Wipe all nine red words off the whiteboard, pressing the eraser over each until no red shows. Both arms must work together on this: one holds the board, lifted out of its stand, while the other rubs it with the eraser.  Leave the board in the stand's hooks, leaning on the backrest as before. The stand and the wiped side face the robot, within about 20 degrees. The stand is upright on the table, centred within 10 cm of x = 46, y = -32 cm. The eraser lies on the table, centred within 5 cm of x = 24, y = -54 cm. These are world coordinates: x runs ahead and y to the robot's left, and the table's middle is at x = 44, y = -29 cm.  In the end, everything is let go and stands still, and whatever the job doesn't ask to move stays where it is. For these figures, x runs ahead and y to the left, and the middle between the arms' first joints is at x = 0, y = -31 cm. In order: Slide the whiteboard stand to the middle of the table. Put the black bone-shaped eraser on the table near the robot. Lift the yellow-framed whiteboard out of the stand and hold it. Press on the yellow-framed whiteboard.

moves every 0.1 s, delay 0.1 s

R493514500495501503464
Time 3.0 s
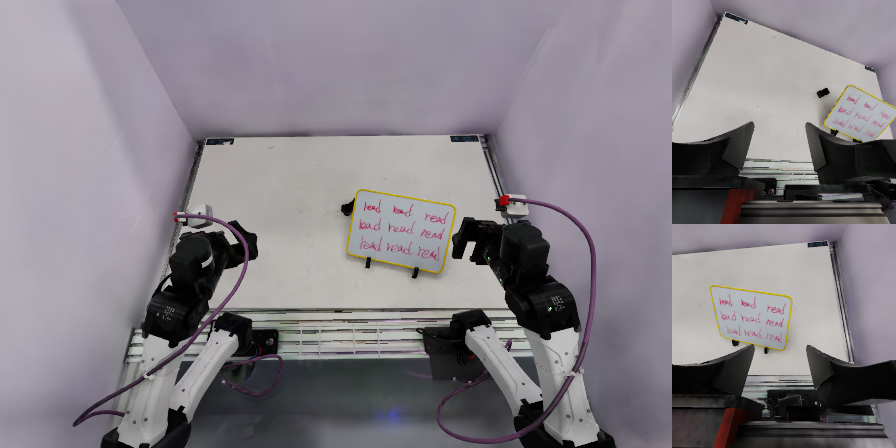C559 R578668342498546589600507499080 L437671343502538592596473509084

R486528500489501506464
R484535501487502507474
R485540501485506506500
R487540500485509505500
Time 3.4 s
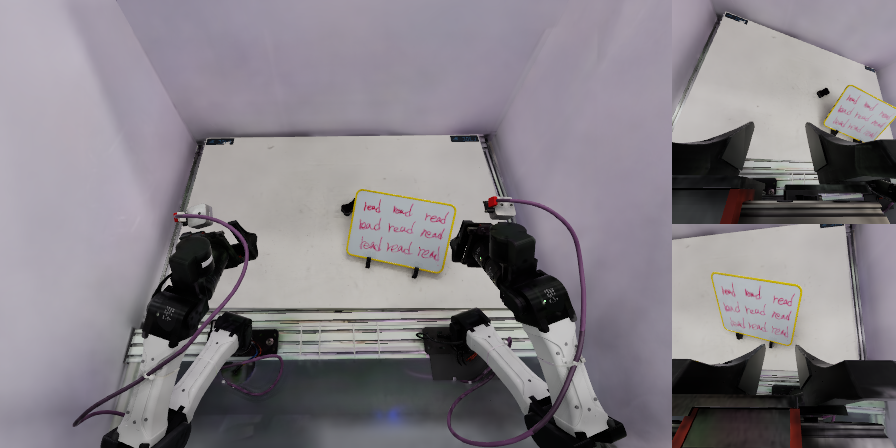C559 R573677342493555583599512501049 L437671343502538592596473509084

R486540499485510504500
R487541499486512502500
R489542498487513500500
R488542498488513499500
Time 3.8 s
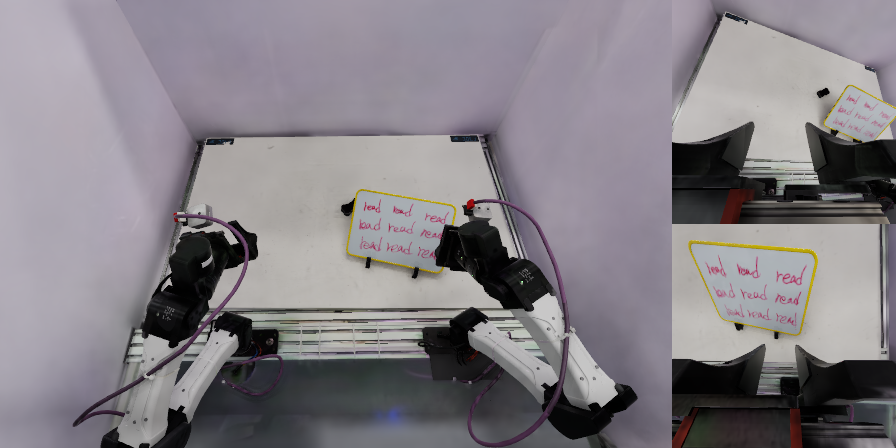C559 R565690341493569572599514496049 L437671343502538592596473509084

R489541497491513497500
R490540497493514496500
R490537497496513495500
R494524500499512497500
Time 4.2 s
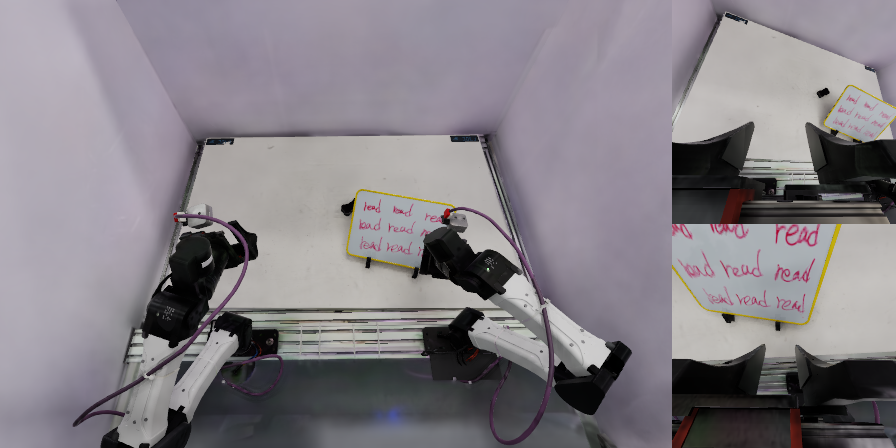C559 R560705338501579561599507490049 L437671343502538592596473509084

R496518503503511497500
R497513504505510498500
R496514503506508497500
R497512503506507497500
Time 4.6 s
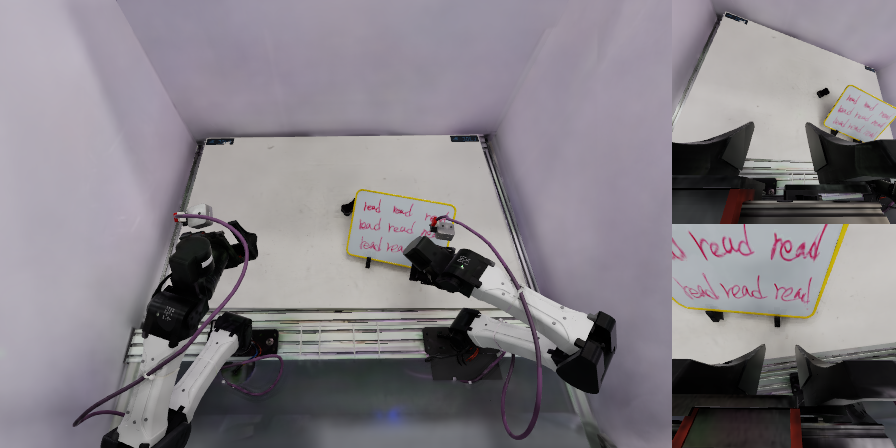C559 R557712336507581558599503484049 L437671343502538592596473509084

R499509505506507497500
R500506505506507498500
R501505506506506498500
R501505505505505497500
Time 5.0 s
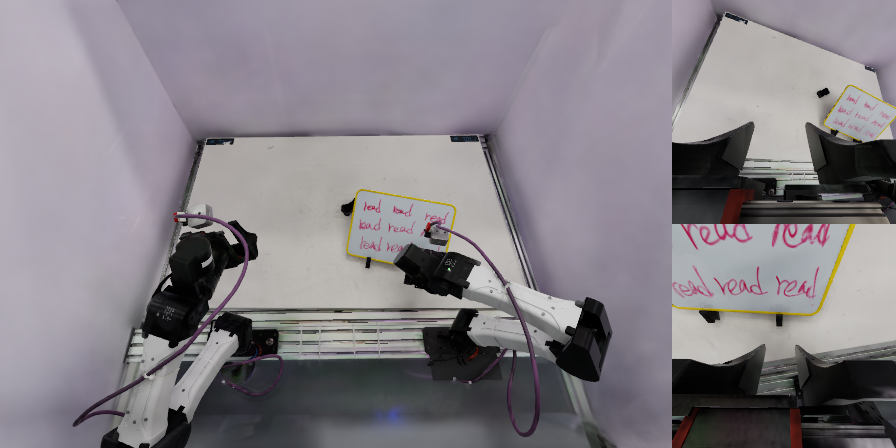C559 R555716336510580559598501481049 L437671343502538592596473509084

R502505504505504497500
R502505504505504497500
R503502504505504497500
R504500505505504497500
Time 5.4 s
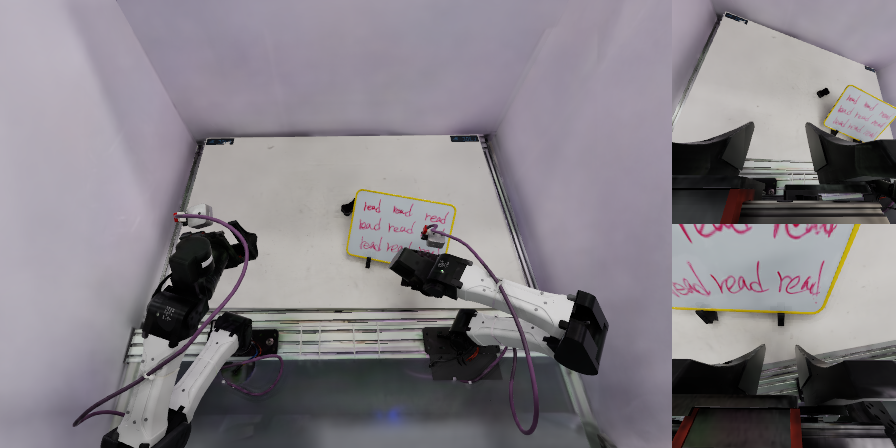C559 R554718335512580558598500480049 L437671343502538592596473509084

R505498506505503498500
R505497506505503498500
R506496505505502498500
R506496505504502498500
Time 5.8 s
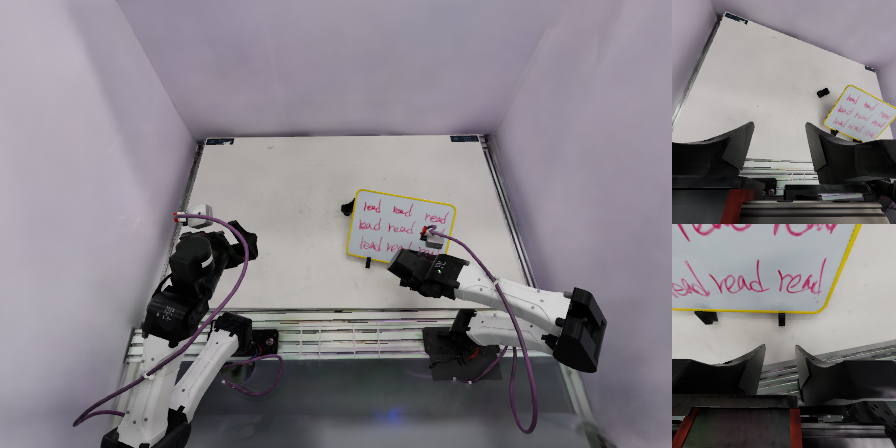C559 R554718336512580559598500479049 L437671343502538592596473509084

R507496505504502497500
R507496505504502497500
R506496504504502497500
R506496505504502497500
R506496505504502497500
R507496505504502497500
R506496505504502497500
R506496505504502497500
R506496505504502497500
R507496505504502497500
R507496505504502497500
R506497504504502498500
R505497503504501498500
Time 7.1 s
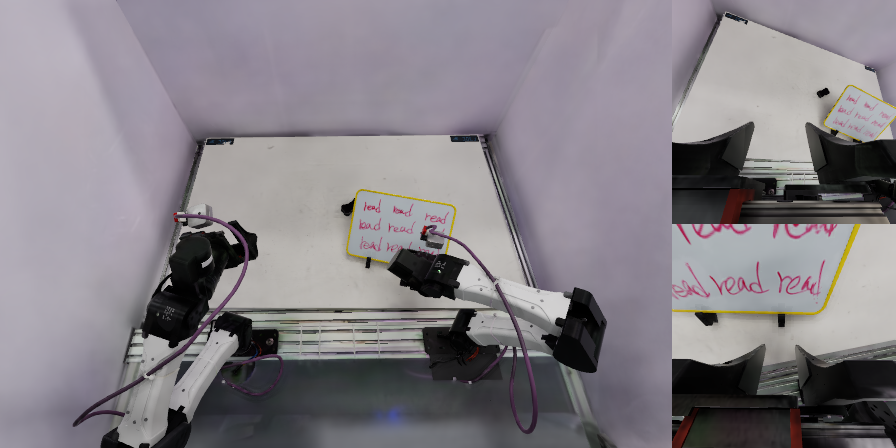C559 R554718336513580559598500479049 L437671343502538592596473509084

R505497503503501498500
R505497503503502498500
R505498503503502498500
R505498503503502498500
R505498503503501498500
R505498503503501498500
R504509508503501498493
R504519512503501498493
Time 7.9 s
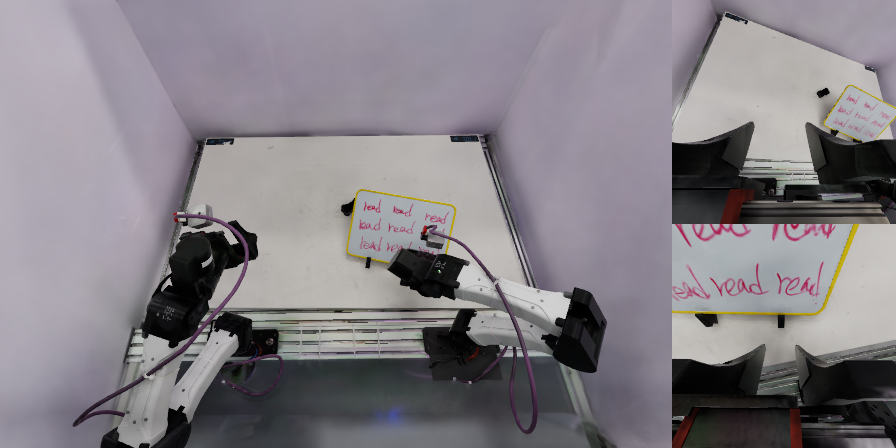C559 R554718336513579560598500479047 L437671343502538592596473509084

R504519512503501498495
R502518514503500499500
R499514515503499500500
R499513513503499500500
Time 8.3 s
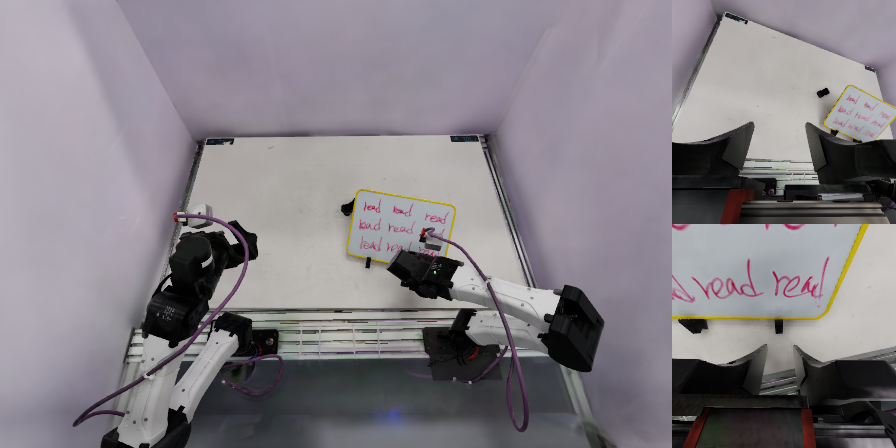C559 R555725339515579560597499477043 L437671343502538592596473509084

R500513510
R499510509
R500509508
R500507506
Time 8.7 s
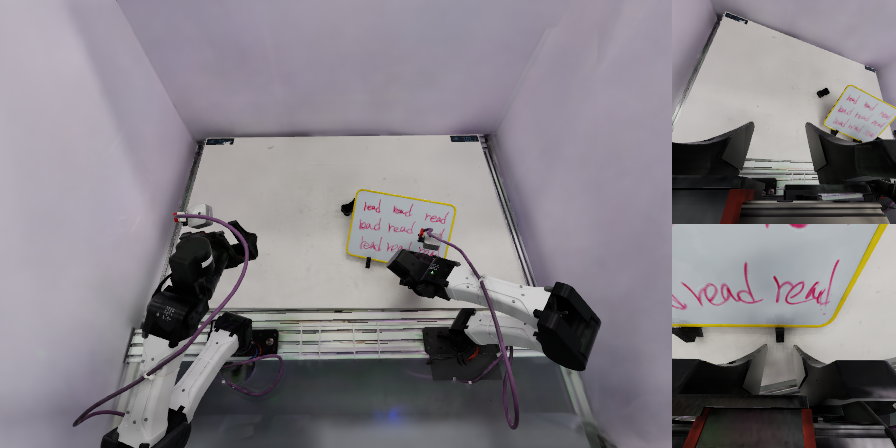C559 R556729342515578561597499477043 L437671343502538592596473509084

R500507505
R500507505
R501509505
R501509504
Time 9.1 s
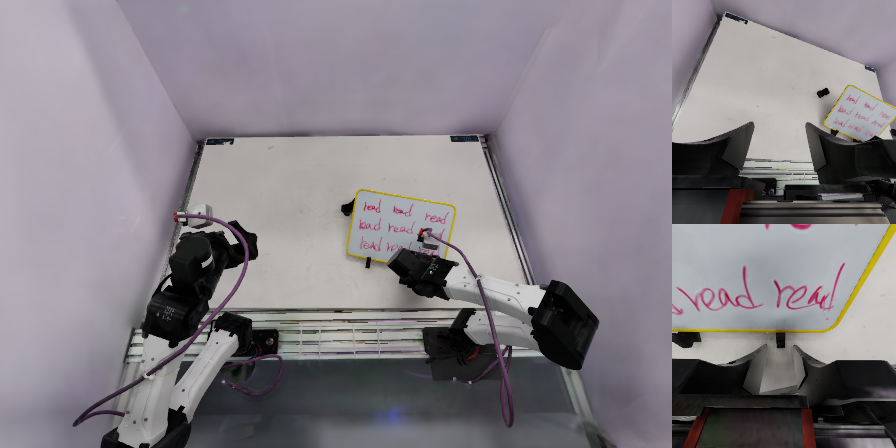C559 R556731343515577562597499477043 L437671343502538592596473509084

R500506502
R499503501
hold
hold
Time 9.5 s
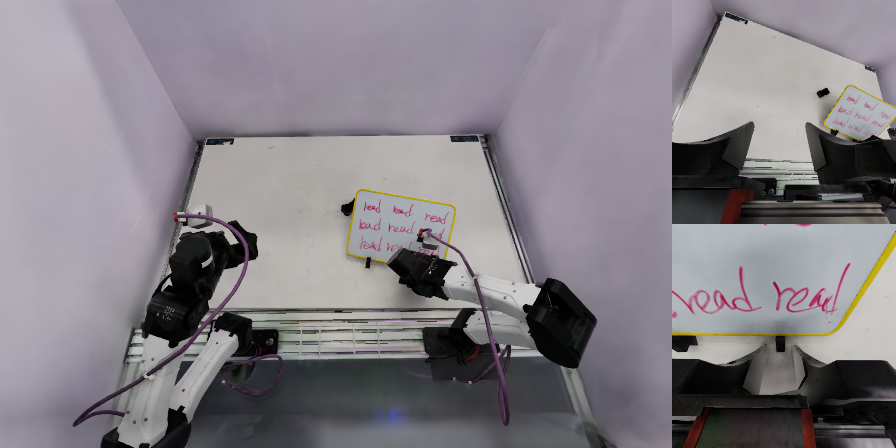C559 R556732343515577562597499478043 L437671343502538592596473509084

hold
hold
hold
hold
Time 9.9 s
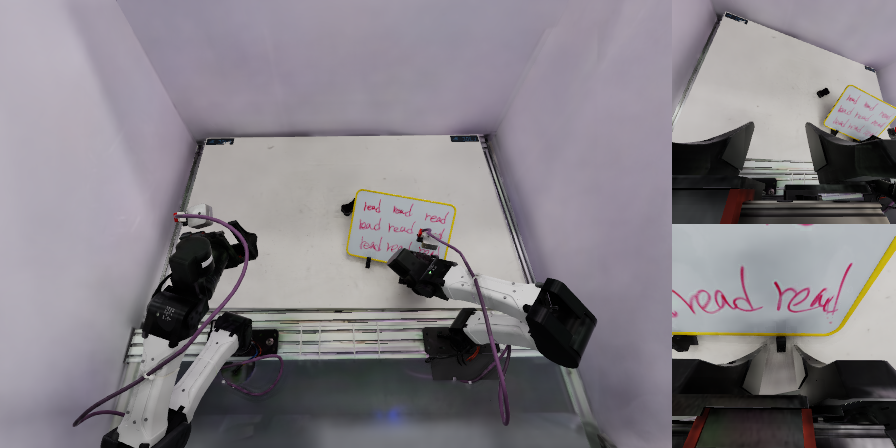C559 R556733343515577562598499478043 L437671343502538592596473509084

hold
hold
hold
R500500500500501500460 L508506508495505503480
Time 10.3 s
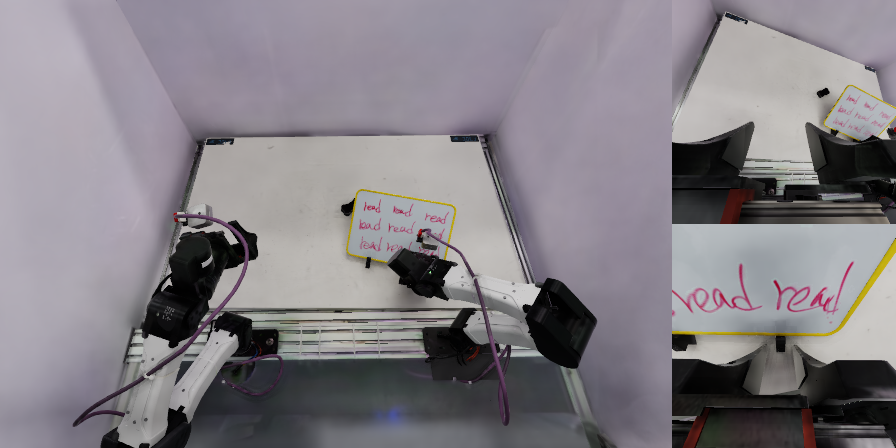C559 R556733343514578561598499479043 L437671343502538592596473509084

R500499500500501500460 L517512516489509507480
R507497500500501500471 L525518524484514510486
R515494499500501499488 L529519528483516511500
R530495498500502498487 L532517527484519511500
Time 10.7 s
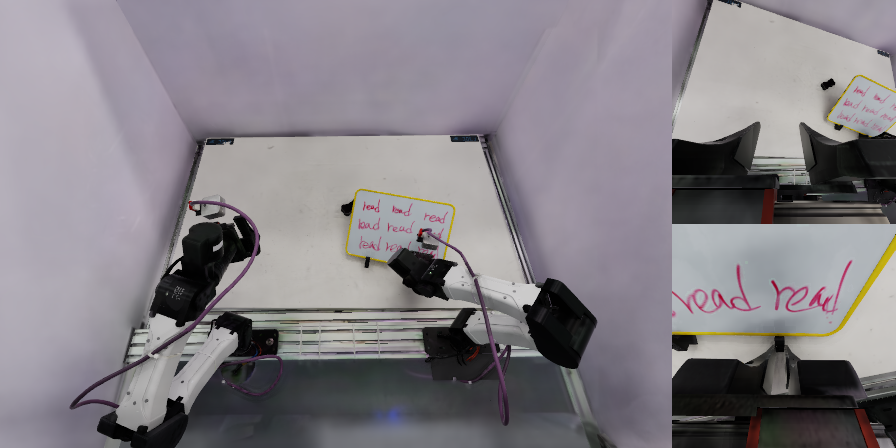C559 R557732344513578562597502477014 L442679350507556583598482504064

R541497497500503498488 L533513526487520510500
R534499496499502497490 L524502518494515507500
R526501496499501496490 L525503519495515506500
R517503497498499496490 L526504521495516506500
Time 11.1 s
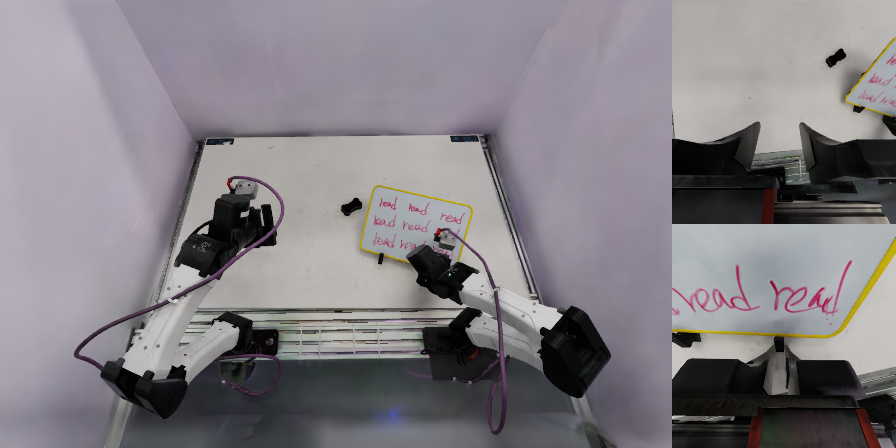C559 R566732344516577561596502472013 L449685356512569572599490493064

R513503498499498497490 L524498520497514504500
R511503497498498497490 L528503524496516504500
R508502496498498496490 L530508525495517505500
R506502496498498496490 L529504523497516504500
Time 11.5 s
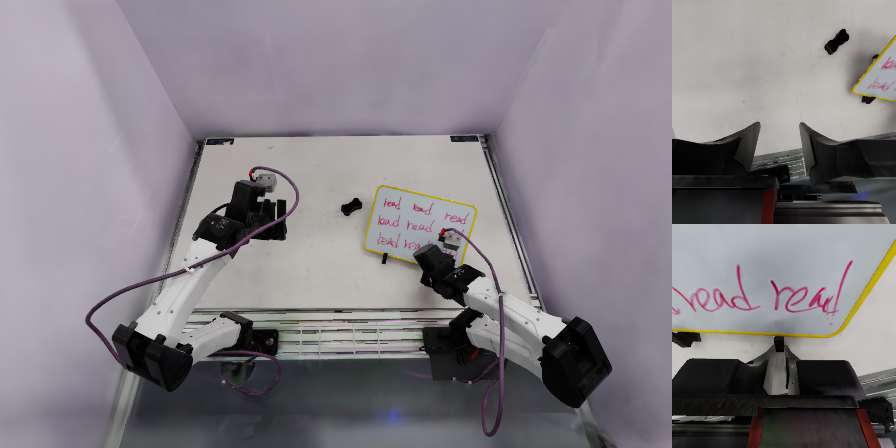C559 R568732344515577562596503472013 L455690361516577562598494482064

R505502496498499496490 L533504527498517503500
R505502496498498496490 L533506527498517503500
R505502496498498496490 L534506528498517502500
R505502496498499496490 L536508530498518502500
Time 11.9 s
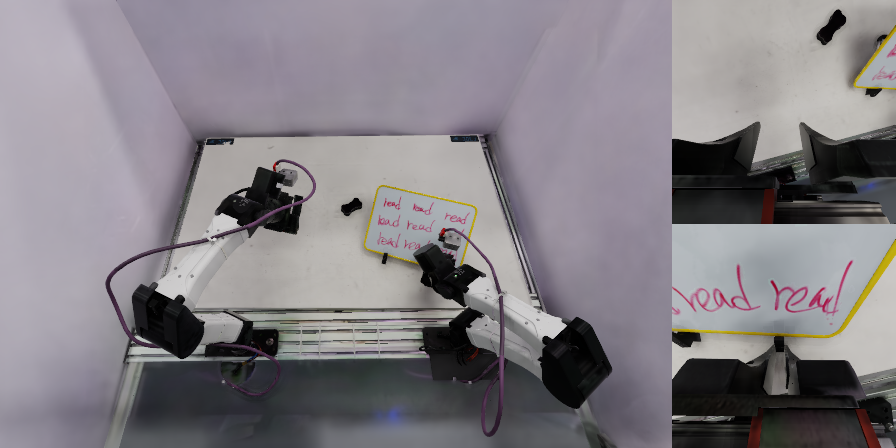C559 R568732344515577562596503472013 L463696369520583552595497469064

R505502496498499496490 L536510530499519501500
R505502496498499496490 L538510530499519501500
R505502496498499496490 L529504522501515500500
R505502496498499496490 L530504522502515500500
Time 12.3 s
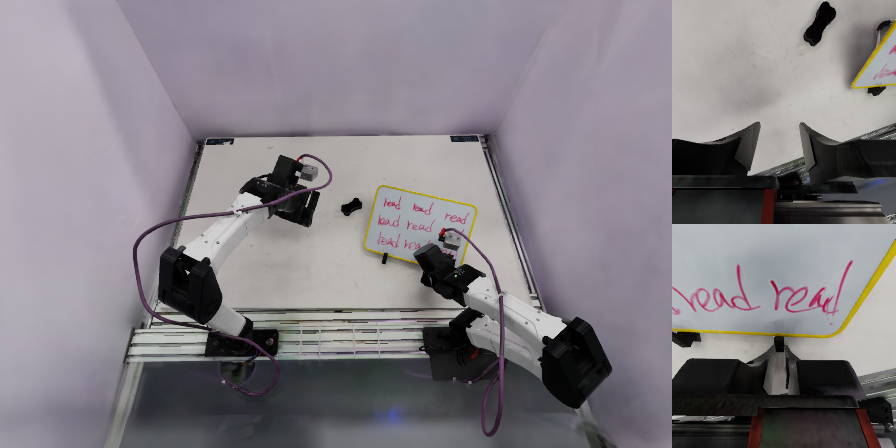C559 R568732344515577562596503472013 L472703378524587543589497455064

R505502496498499496490 L531505523502515499500
R506502497499499496490 L536508529502517499500
R506501497499499497490 L530507522502514499500
R506501497499499497490 L530509520502515499500
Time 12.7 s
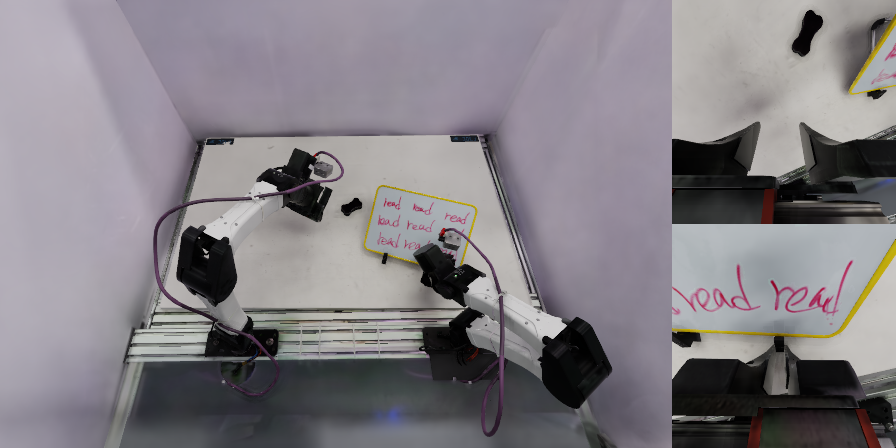C559 R568732344515577562596503473013 L480709385528588538583497445064

R505502497498499496490 L531507521503515498500
R505502496498499497490 L538507529504517497500
R505502496498499497490 L531506522503514497500
R505501497499500497490 L530509520503514497500
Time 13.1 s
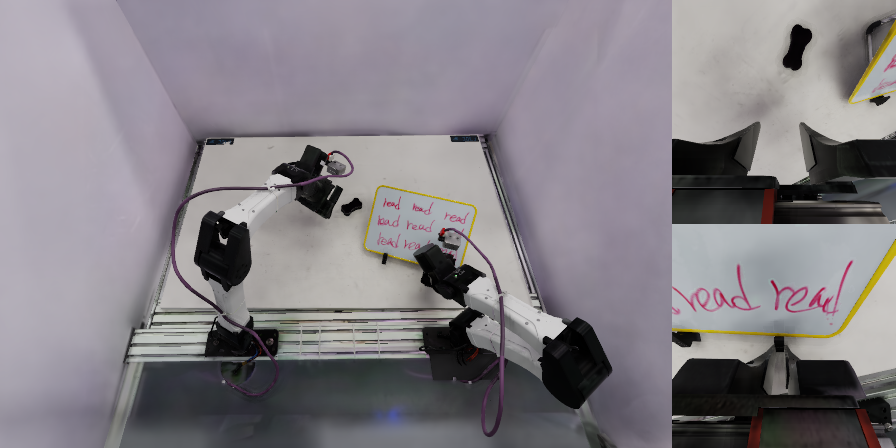C559 R568732344515577562596503473013 L487713391532588535577497436064

R505502496498499497490 L532508520504515497500
R505502496498499497490 L536507526505516496500
R505502497498500497490 L532506521505514497500
R505502496498499497490 L528506516504513497500
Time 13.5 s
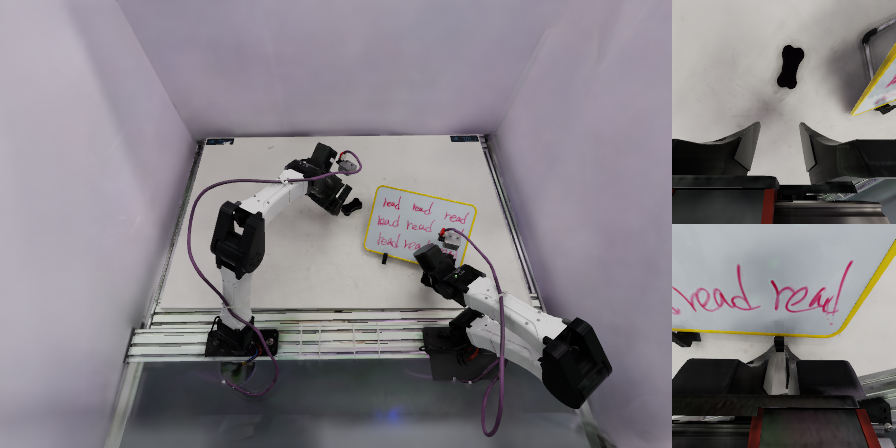C559 R568732344515577562596503473013 L494718398537587532570497429064

R505502496498499497490 L524503513504511497500
R505501497499499497490 L525499515505511496500
R505502496498499497490 L523500514505510496500
R505502496498499497490 L521500510504509496500
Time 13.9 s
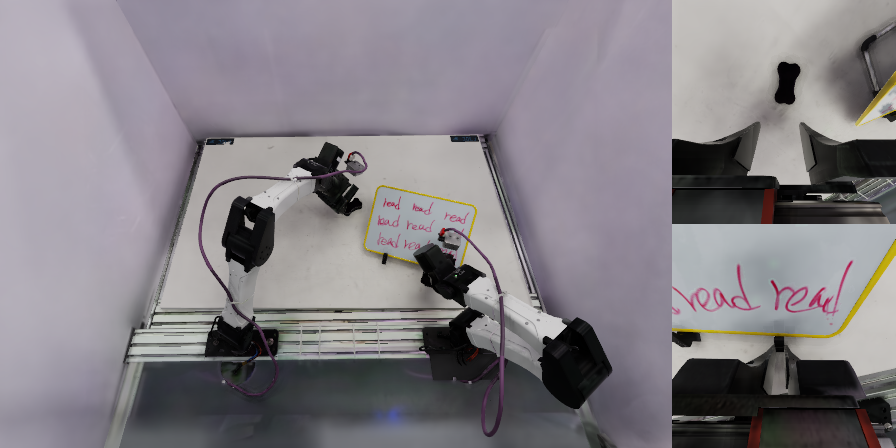C559 R568732344515577562596503473013 L498722402539587531565498424064

R505503496498499497490 L519499508504508496500
R505502496498499497490 L518497508504507497500
R505502496498499497490 L518496508504507497500
R505502496498499497490 L518496508503507497500
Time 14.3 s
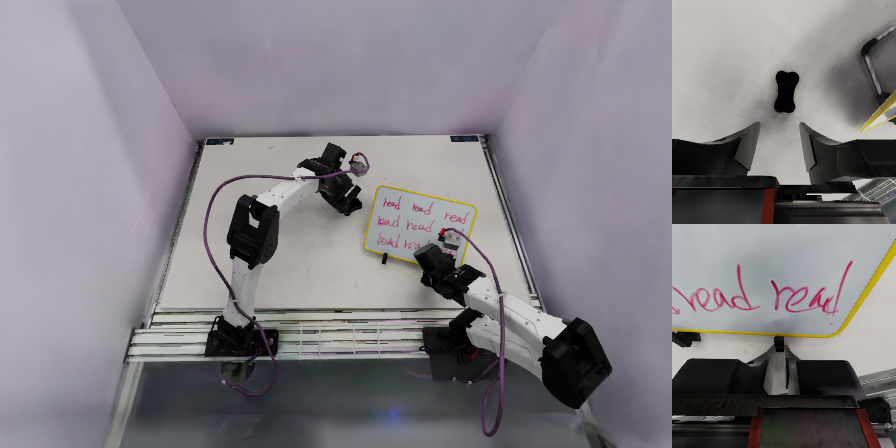C559 R568732344515577562596503473013 L501724404541586531561499421064

R505503496498499497490 L517497507503507497500
R505502496498499497490 L514496505502506497500
R505503496498500497490 L512495502502505497500
R505502496498500497490 L511494501502504497500
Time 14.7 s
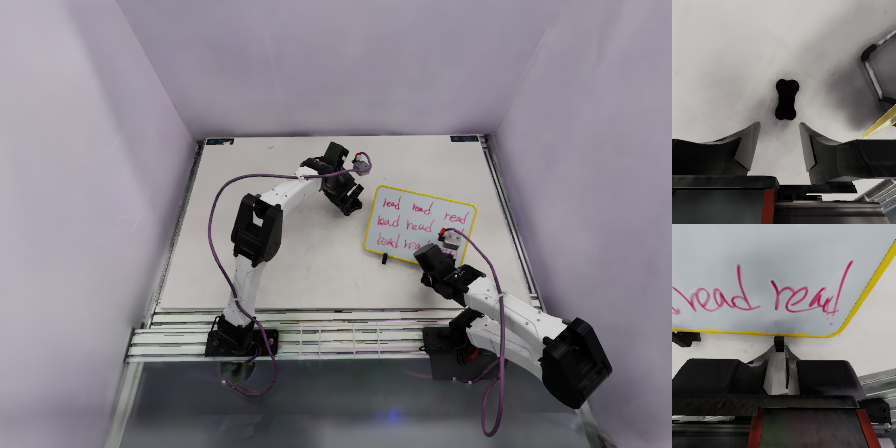C559 R568732344515577562596503473013 L502725405542585530560499420064

R505503496498500497490 L510493500502504497500
R505502496498500497490 L510493500502504497500
R505502496498500497490 L510493500502504498500
R504502497499500497490 L509493500502504498500
R505502497499500497490 L509493500502503498500
R505502497 L509493500502503498500
R505502497 L509493500502503498500
R505502497498500497490 L509493500502503498500
R505502497498500497490 L509493500502503498500
R505502497 L509493500502503498500
R504501497 L508493501502503498500
R504501497 L506494502502502498500
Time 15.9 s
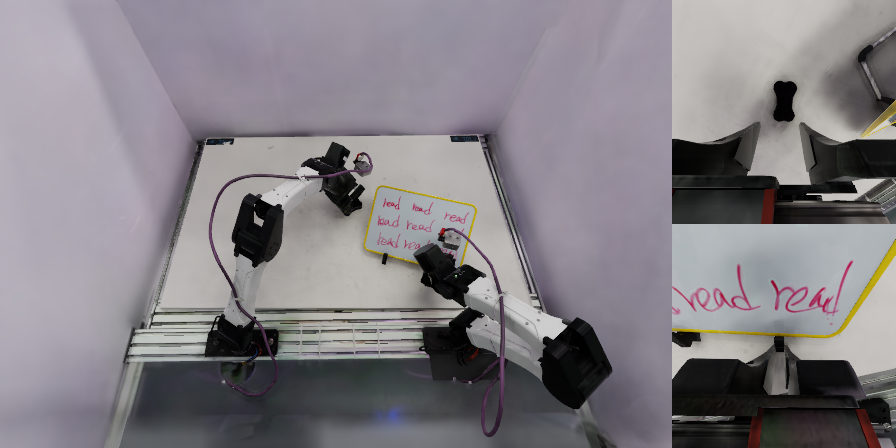C559 R568732344515577562596502473013 L504724405544585530558499419064

R504501497 L503495502
R504501497 L501497502
R504501497 L501498501
R505501497 L501498501
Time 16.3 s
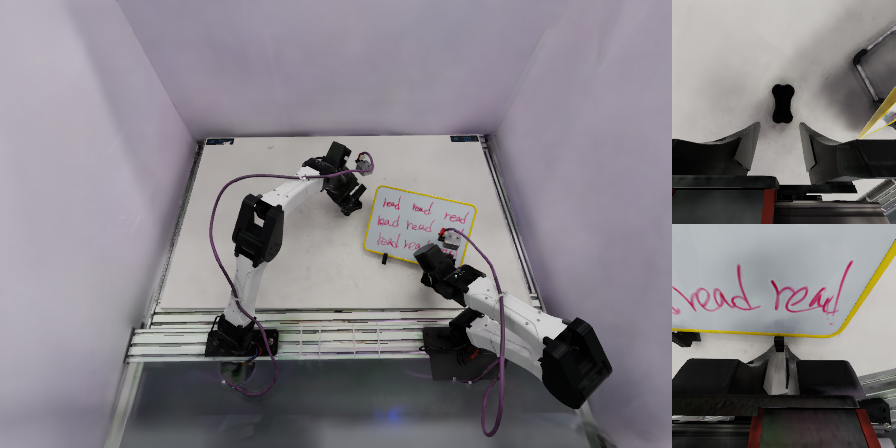C559 R568732344515577562596502473013 L504723405544584530558499418064

R504501497 L501498501
R504501497 L501498501
R504502497 L501498501
R504501497 L500498501
R504501497 L501498501
R504501497 L500498501
R504501497 L505506502500502499490
R504501497 L509514503500503499490
R504501497 L509515503500503499492
R504501498 L509519503
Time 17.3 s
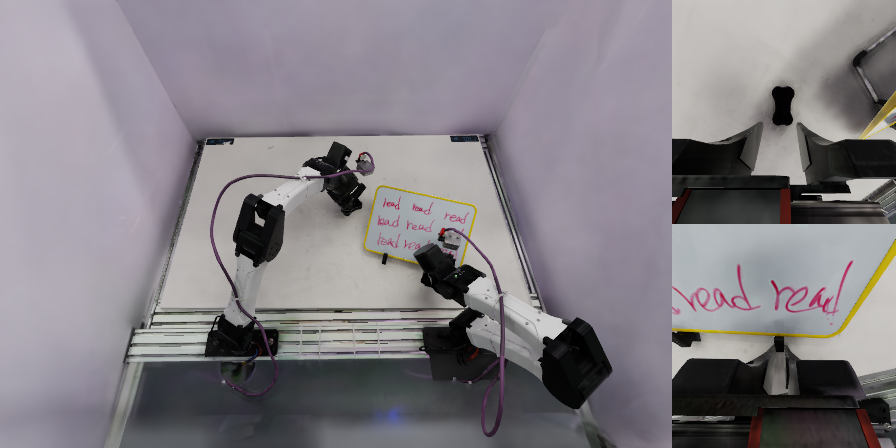C559 R568732344515577562596502473013 L506726406545584530556499417055

R504501498 L507517503
R504501498 L506512503
R504501498 L505512503
R503501498 L504512502
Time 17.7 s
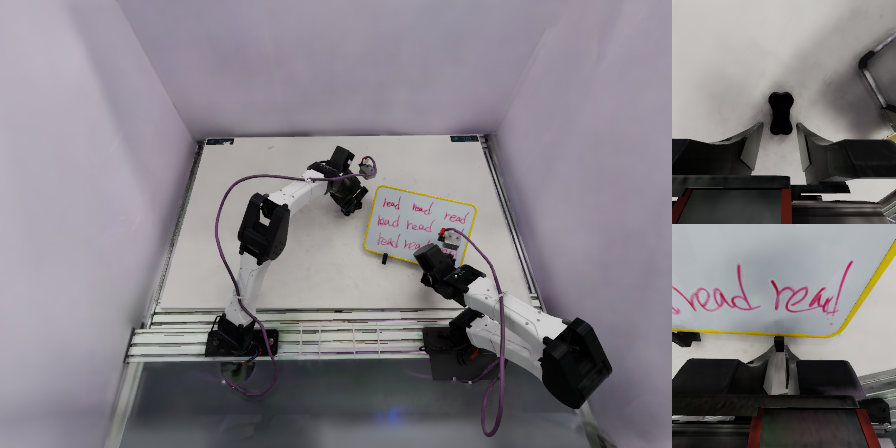C559 R568732344515577562596502473013 L508729407546584530555499417055

R503501498 L503513501
R503501498 L502512500
R504501498 L501513499
R503500498 L501514499
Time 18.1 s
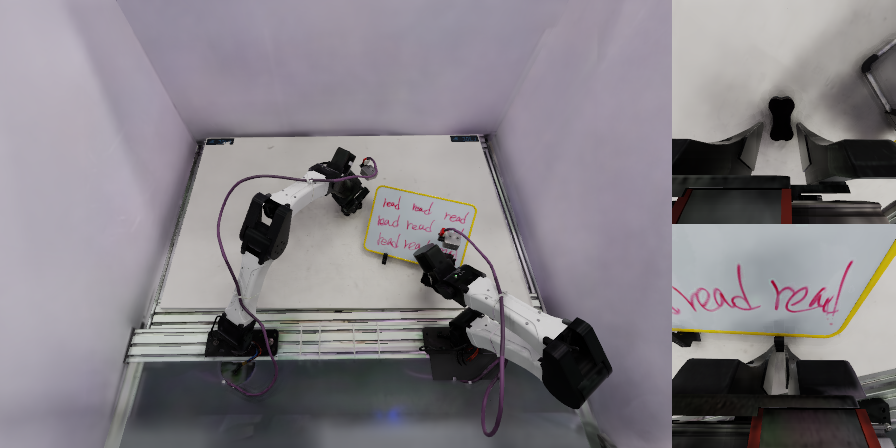C559 R568732344515577562596502473013 L509731408546583530555500417055

R503501498 L501516499
R503501498 L500515498
R504501498 L499513497
R504500498 L499510496
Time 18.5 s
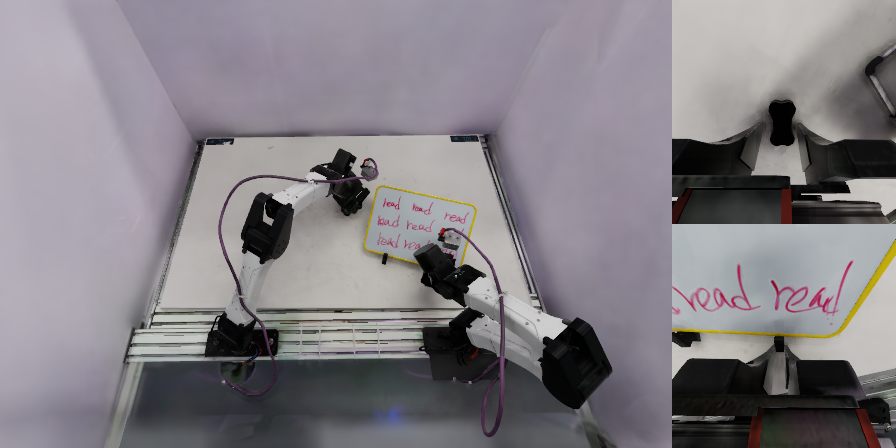C559 R568732344515577562596502474013 L509733408546583530555500417055

R504501498 L499508496
R503501498 L498508496
R503501498 L498509496
R503501498 L498509496
R503501498 L498509496
R503500498 L498509496
R504501498 L498509496
R504501498 L498509496
R504501498 L498509496
R503501498 L498509496
R503501498 L498509496
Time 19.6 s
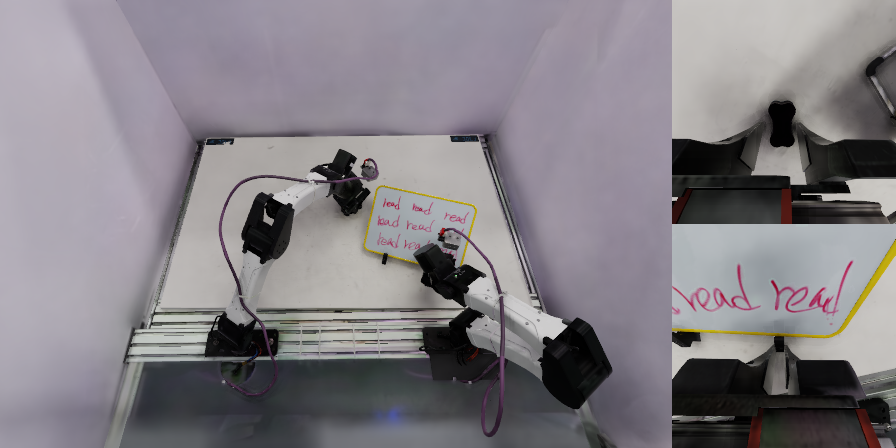C559 R568732344515577562596502474013 L510733409547583531555500416055

R503501498 L498507496
R503501498 L498505496
R503501498 L498504497
R503501498 L498504497
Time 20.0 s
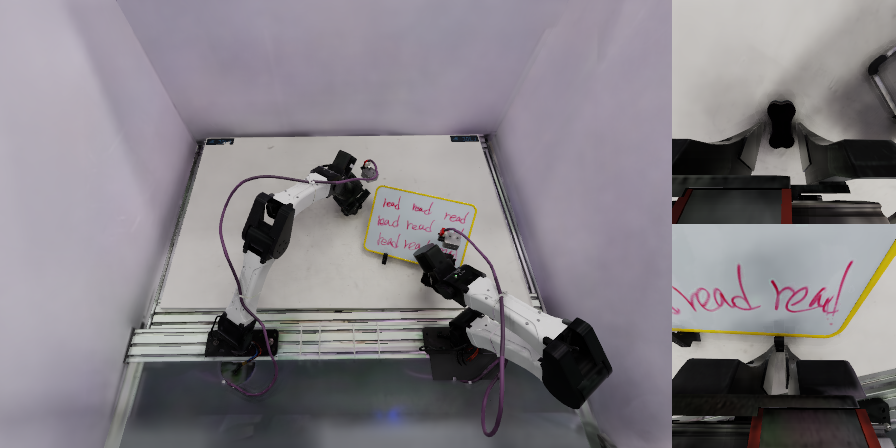C559 R568732344515577562596502474013 L510734408547583530555500416055

R503501498 L498504497
R504501498 L497504497
R504501498 L497504497
R503501499 L497504497
R503501498 L497504497
R503501499 L497504497
R502500499 L497504497
R502501499 L497504497
R502500499 L497499497498500501492
R503500499 L497495497498500501492
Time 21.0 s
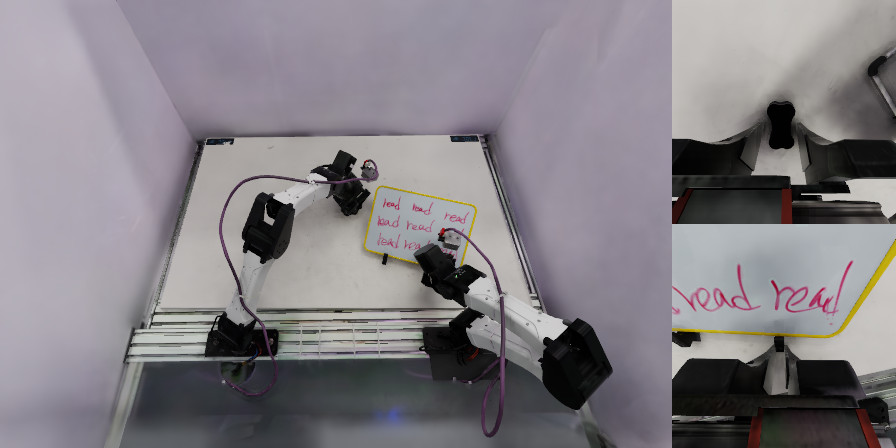C559 R568732344515577562596502474013 L510734408547583530555499416053

R503500499 L497495497499500501460
R502500499 L497495497499500501460
R502501499 L497495497499500501463
R502501499 L497495498499500501469
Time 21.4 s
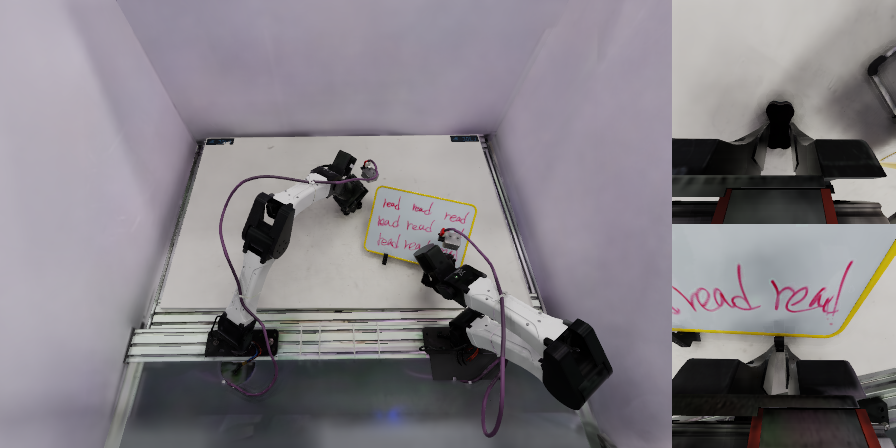C559 R568732344515577562597502474013 L510734408547583530555499416032

R502500499 L497495497499500501469
R502500499 L497495497499500501469
R502500499 L497480497
R503500500 L497465497
R503500500 L497460497
R497497503 L491450494
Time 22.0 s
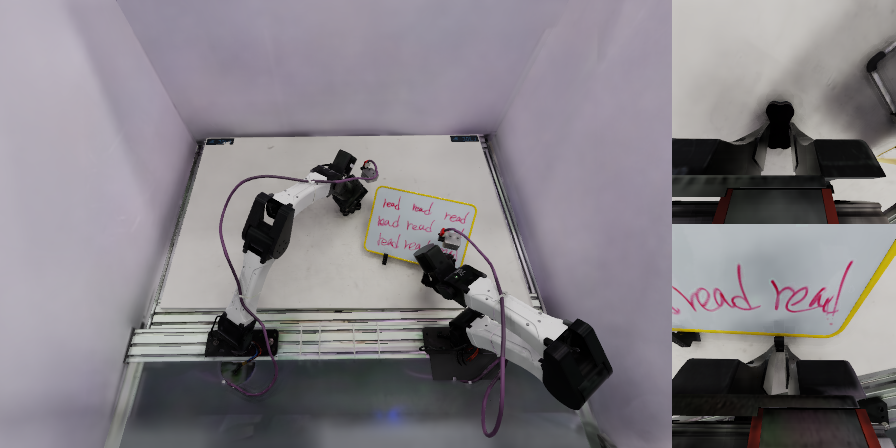C559 R568732344515577562597502474013 L509732407545585527555497416032

R491494507 L484446491
R490493508500500499490 L482449489503500498490
R481493515501499500490 L476447486504500497490
R472494520 L471450485505500497490
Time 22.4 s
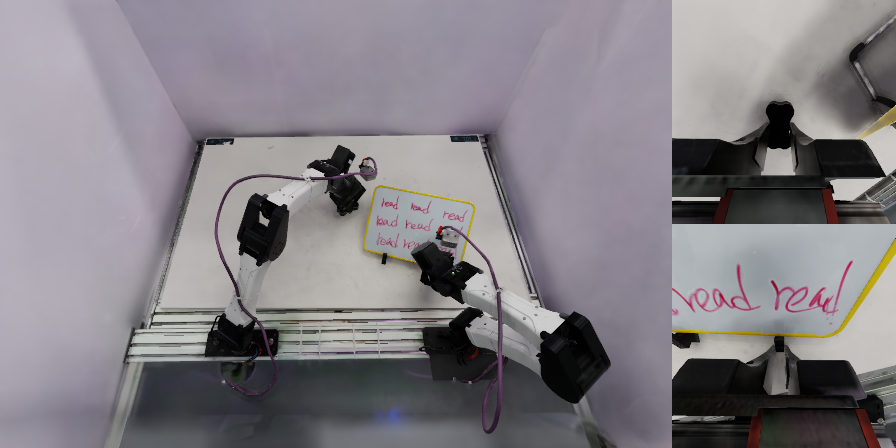C559 R568731345518577561597498474013 L506725402545586525554497416032

R470495521502499503490 L470459486504500498490
R464496525502498505490 L467460486505500498490
R460495528503498506490 L467460486505500497490
R463495525504498506490 L471464486505501497490
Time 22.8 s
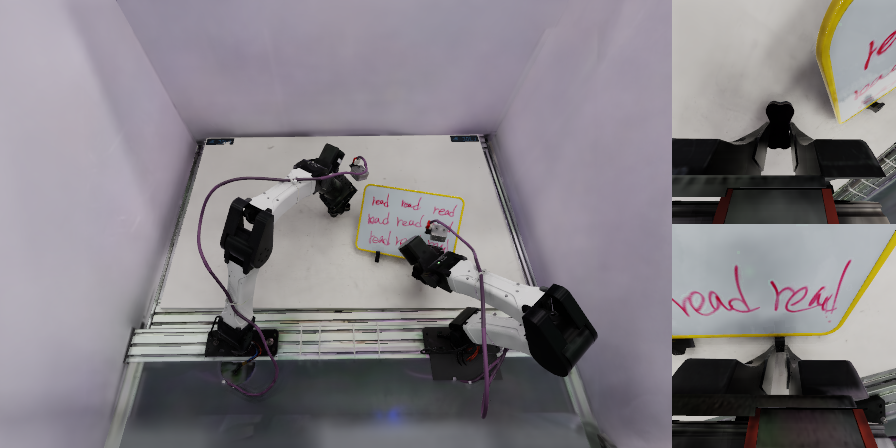C559 R561732350521579558597492476015 L495718394544587525555496416032

R459494527504498507490 L470461486506501497490
R457494529505498508490 L468460485506501497490
R460493528505499508490 L471466485505501497490
R456493531505498508490 L469465484504500497490
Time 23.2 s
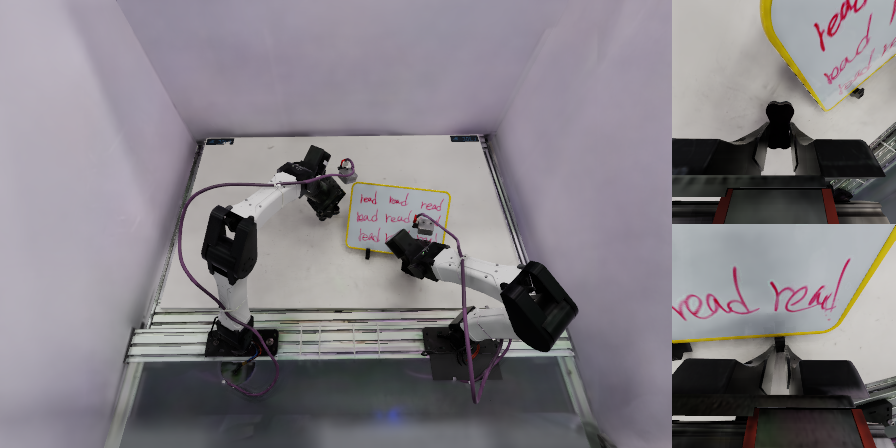C559 R554732354520579558597491478016 L488713389544586526555497416032

R455492531505498508490 L468465483504500497490
R457492530505499508490 L471469483504501498490
R454492531506499509490 L468469480504501498490
R454492532506499509490 L467468479504501498490
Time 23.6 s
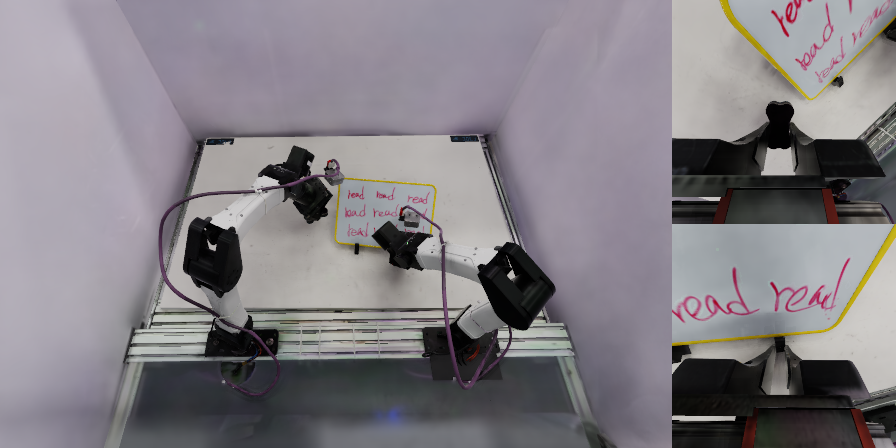C559 R547732360519579558598490481016 L480707383545585527555497417032

R457492530506499509490 L470472480503501498490
R452492533506499509490 L479476487503501498490
R449492534506499509490 L490483494503502498490
R456492530505499509490 L496489497
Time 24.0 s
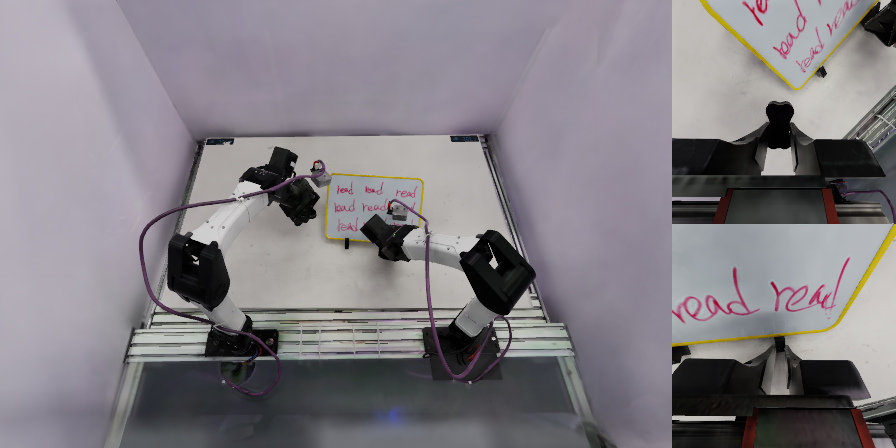C559 R538733366518579558598491483016 L473702379546584528555498417032

R454492530505499509490 L497491499
R456492528505499509490 L497490500
R458493526504499509490 L497490500
R458494525504499509490 L497490500
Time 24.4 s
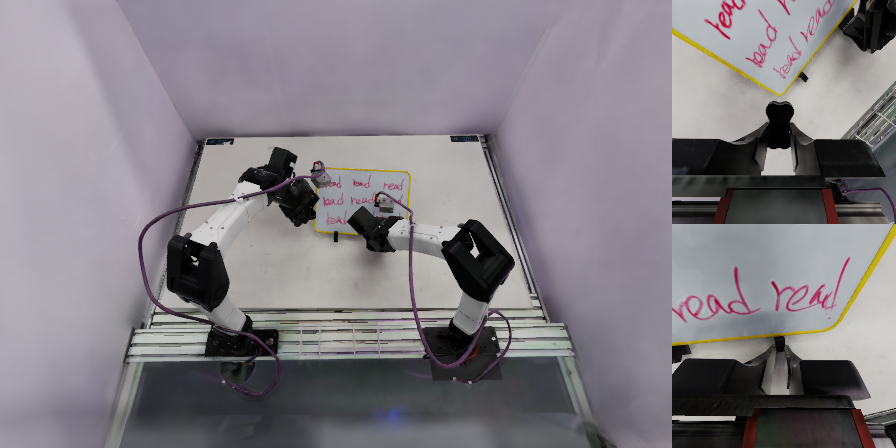C559 R529732373516579560598491485016 L473702378546585527554498416032

R463495522504499509490 L497490500
R464496521503500508490 L497489501
R465496519503500508490 L497489501
R468496516503500508490 L497489501
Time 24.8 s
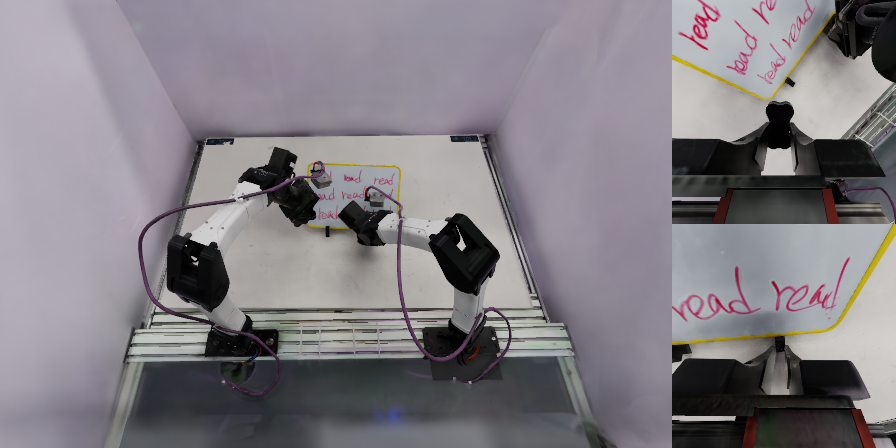C559 R523732378515578560599492486016 L473702378546585527554497416032

R472497513503500508490 L497489501
R475499512503500508490 L497489502
R475500512502500508490 L497489502
R474501512502500508490 L497489502
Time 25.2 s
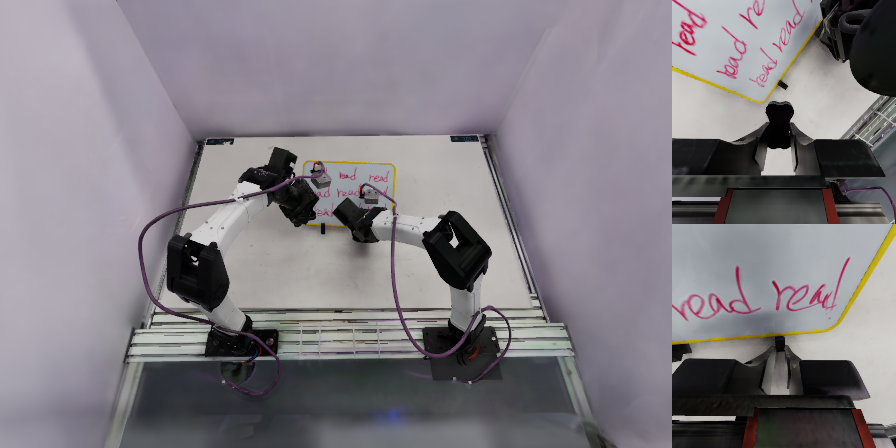C559 R521733380514578561599492487016 L473703378546585527554497416032

R474502512502500508490 L497489502
R476502510502500508490 L497489502
R478502508502500508490 L498490501
R480502506502500508490 L499491501
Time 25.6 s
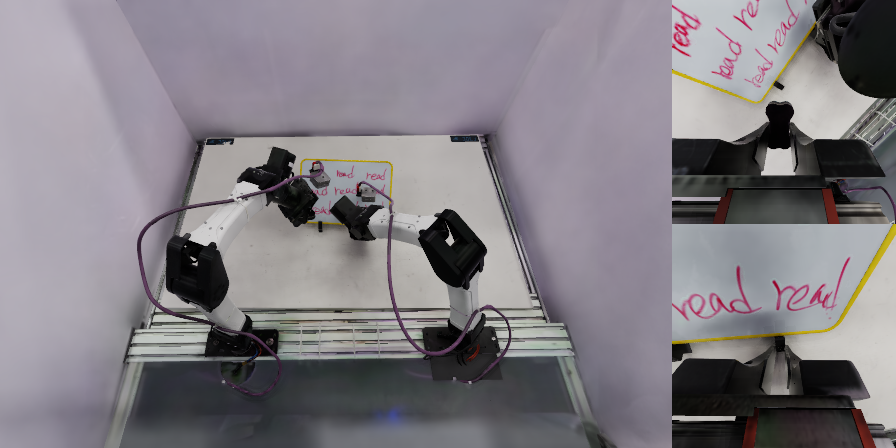C559 R519732381514578561599492487016 L472701378546584528554498416032

R480502506502500508490 L501493501
R481502506502500508490 L501496502
R481502506502500508490 L501498502
R480502506502500508490 L501498502
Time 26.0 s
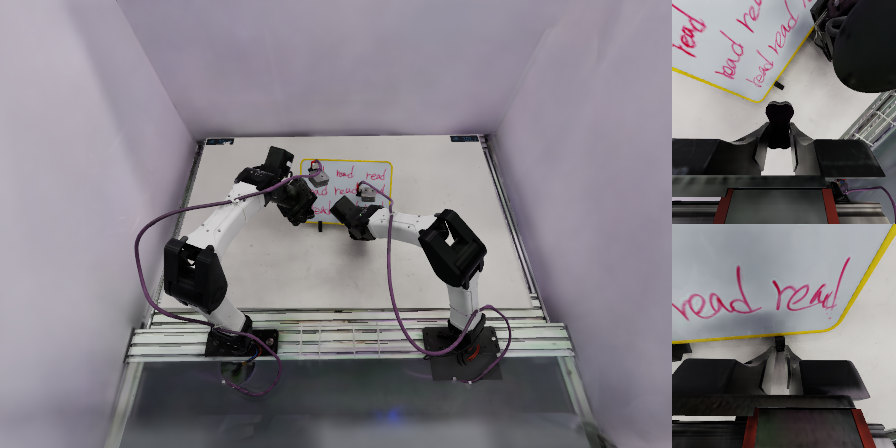C559 R519732382514578561599492487015 L472700378547584528554498416032

R480502506502500508490 L501497502
R480502506502500508490 L501497502
R481502506501500508490 L501497502
R481502506502500508490 L501497502
R482502506501500507490 L501497502
R483502505501500507490 L501497502
R483502505501500507490 L501497502
R484502504501500507490 L501497503
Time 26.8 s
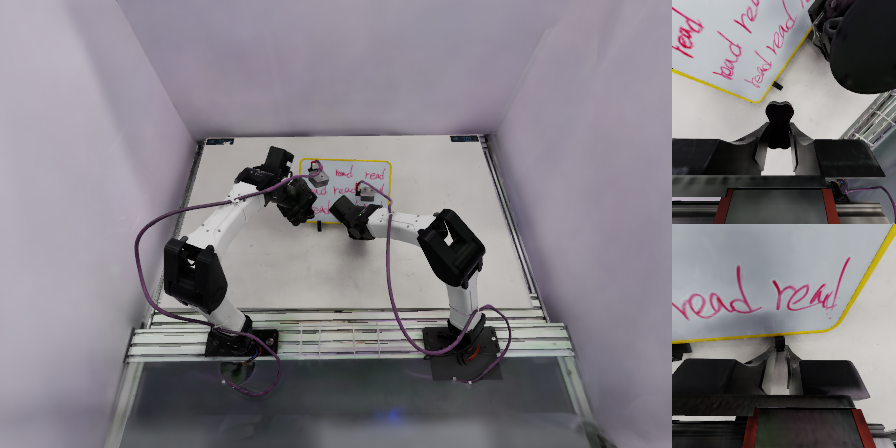C559 R518732382514578561599493487015 L472700378547584528554498416032

R484502503501500507490 L501498502
R484502504501500507490 L501498502
R484502504501500507490
R484502504501500507490
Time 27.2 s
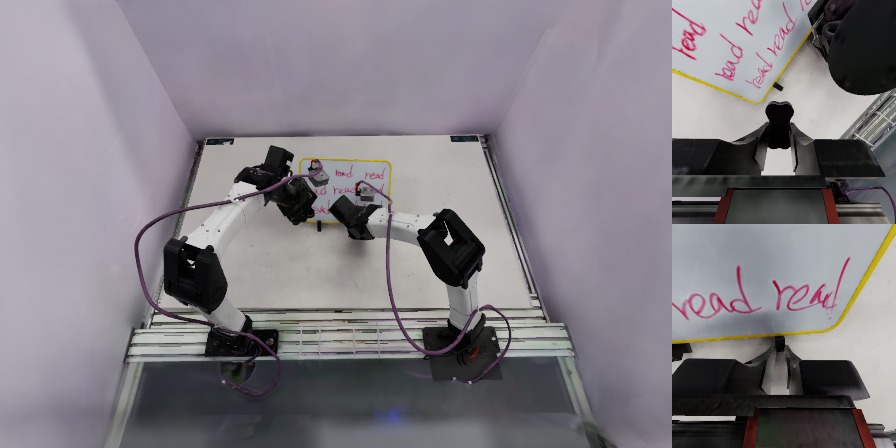C559 R518732382514578562599493487015 L472700378547583529554499416032

R481500504501502507490
R478498505501504507490
R474498506501506507490
R475499505501508507490
R478499504501508506490
R481499503501508506490
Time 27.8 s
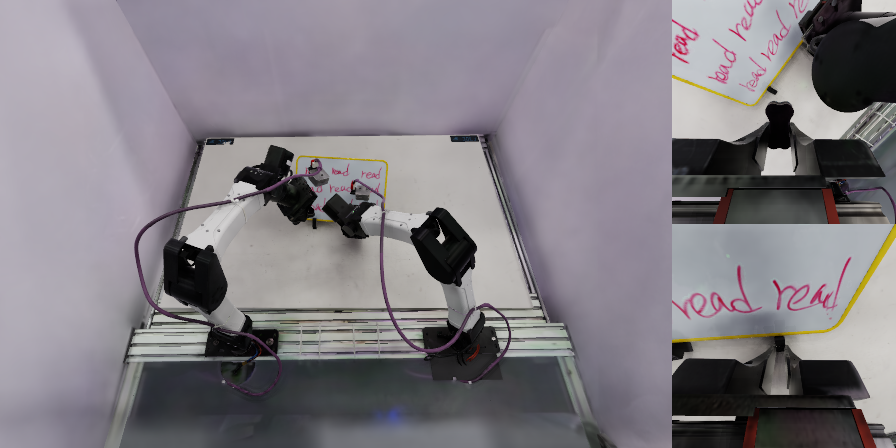C559 R513732383515578561598494483015 L472699378547583529554499416032

R485500503501507505490
R486501503501507505490
R486502503501507505490
R486502504502507505490
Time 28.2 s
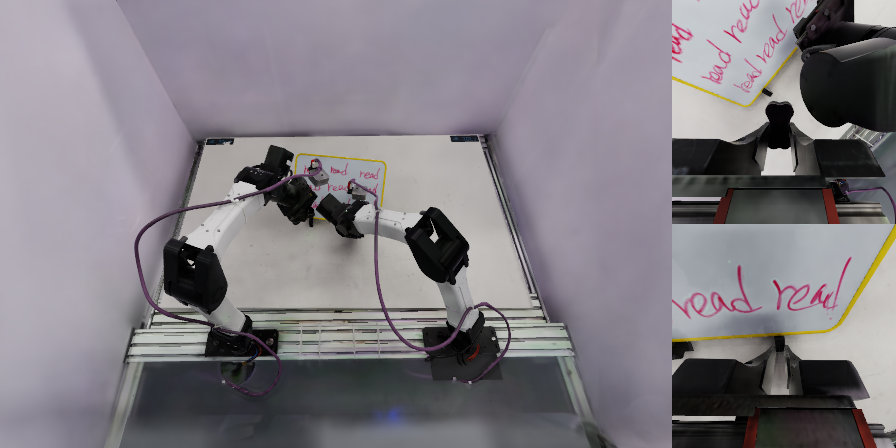C559 R510732384517578561598495479015 L472699378547583529554499416031

R489502503501506505490
R491502502501505505490
R492502502501504505490
R492502503502504505490
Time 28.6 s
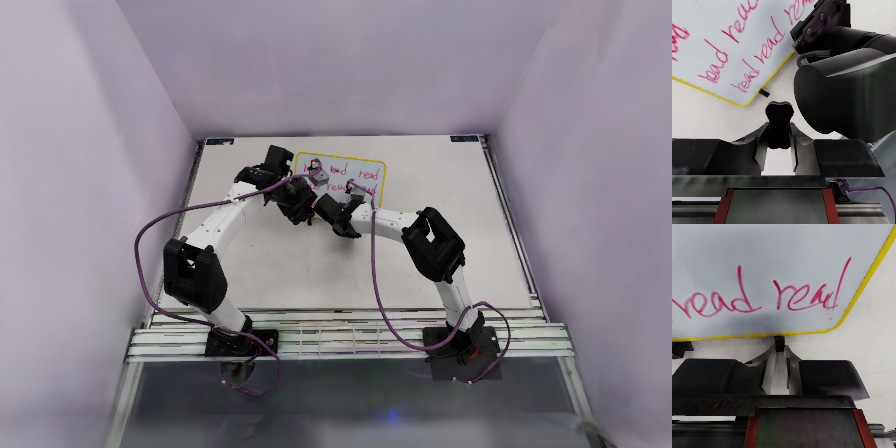C559 R509732384518578560597495477015 L472699378547583529554499416031

R492502503502504505490
R492502503502504505490
R491502503502504505490
R492502503502503505490
R492502503501503504490
R493502502501503504490
R493502502501503504490
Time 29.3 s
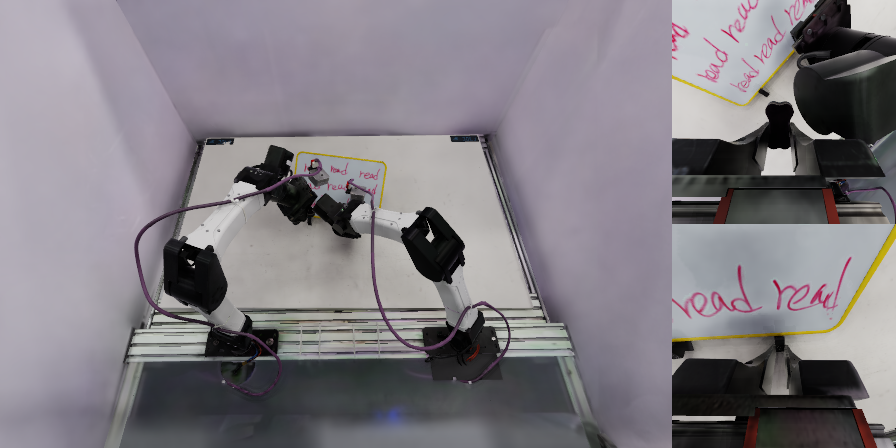C559 R509732384519577560597495476015 L472699378547583529554499416031

R493502502501502504490
R493502502501502504490
R496500502500501502514 L497500502504494498490
R499498501500500501514 L494499504510489495490
R498496499500500501529 L490497505514485492490
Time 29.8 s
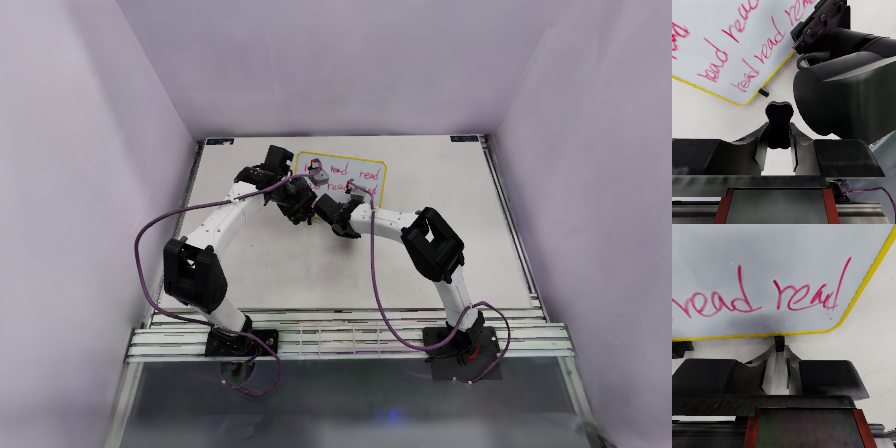C559 R510733383520578560597493476026 L473700378548582531555499417031

R495491500501501503518 L487493507518481490490
R492486493501501504519 L486486514521479489490
R487481487501500507508 L487486518522478488490
R484471479501500507505 L487488518521478487490
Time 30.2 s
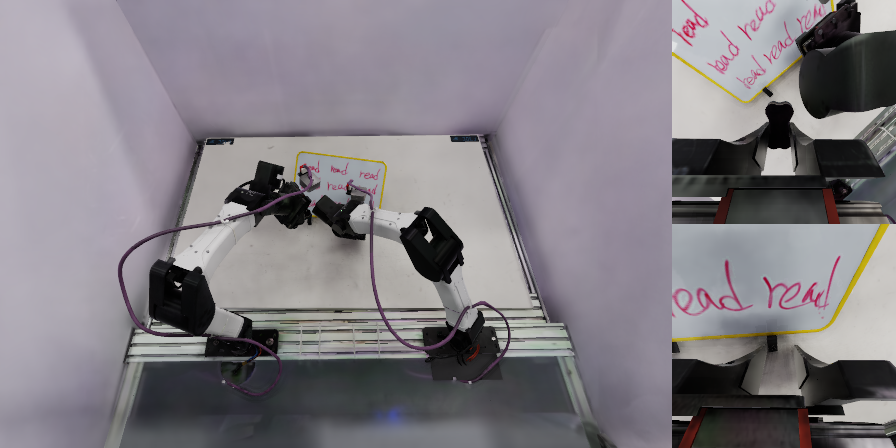C559 R512733382524576560596488476049 L469700377549572548566505425031

R480463472501500509500 L487488518521478486490
R491459482497502517519 L486486517521478484490
R501456497495504525519 L486484517522478483490
R511459510492505532514 L485482516522479482490
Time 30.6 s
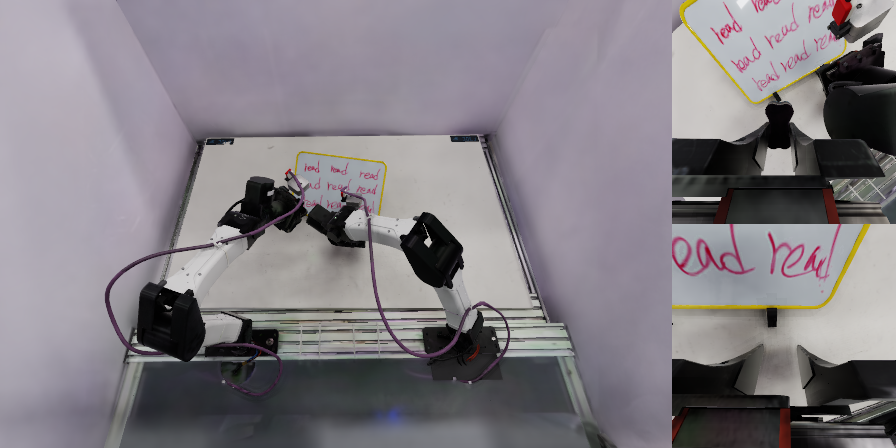C559 R510728374521580557597488480067 L466700378548558566578507438031

R520467516490505533500 L484481515522479481490
R516476517490501534500 L484479514522480480490
R509480515491497536500 L483478512522480480490
R505480515494495538500 L487479511518484484490
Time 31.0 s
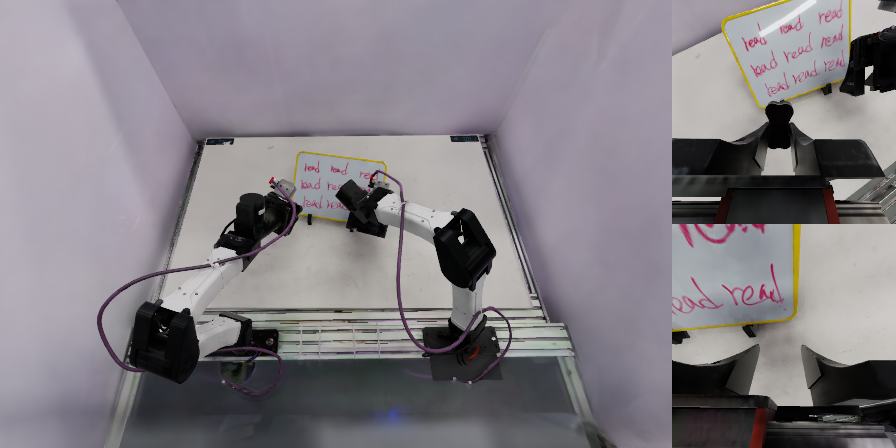C559 R525724379506591542595507470068 L463699379544538581588502452031

R504476518497494539500 L490481511514488489490
R501473522501492540500 L492482510510491493490
R499471525505490541500 L492488508507493495490
R495472526509488540500 L492494505504494497490
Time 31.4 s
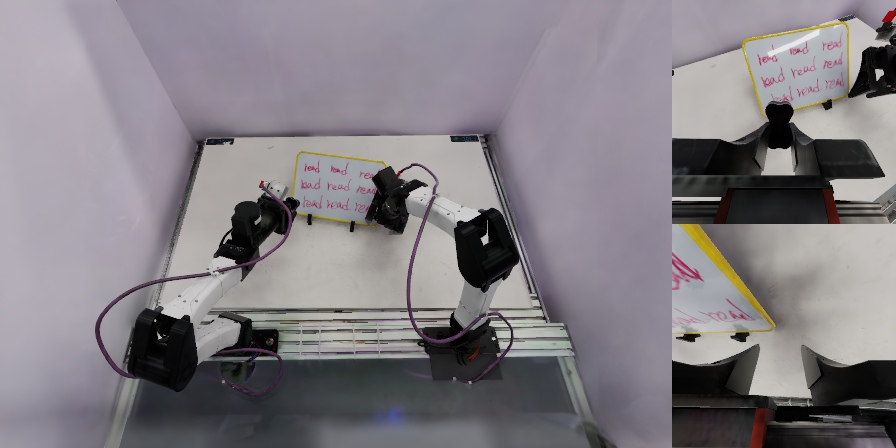C559 R533724382485593534590527467068 L463695381543529586589501455031

R493471528512487539500 L492496504503494497490
R488469530516485538500 L493497503503494497490
R485466531518483538500 L493497503503494498490
R485467530520482536500 L493497503503495498490
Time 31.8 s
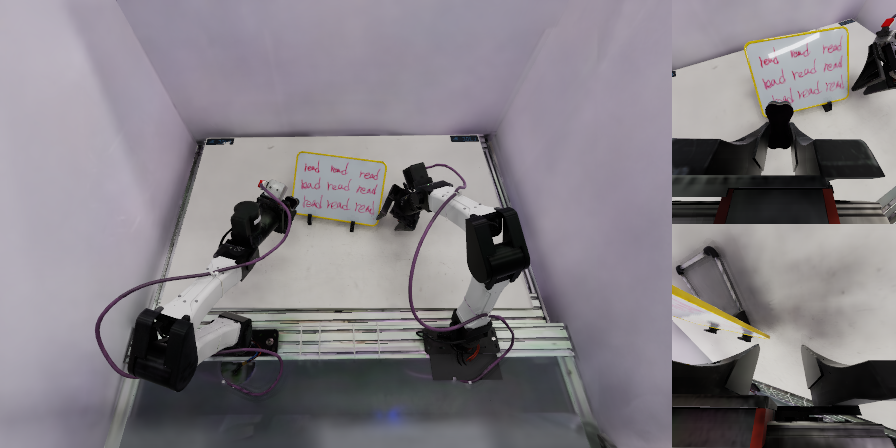C559 R537724388459584535581551472068 L462695381542529586590500456031

R486470528521481534500 L493498503503495498490
R487474525522480532500 L493498502503495498490
R488473522523479531500 L493498502503495498490
R488469521525479529500 L493498502503495498490
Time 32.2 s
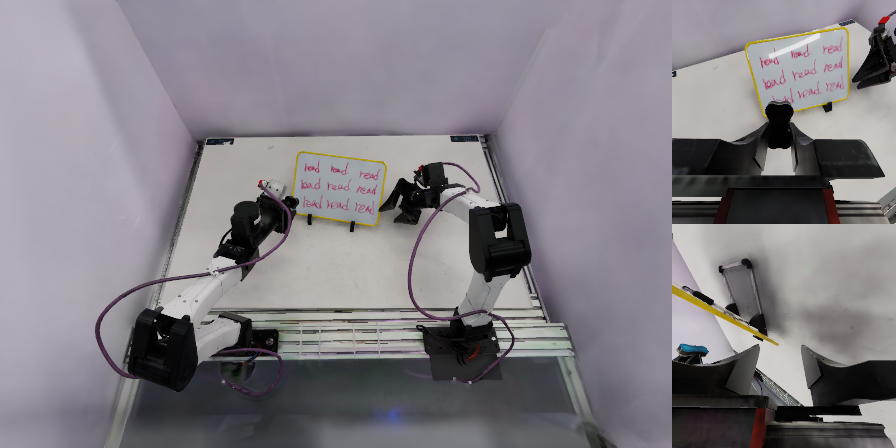C559 R537723394437568537569571486068 L462695381542529586590500456031

R490466519527478528500 L493498502503495498490
R491465516528478527500 L493498502503495498490
R492465513529477525500 L493498502502495498490
R494465511530477524500 L495497502502496499490
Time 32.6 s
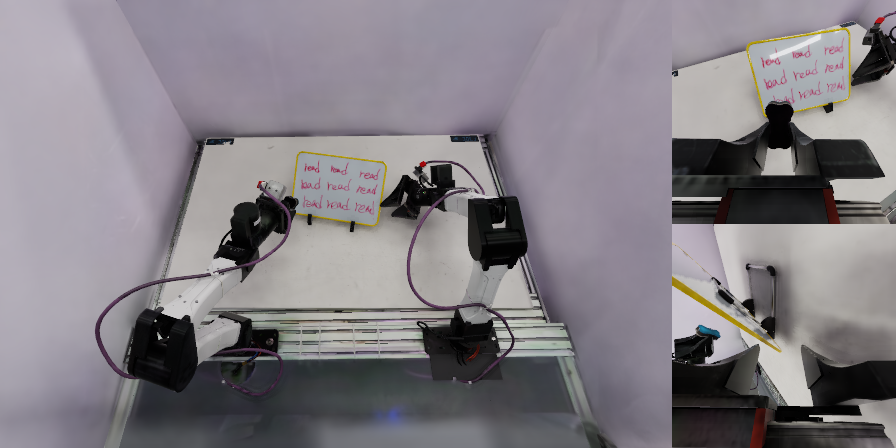C559 R537723399419547535553585507068 L461695381540527588591500458031

R495463510531477522500 L497497502
R496463508527481518500 L498499501
R498461508529481516500
R499459509531480516500
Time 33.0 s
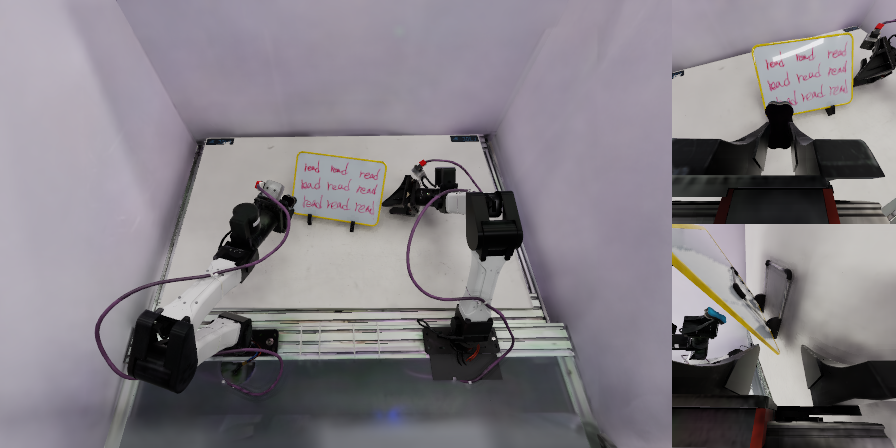C559 R537722400410532530540588524068 L461694382539526588592500460031

R501459510534478516500
R503461508535477516500
R503464504529481513500
R502466501524485510500
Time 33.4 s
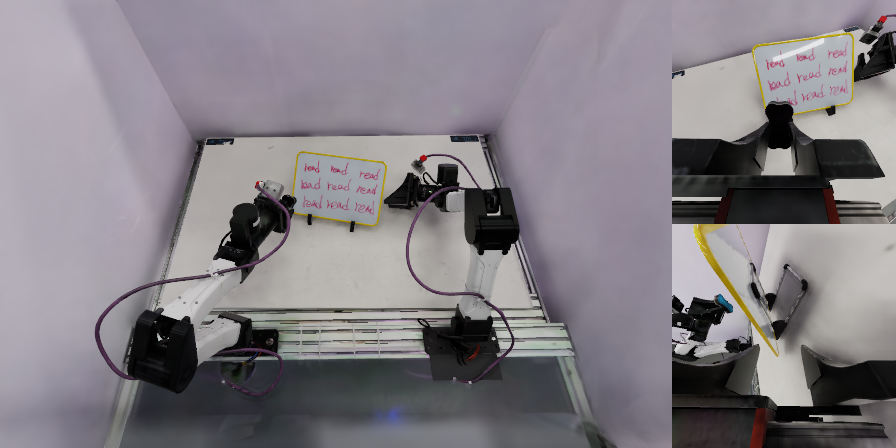C559 R537720403405519525528586542068 L461694382539526589592500460031

R501467499519488507500
R501469499516490506500
R501472499514491505500
R501473499513492505500
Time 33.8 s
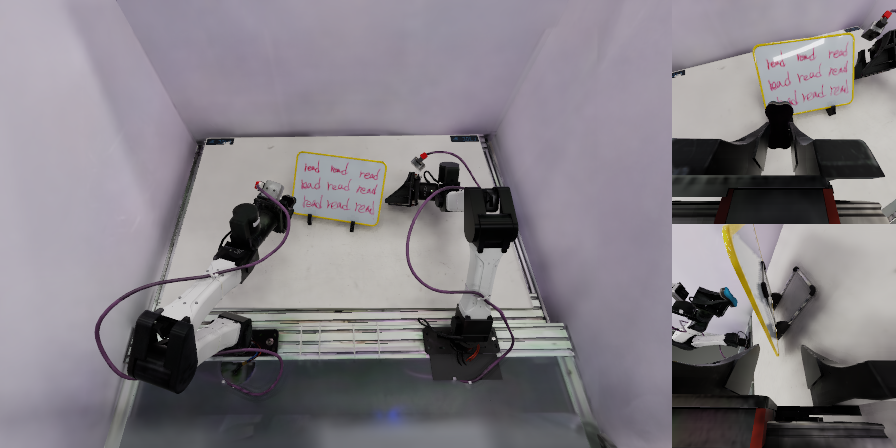C559 R537718403404516522525584548068 L461694382538526589592500460031

R501474499513492505500
R501474499512493505500
R501474499512493505500
R501474499512493505500
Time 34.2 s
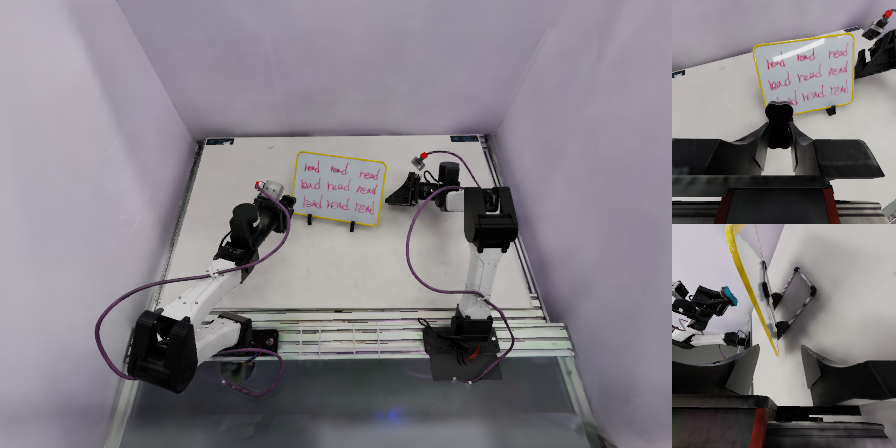C559 R537718403404515522525583550068 L461694382538526589592500460031

R502475499511493505500
R501475498510493505500
R501476498509493505500
R501476497509493505500
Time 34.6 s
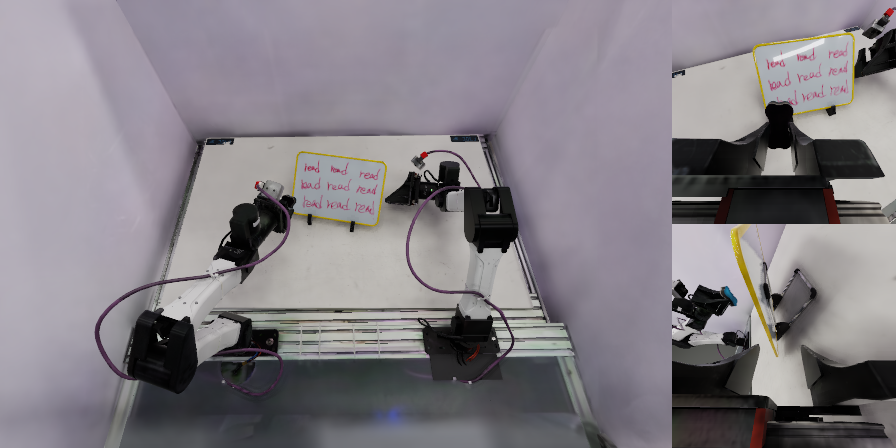C559 R537718404404515522524583551068 L461694382538526589592500460031

R502476497509493505500
R501476497509493505500
R502476497509493505500
R501476497509493505500
R501476497509493505500
R501476497509493505500
R502476497509493505500
R501476497509493505500
R502477498509493504500
R502478498509494504500
R502479498508494504500
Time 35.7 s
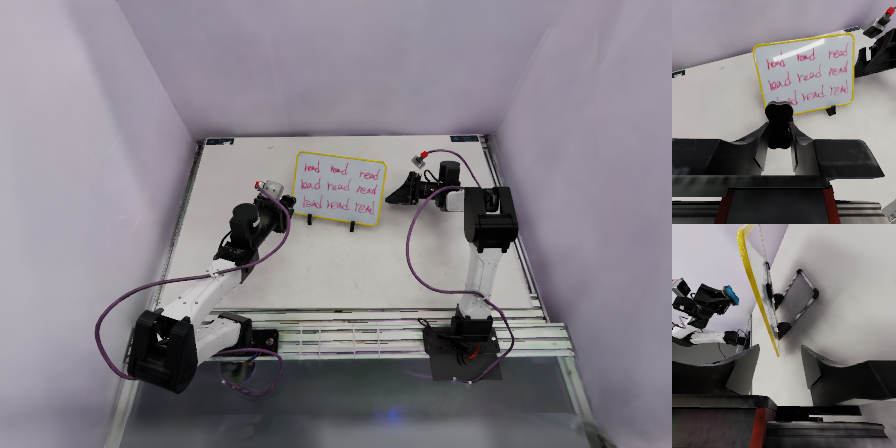C559 R537717403403514521523582552068 L461694382538526589592500460031

R502480498508494504500
R502480499508494504500
R493477501508490504492
R484475504508485504492
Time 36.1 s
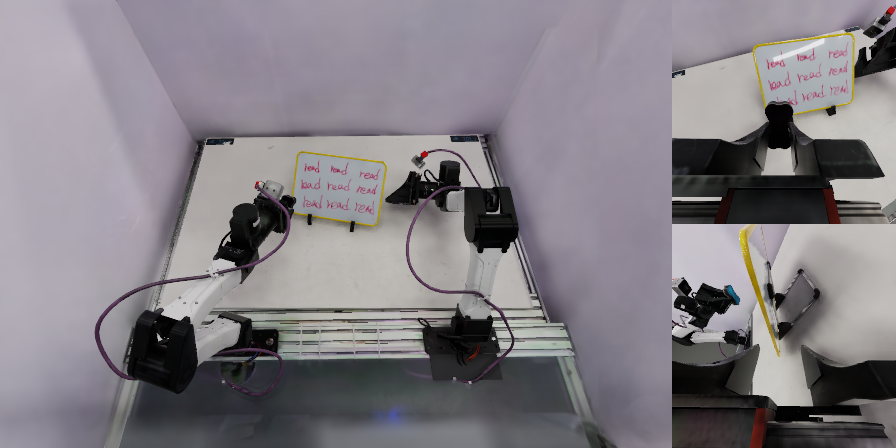C559 R537716403403513521522582552067 L460694382538526589592500460031

R484476504507486503494
R481482499505486503500
R479489491502488504500
R483491492502489504500
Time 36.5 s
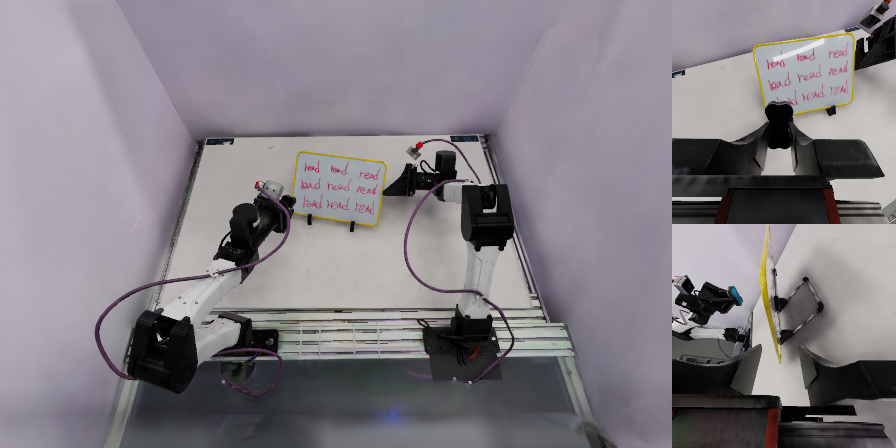C559 R533713407402513514519580557061 L460694382538526589592500460031

R484490494503491504500
R486486497504493504500
R487484497505494504500
R490484498506494504500
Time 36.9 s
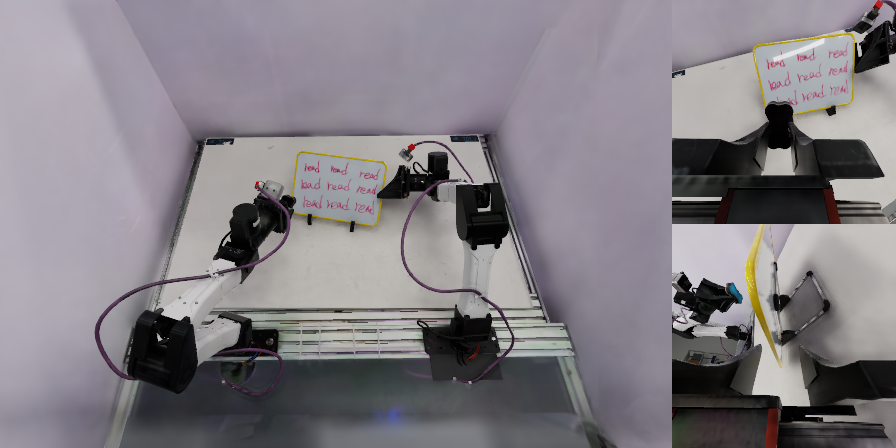C559 R529714406401513511517582555061 L460694382538526589592500460031

R490485499506495504500
R490487500506495504500
R489487500506496504500
R489488500506496503500
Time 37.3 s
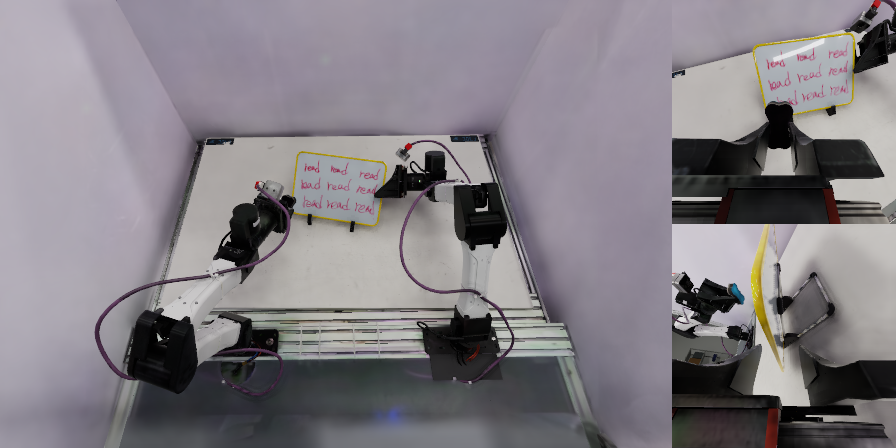C559 R527714406401512509515582556061 L460694382538526589592500460031

R492488499506496503500
R495489499505497503500
R497489500505497503500
R498490500505497502500
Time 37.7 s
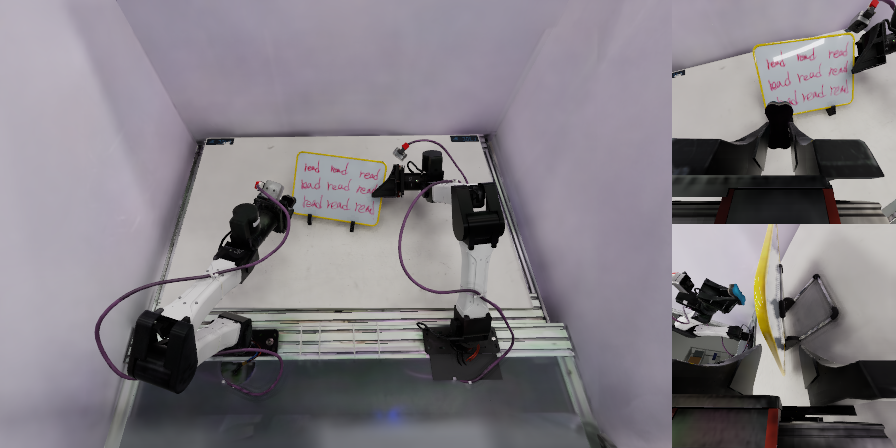C559 R525713406401511509514581557061 L460694382538526589592500460031

R498491499505497502500
R498492498504497502500
R498491498504497502500
R498491498504497502500
R498492498504497502500
R498492498504497502500
R498492498504497502500
R498492498504497502500
R498491498504497502500
R498492498504497502500
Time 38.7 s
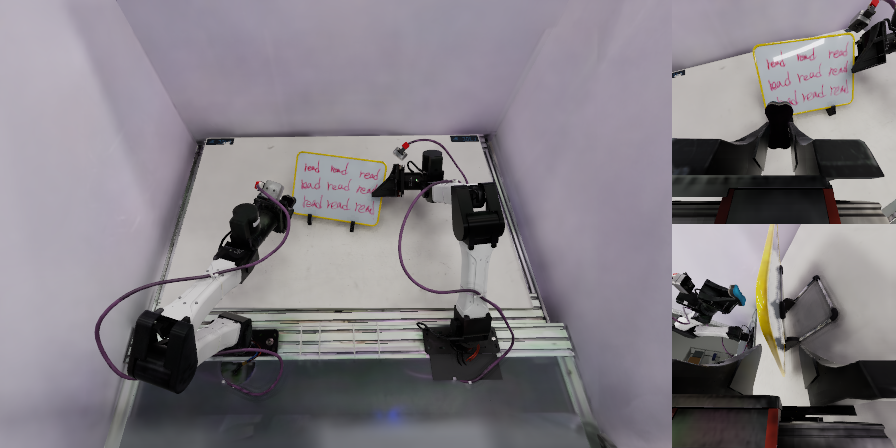C559 R525713406401511509514581557061 L460694382538526589592500460031

R498492498504497502500
R499492498503497502500
R499493497503497502500
R499493497503497502500
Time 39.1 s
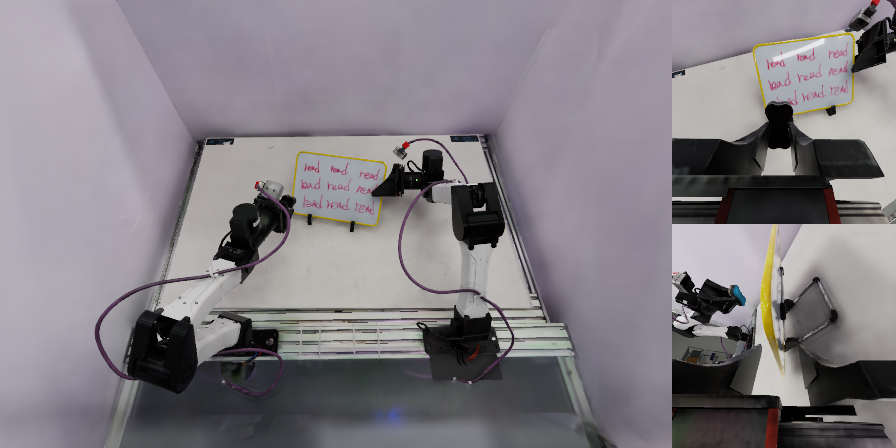C559 R525712407401511509514580558061 L460694382538526589592500460031

R499493497503497502500
R499494497502497502500
R499494496502497502500
R499494496502497501500
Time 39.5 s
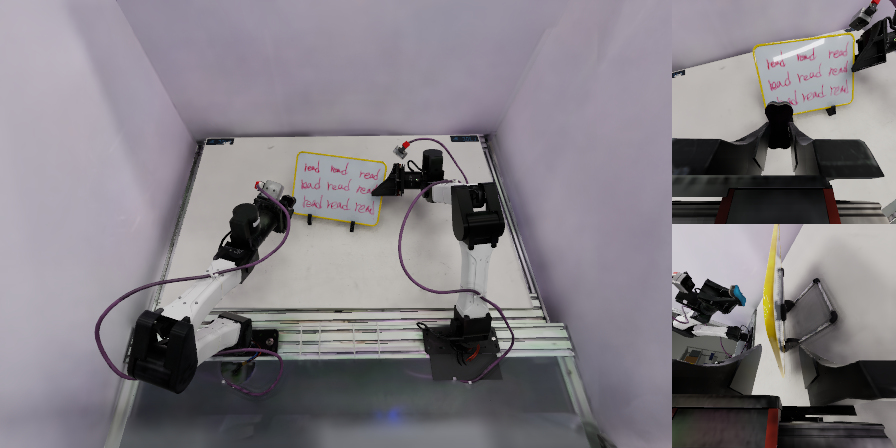C559 R525712407401511509514580559061 L460694382538526589592500460031

R499495496502497501500
R499495496501497501500
R499495496501497501500
R499495496501497501460
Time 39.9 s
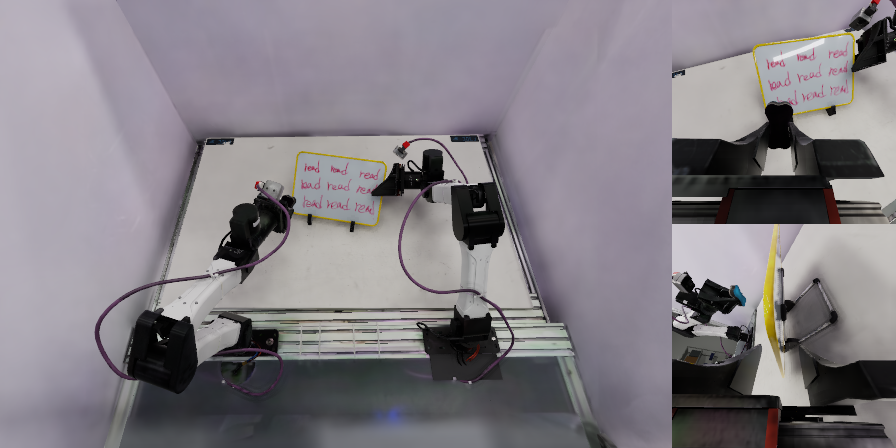C559 R525712407401511509514580558061 L460694382538526589592500460031

R499494496502497502460
R499494497502497502460
R499494497502497502477
R499495496502497501483
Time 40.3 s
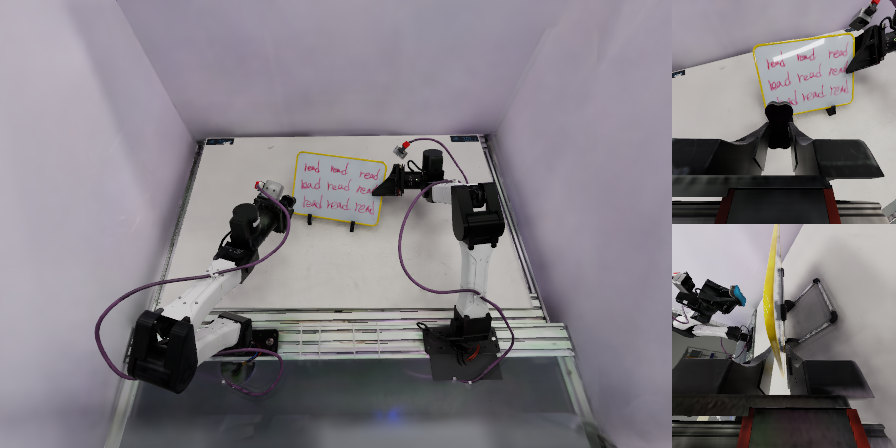C559 R525712407401510509514580559005 L460694382538526589592500460031

R499495496502497501500
R499495496502497501500
R499495496502497501500
R500489500502500504497
R500483504502503506497
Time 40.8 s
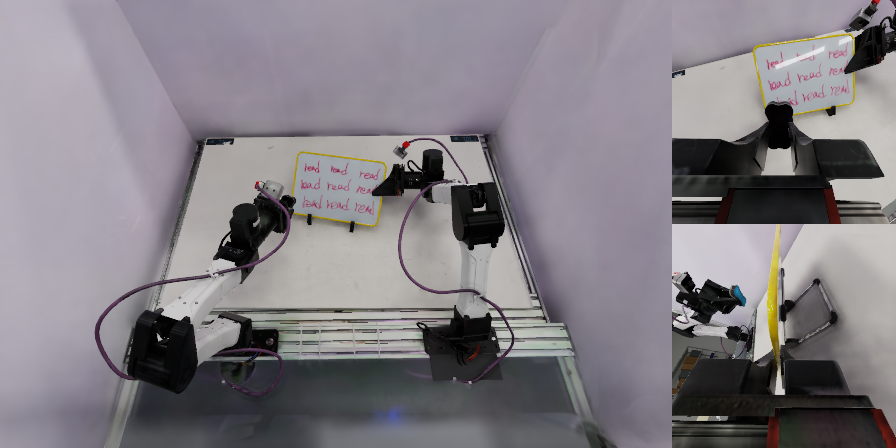C559 R525712407401510509514580558004 L460694382538526589592500460031

R501472508503503506497
R503461512504502505497
R501451504505500503497
R499442495506499502497
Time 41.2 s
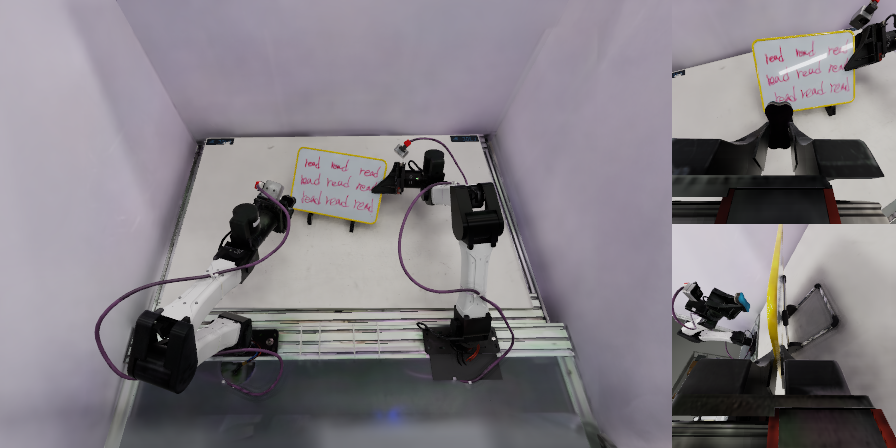C559 R524709408401507512513583555004 L460694382538526589592500460031

R496444480508501501497
R494445468509503500497
R493457457510505499497
R489472454509506499497
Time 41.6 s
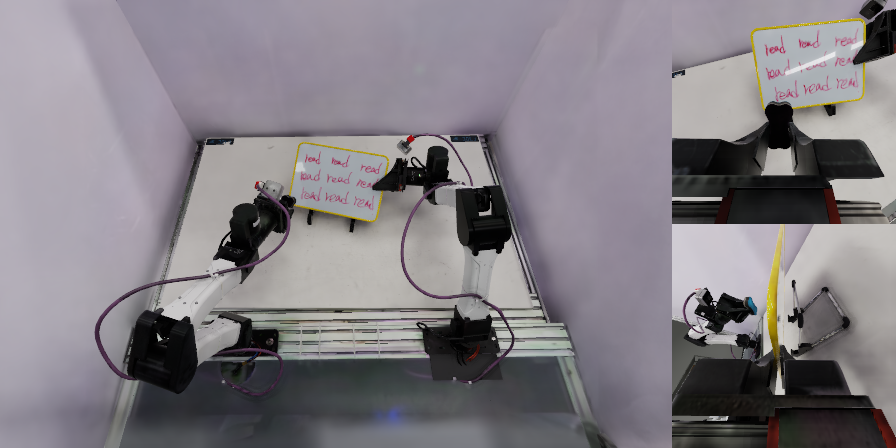C559 R524700402402508516516582554004 L460694382538526589592500460031

R489483458509507499497
R491487466510507499497
R494484475512507499497
R497478487513505500497
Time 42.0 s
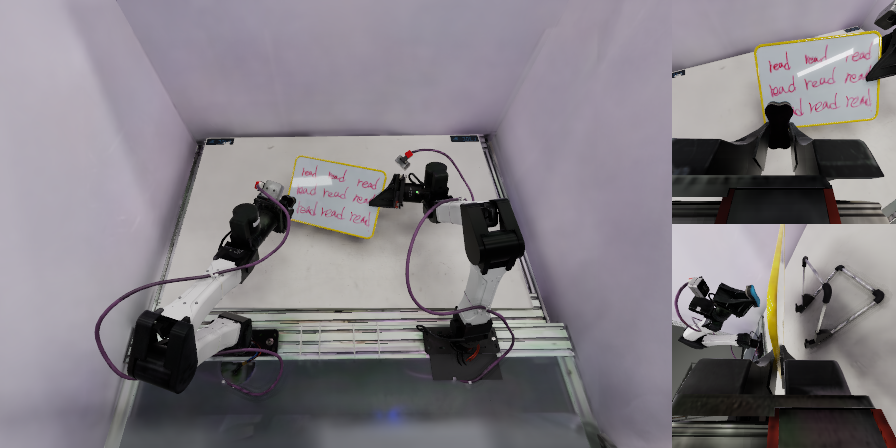C559 R521703388403513522523583550004 L460694382538526589592500460031

R498476490514504501497
R497476491514503501497
R497479487513502501497
R496478487513501501497
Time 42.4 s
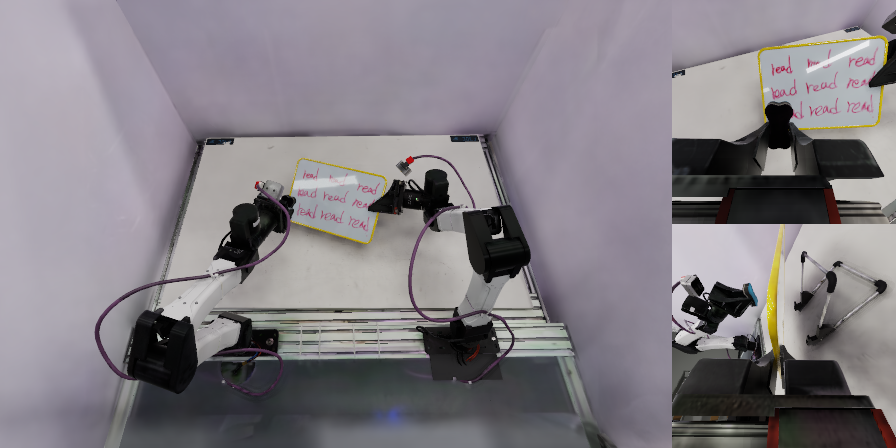C559 R520703385405515526527582550004 L460694382538526589592500460031

R496476489514501502497
R497476491514501502497
R498477491514501502497
R497477491513501502497
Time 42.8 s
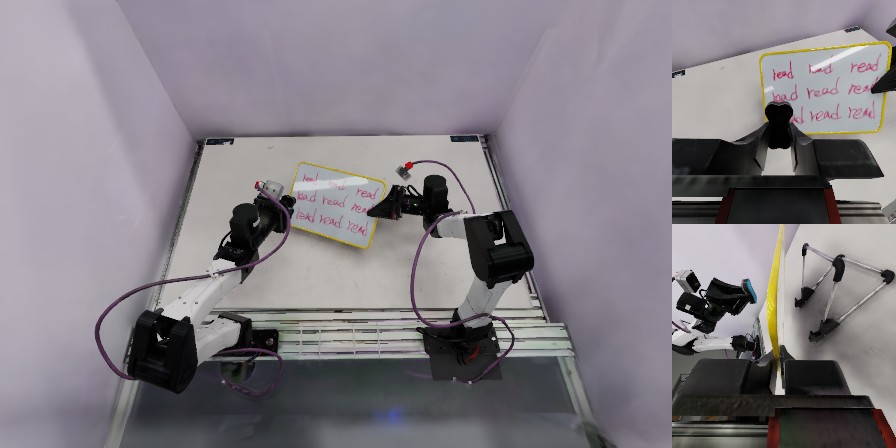C559 R520704382405516528529582550004 L460694382538526589592500460031

R498476493513500502497
R498475496513499503497
R499475498513499503497
R499475499513499503497
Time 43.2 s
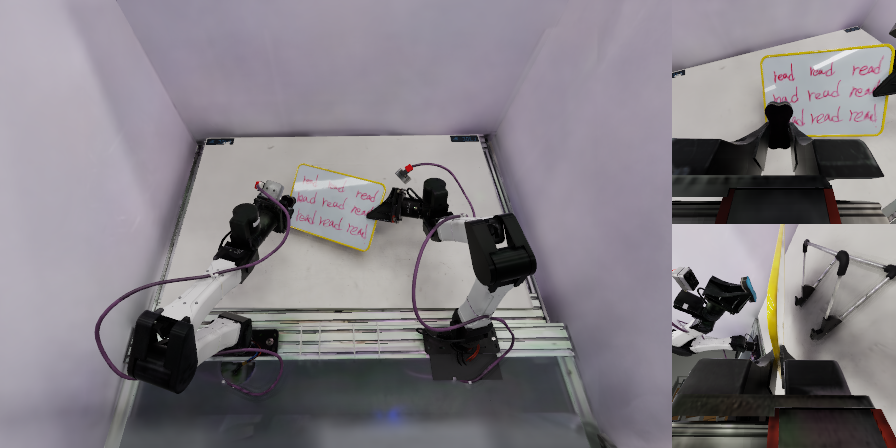C559 R519704381406516529529581551004 L460694382538526589592500460031

R499476498513499503497
R499476498512499503497
R499476498512498503497
R499476498512498503497
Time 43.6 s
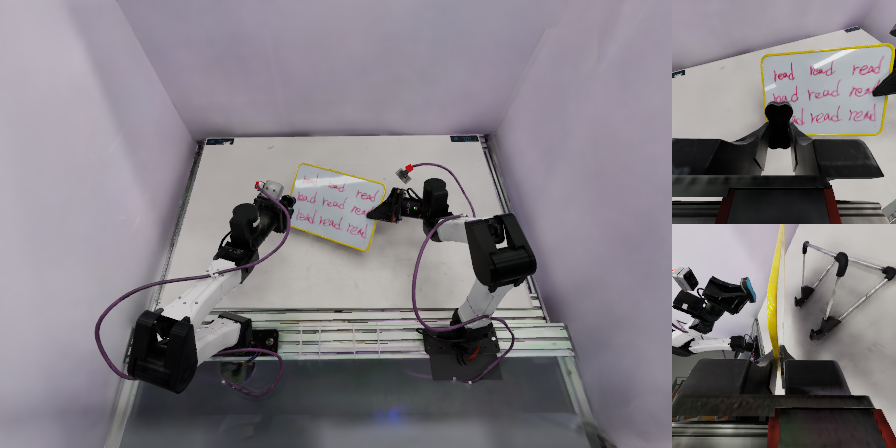C559 R519704381406516530530581551004 L460694382538526589592500460031

R499476498512498503497
R499476498512498503497
R499476498512498503497
R499476498512498503497
R499477498512498503497
R499482498509498502497
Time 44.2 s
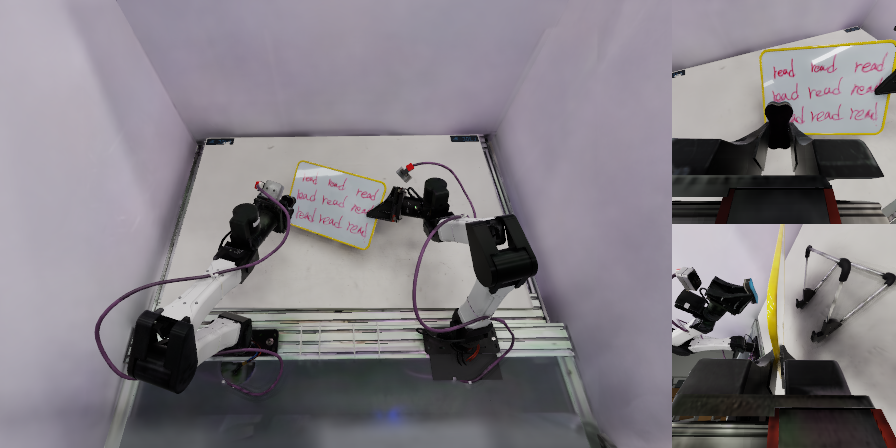C559 R519700381406513530529578555004 L460694382538526589592500460031

R499490498506498501497
R499498498
R499500498
R499500498
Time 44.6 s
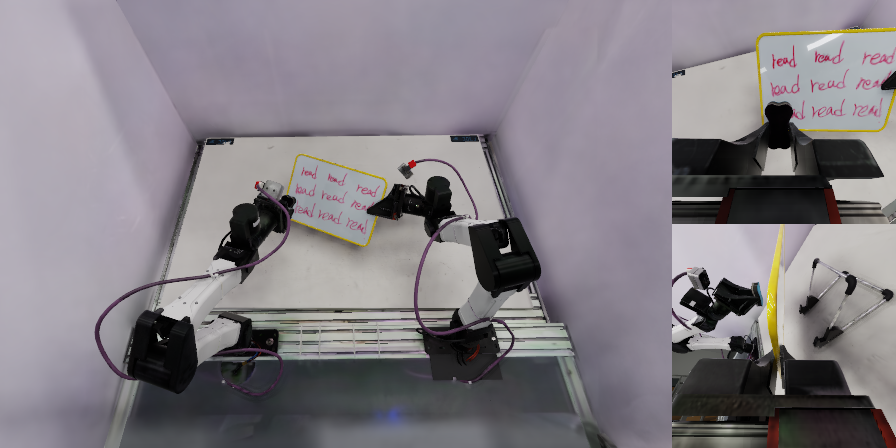C559 R519698381406511531528576559004 L460694382538526589592500460031

R499500498
R499500498
R499500498
R499500498
hold
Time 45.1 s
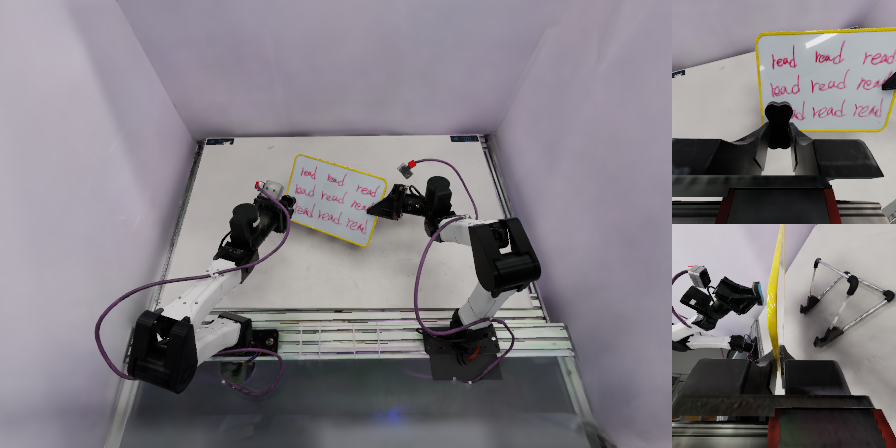C559 R519698381405510530527575560004 L460694382538526589592500460031

hold
hold
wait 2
L501511508499500498490
L502523516
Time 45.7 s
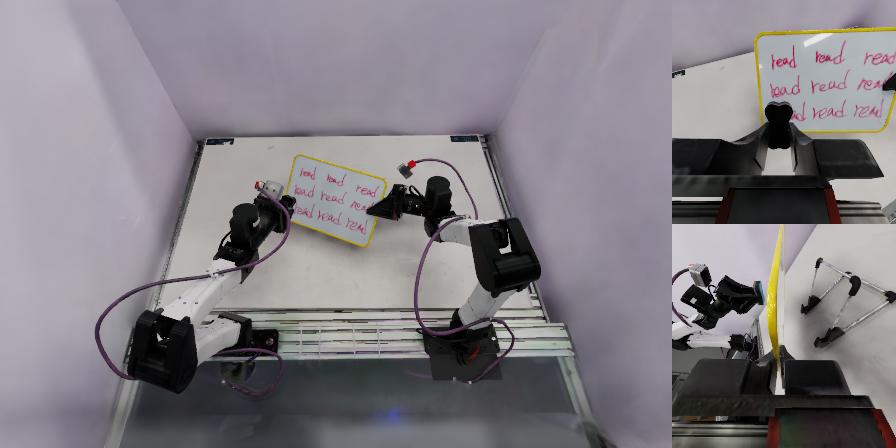C559 R519698380405510529527575560004 L461694382538526589592500460031

L502534523498500496490
L502539526498500495490
L504528525502500495490
L508517526505501495490
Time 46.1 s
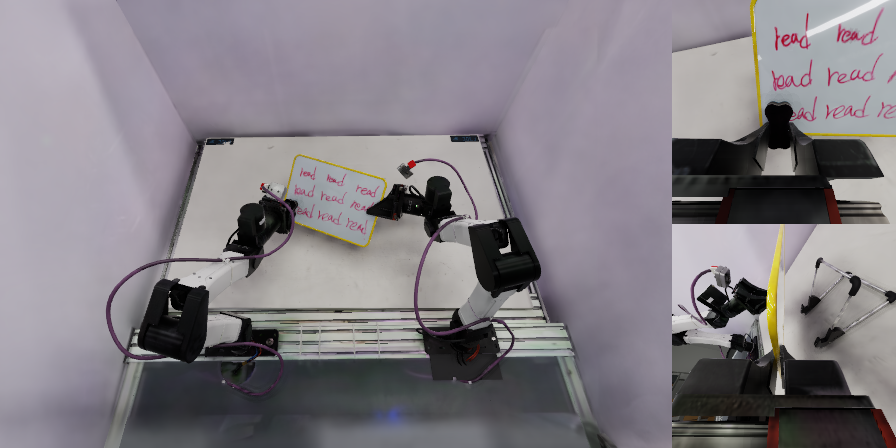C559 R519698380405510529527575560004 L460709388537532587593497462031

L521503512506501496490
L533494500506501497490
R499499497 L540491489504501497490
R499499497 L545494484502501498490
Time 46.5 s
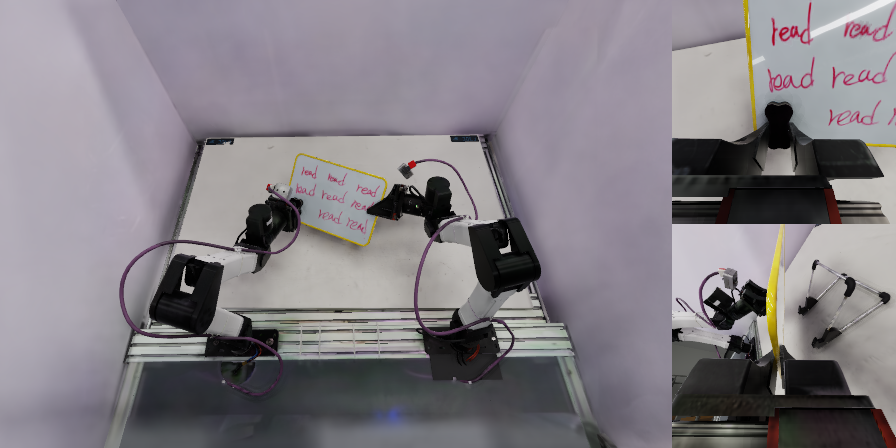C559 R519698381406511531529574560004 L468710390540527588591497459031

R499499497 L539498483
R499499497 L535499484500496499490
R499499497 L536500484499496499490
R499499497 L537499485499495499490
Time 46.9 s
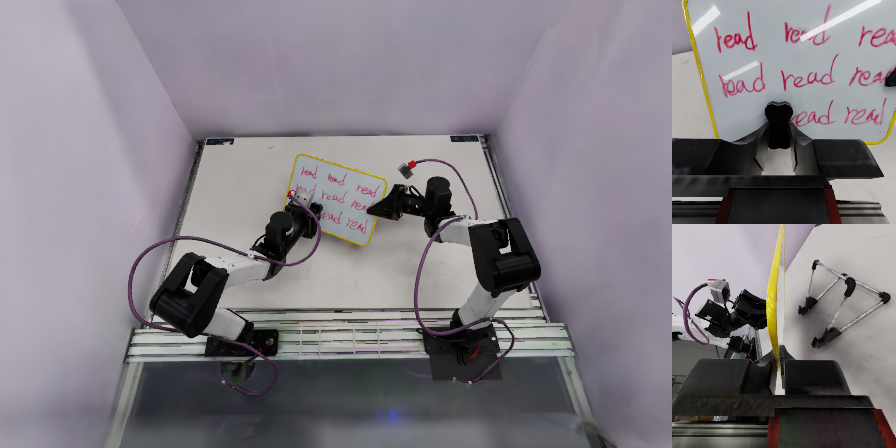C559 R519698381406511531528574560004 L482709384542525587590497457031

R499499498 L536499487499495499490
R500499498 L538499488499495499490
L538500488499495500490
L538501487498496500490
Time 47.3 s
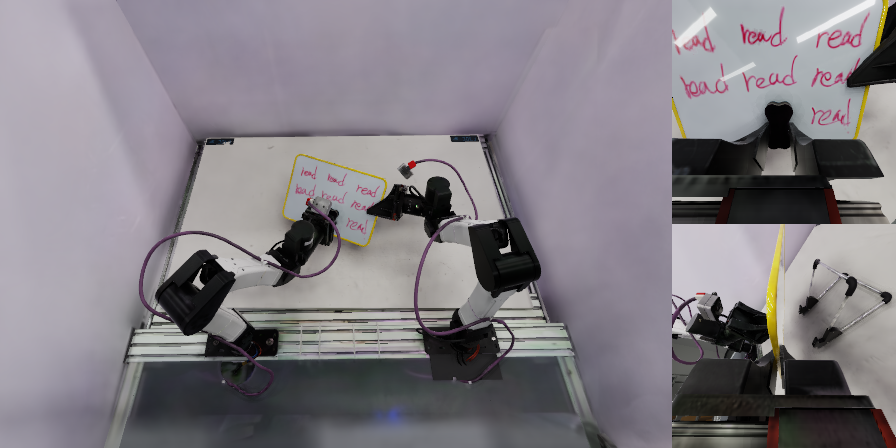C559 R519698381405511531528574561004 L495708378542524588591497458031

L539502486498496500490
L539504485497496501490
L538505485497496501490
L518499503497496502490
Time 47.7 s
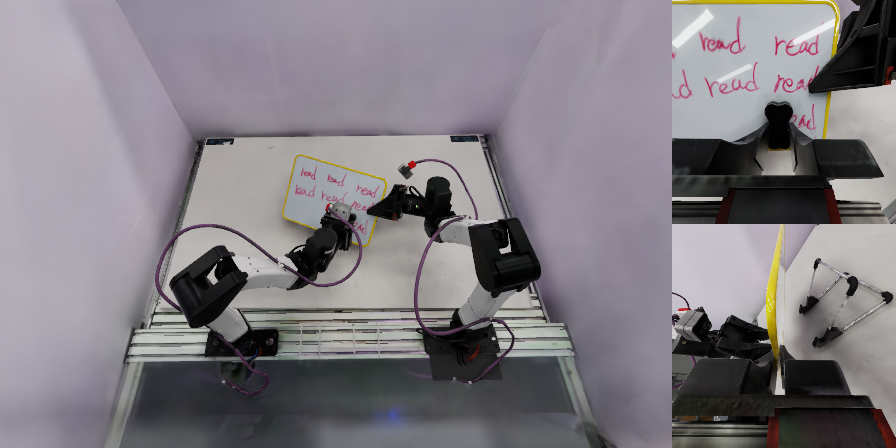C559 R519698381405511530527575561004 L510706373542522588591496458031

L497492520497497503490
L494481536497497503490
L499472545497497503490
R498499499 L489479539497499503490
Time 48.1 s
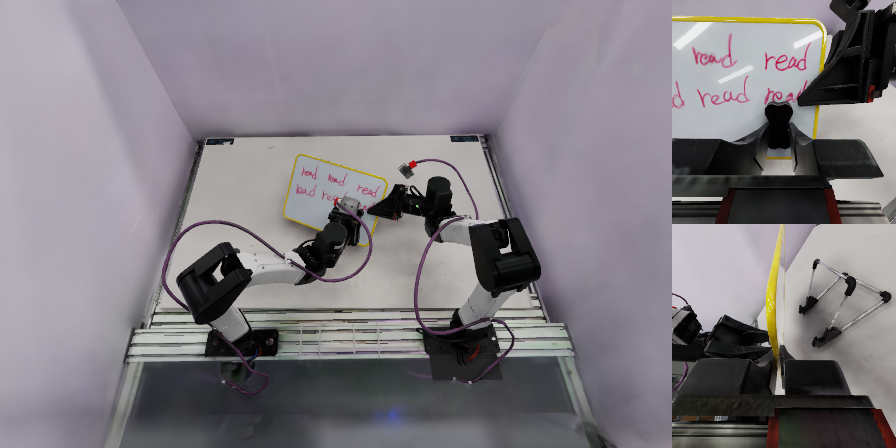C559 R520698381405511530528575560004 L510699381539521589592494461030

R498499499 L477495529497501505490
R499500502 L462515519495502507490
R500500503 L465518512495502508490
R500500503 L460519512495501508490
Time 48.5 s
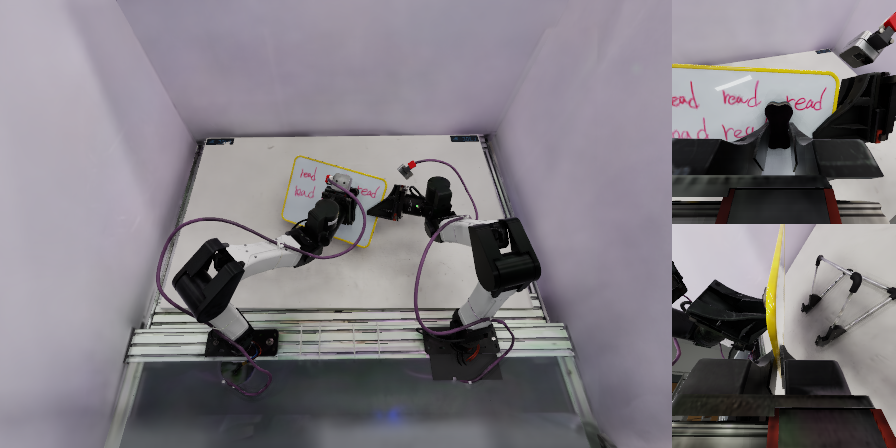C559 R519698380405510529526577559004 L503694390539519590592491462030

R499500503 L459518513496502508490
R499500503 L454518515496502508490
R499500503 L461517512496501507490
R499500503 L463516512496502507490
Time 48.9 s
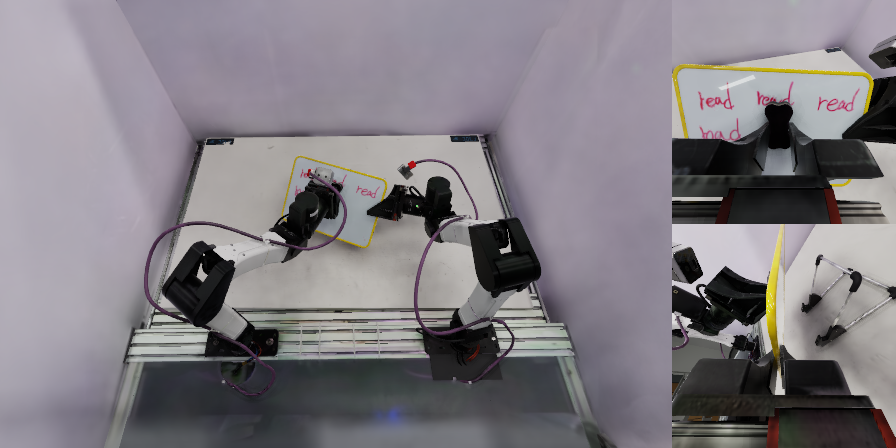C559 R519698380405511529526577558004 L491695395538521590592492463030

R500500503 L464516510496503506490
R500500503 L457516513497503506490
R499500503 L462516511497502506490
R499499503503501499497 L465515510497503505490
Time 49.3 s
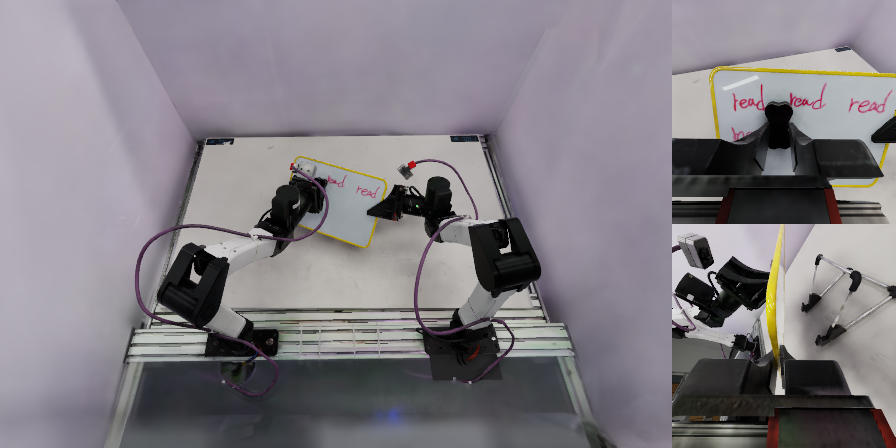C559 R519698380405511529526577558004 L479696400538522590593493463030

R499499503503501499497 L466513511497503505490
R499499503503501499497 L460512514497503504490
R499499503503501499497 L467512511497503504490
R499499503503501499497 L489496521497503504490
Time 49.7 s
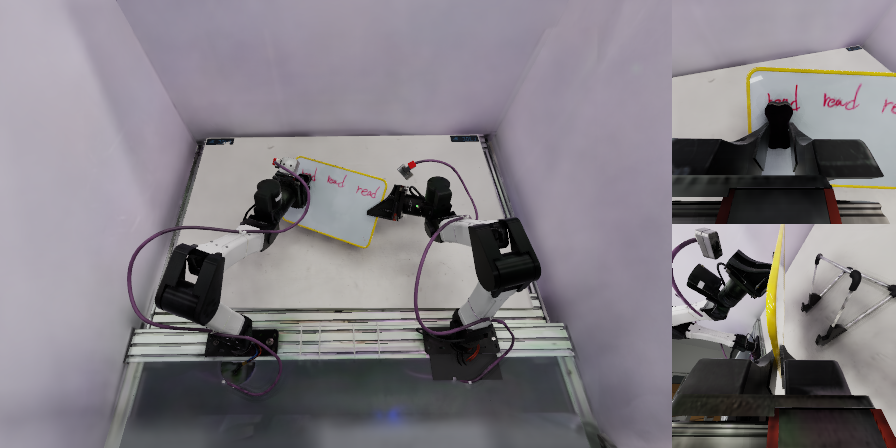C559 R519698380405511529526578557004 L467696405536522591593493465030

R500499503504501499497 L512479532497505504490
R500499504504501499497 L531478524497505503490
R500499503504501499497 L540486506498504503490
R500499503504501499497 L547505484496503503490
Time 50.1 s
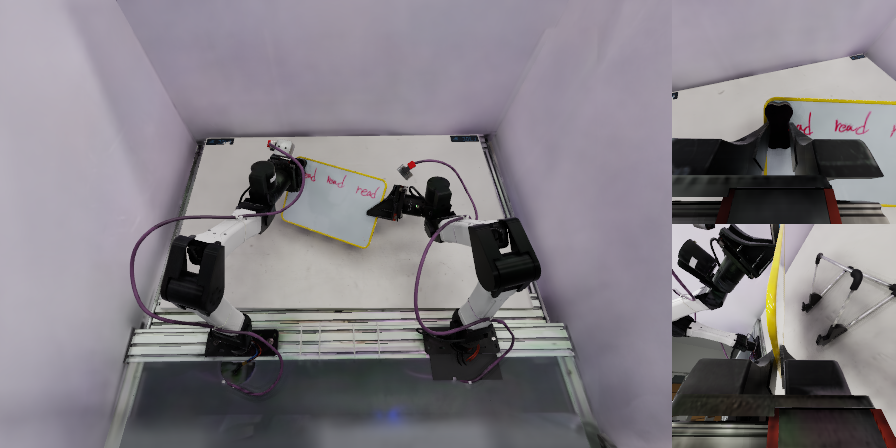C559 R519698379405511528526578558004 L471687413539520590592495462030

R501499505504502499497 L535514483494501503490
R501499505504502499497 L531511484495499503490
R500499505505502499497 L531510484495498502490
R500498505505502499497 L538508482495498501490
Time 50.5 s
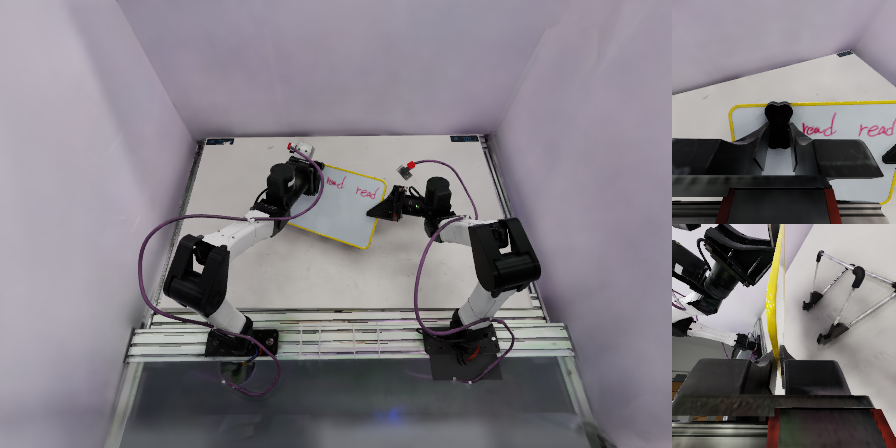C559 R519698379405511528526578557004 L484688407539522589592497460030

R501498505505502499497 L534508484495499501490
R500498505505502499497 L533507486495499501490
R501498505505502499497 L533508488496497501490
R501498505505502499497 L538506486496497501490
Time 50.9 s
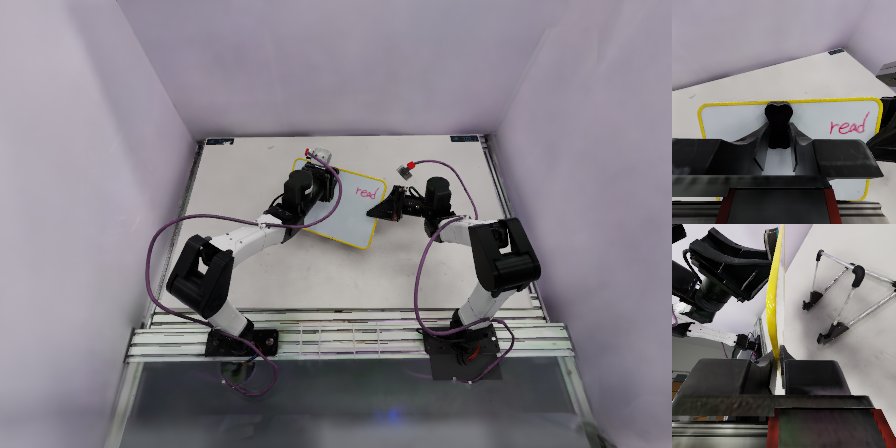C559 R519698379405511528526578557004 L494688403541522589591497459030

R501498505505502499497 L533506488496498501490
R500498505505502499497 L533508487496498501490
R501498505505502499497 L532509488496497502490
R501498505505502499497 L539508486496497502490
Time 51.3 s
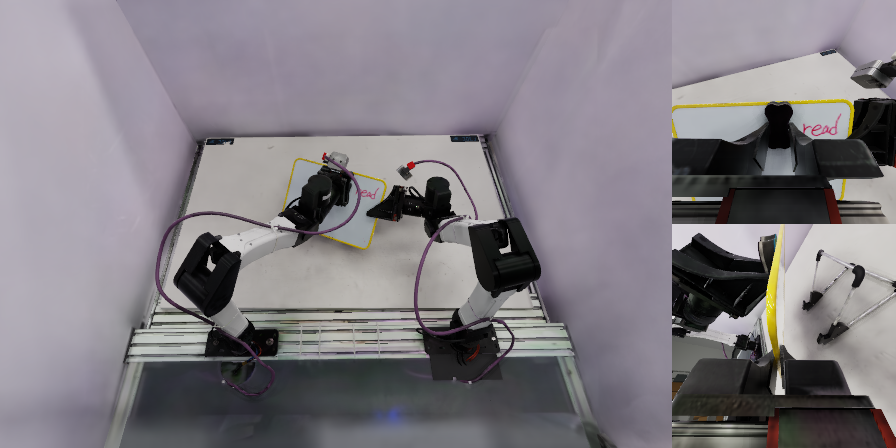C559 R519698379405511528526578556004 L504687399540522589592496460030

R500498505505502499497 L534508487496498502490
R500498505505502499497 L531511487495498502490
R501498505505502499497 L526512488495497502490
R501498505505502499497 L511500480496497502490
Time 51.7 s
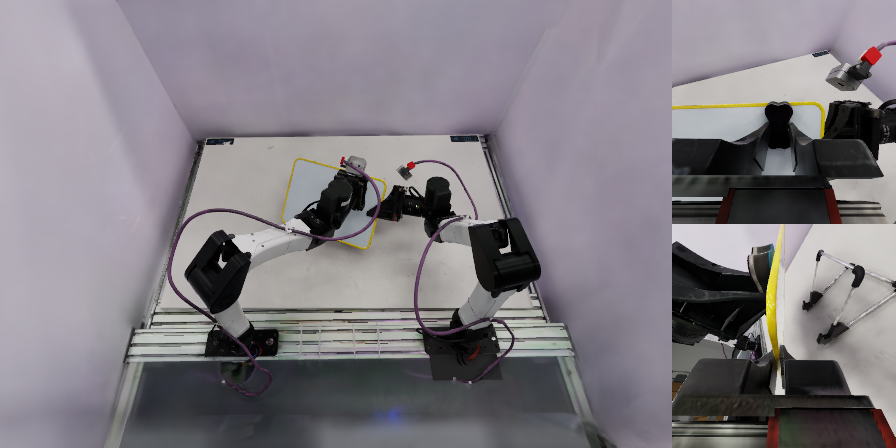C559 R519698379405511528526578556004 L515686395540522589591496460030

R501498505505502499497 L498490469496499502490
R500498505505502499497 L479496466496499503490
R501498506505502499497 L464499466498498502490
R501499507504503499497 L459506468499497501490
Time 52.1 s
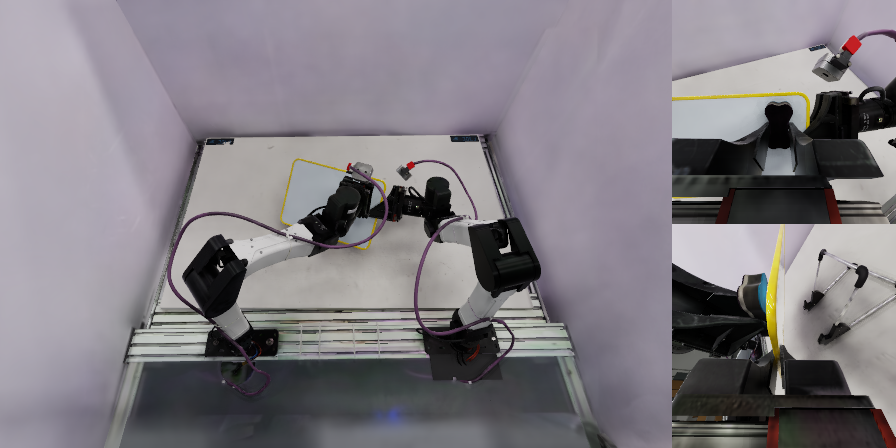C559 R518698379404511527525578558004 L514685386541525588591496459030

R502499507503504499497 L469510476
R502500508503504499497 L473512477
R502500508503504499497 L473510477
R502500507502504499497 L469510473
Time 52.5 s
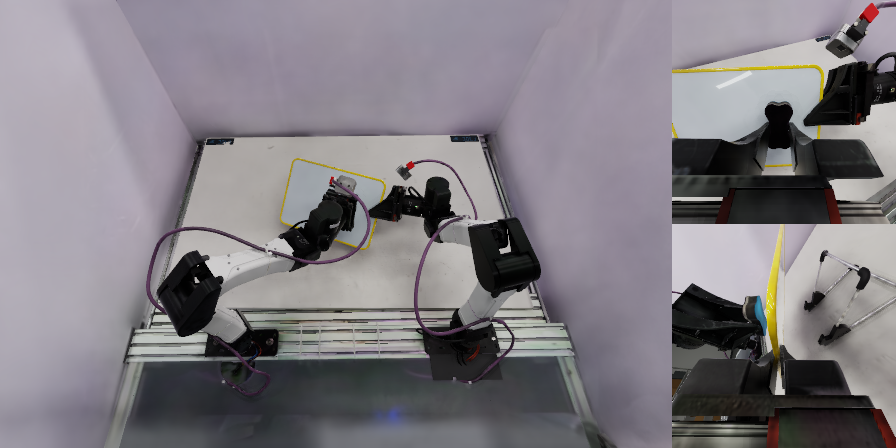C559 R518698379404510526524577559004 L503691378539528588591498460030

R502500507502504499497 L474503478502498497490
R502501507502504499497 L479498482502498496490
R502501507502504499497 L483499485502499497490
R502501507502504499497 L484503485
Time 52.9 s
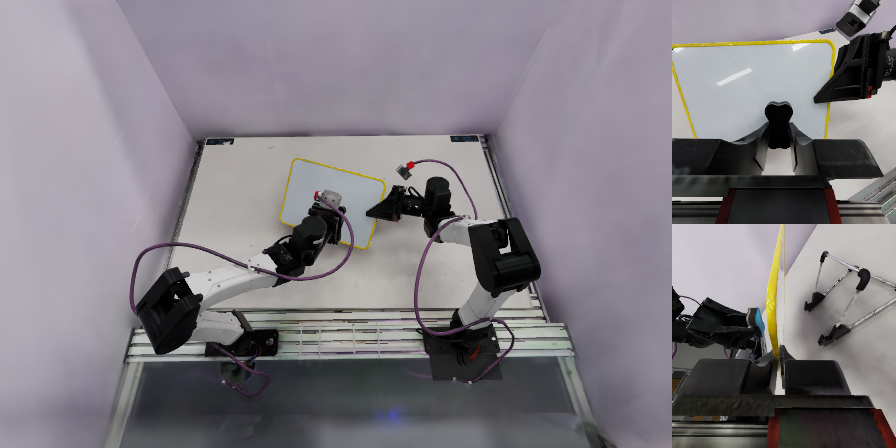C559 R518698379404510526524577559004 L495693371539527588592498460030

R502501507502504499497 L486503487
R502502507501504499497 L489502489
R502502507501504499497 L491502491
R502502507501504499497 L492502492
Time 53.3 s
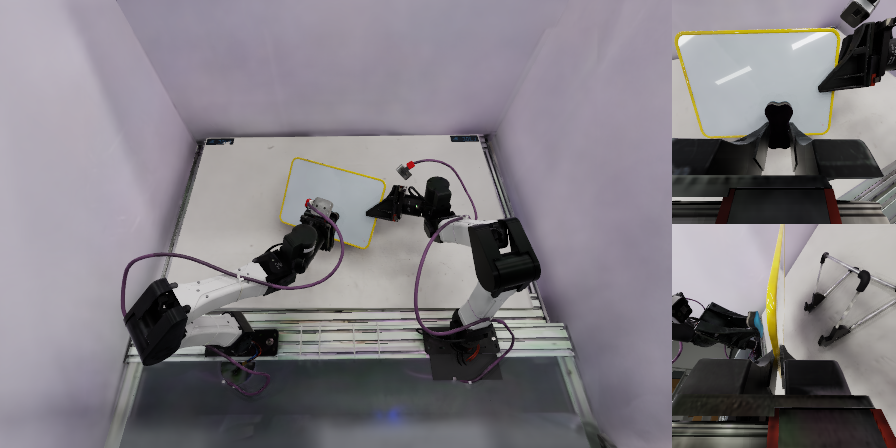C559 R518697379404510526524577560004 L491695367540527588591497460030

R502502507501504499497 L493502493
R502502506501504499497 L493501493
R502502507501504499497 L493502493
R502502506501503499497 L494501495
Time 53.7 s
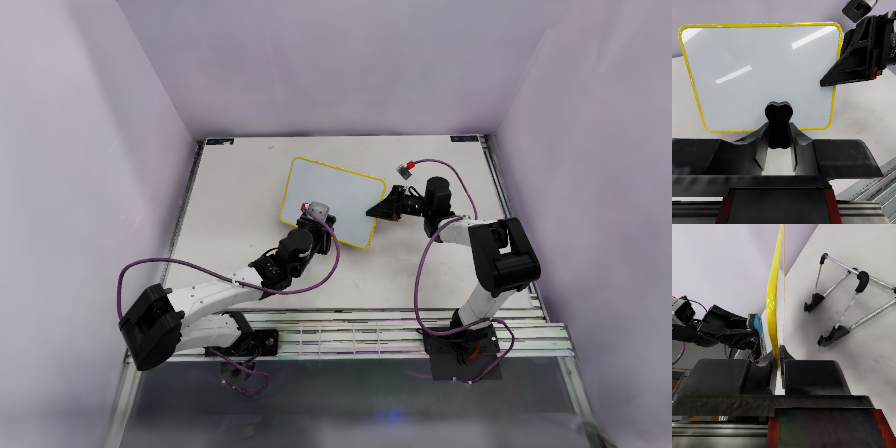C559 R518697379404510527525576560004 L489695365540526588591497460030

R502502505 L496501496
R502502504 L498501498
R502502504 L498501498
R502501504 L498501498
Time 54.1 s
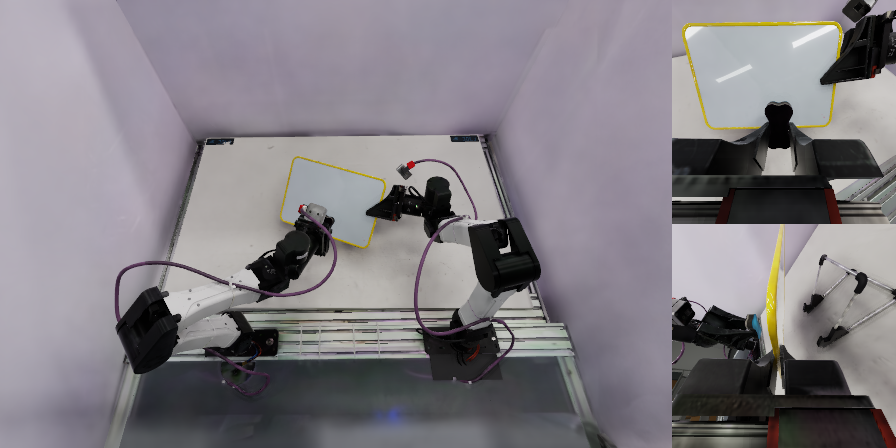C559 R518697379404510527525576560004 L489695365540525588591497460030

R502502504 L498501498
R502501505 L498501498
R502501504 L499502498
R502501504 L499502499
R502502504 L499502499
R502502504 L499502499
R502502504 L499502499
R502502504 L499502499
R502502504 L499502499
R502501504
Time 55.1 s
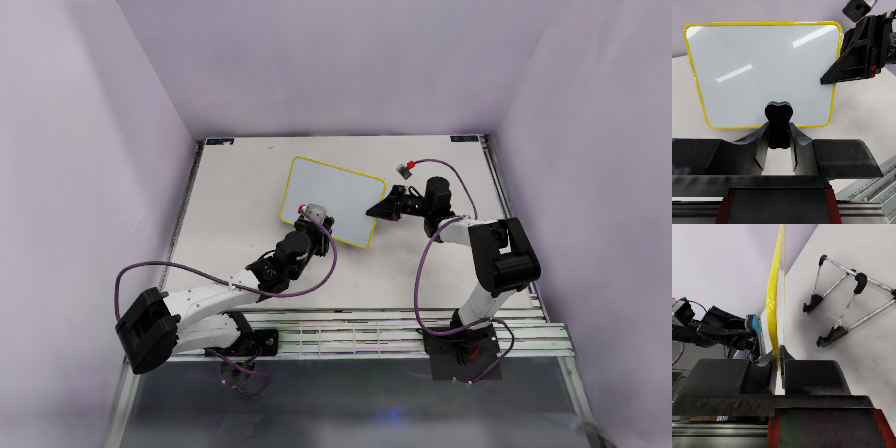C559 R519698379404510528525576560004 L488695365540525588592497460030

R502501503
R501501502
hold
hold
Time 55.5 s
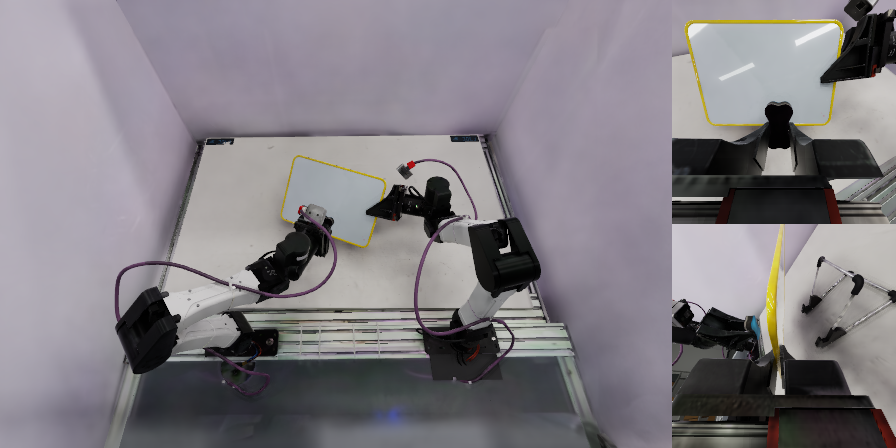C559 R519698380405510529526575560004 L488696364539526588592497460030

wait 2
R504500515499497501497 L511502496498506504490
R506500529498494501497 L522505491496512509490
R508499541498490502497 L532508487494517513490
R511499545498488503497 L539507486493521516490
R511499540497486503497 L540507485493523517490
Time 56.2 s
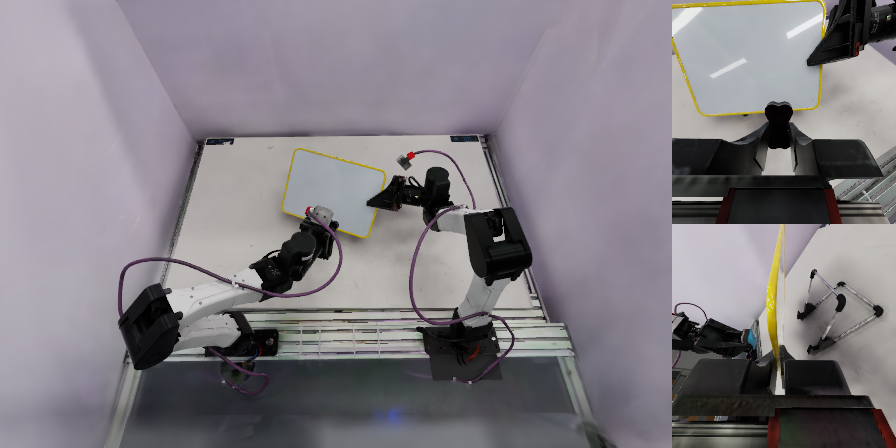C559 R520697392404508526523575562004 L494697362545532583588501452030

R509500534495484503497 L539509483493524518490
R508504531494483503497 L539511481493525518490
R509509530494484502497 L538513480492526518490
R508525521493487502497 L538513480492526517490
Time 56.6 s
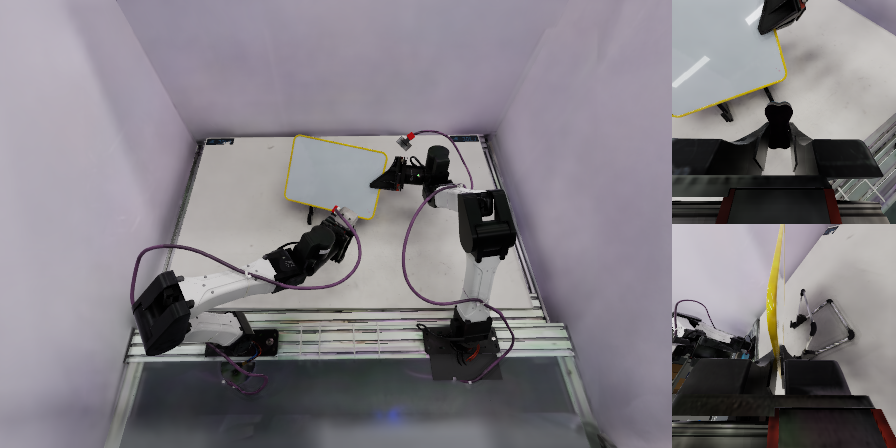C559 R522696406401505515513574566004 L506700358555545571576509436030

R508538513492491501497 L538513480492526517490
R505533502492494501497 L538515480492526517490
R503519497495495500497 L538517480491526517490
R503502497499496501497 L537521481490526517490
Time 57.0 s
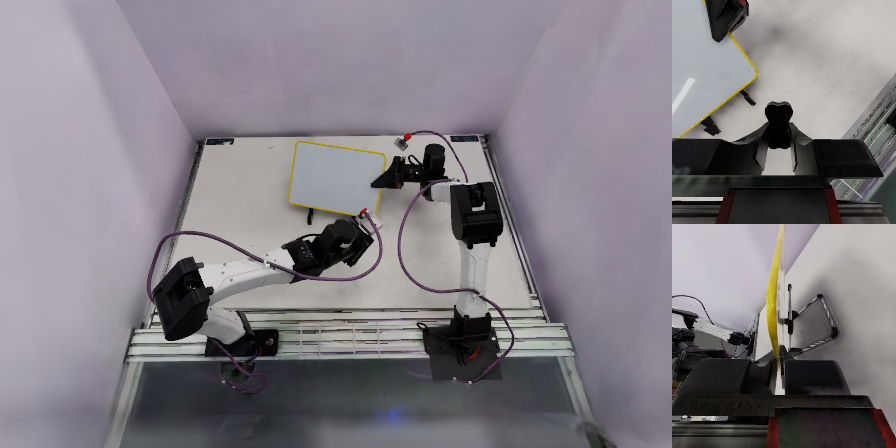C559 R524708410401506510511579561004 L517703354560558555559513421030

R502494497500496501497 L536523482490526517490
R502494497500496501497 L536527484489526516490
R502494497499496501497 L536529484489526516490
R502494497499496501497 L535529485489526514490
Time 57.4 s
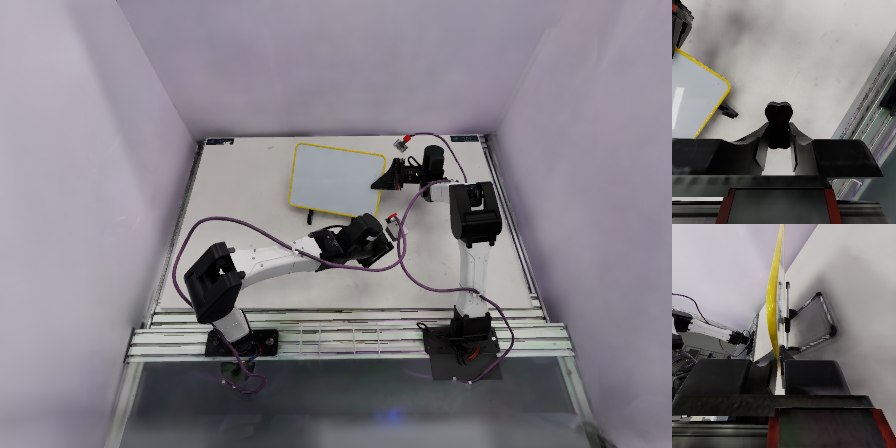C559 R524707410401505510510578562004 L528710352560571536541512409030

R502494497499496501497 L531527486489524512490
R502494498499496501497 L525523486490522510490
R502494498499496501497 L520518487491519508490
R502496498499497501497 L517514488492517506490
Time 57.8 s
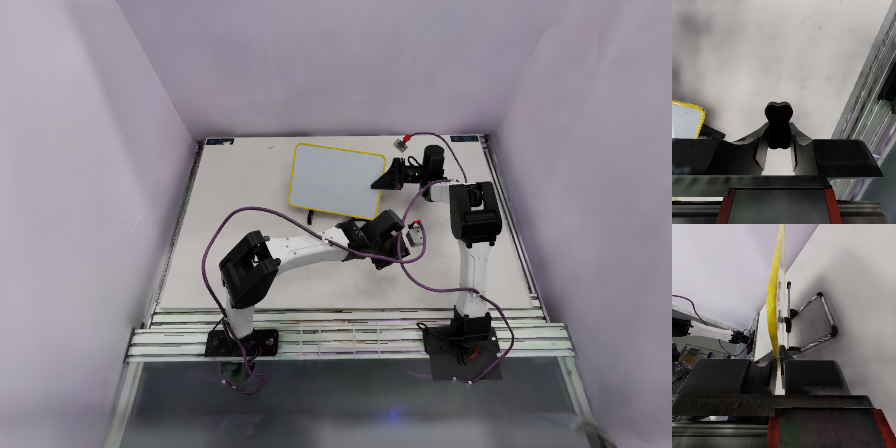C559 R524706410400505509509577563004 L537718351557580520524508403030

R503499497497498500497 L514512488493514504490
R503500498497498500497 L512510489493513503490
R503500498497498500497 L510509490494511503490
R502500498497498500497 L510508491494511502490
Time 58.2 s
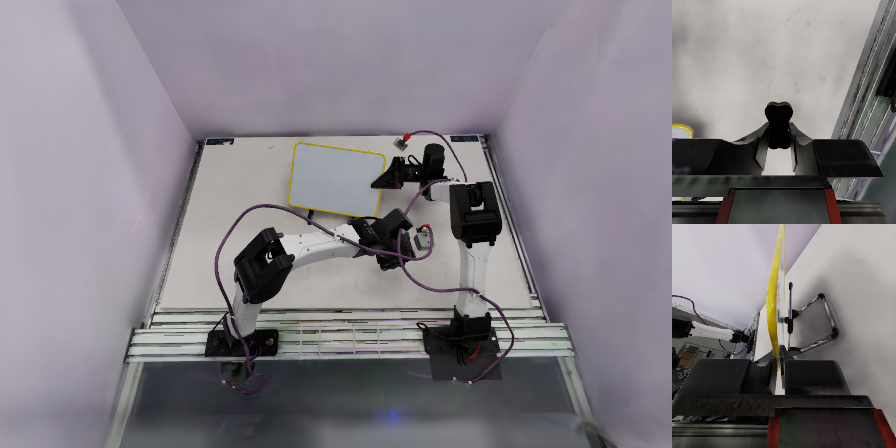C559 R524706410400505508509577564004 L541721349556582513516504401030

R502499498497498500497 L510507492495510502490
R502499498497499500497 L510508492495510502490
R502499498497499500497 L509507492495509502490
R502499498497499500497 L507505492495508502490
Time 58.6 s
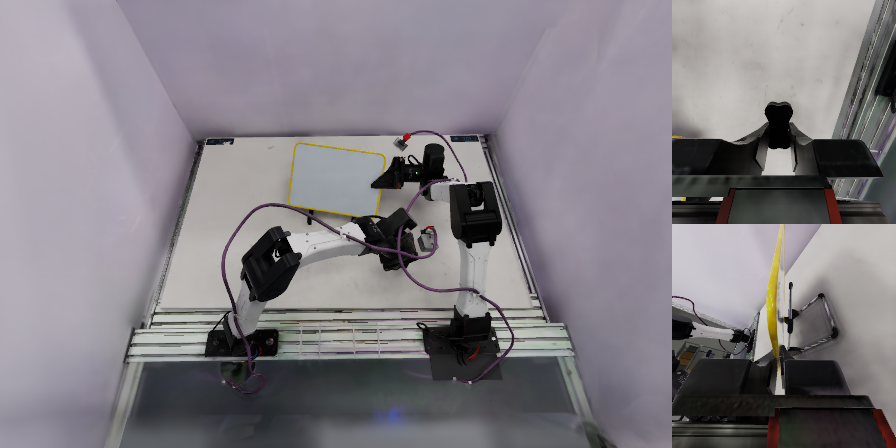C559 R524706410400505508509577564004 L543723349555583509512503401030

R502500498497499500497 L504503492496507501490
R502499498497499500497 L503502493496506501490
R502499498497499500497 L503501493497506500490
R502500498497499500497 L503501493497505500490
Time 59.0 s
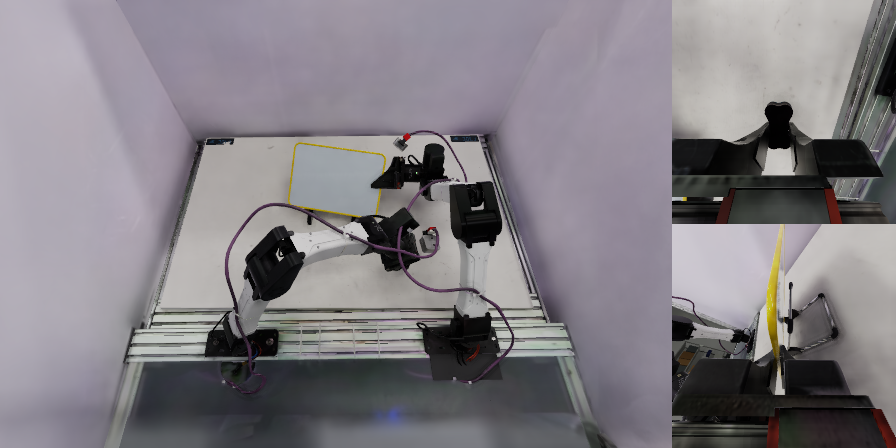C559 R524706410400505508509577564004 L543723349554584507510502401030

R502499498497499500497 L503501494497505500490
R502499498497499500497 L503501493497505500490
R503500498497499500497 L503501494497505500490
R502499498497499500497 L503501494497505500490
R502500498497499500497 L503501494497505500490
R502500498497499500497 L503501494497505500490
R502499498497499500497 L503501494497505500490
R502500498497499500497 L503501495497505500490
R502499498497499500497 L502502496498503500490
R502500498497499500497 L500502497
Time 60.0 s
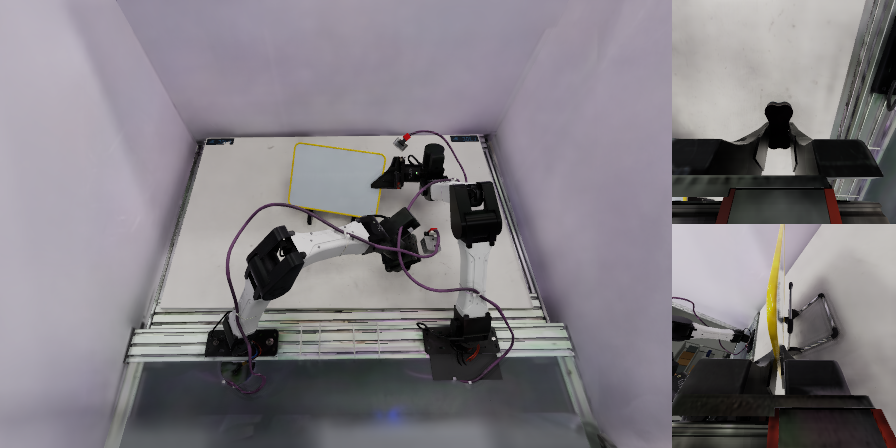C559 R524706410400505508509577564004 L544723348555583504507500400030

R502499498497499500497 L499501498
R502499498497499500497 L499501499
R502500498497499500497 L499501499
R502500498497499500497 L499501499
R502500498497499500497
R502499498497499500497 L499501499
R502499498497499500497
R502499498497499500497
R502499498497499500497
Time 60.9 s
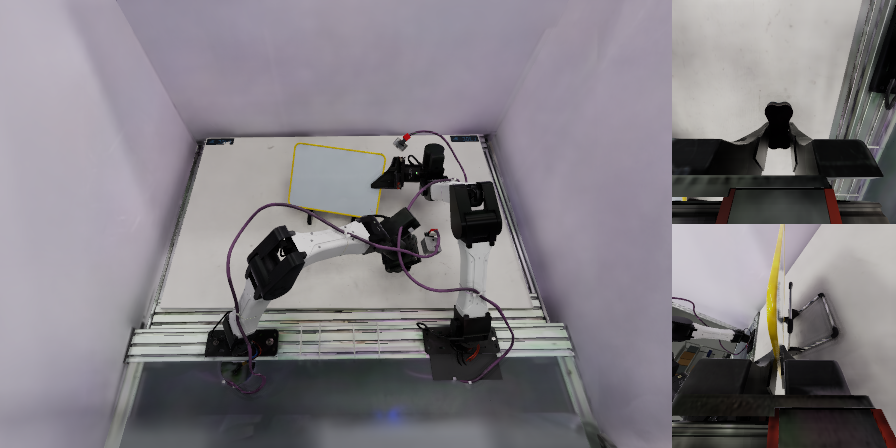C559 R524706410400505508509577563004 L544723347555584503506499400030

R502499498
R502499498
R502499498
R502499498
R502504498
R502509497
R502508497
R501511495
R500514493
R500516491
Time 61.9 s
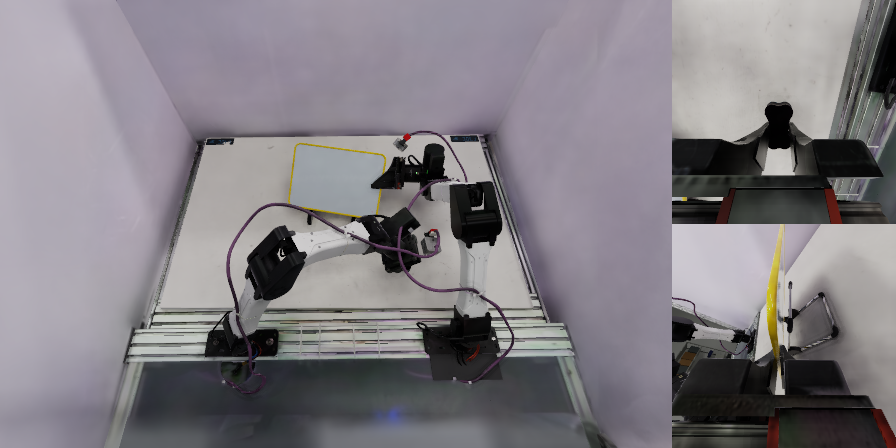C559 R524706410400505508509577563004 L544723347555584503506499400030

R500518489
R499519487497499500497
R499518487
R498515488
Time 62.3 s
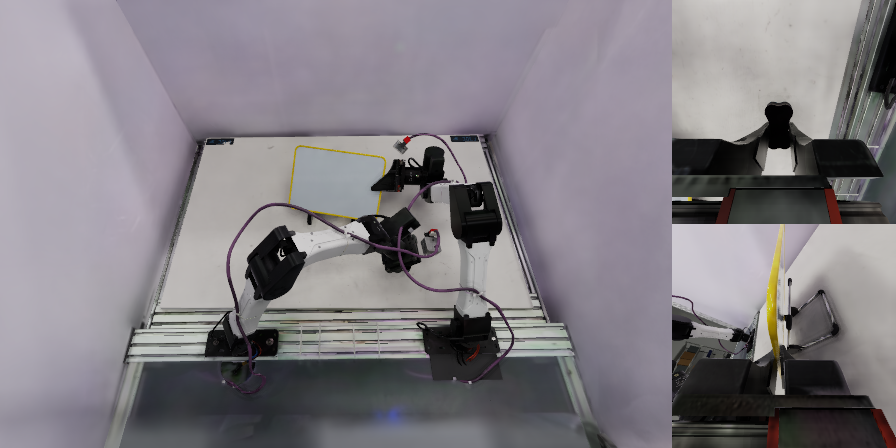C559 R524709408400505508509577563004 L544723347555584503506499400030

R498512491
R498510492
R498509493
R498509493
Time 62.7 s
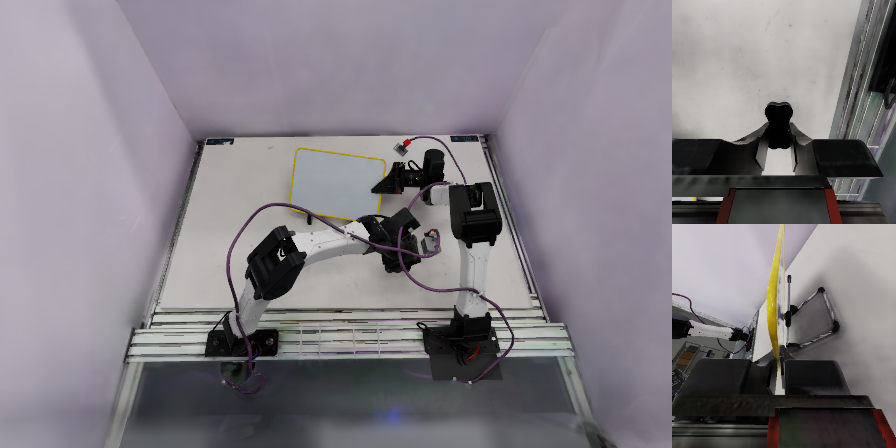C559 R524709408400505508509577564004 L544723347555584503506499400030

R498509493497499500497
R498510493497499500497
R499508494497499500497
R500506496
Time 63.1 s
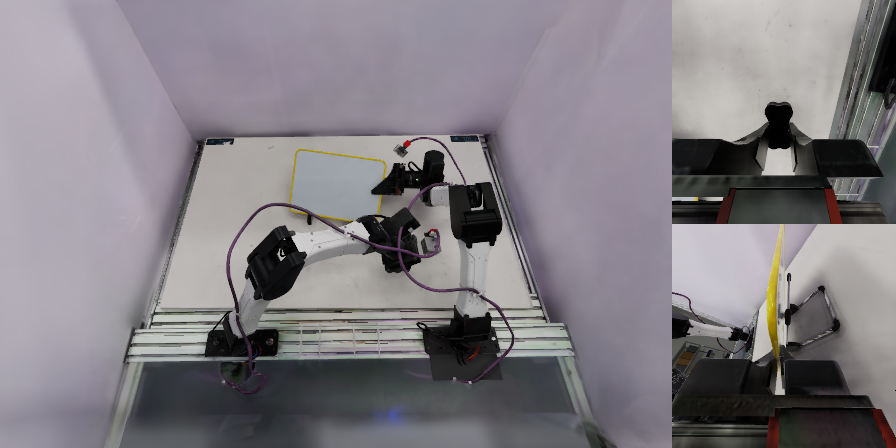C559 R524711407400505508509577563004 L544723347555584503506499400030

R500505497
R499505497
R499505497
R499505497
R500505497
R500505497
R500505497
R499505497
R499505497
R500505497
R500504498
R500504498
R500504498
R500504498
R500504498
R499504498
R500504498
R500503498
R500502499
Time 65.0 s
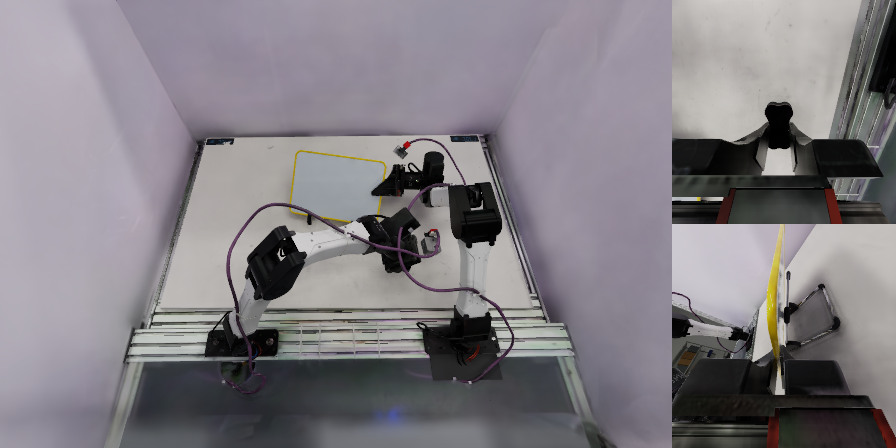C559 R524711407400505508509577563004 L544724347555584503506499400030

R500502499
hold
R500501499499499500540 L512503502
R500501499499499500540 L524505505
R509501499499502500540 L533506507
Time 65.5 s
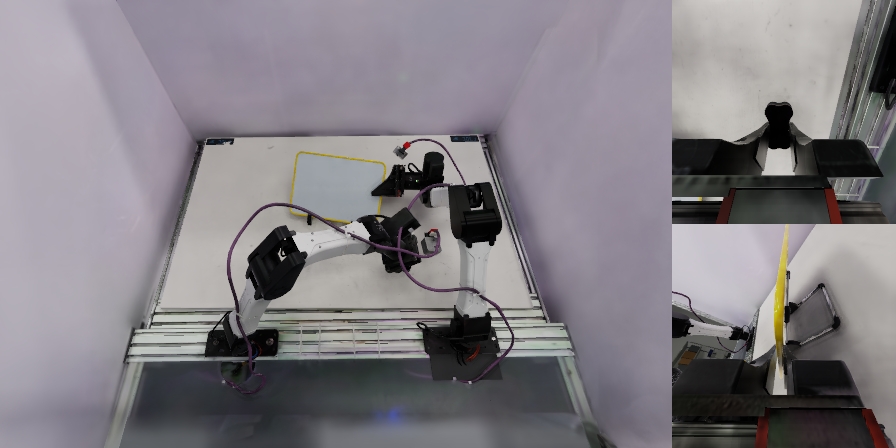C559 R524711406400504506507577563043 L548725349555584503506499400030

R519501500499504500526 L535505506
R528501499499507500522 L528503503
R534498500499508500512 L522501502
R531493501501508500500 L515500501
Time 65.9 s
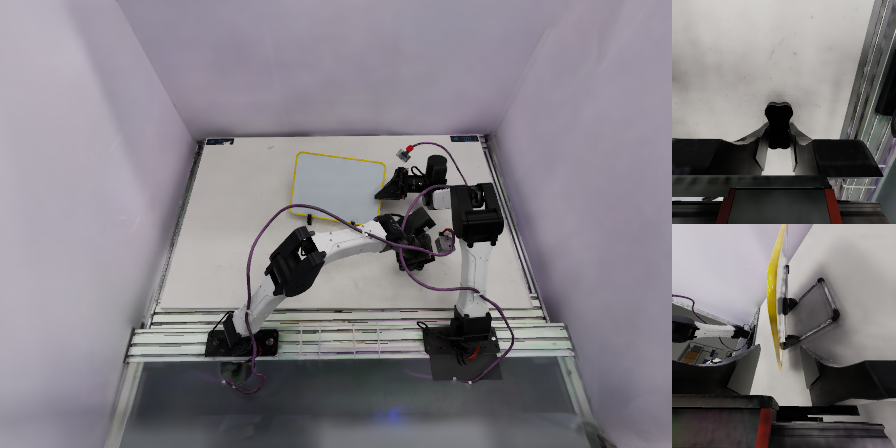C559 R530715405401505510509580560066 L557728351555583502504500400030

R525486502502506500500 L509501501
R518483501504504500500 L505503500
R514483500504503500500 L503503500
R513486500503503499500 L503502500
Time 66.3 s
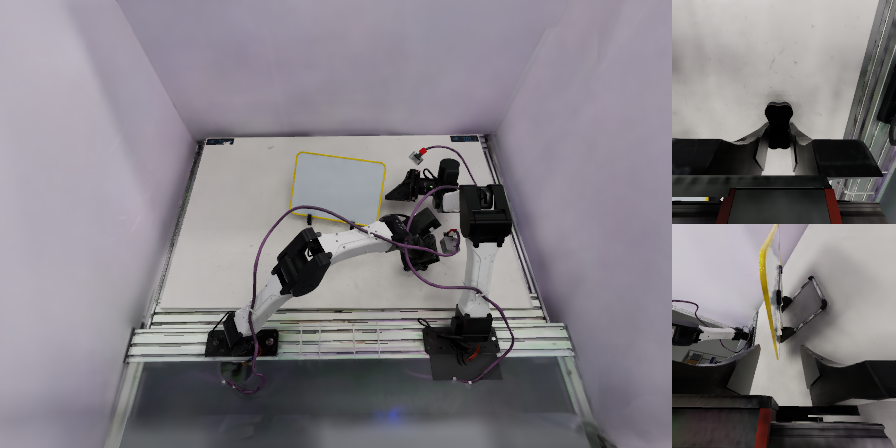C559 R537714405401504514512579560066 L559730351555584501504499400030

R512488500502503499500 L503501500
R508488501502503499500 L504502500
R505490500 L504504500
R503491499 L504507501
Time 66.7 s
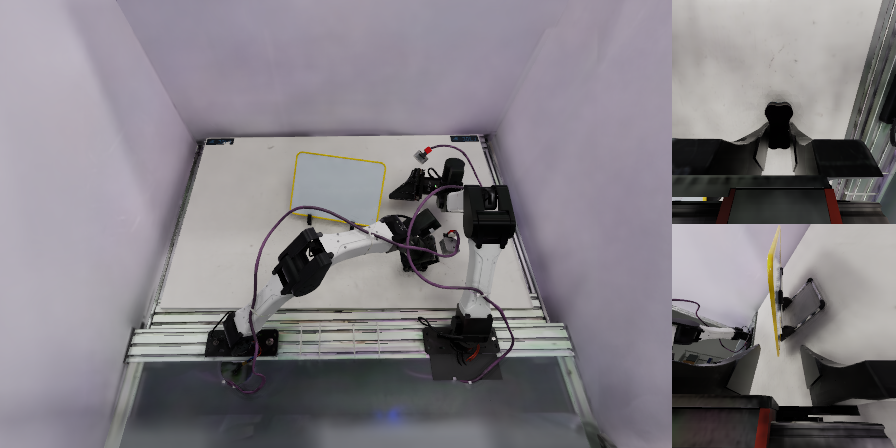C559 R539713405401504515513579561066 L559731351554584501504499400030

R503492500 L504507501
R503491501 L503506501
R503490501 L502505500
R503491501 L501504500
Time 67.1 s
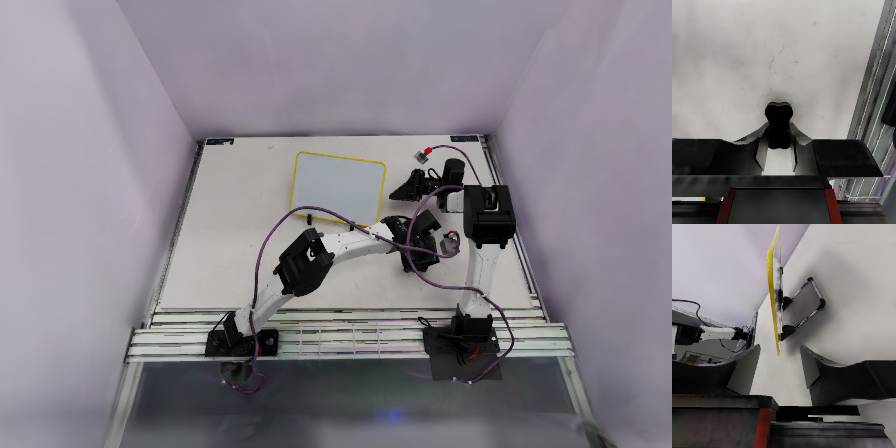C559 R539713405401504515513579560066 L559732351555584501504499400030

R503491501 L501503500
R503491501 L501503500
R503491501 L501503500
R503491501 L501502500
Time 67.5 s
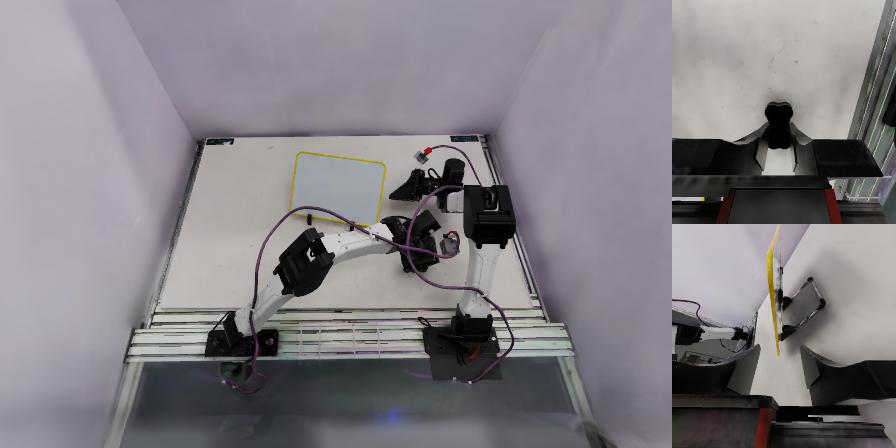C559 R539713405401504515513579560066 L559732351555584501504499400030

R502491501 L501502500
R502494501 L501502500
L501502500
R500503501 L501502500
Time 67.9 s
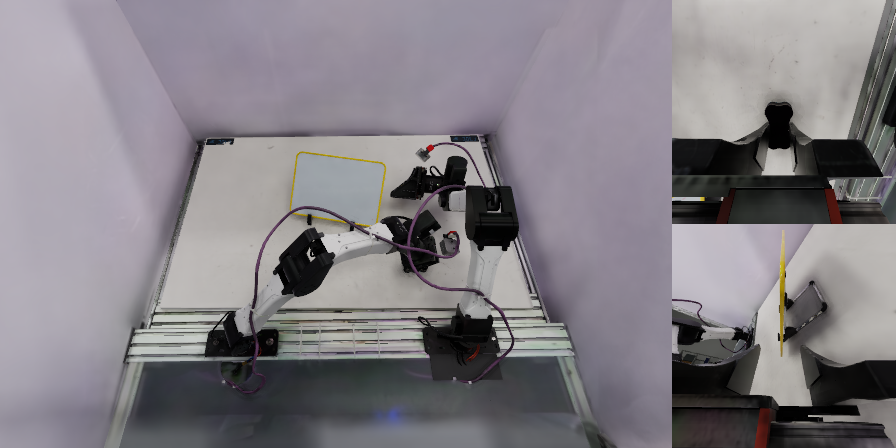C559 R539710405401504516513577562066 L559732351555584501504499400030

R500504501 L501501500
R500504501
R500503502 L502499501
R500503502 L501499502
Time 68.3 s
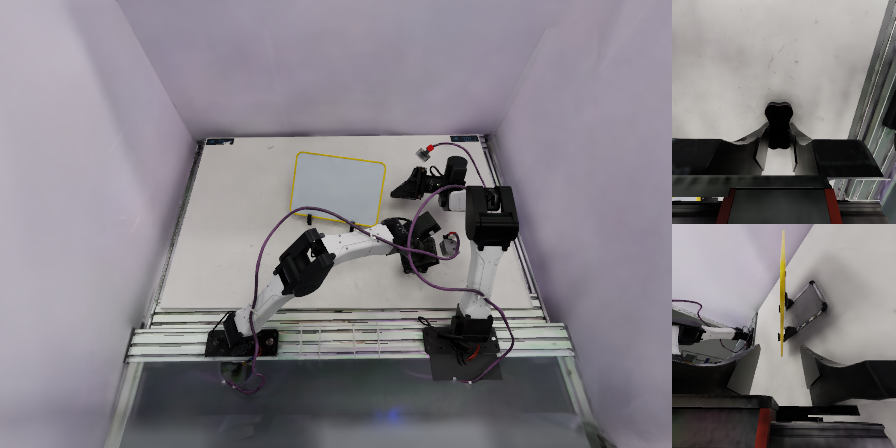C559 R539710405401504516513578562066 L559733350555584502505499400030

R500503502
R501503502
R500503502
R500503502
R500503502
R500502502
R500502502
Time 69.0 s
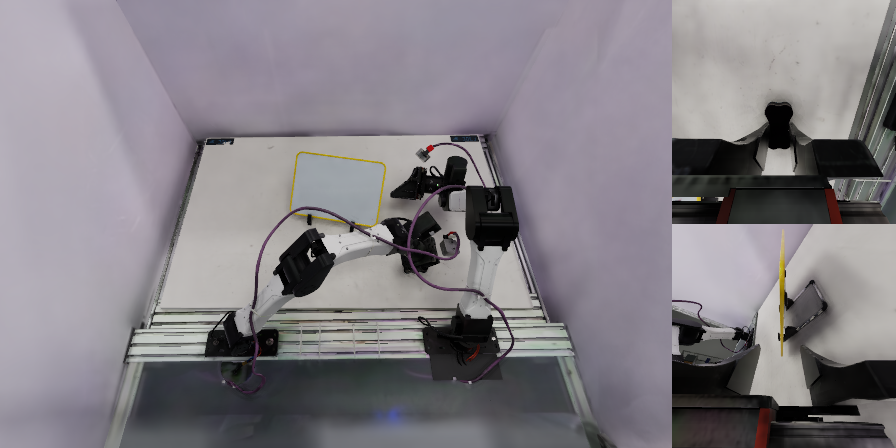C559 R539710405401504516513578561066 L559733351555584503506499400030

R500503502
R500502502
R500502502
R501502502 L500499500499500500529
R500503502 L500499500499500500529
R500503502 L500499500500500500527
R501502502
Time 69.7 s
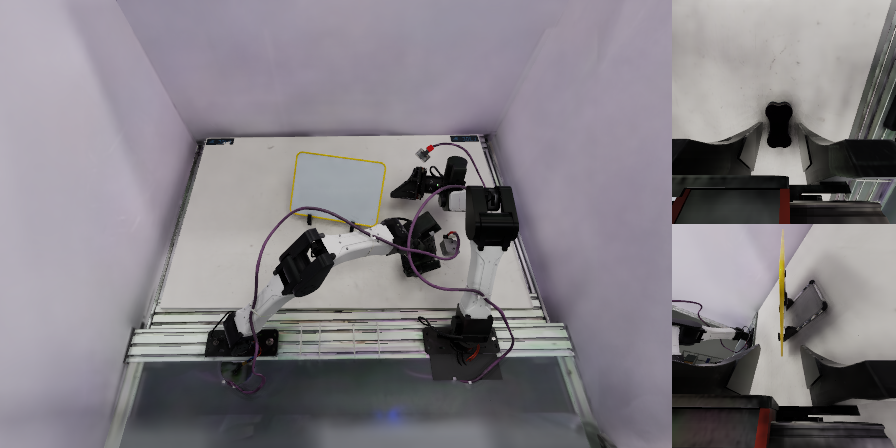C559 R539710405401504516513578561066 L559733351555584503506499400058

R500502502
R500502502
R500502502
R500502502 L496490500
R501502502 L491481499
R500502502 L485469499
R500502501 L479457499
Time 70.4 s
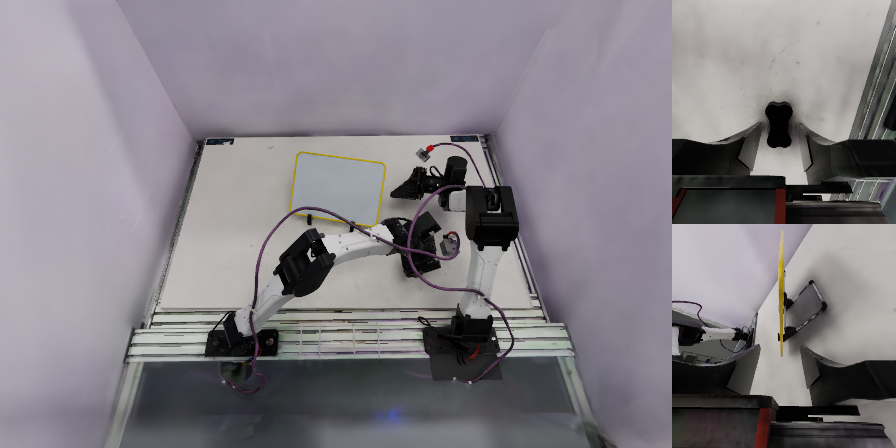C559 R539710405401504516514578561066 L559733350554584502506499400058

R500502501 L477447500
R500502501 L479441500
L483453501
L485470502
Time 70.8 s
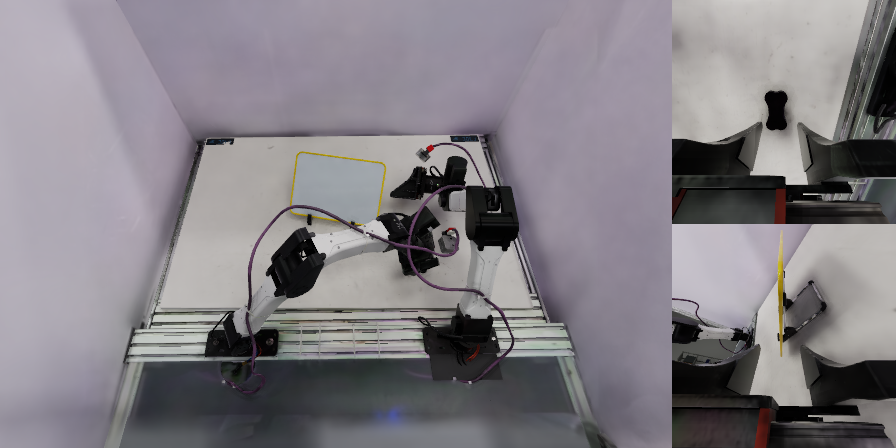C559 R539710405401504517514578561066 L555722349555584503506499400058

L488482503
L490487504
L491486504
L492486504
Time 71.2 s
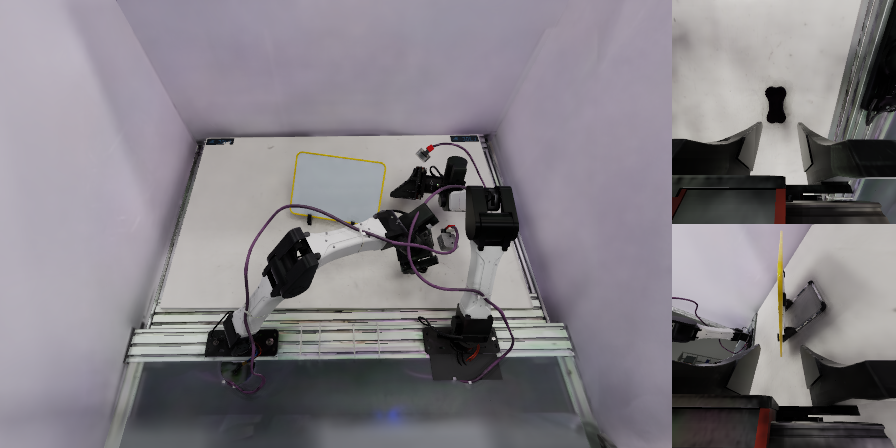C559 R539710405402505517514578561066 L554721349554584502506499400058

L493485504
L493485504
L493485504
L493485505
L493485504
L494485504
L496485503
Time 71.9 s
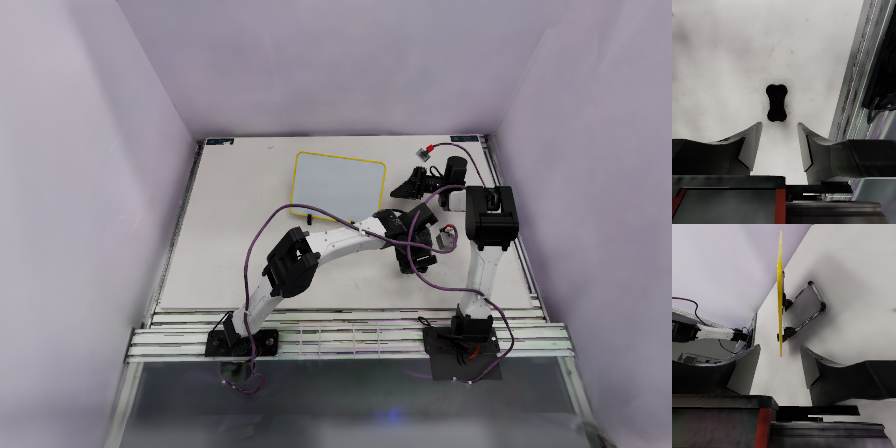C559 R539710405402505517514578561066 L553721349553585502507499400058

L497485502
L497484502
L497485502
L497485502
L497484502
L497484502
L497484502
L497484502
L497484502
L497484502
L497484502
L498485502
L498488501
L498490501
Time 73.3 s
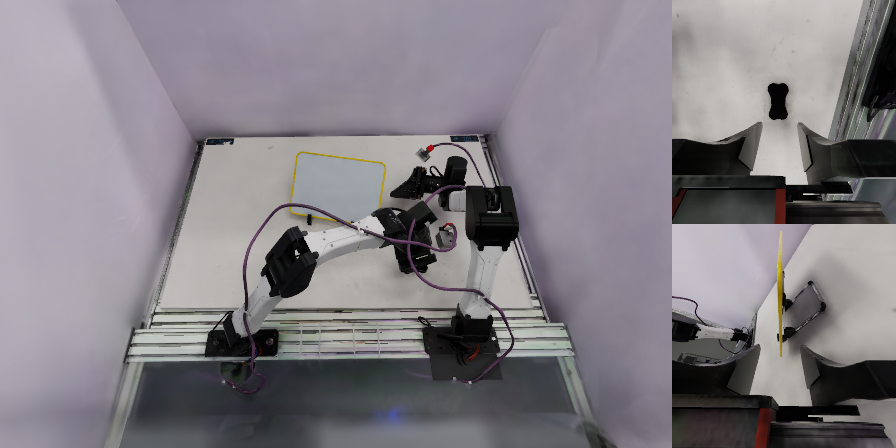C559 R539711405402505517514578561066 L553720349553585503507499400058

L498490501
L498490501
L498490501
L499491500
L500493500
L500497499
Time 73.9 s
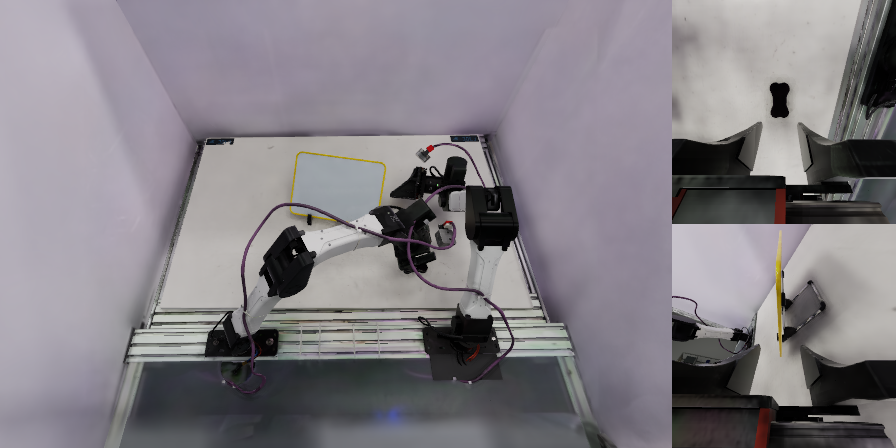C559 R539711405402505517514578561066 L552717350555584503506500400058

L500501498
hold
hold
hold
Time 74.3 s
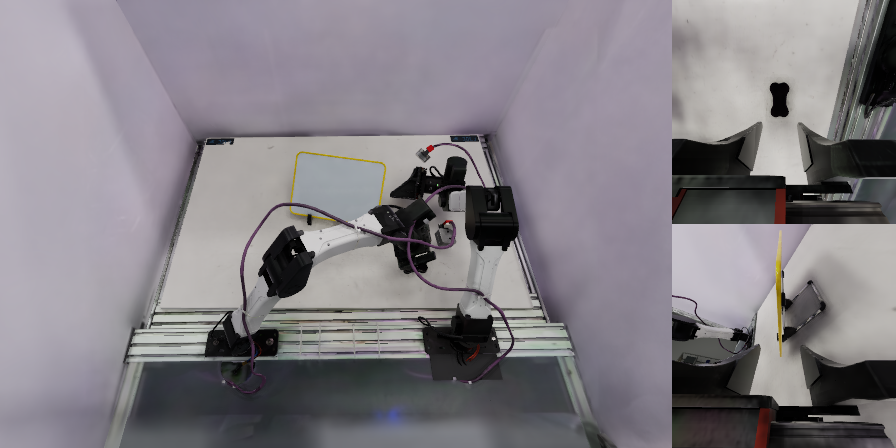C559 R539711405402505517514578561066 L552717350555584503506500400058

hold
hold
hold
hold
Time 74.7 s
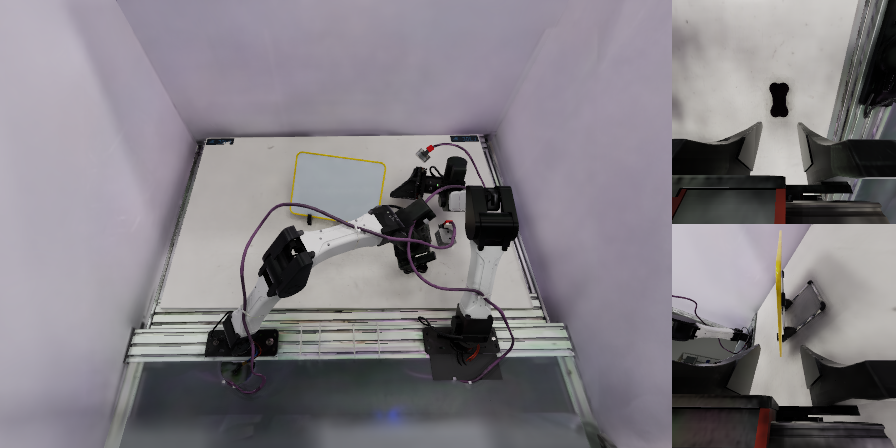C559 R539711405402505517514578561066 L552717350555584503506499400058

hold
hold
hold
hold
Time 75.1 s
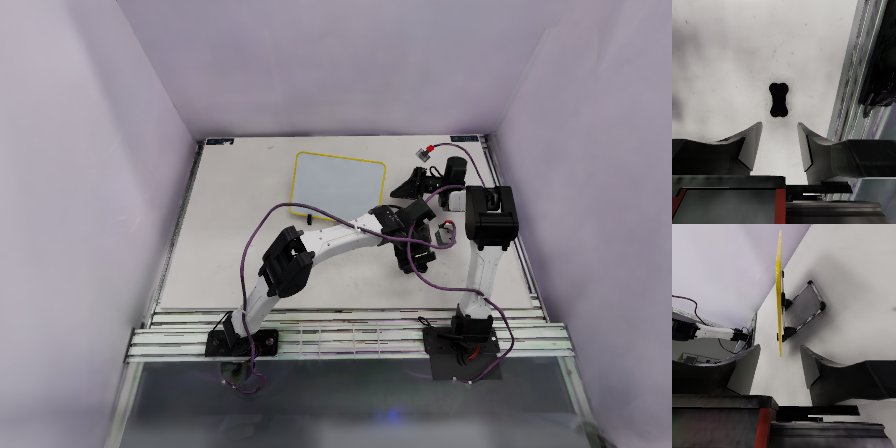C559 R539711405402505517514578561066 L552717350555584502506499400058

done
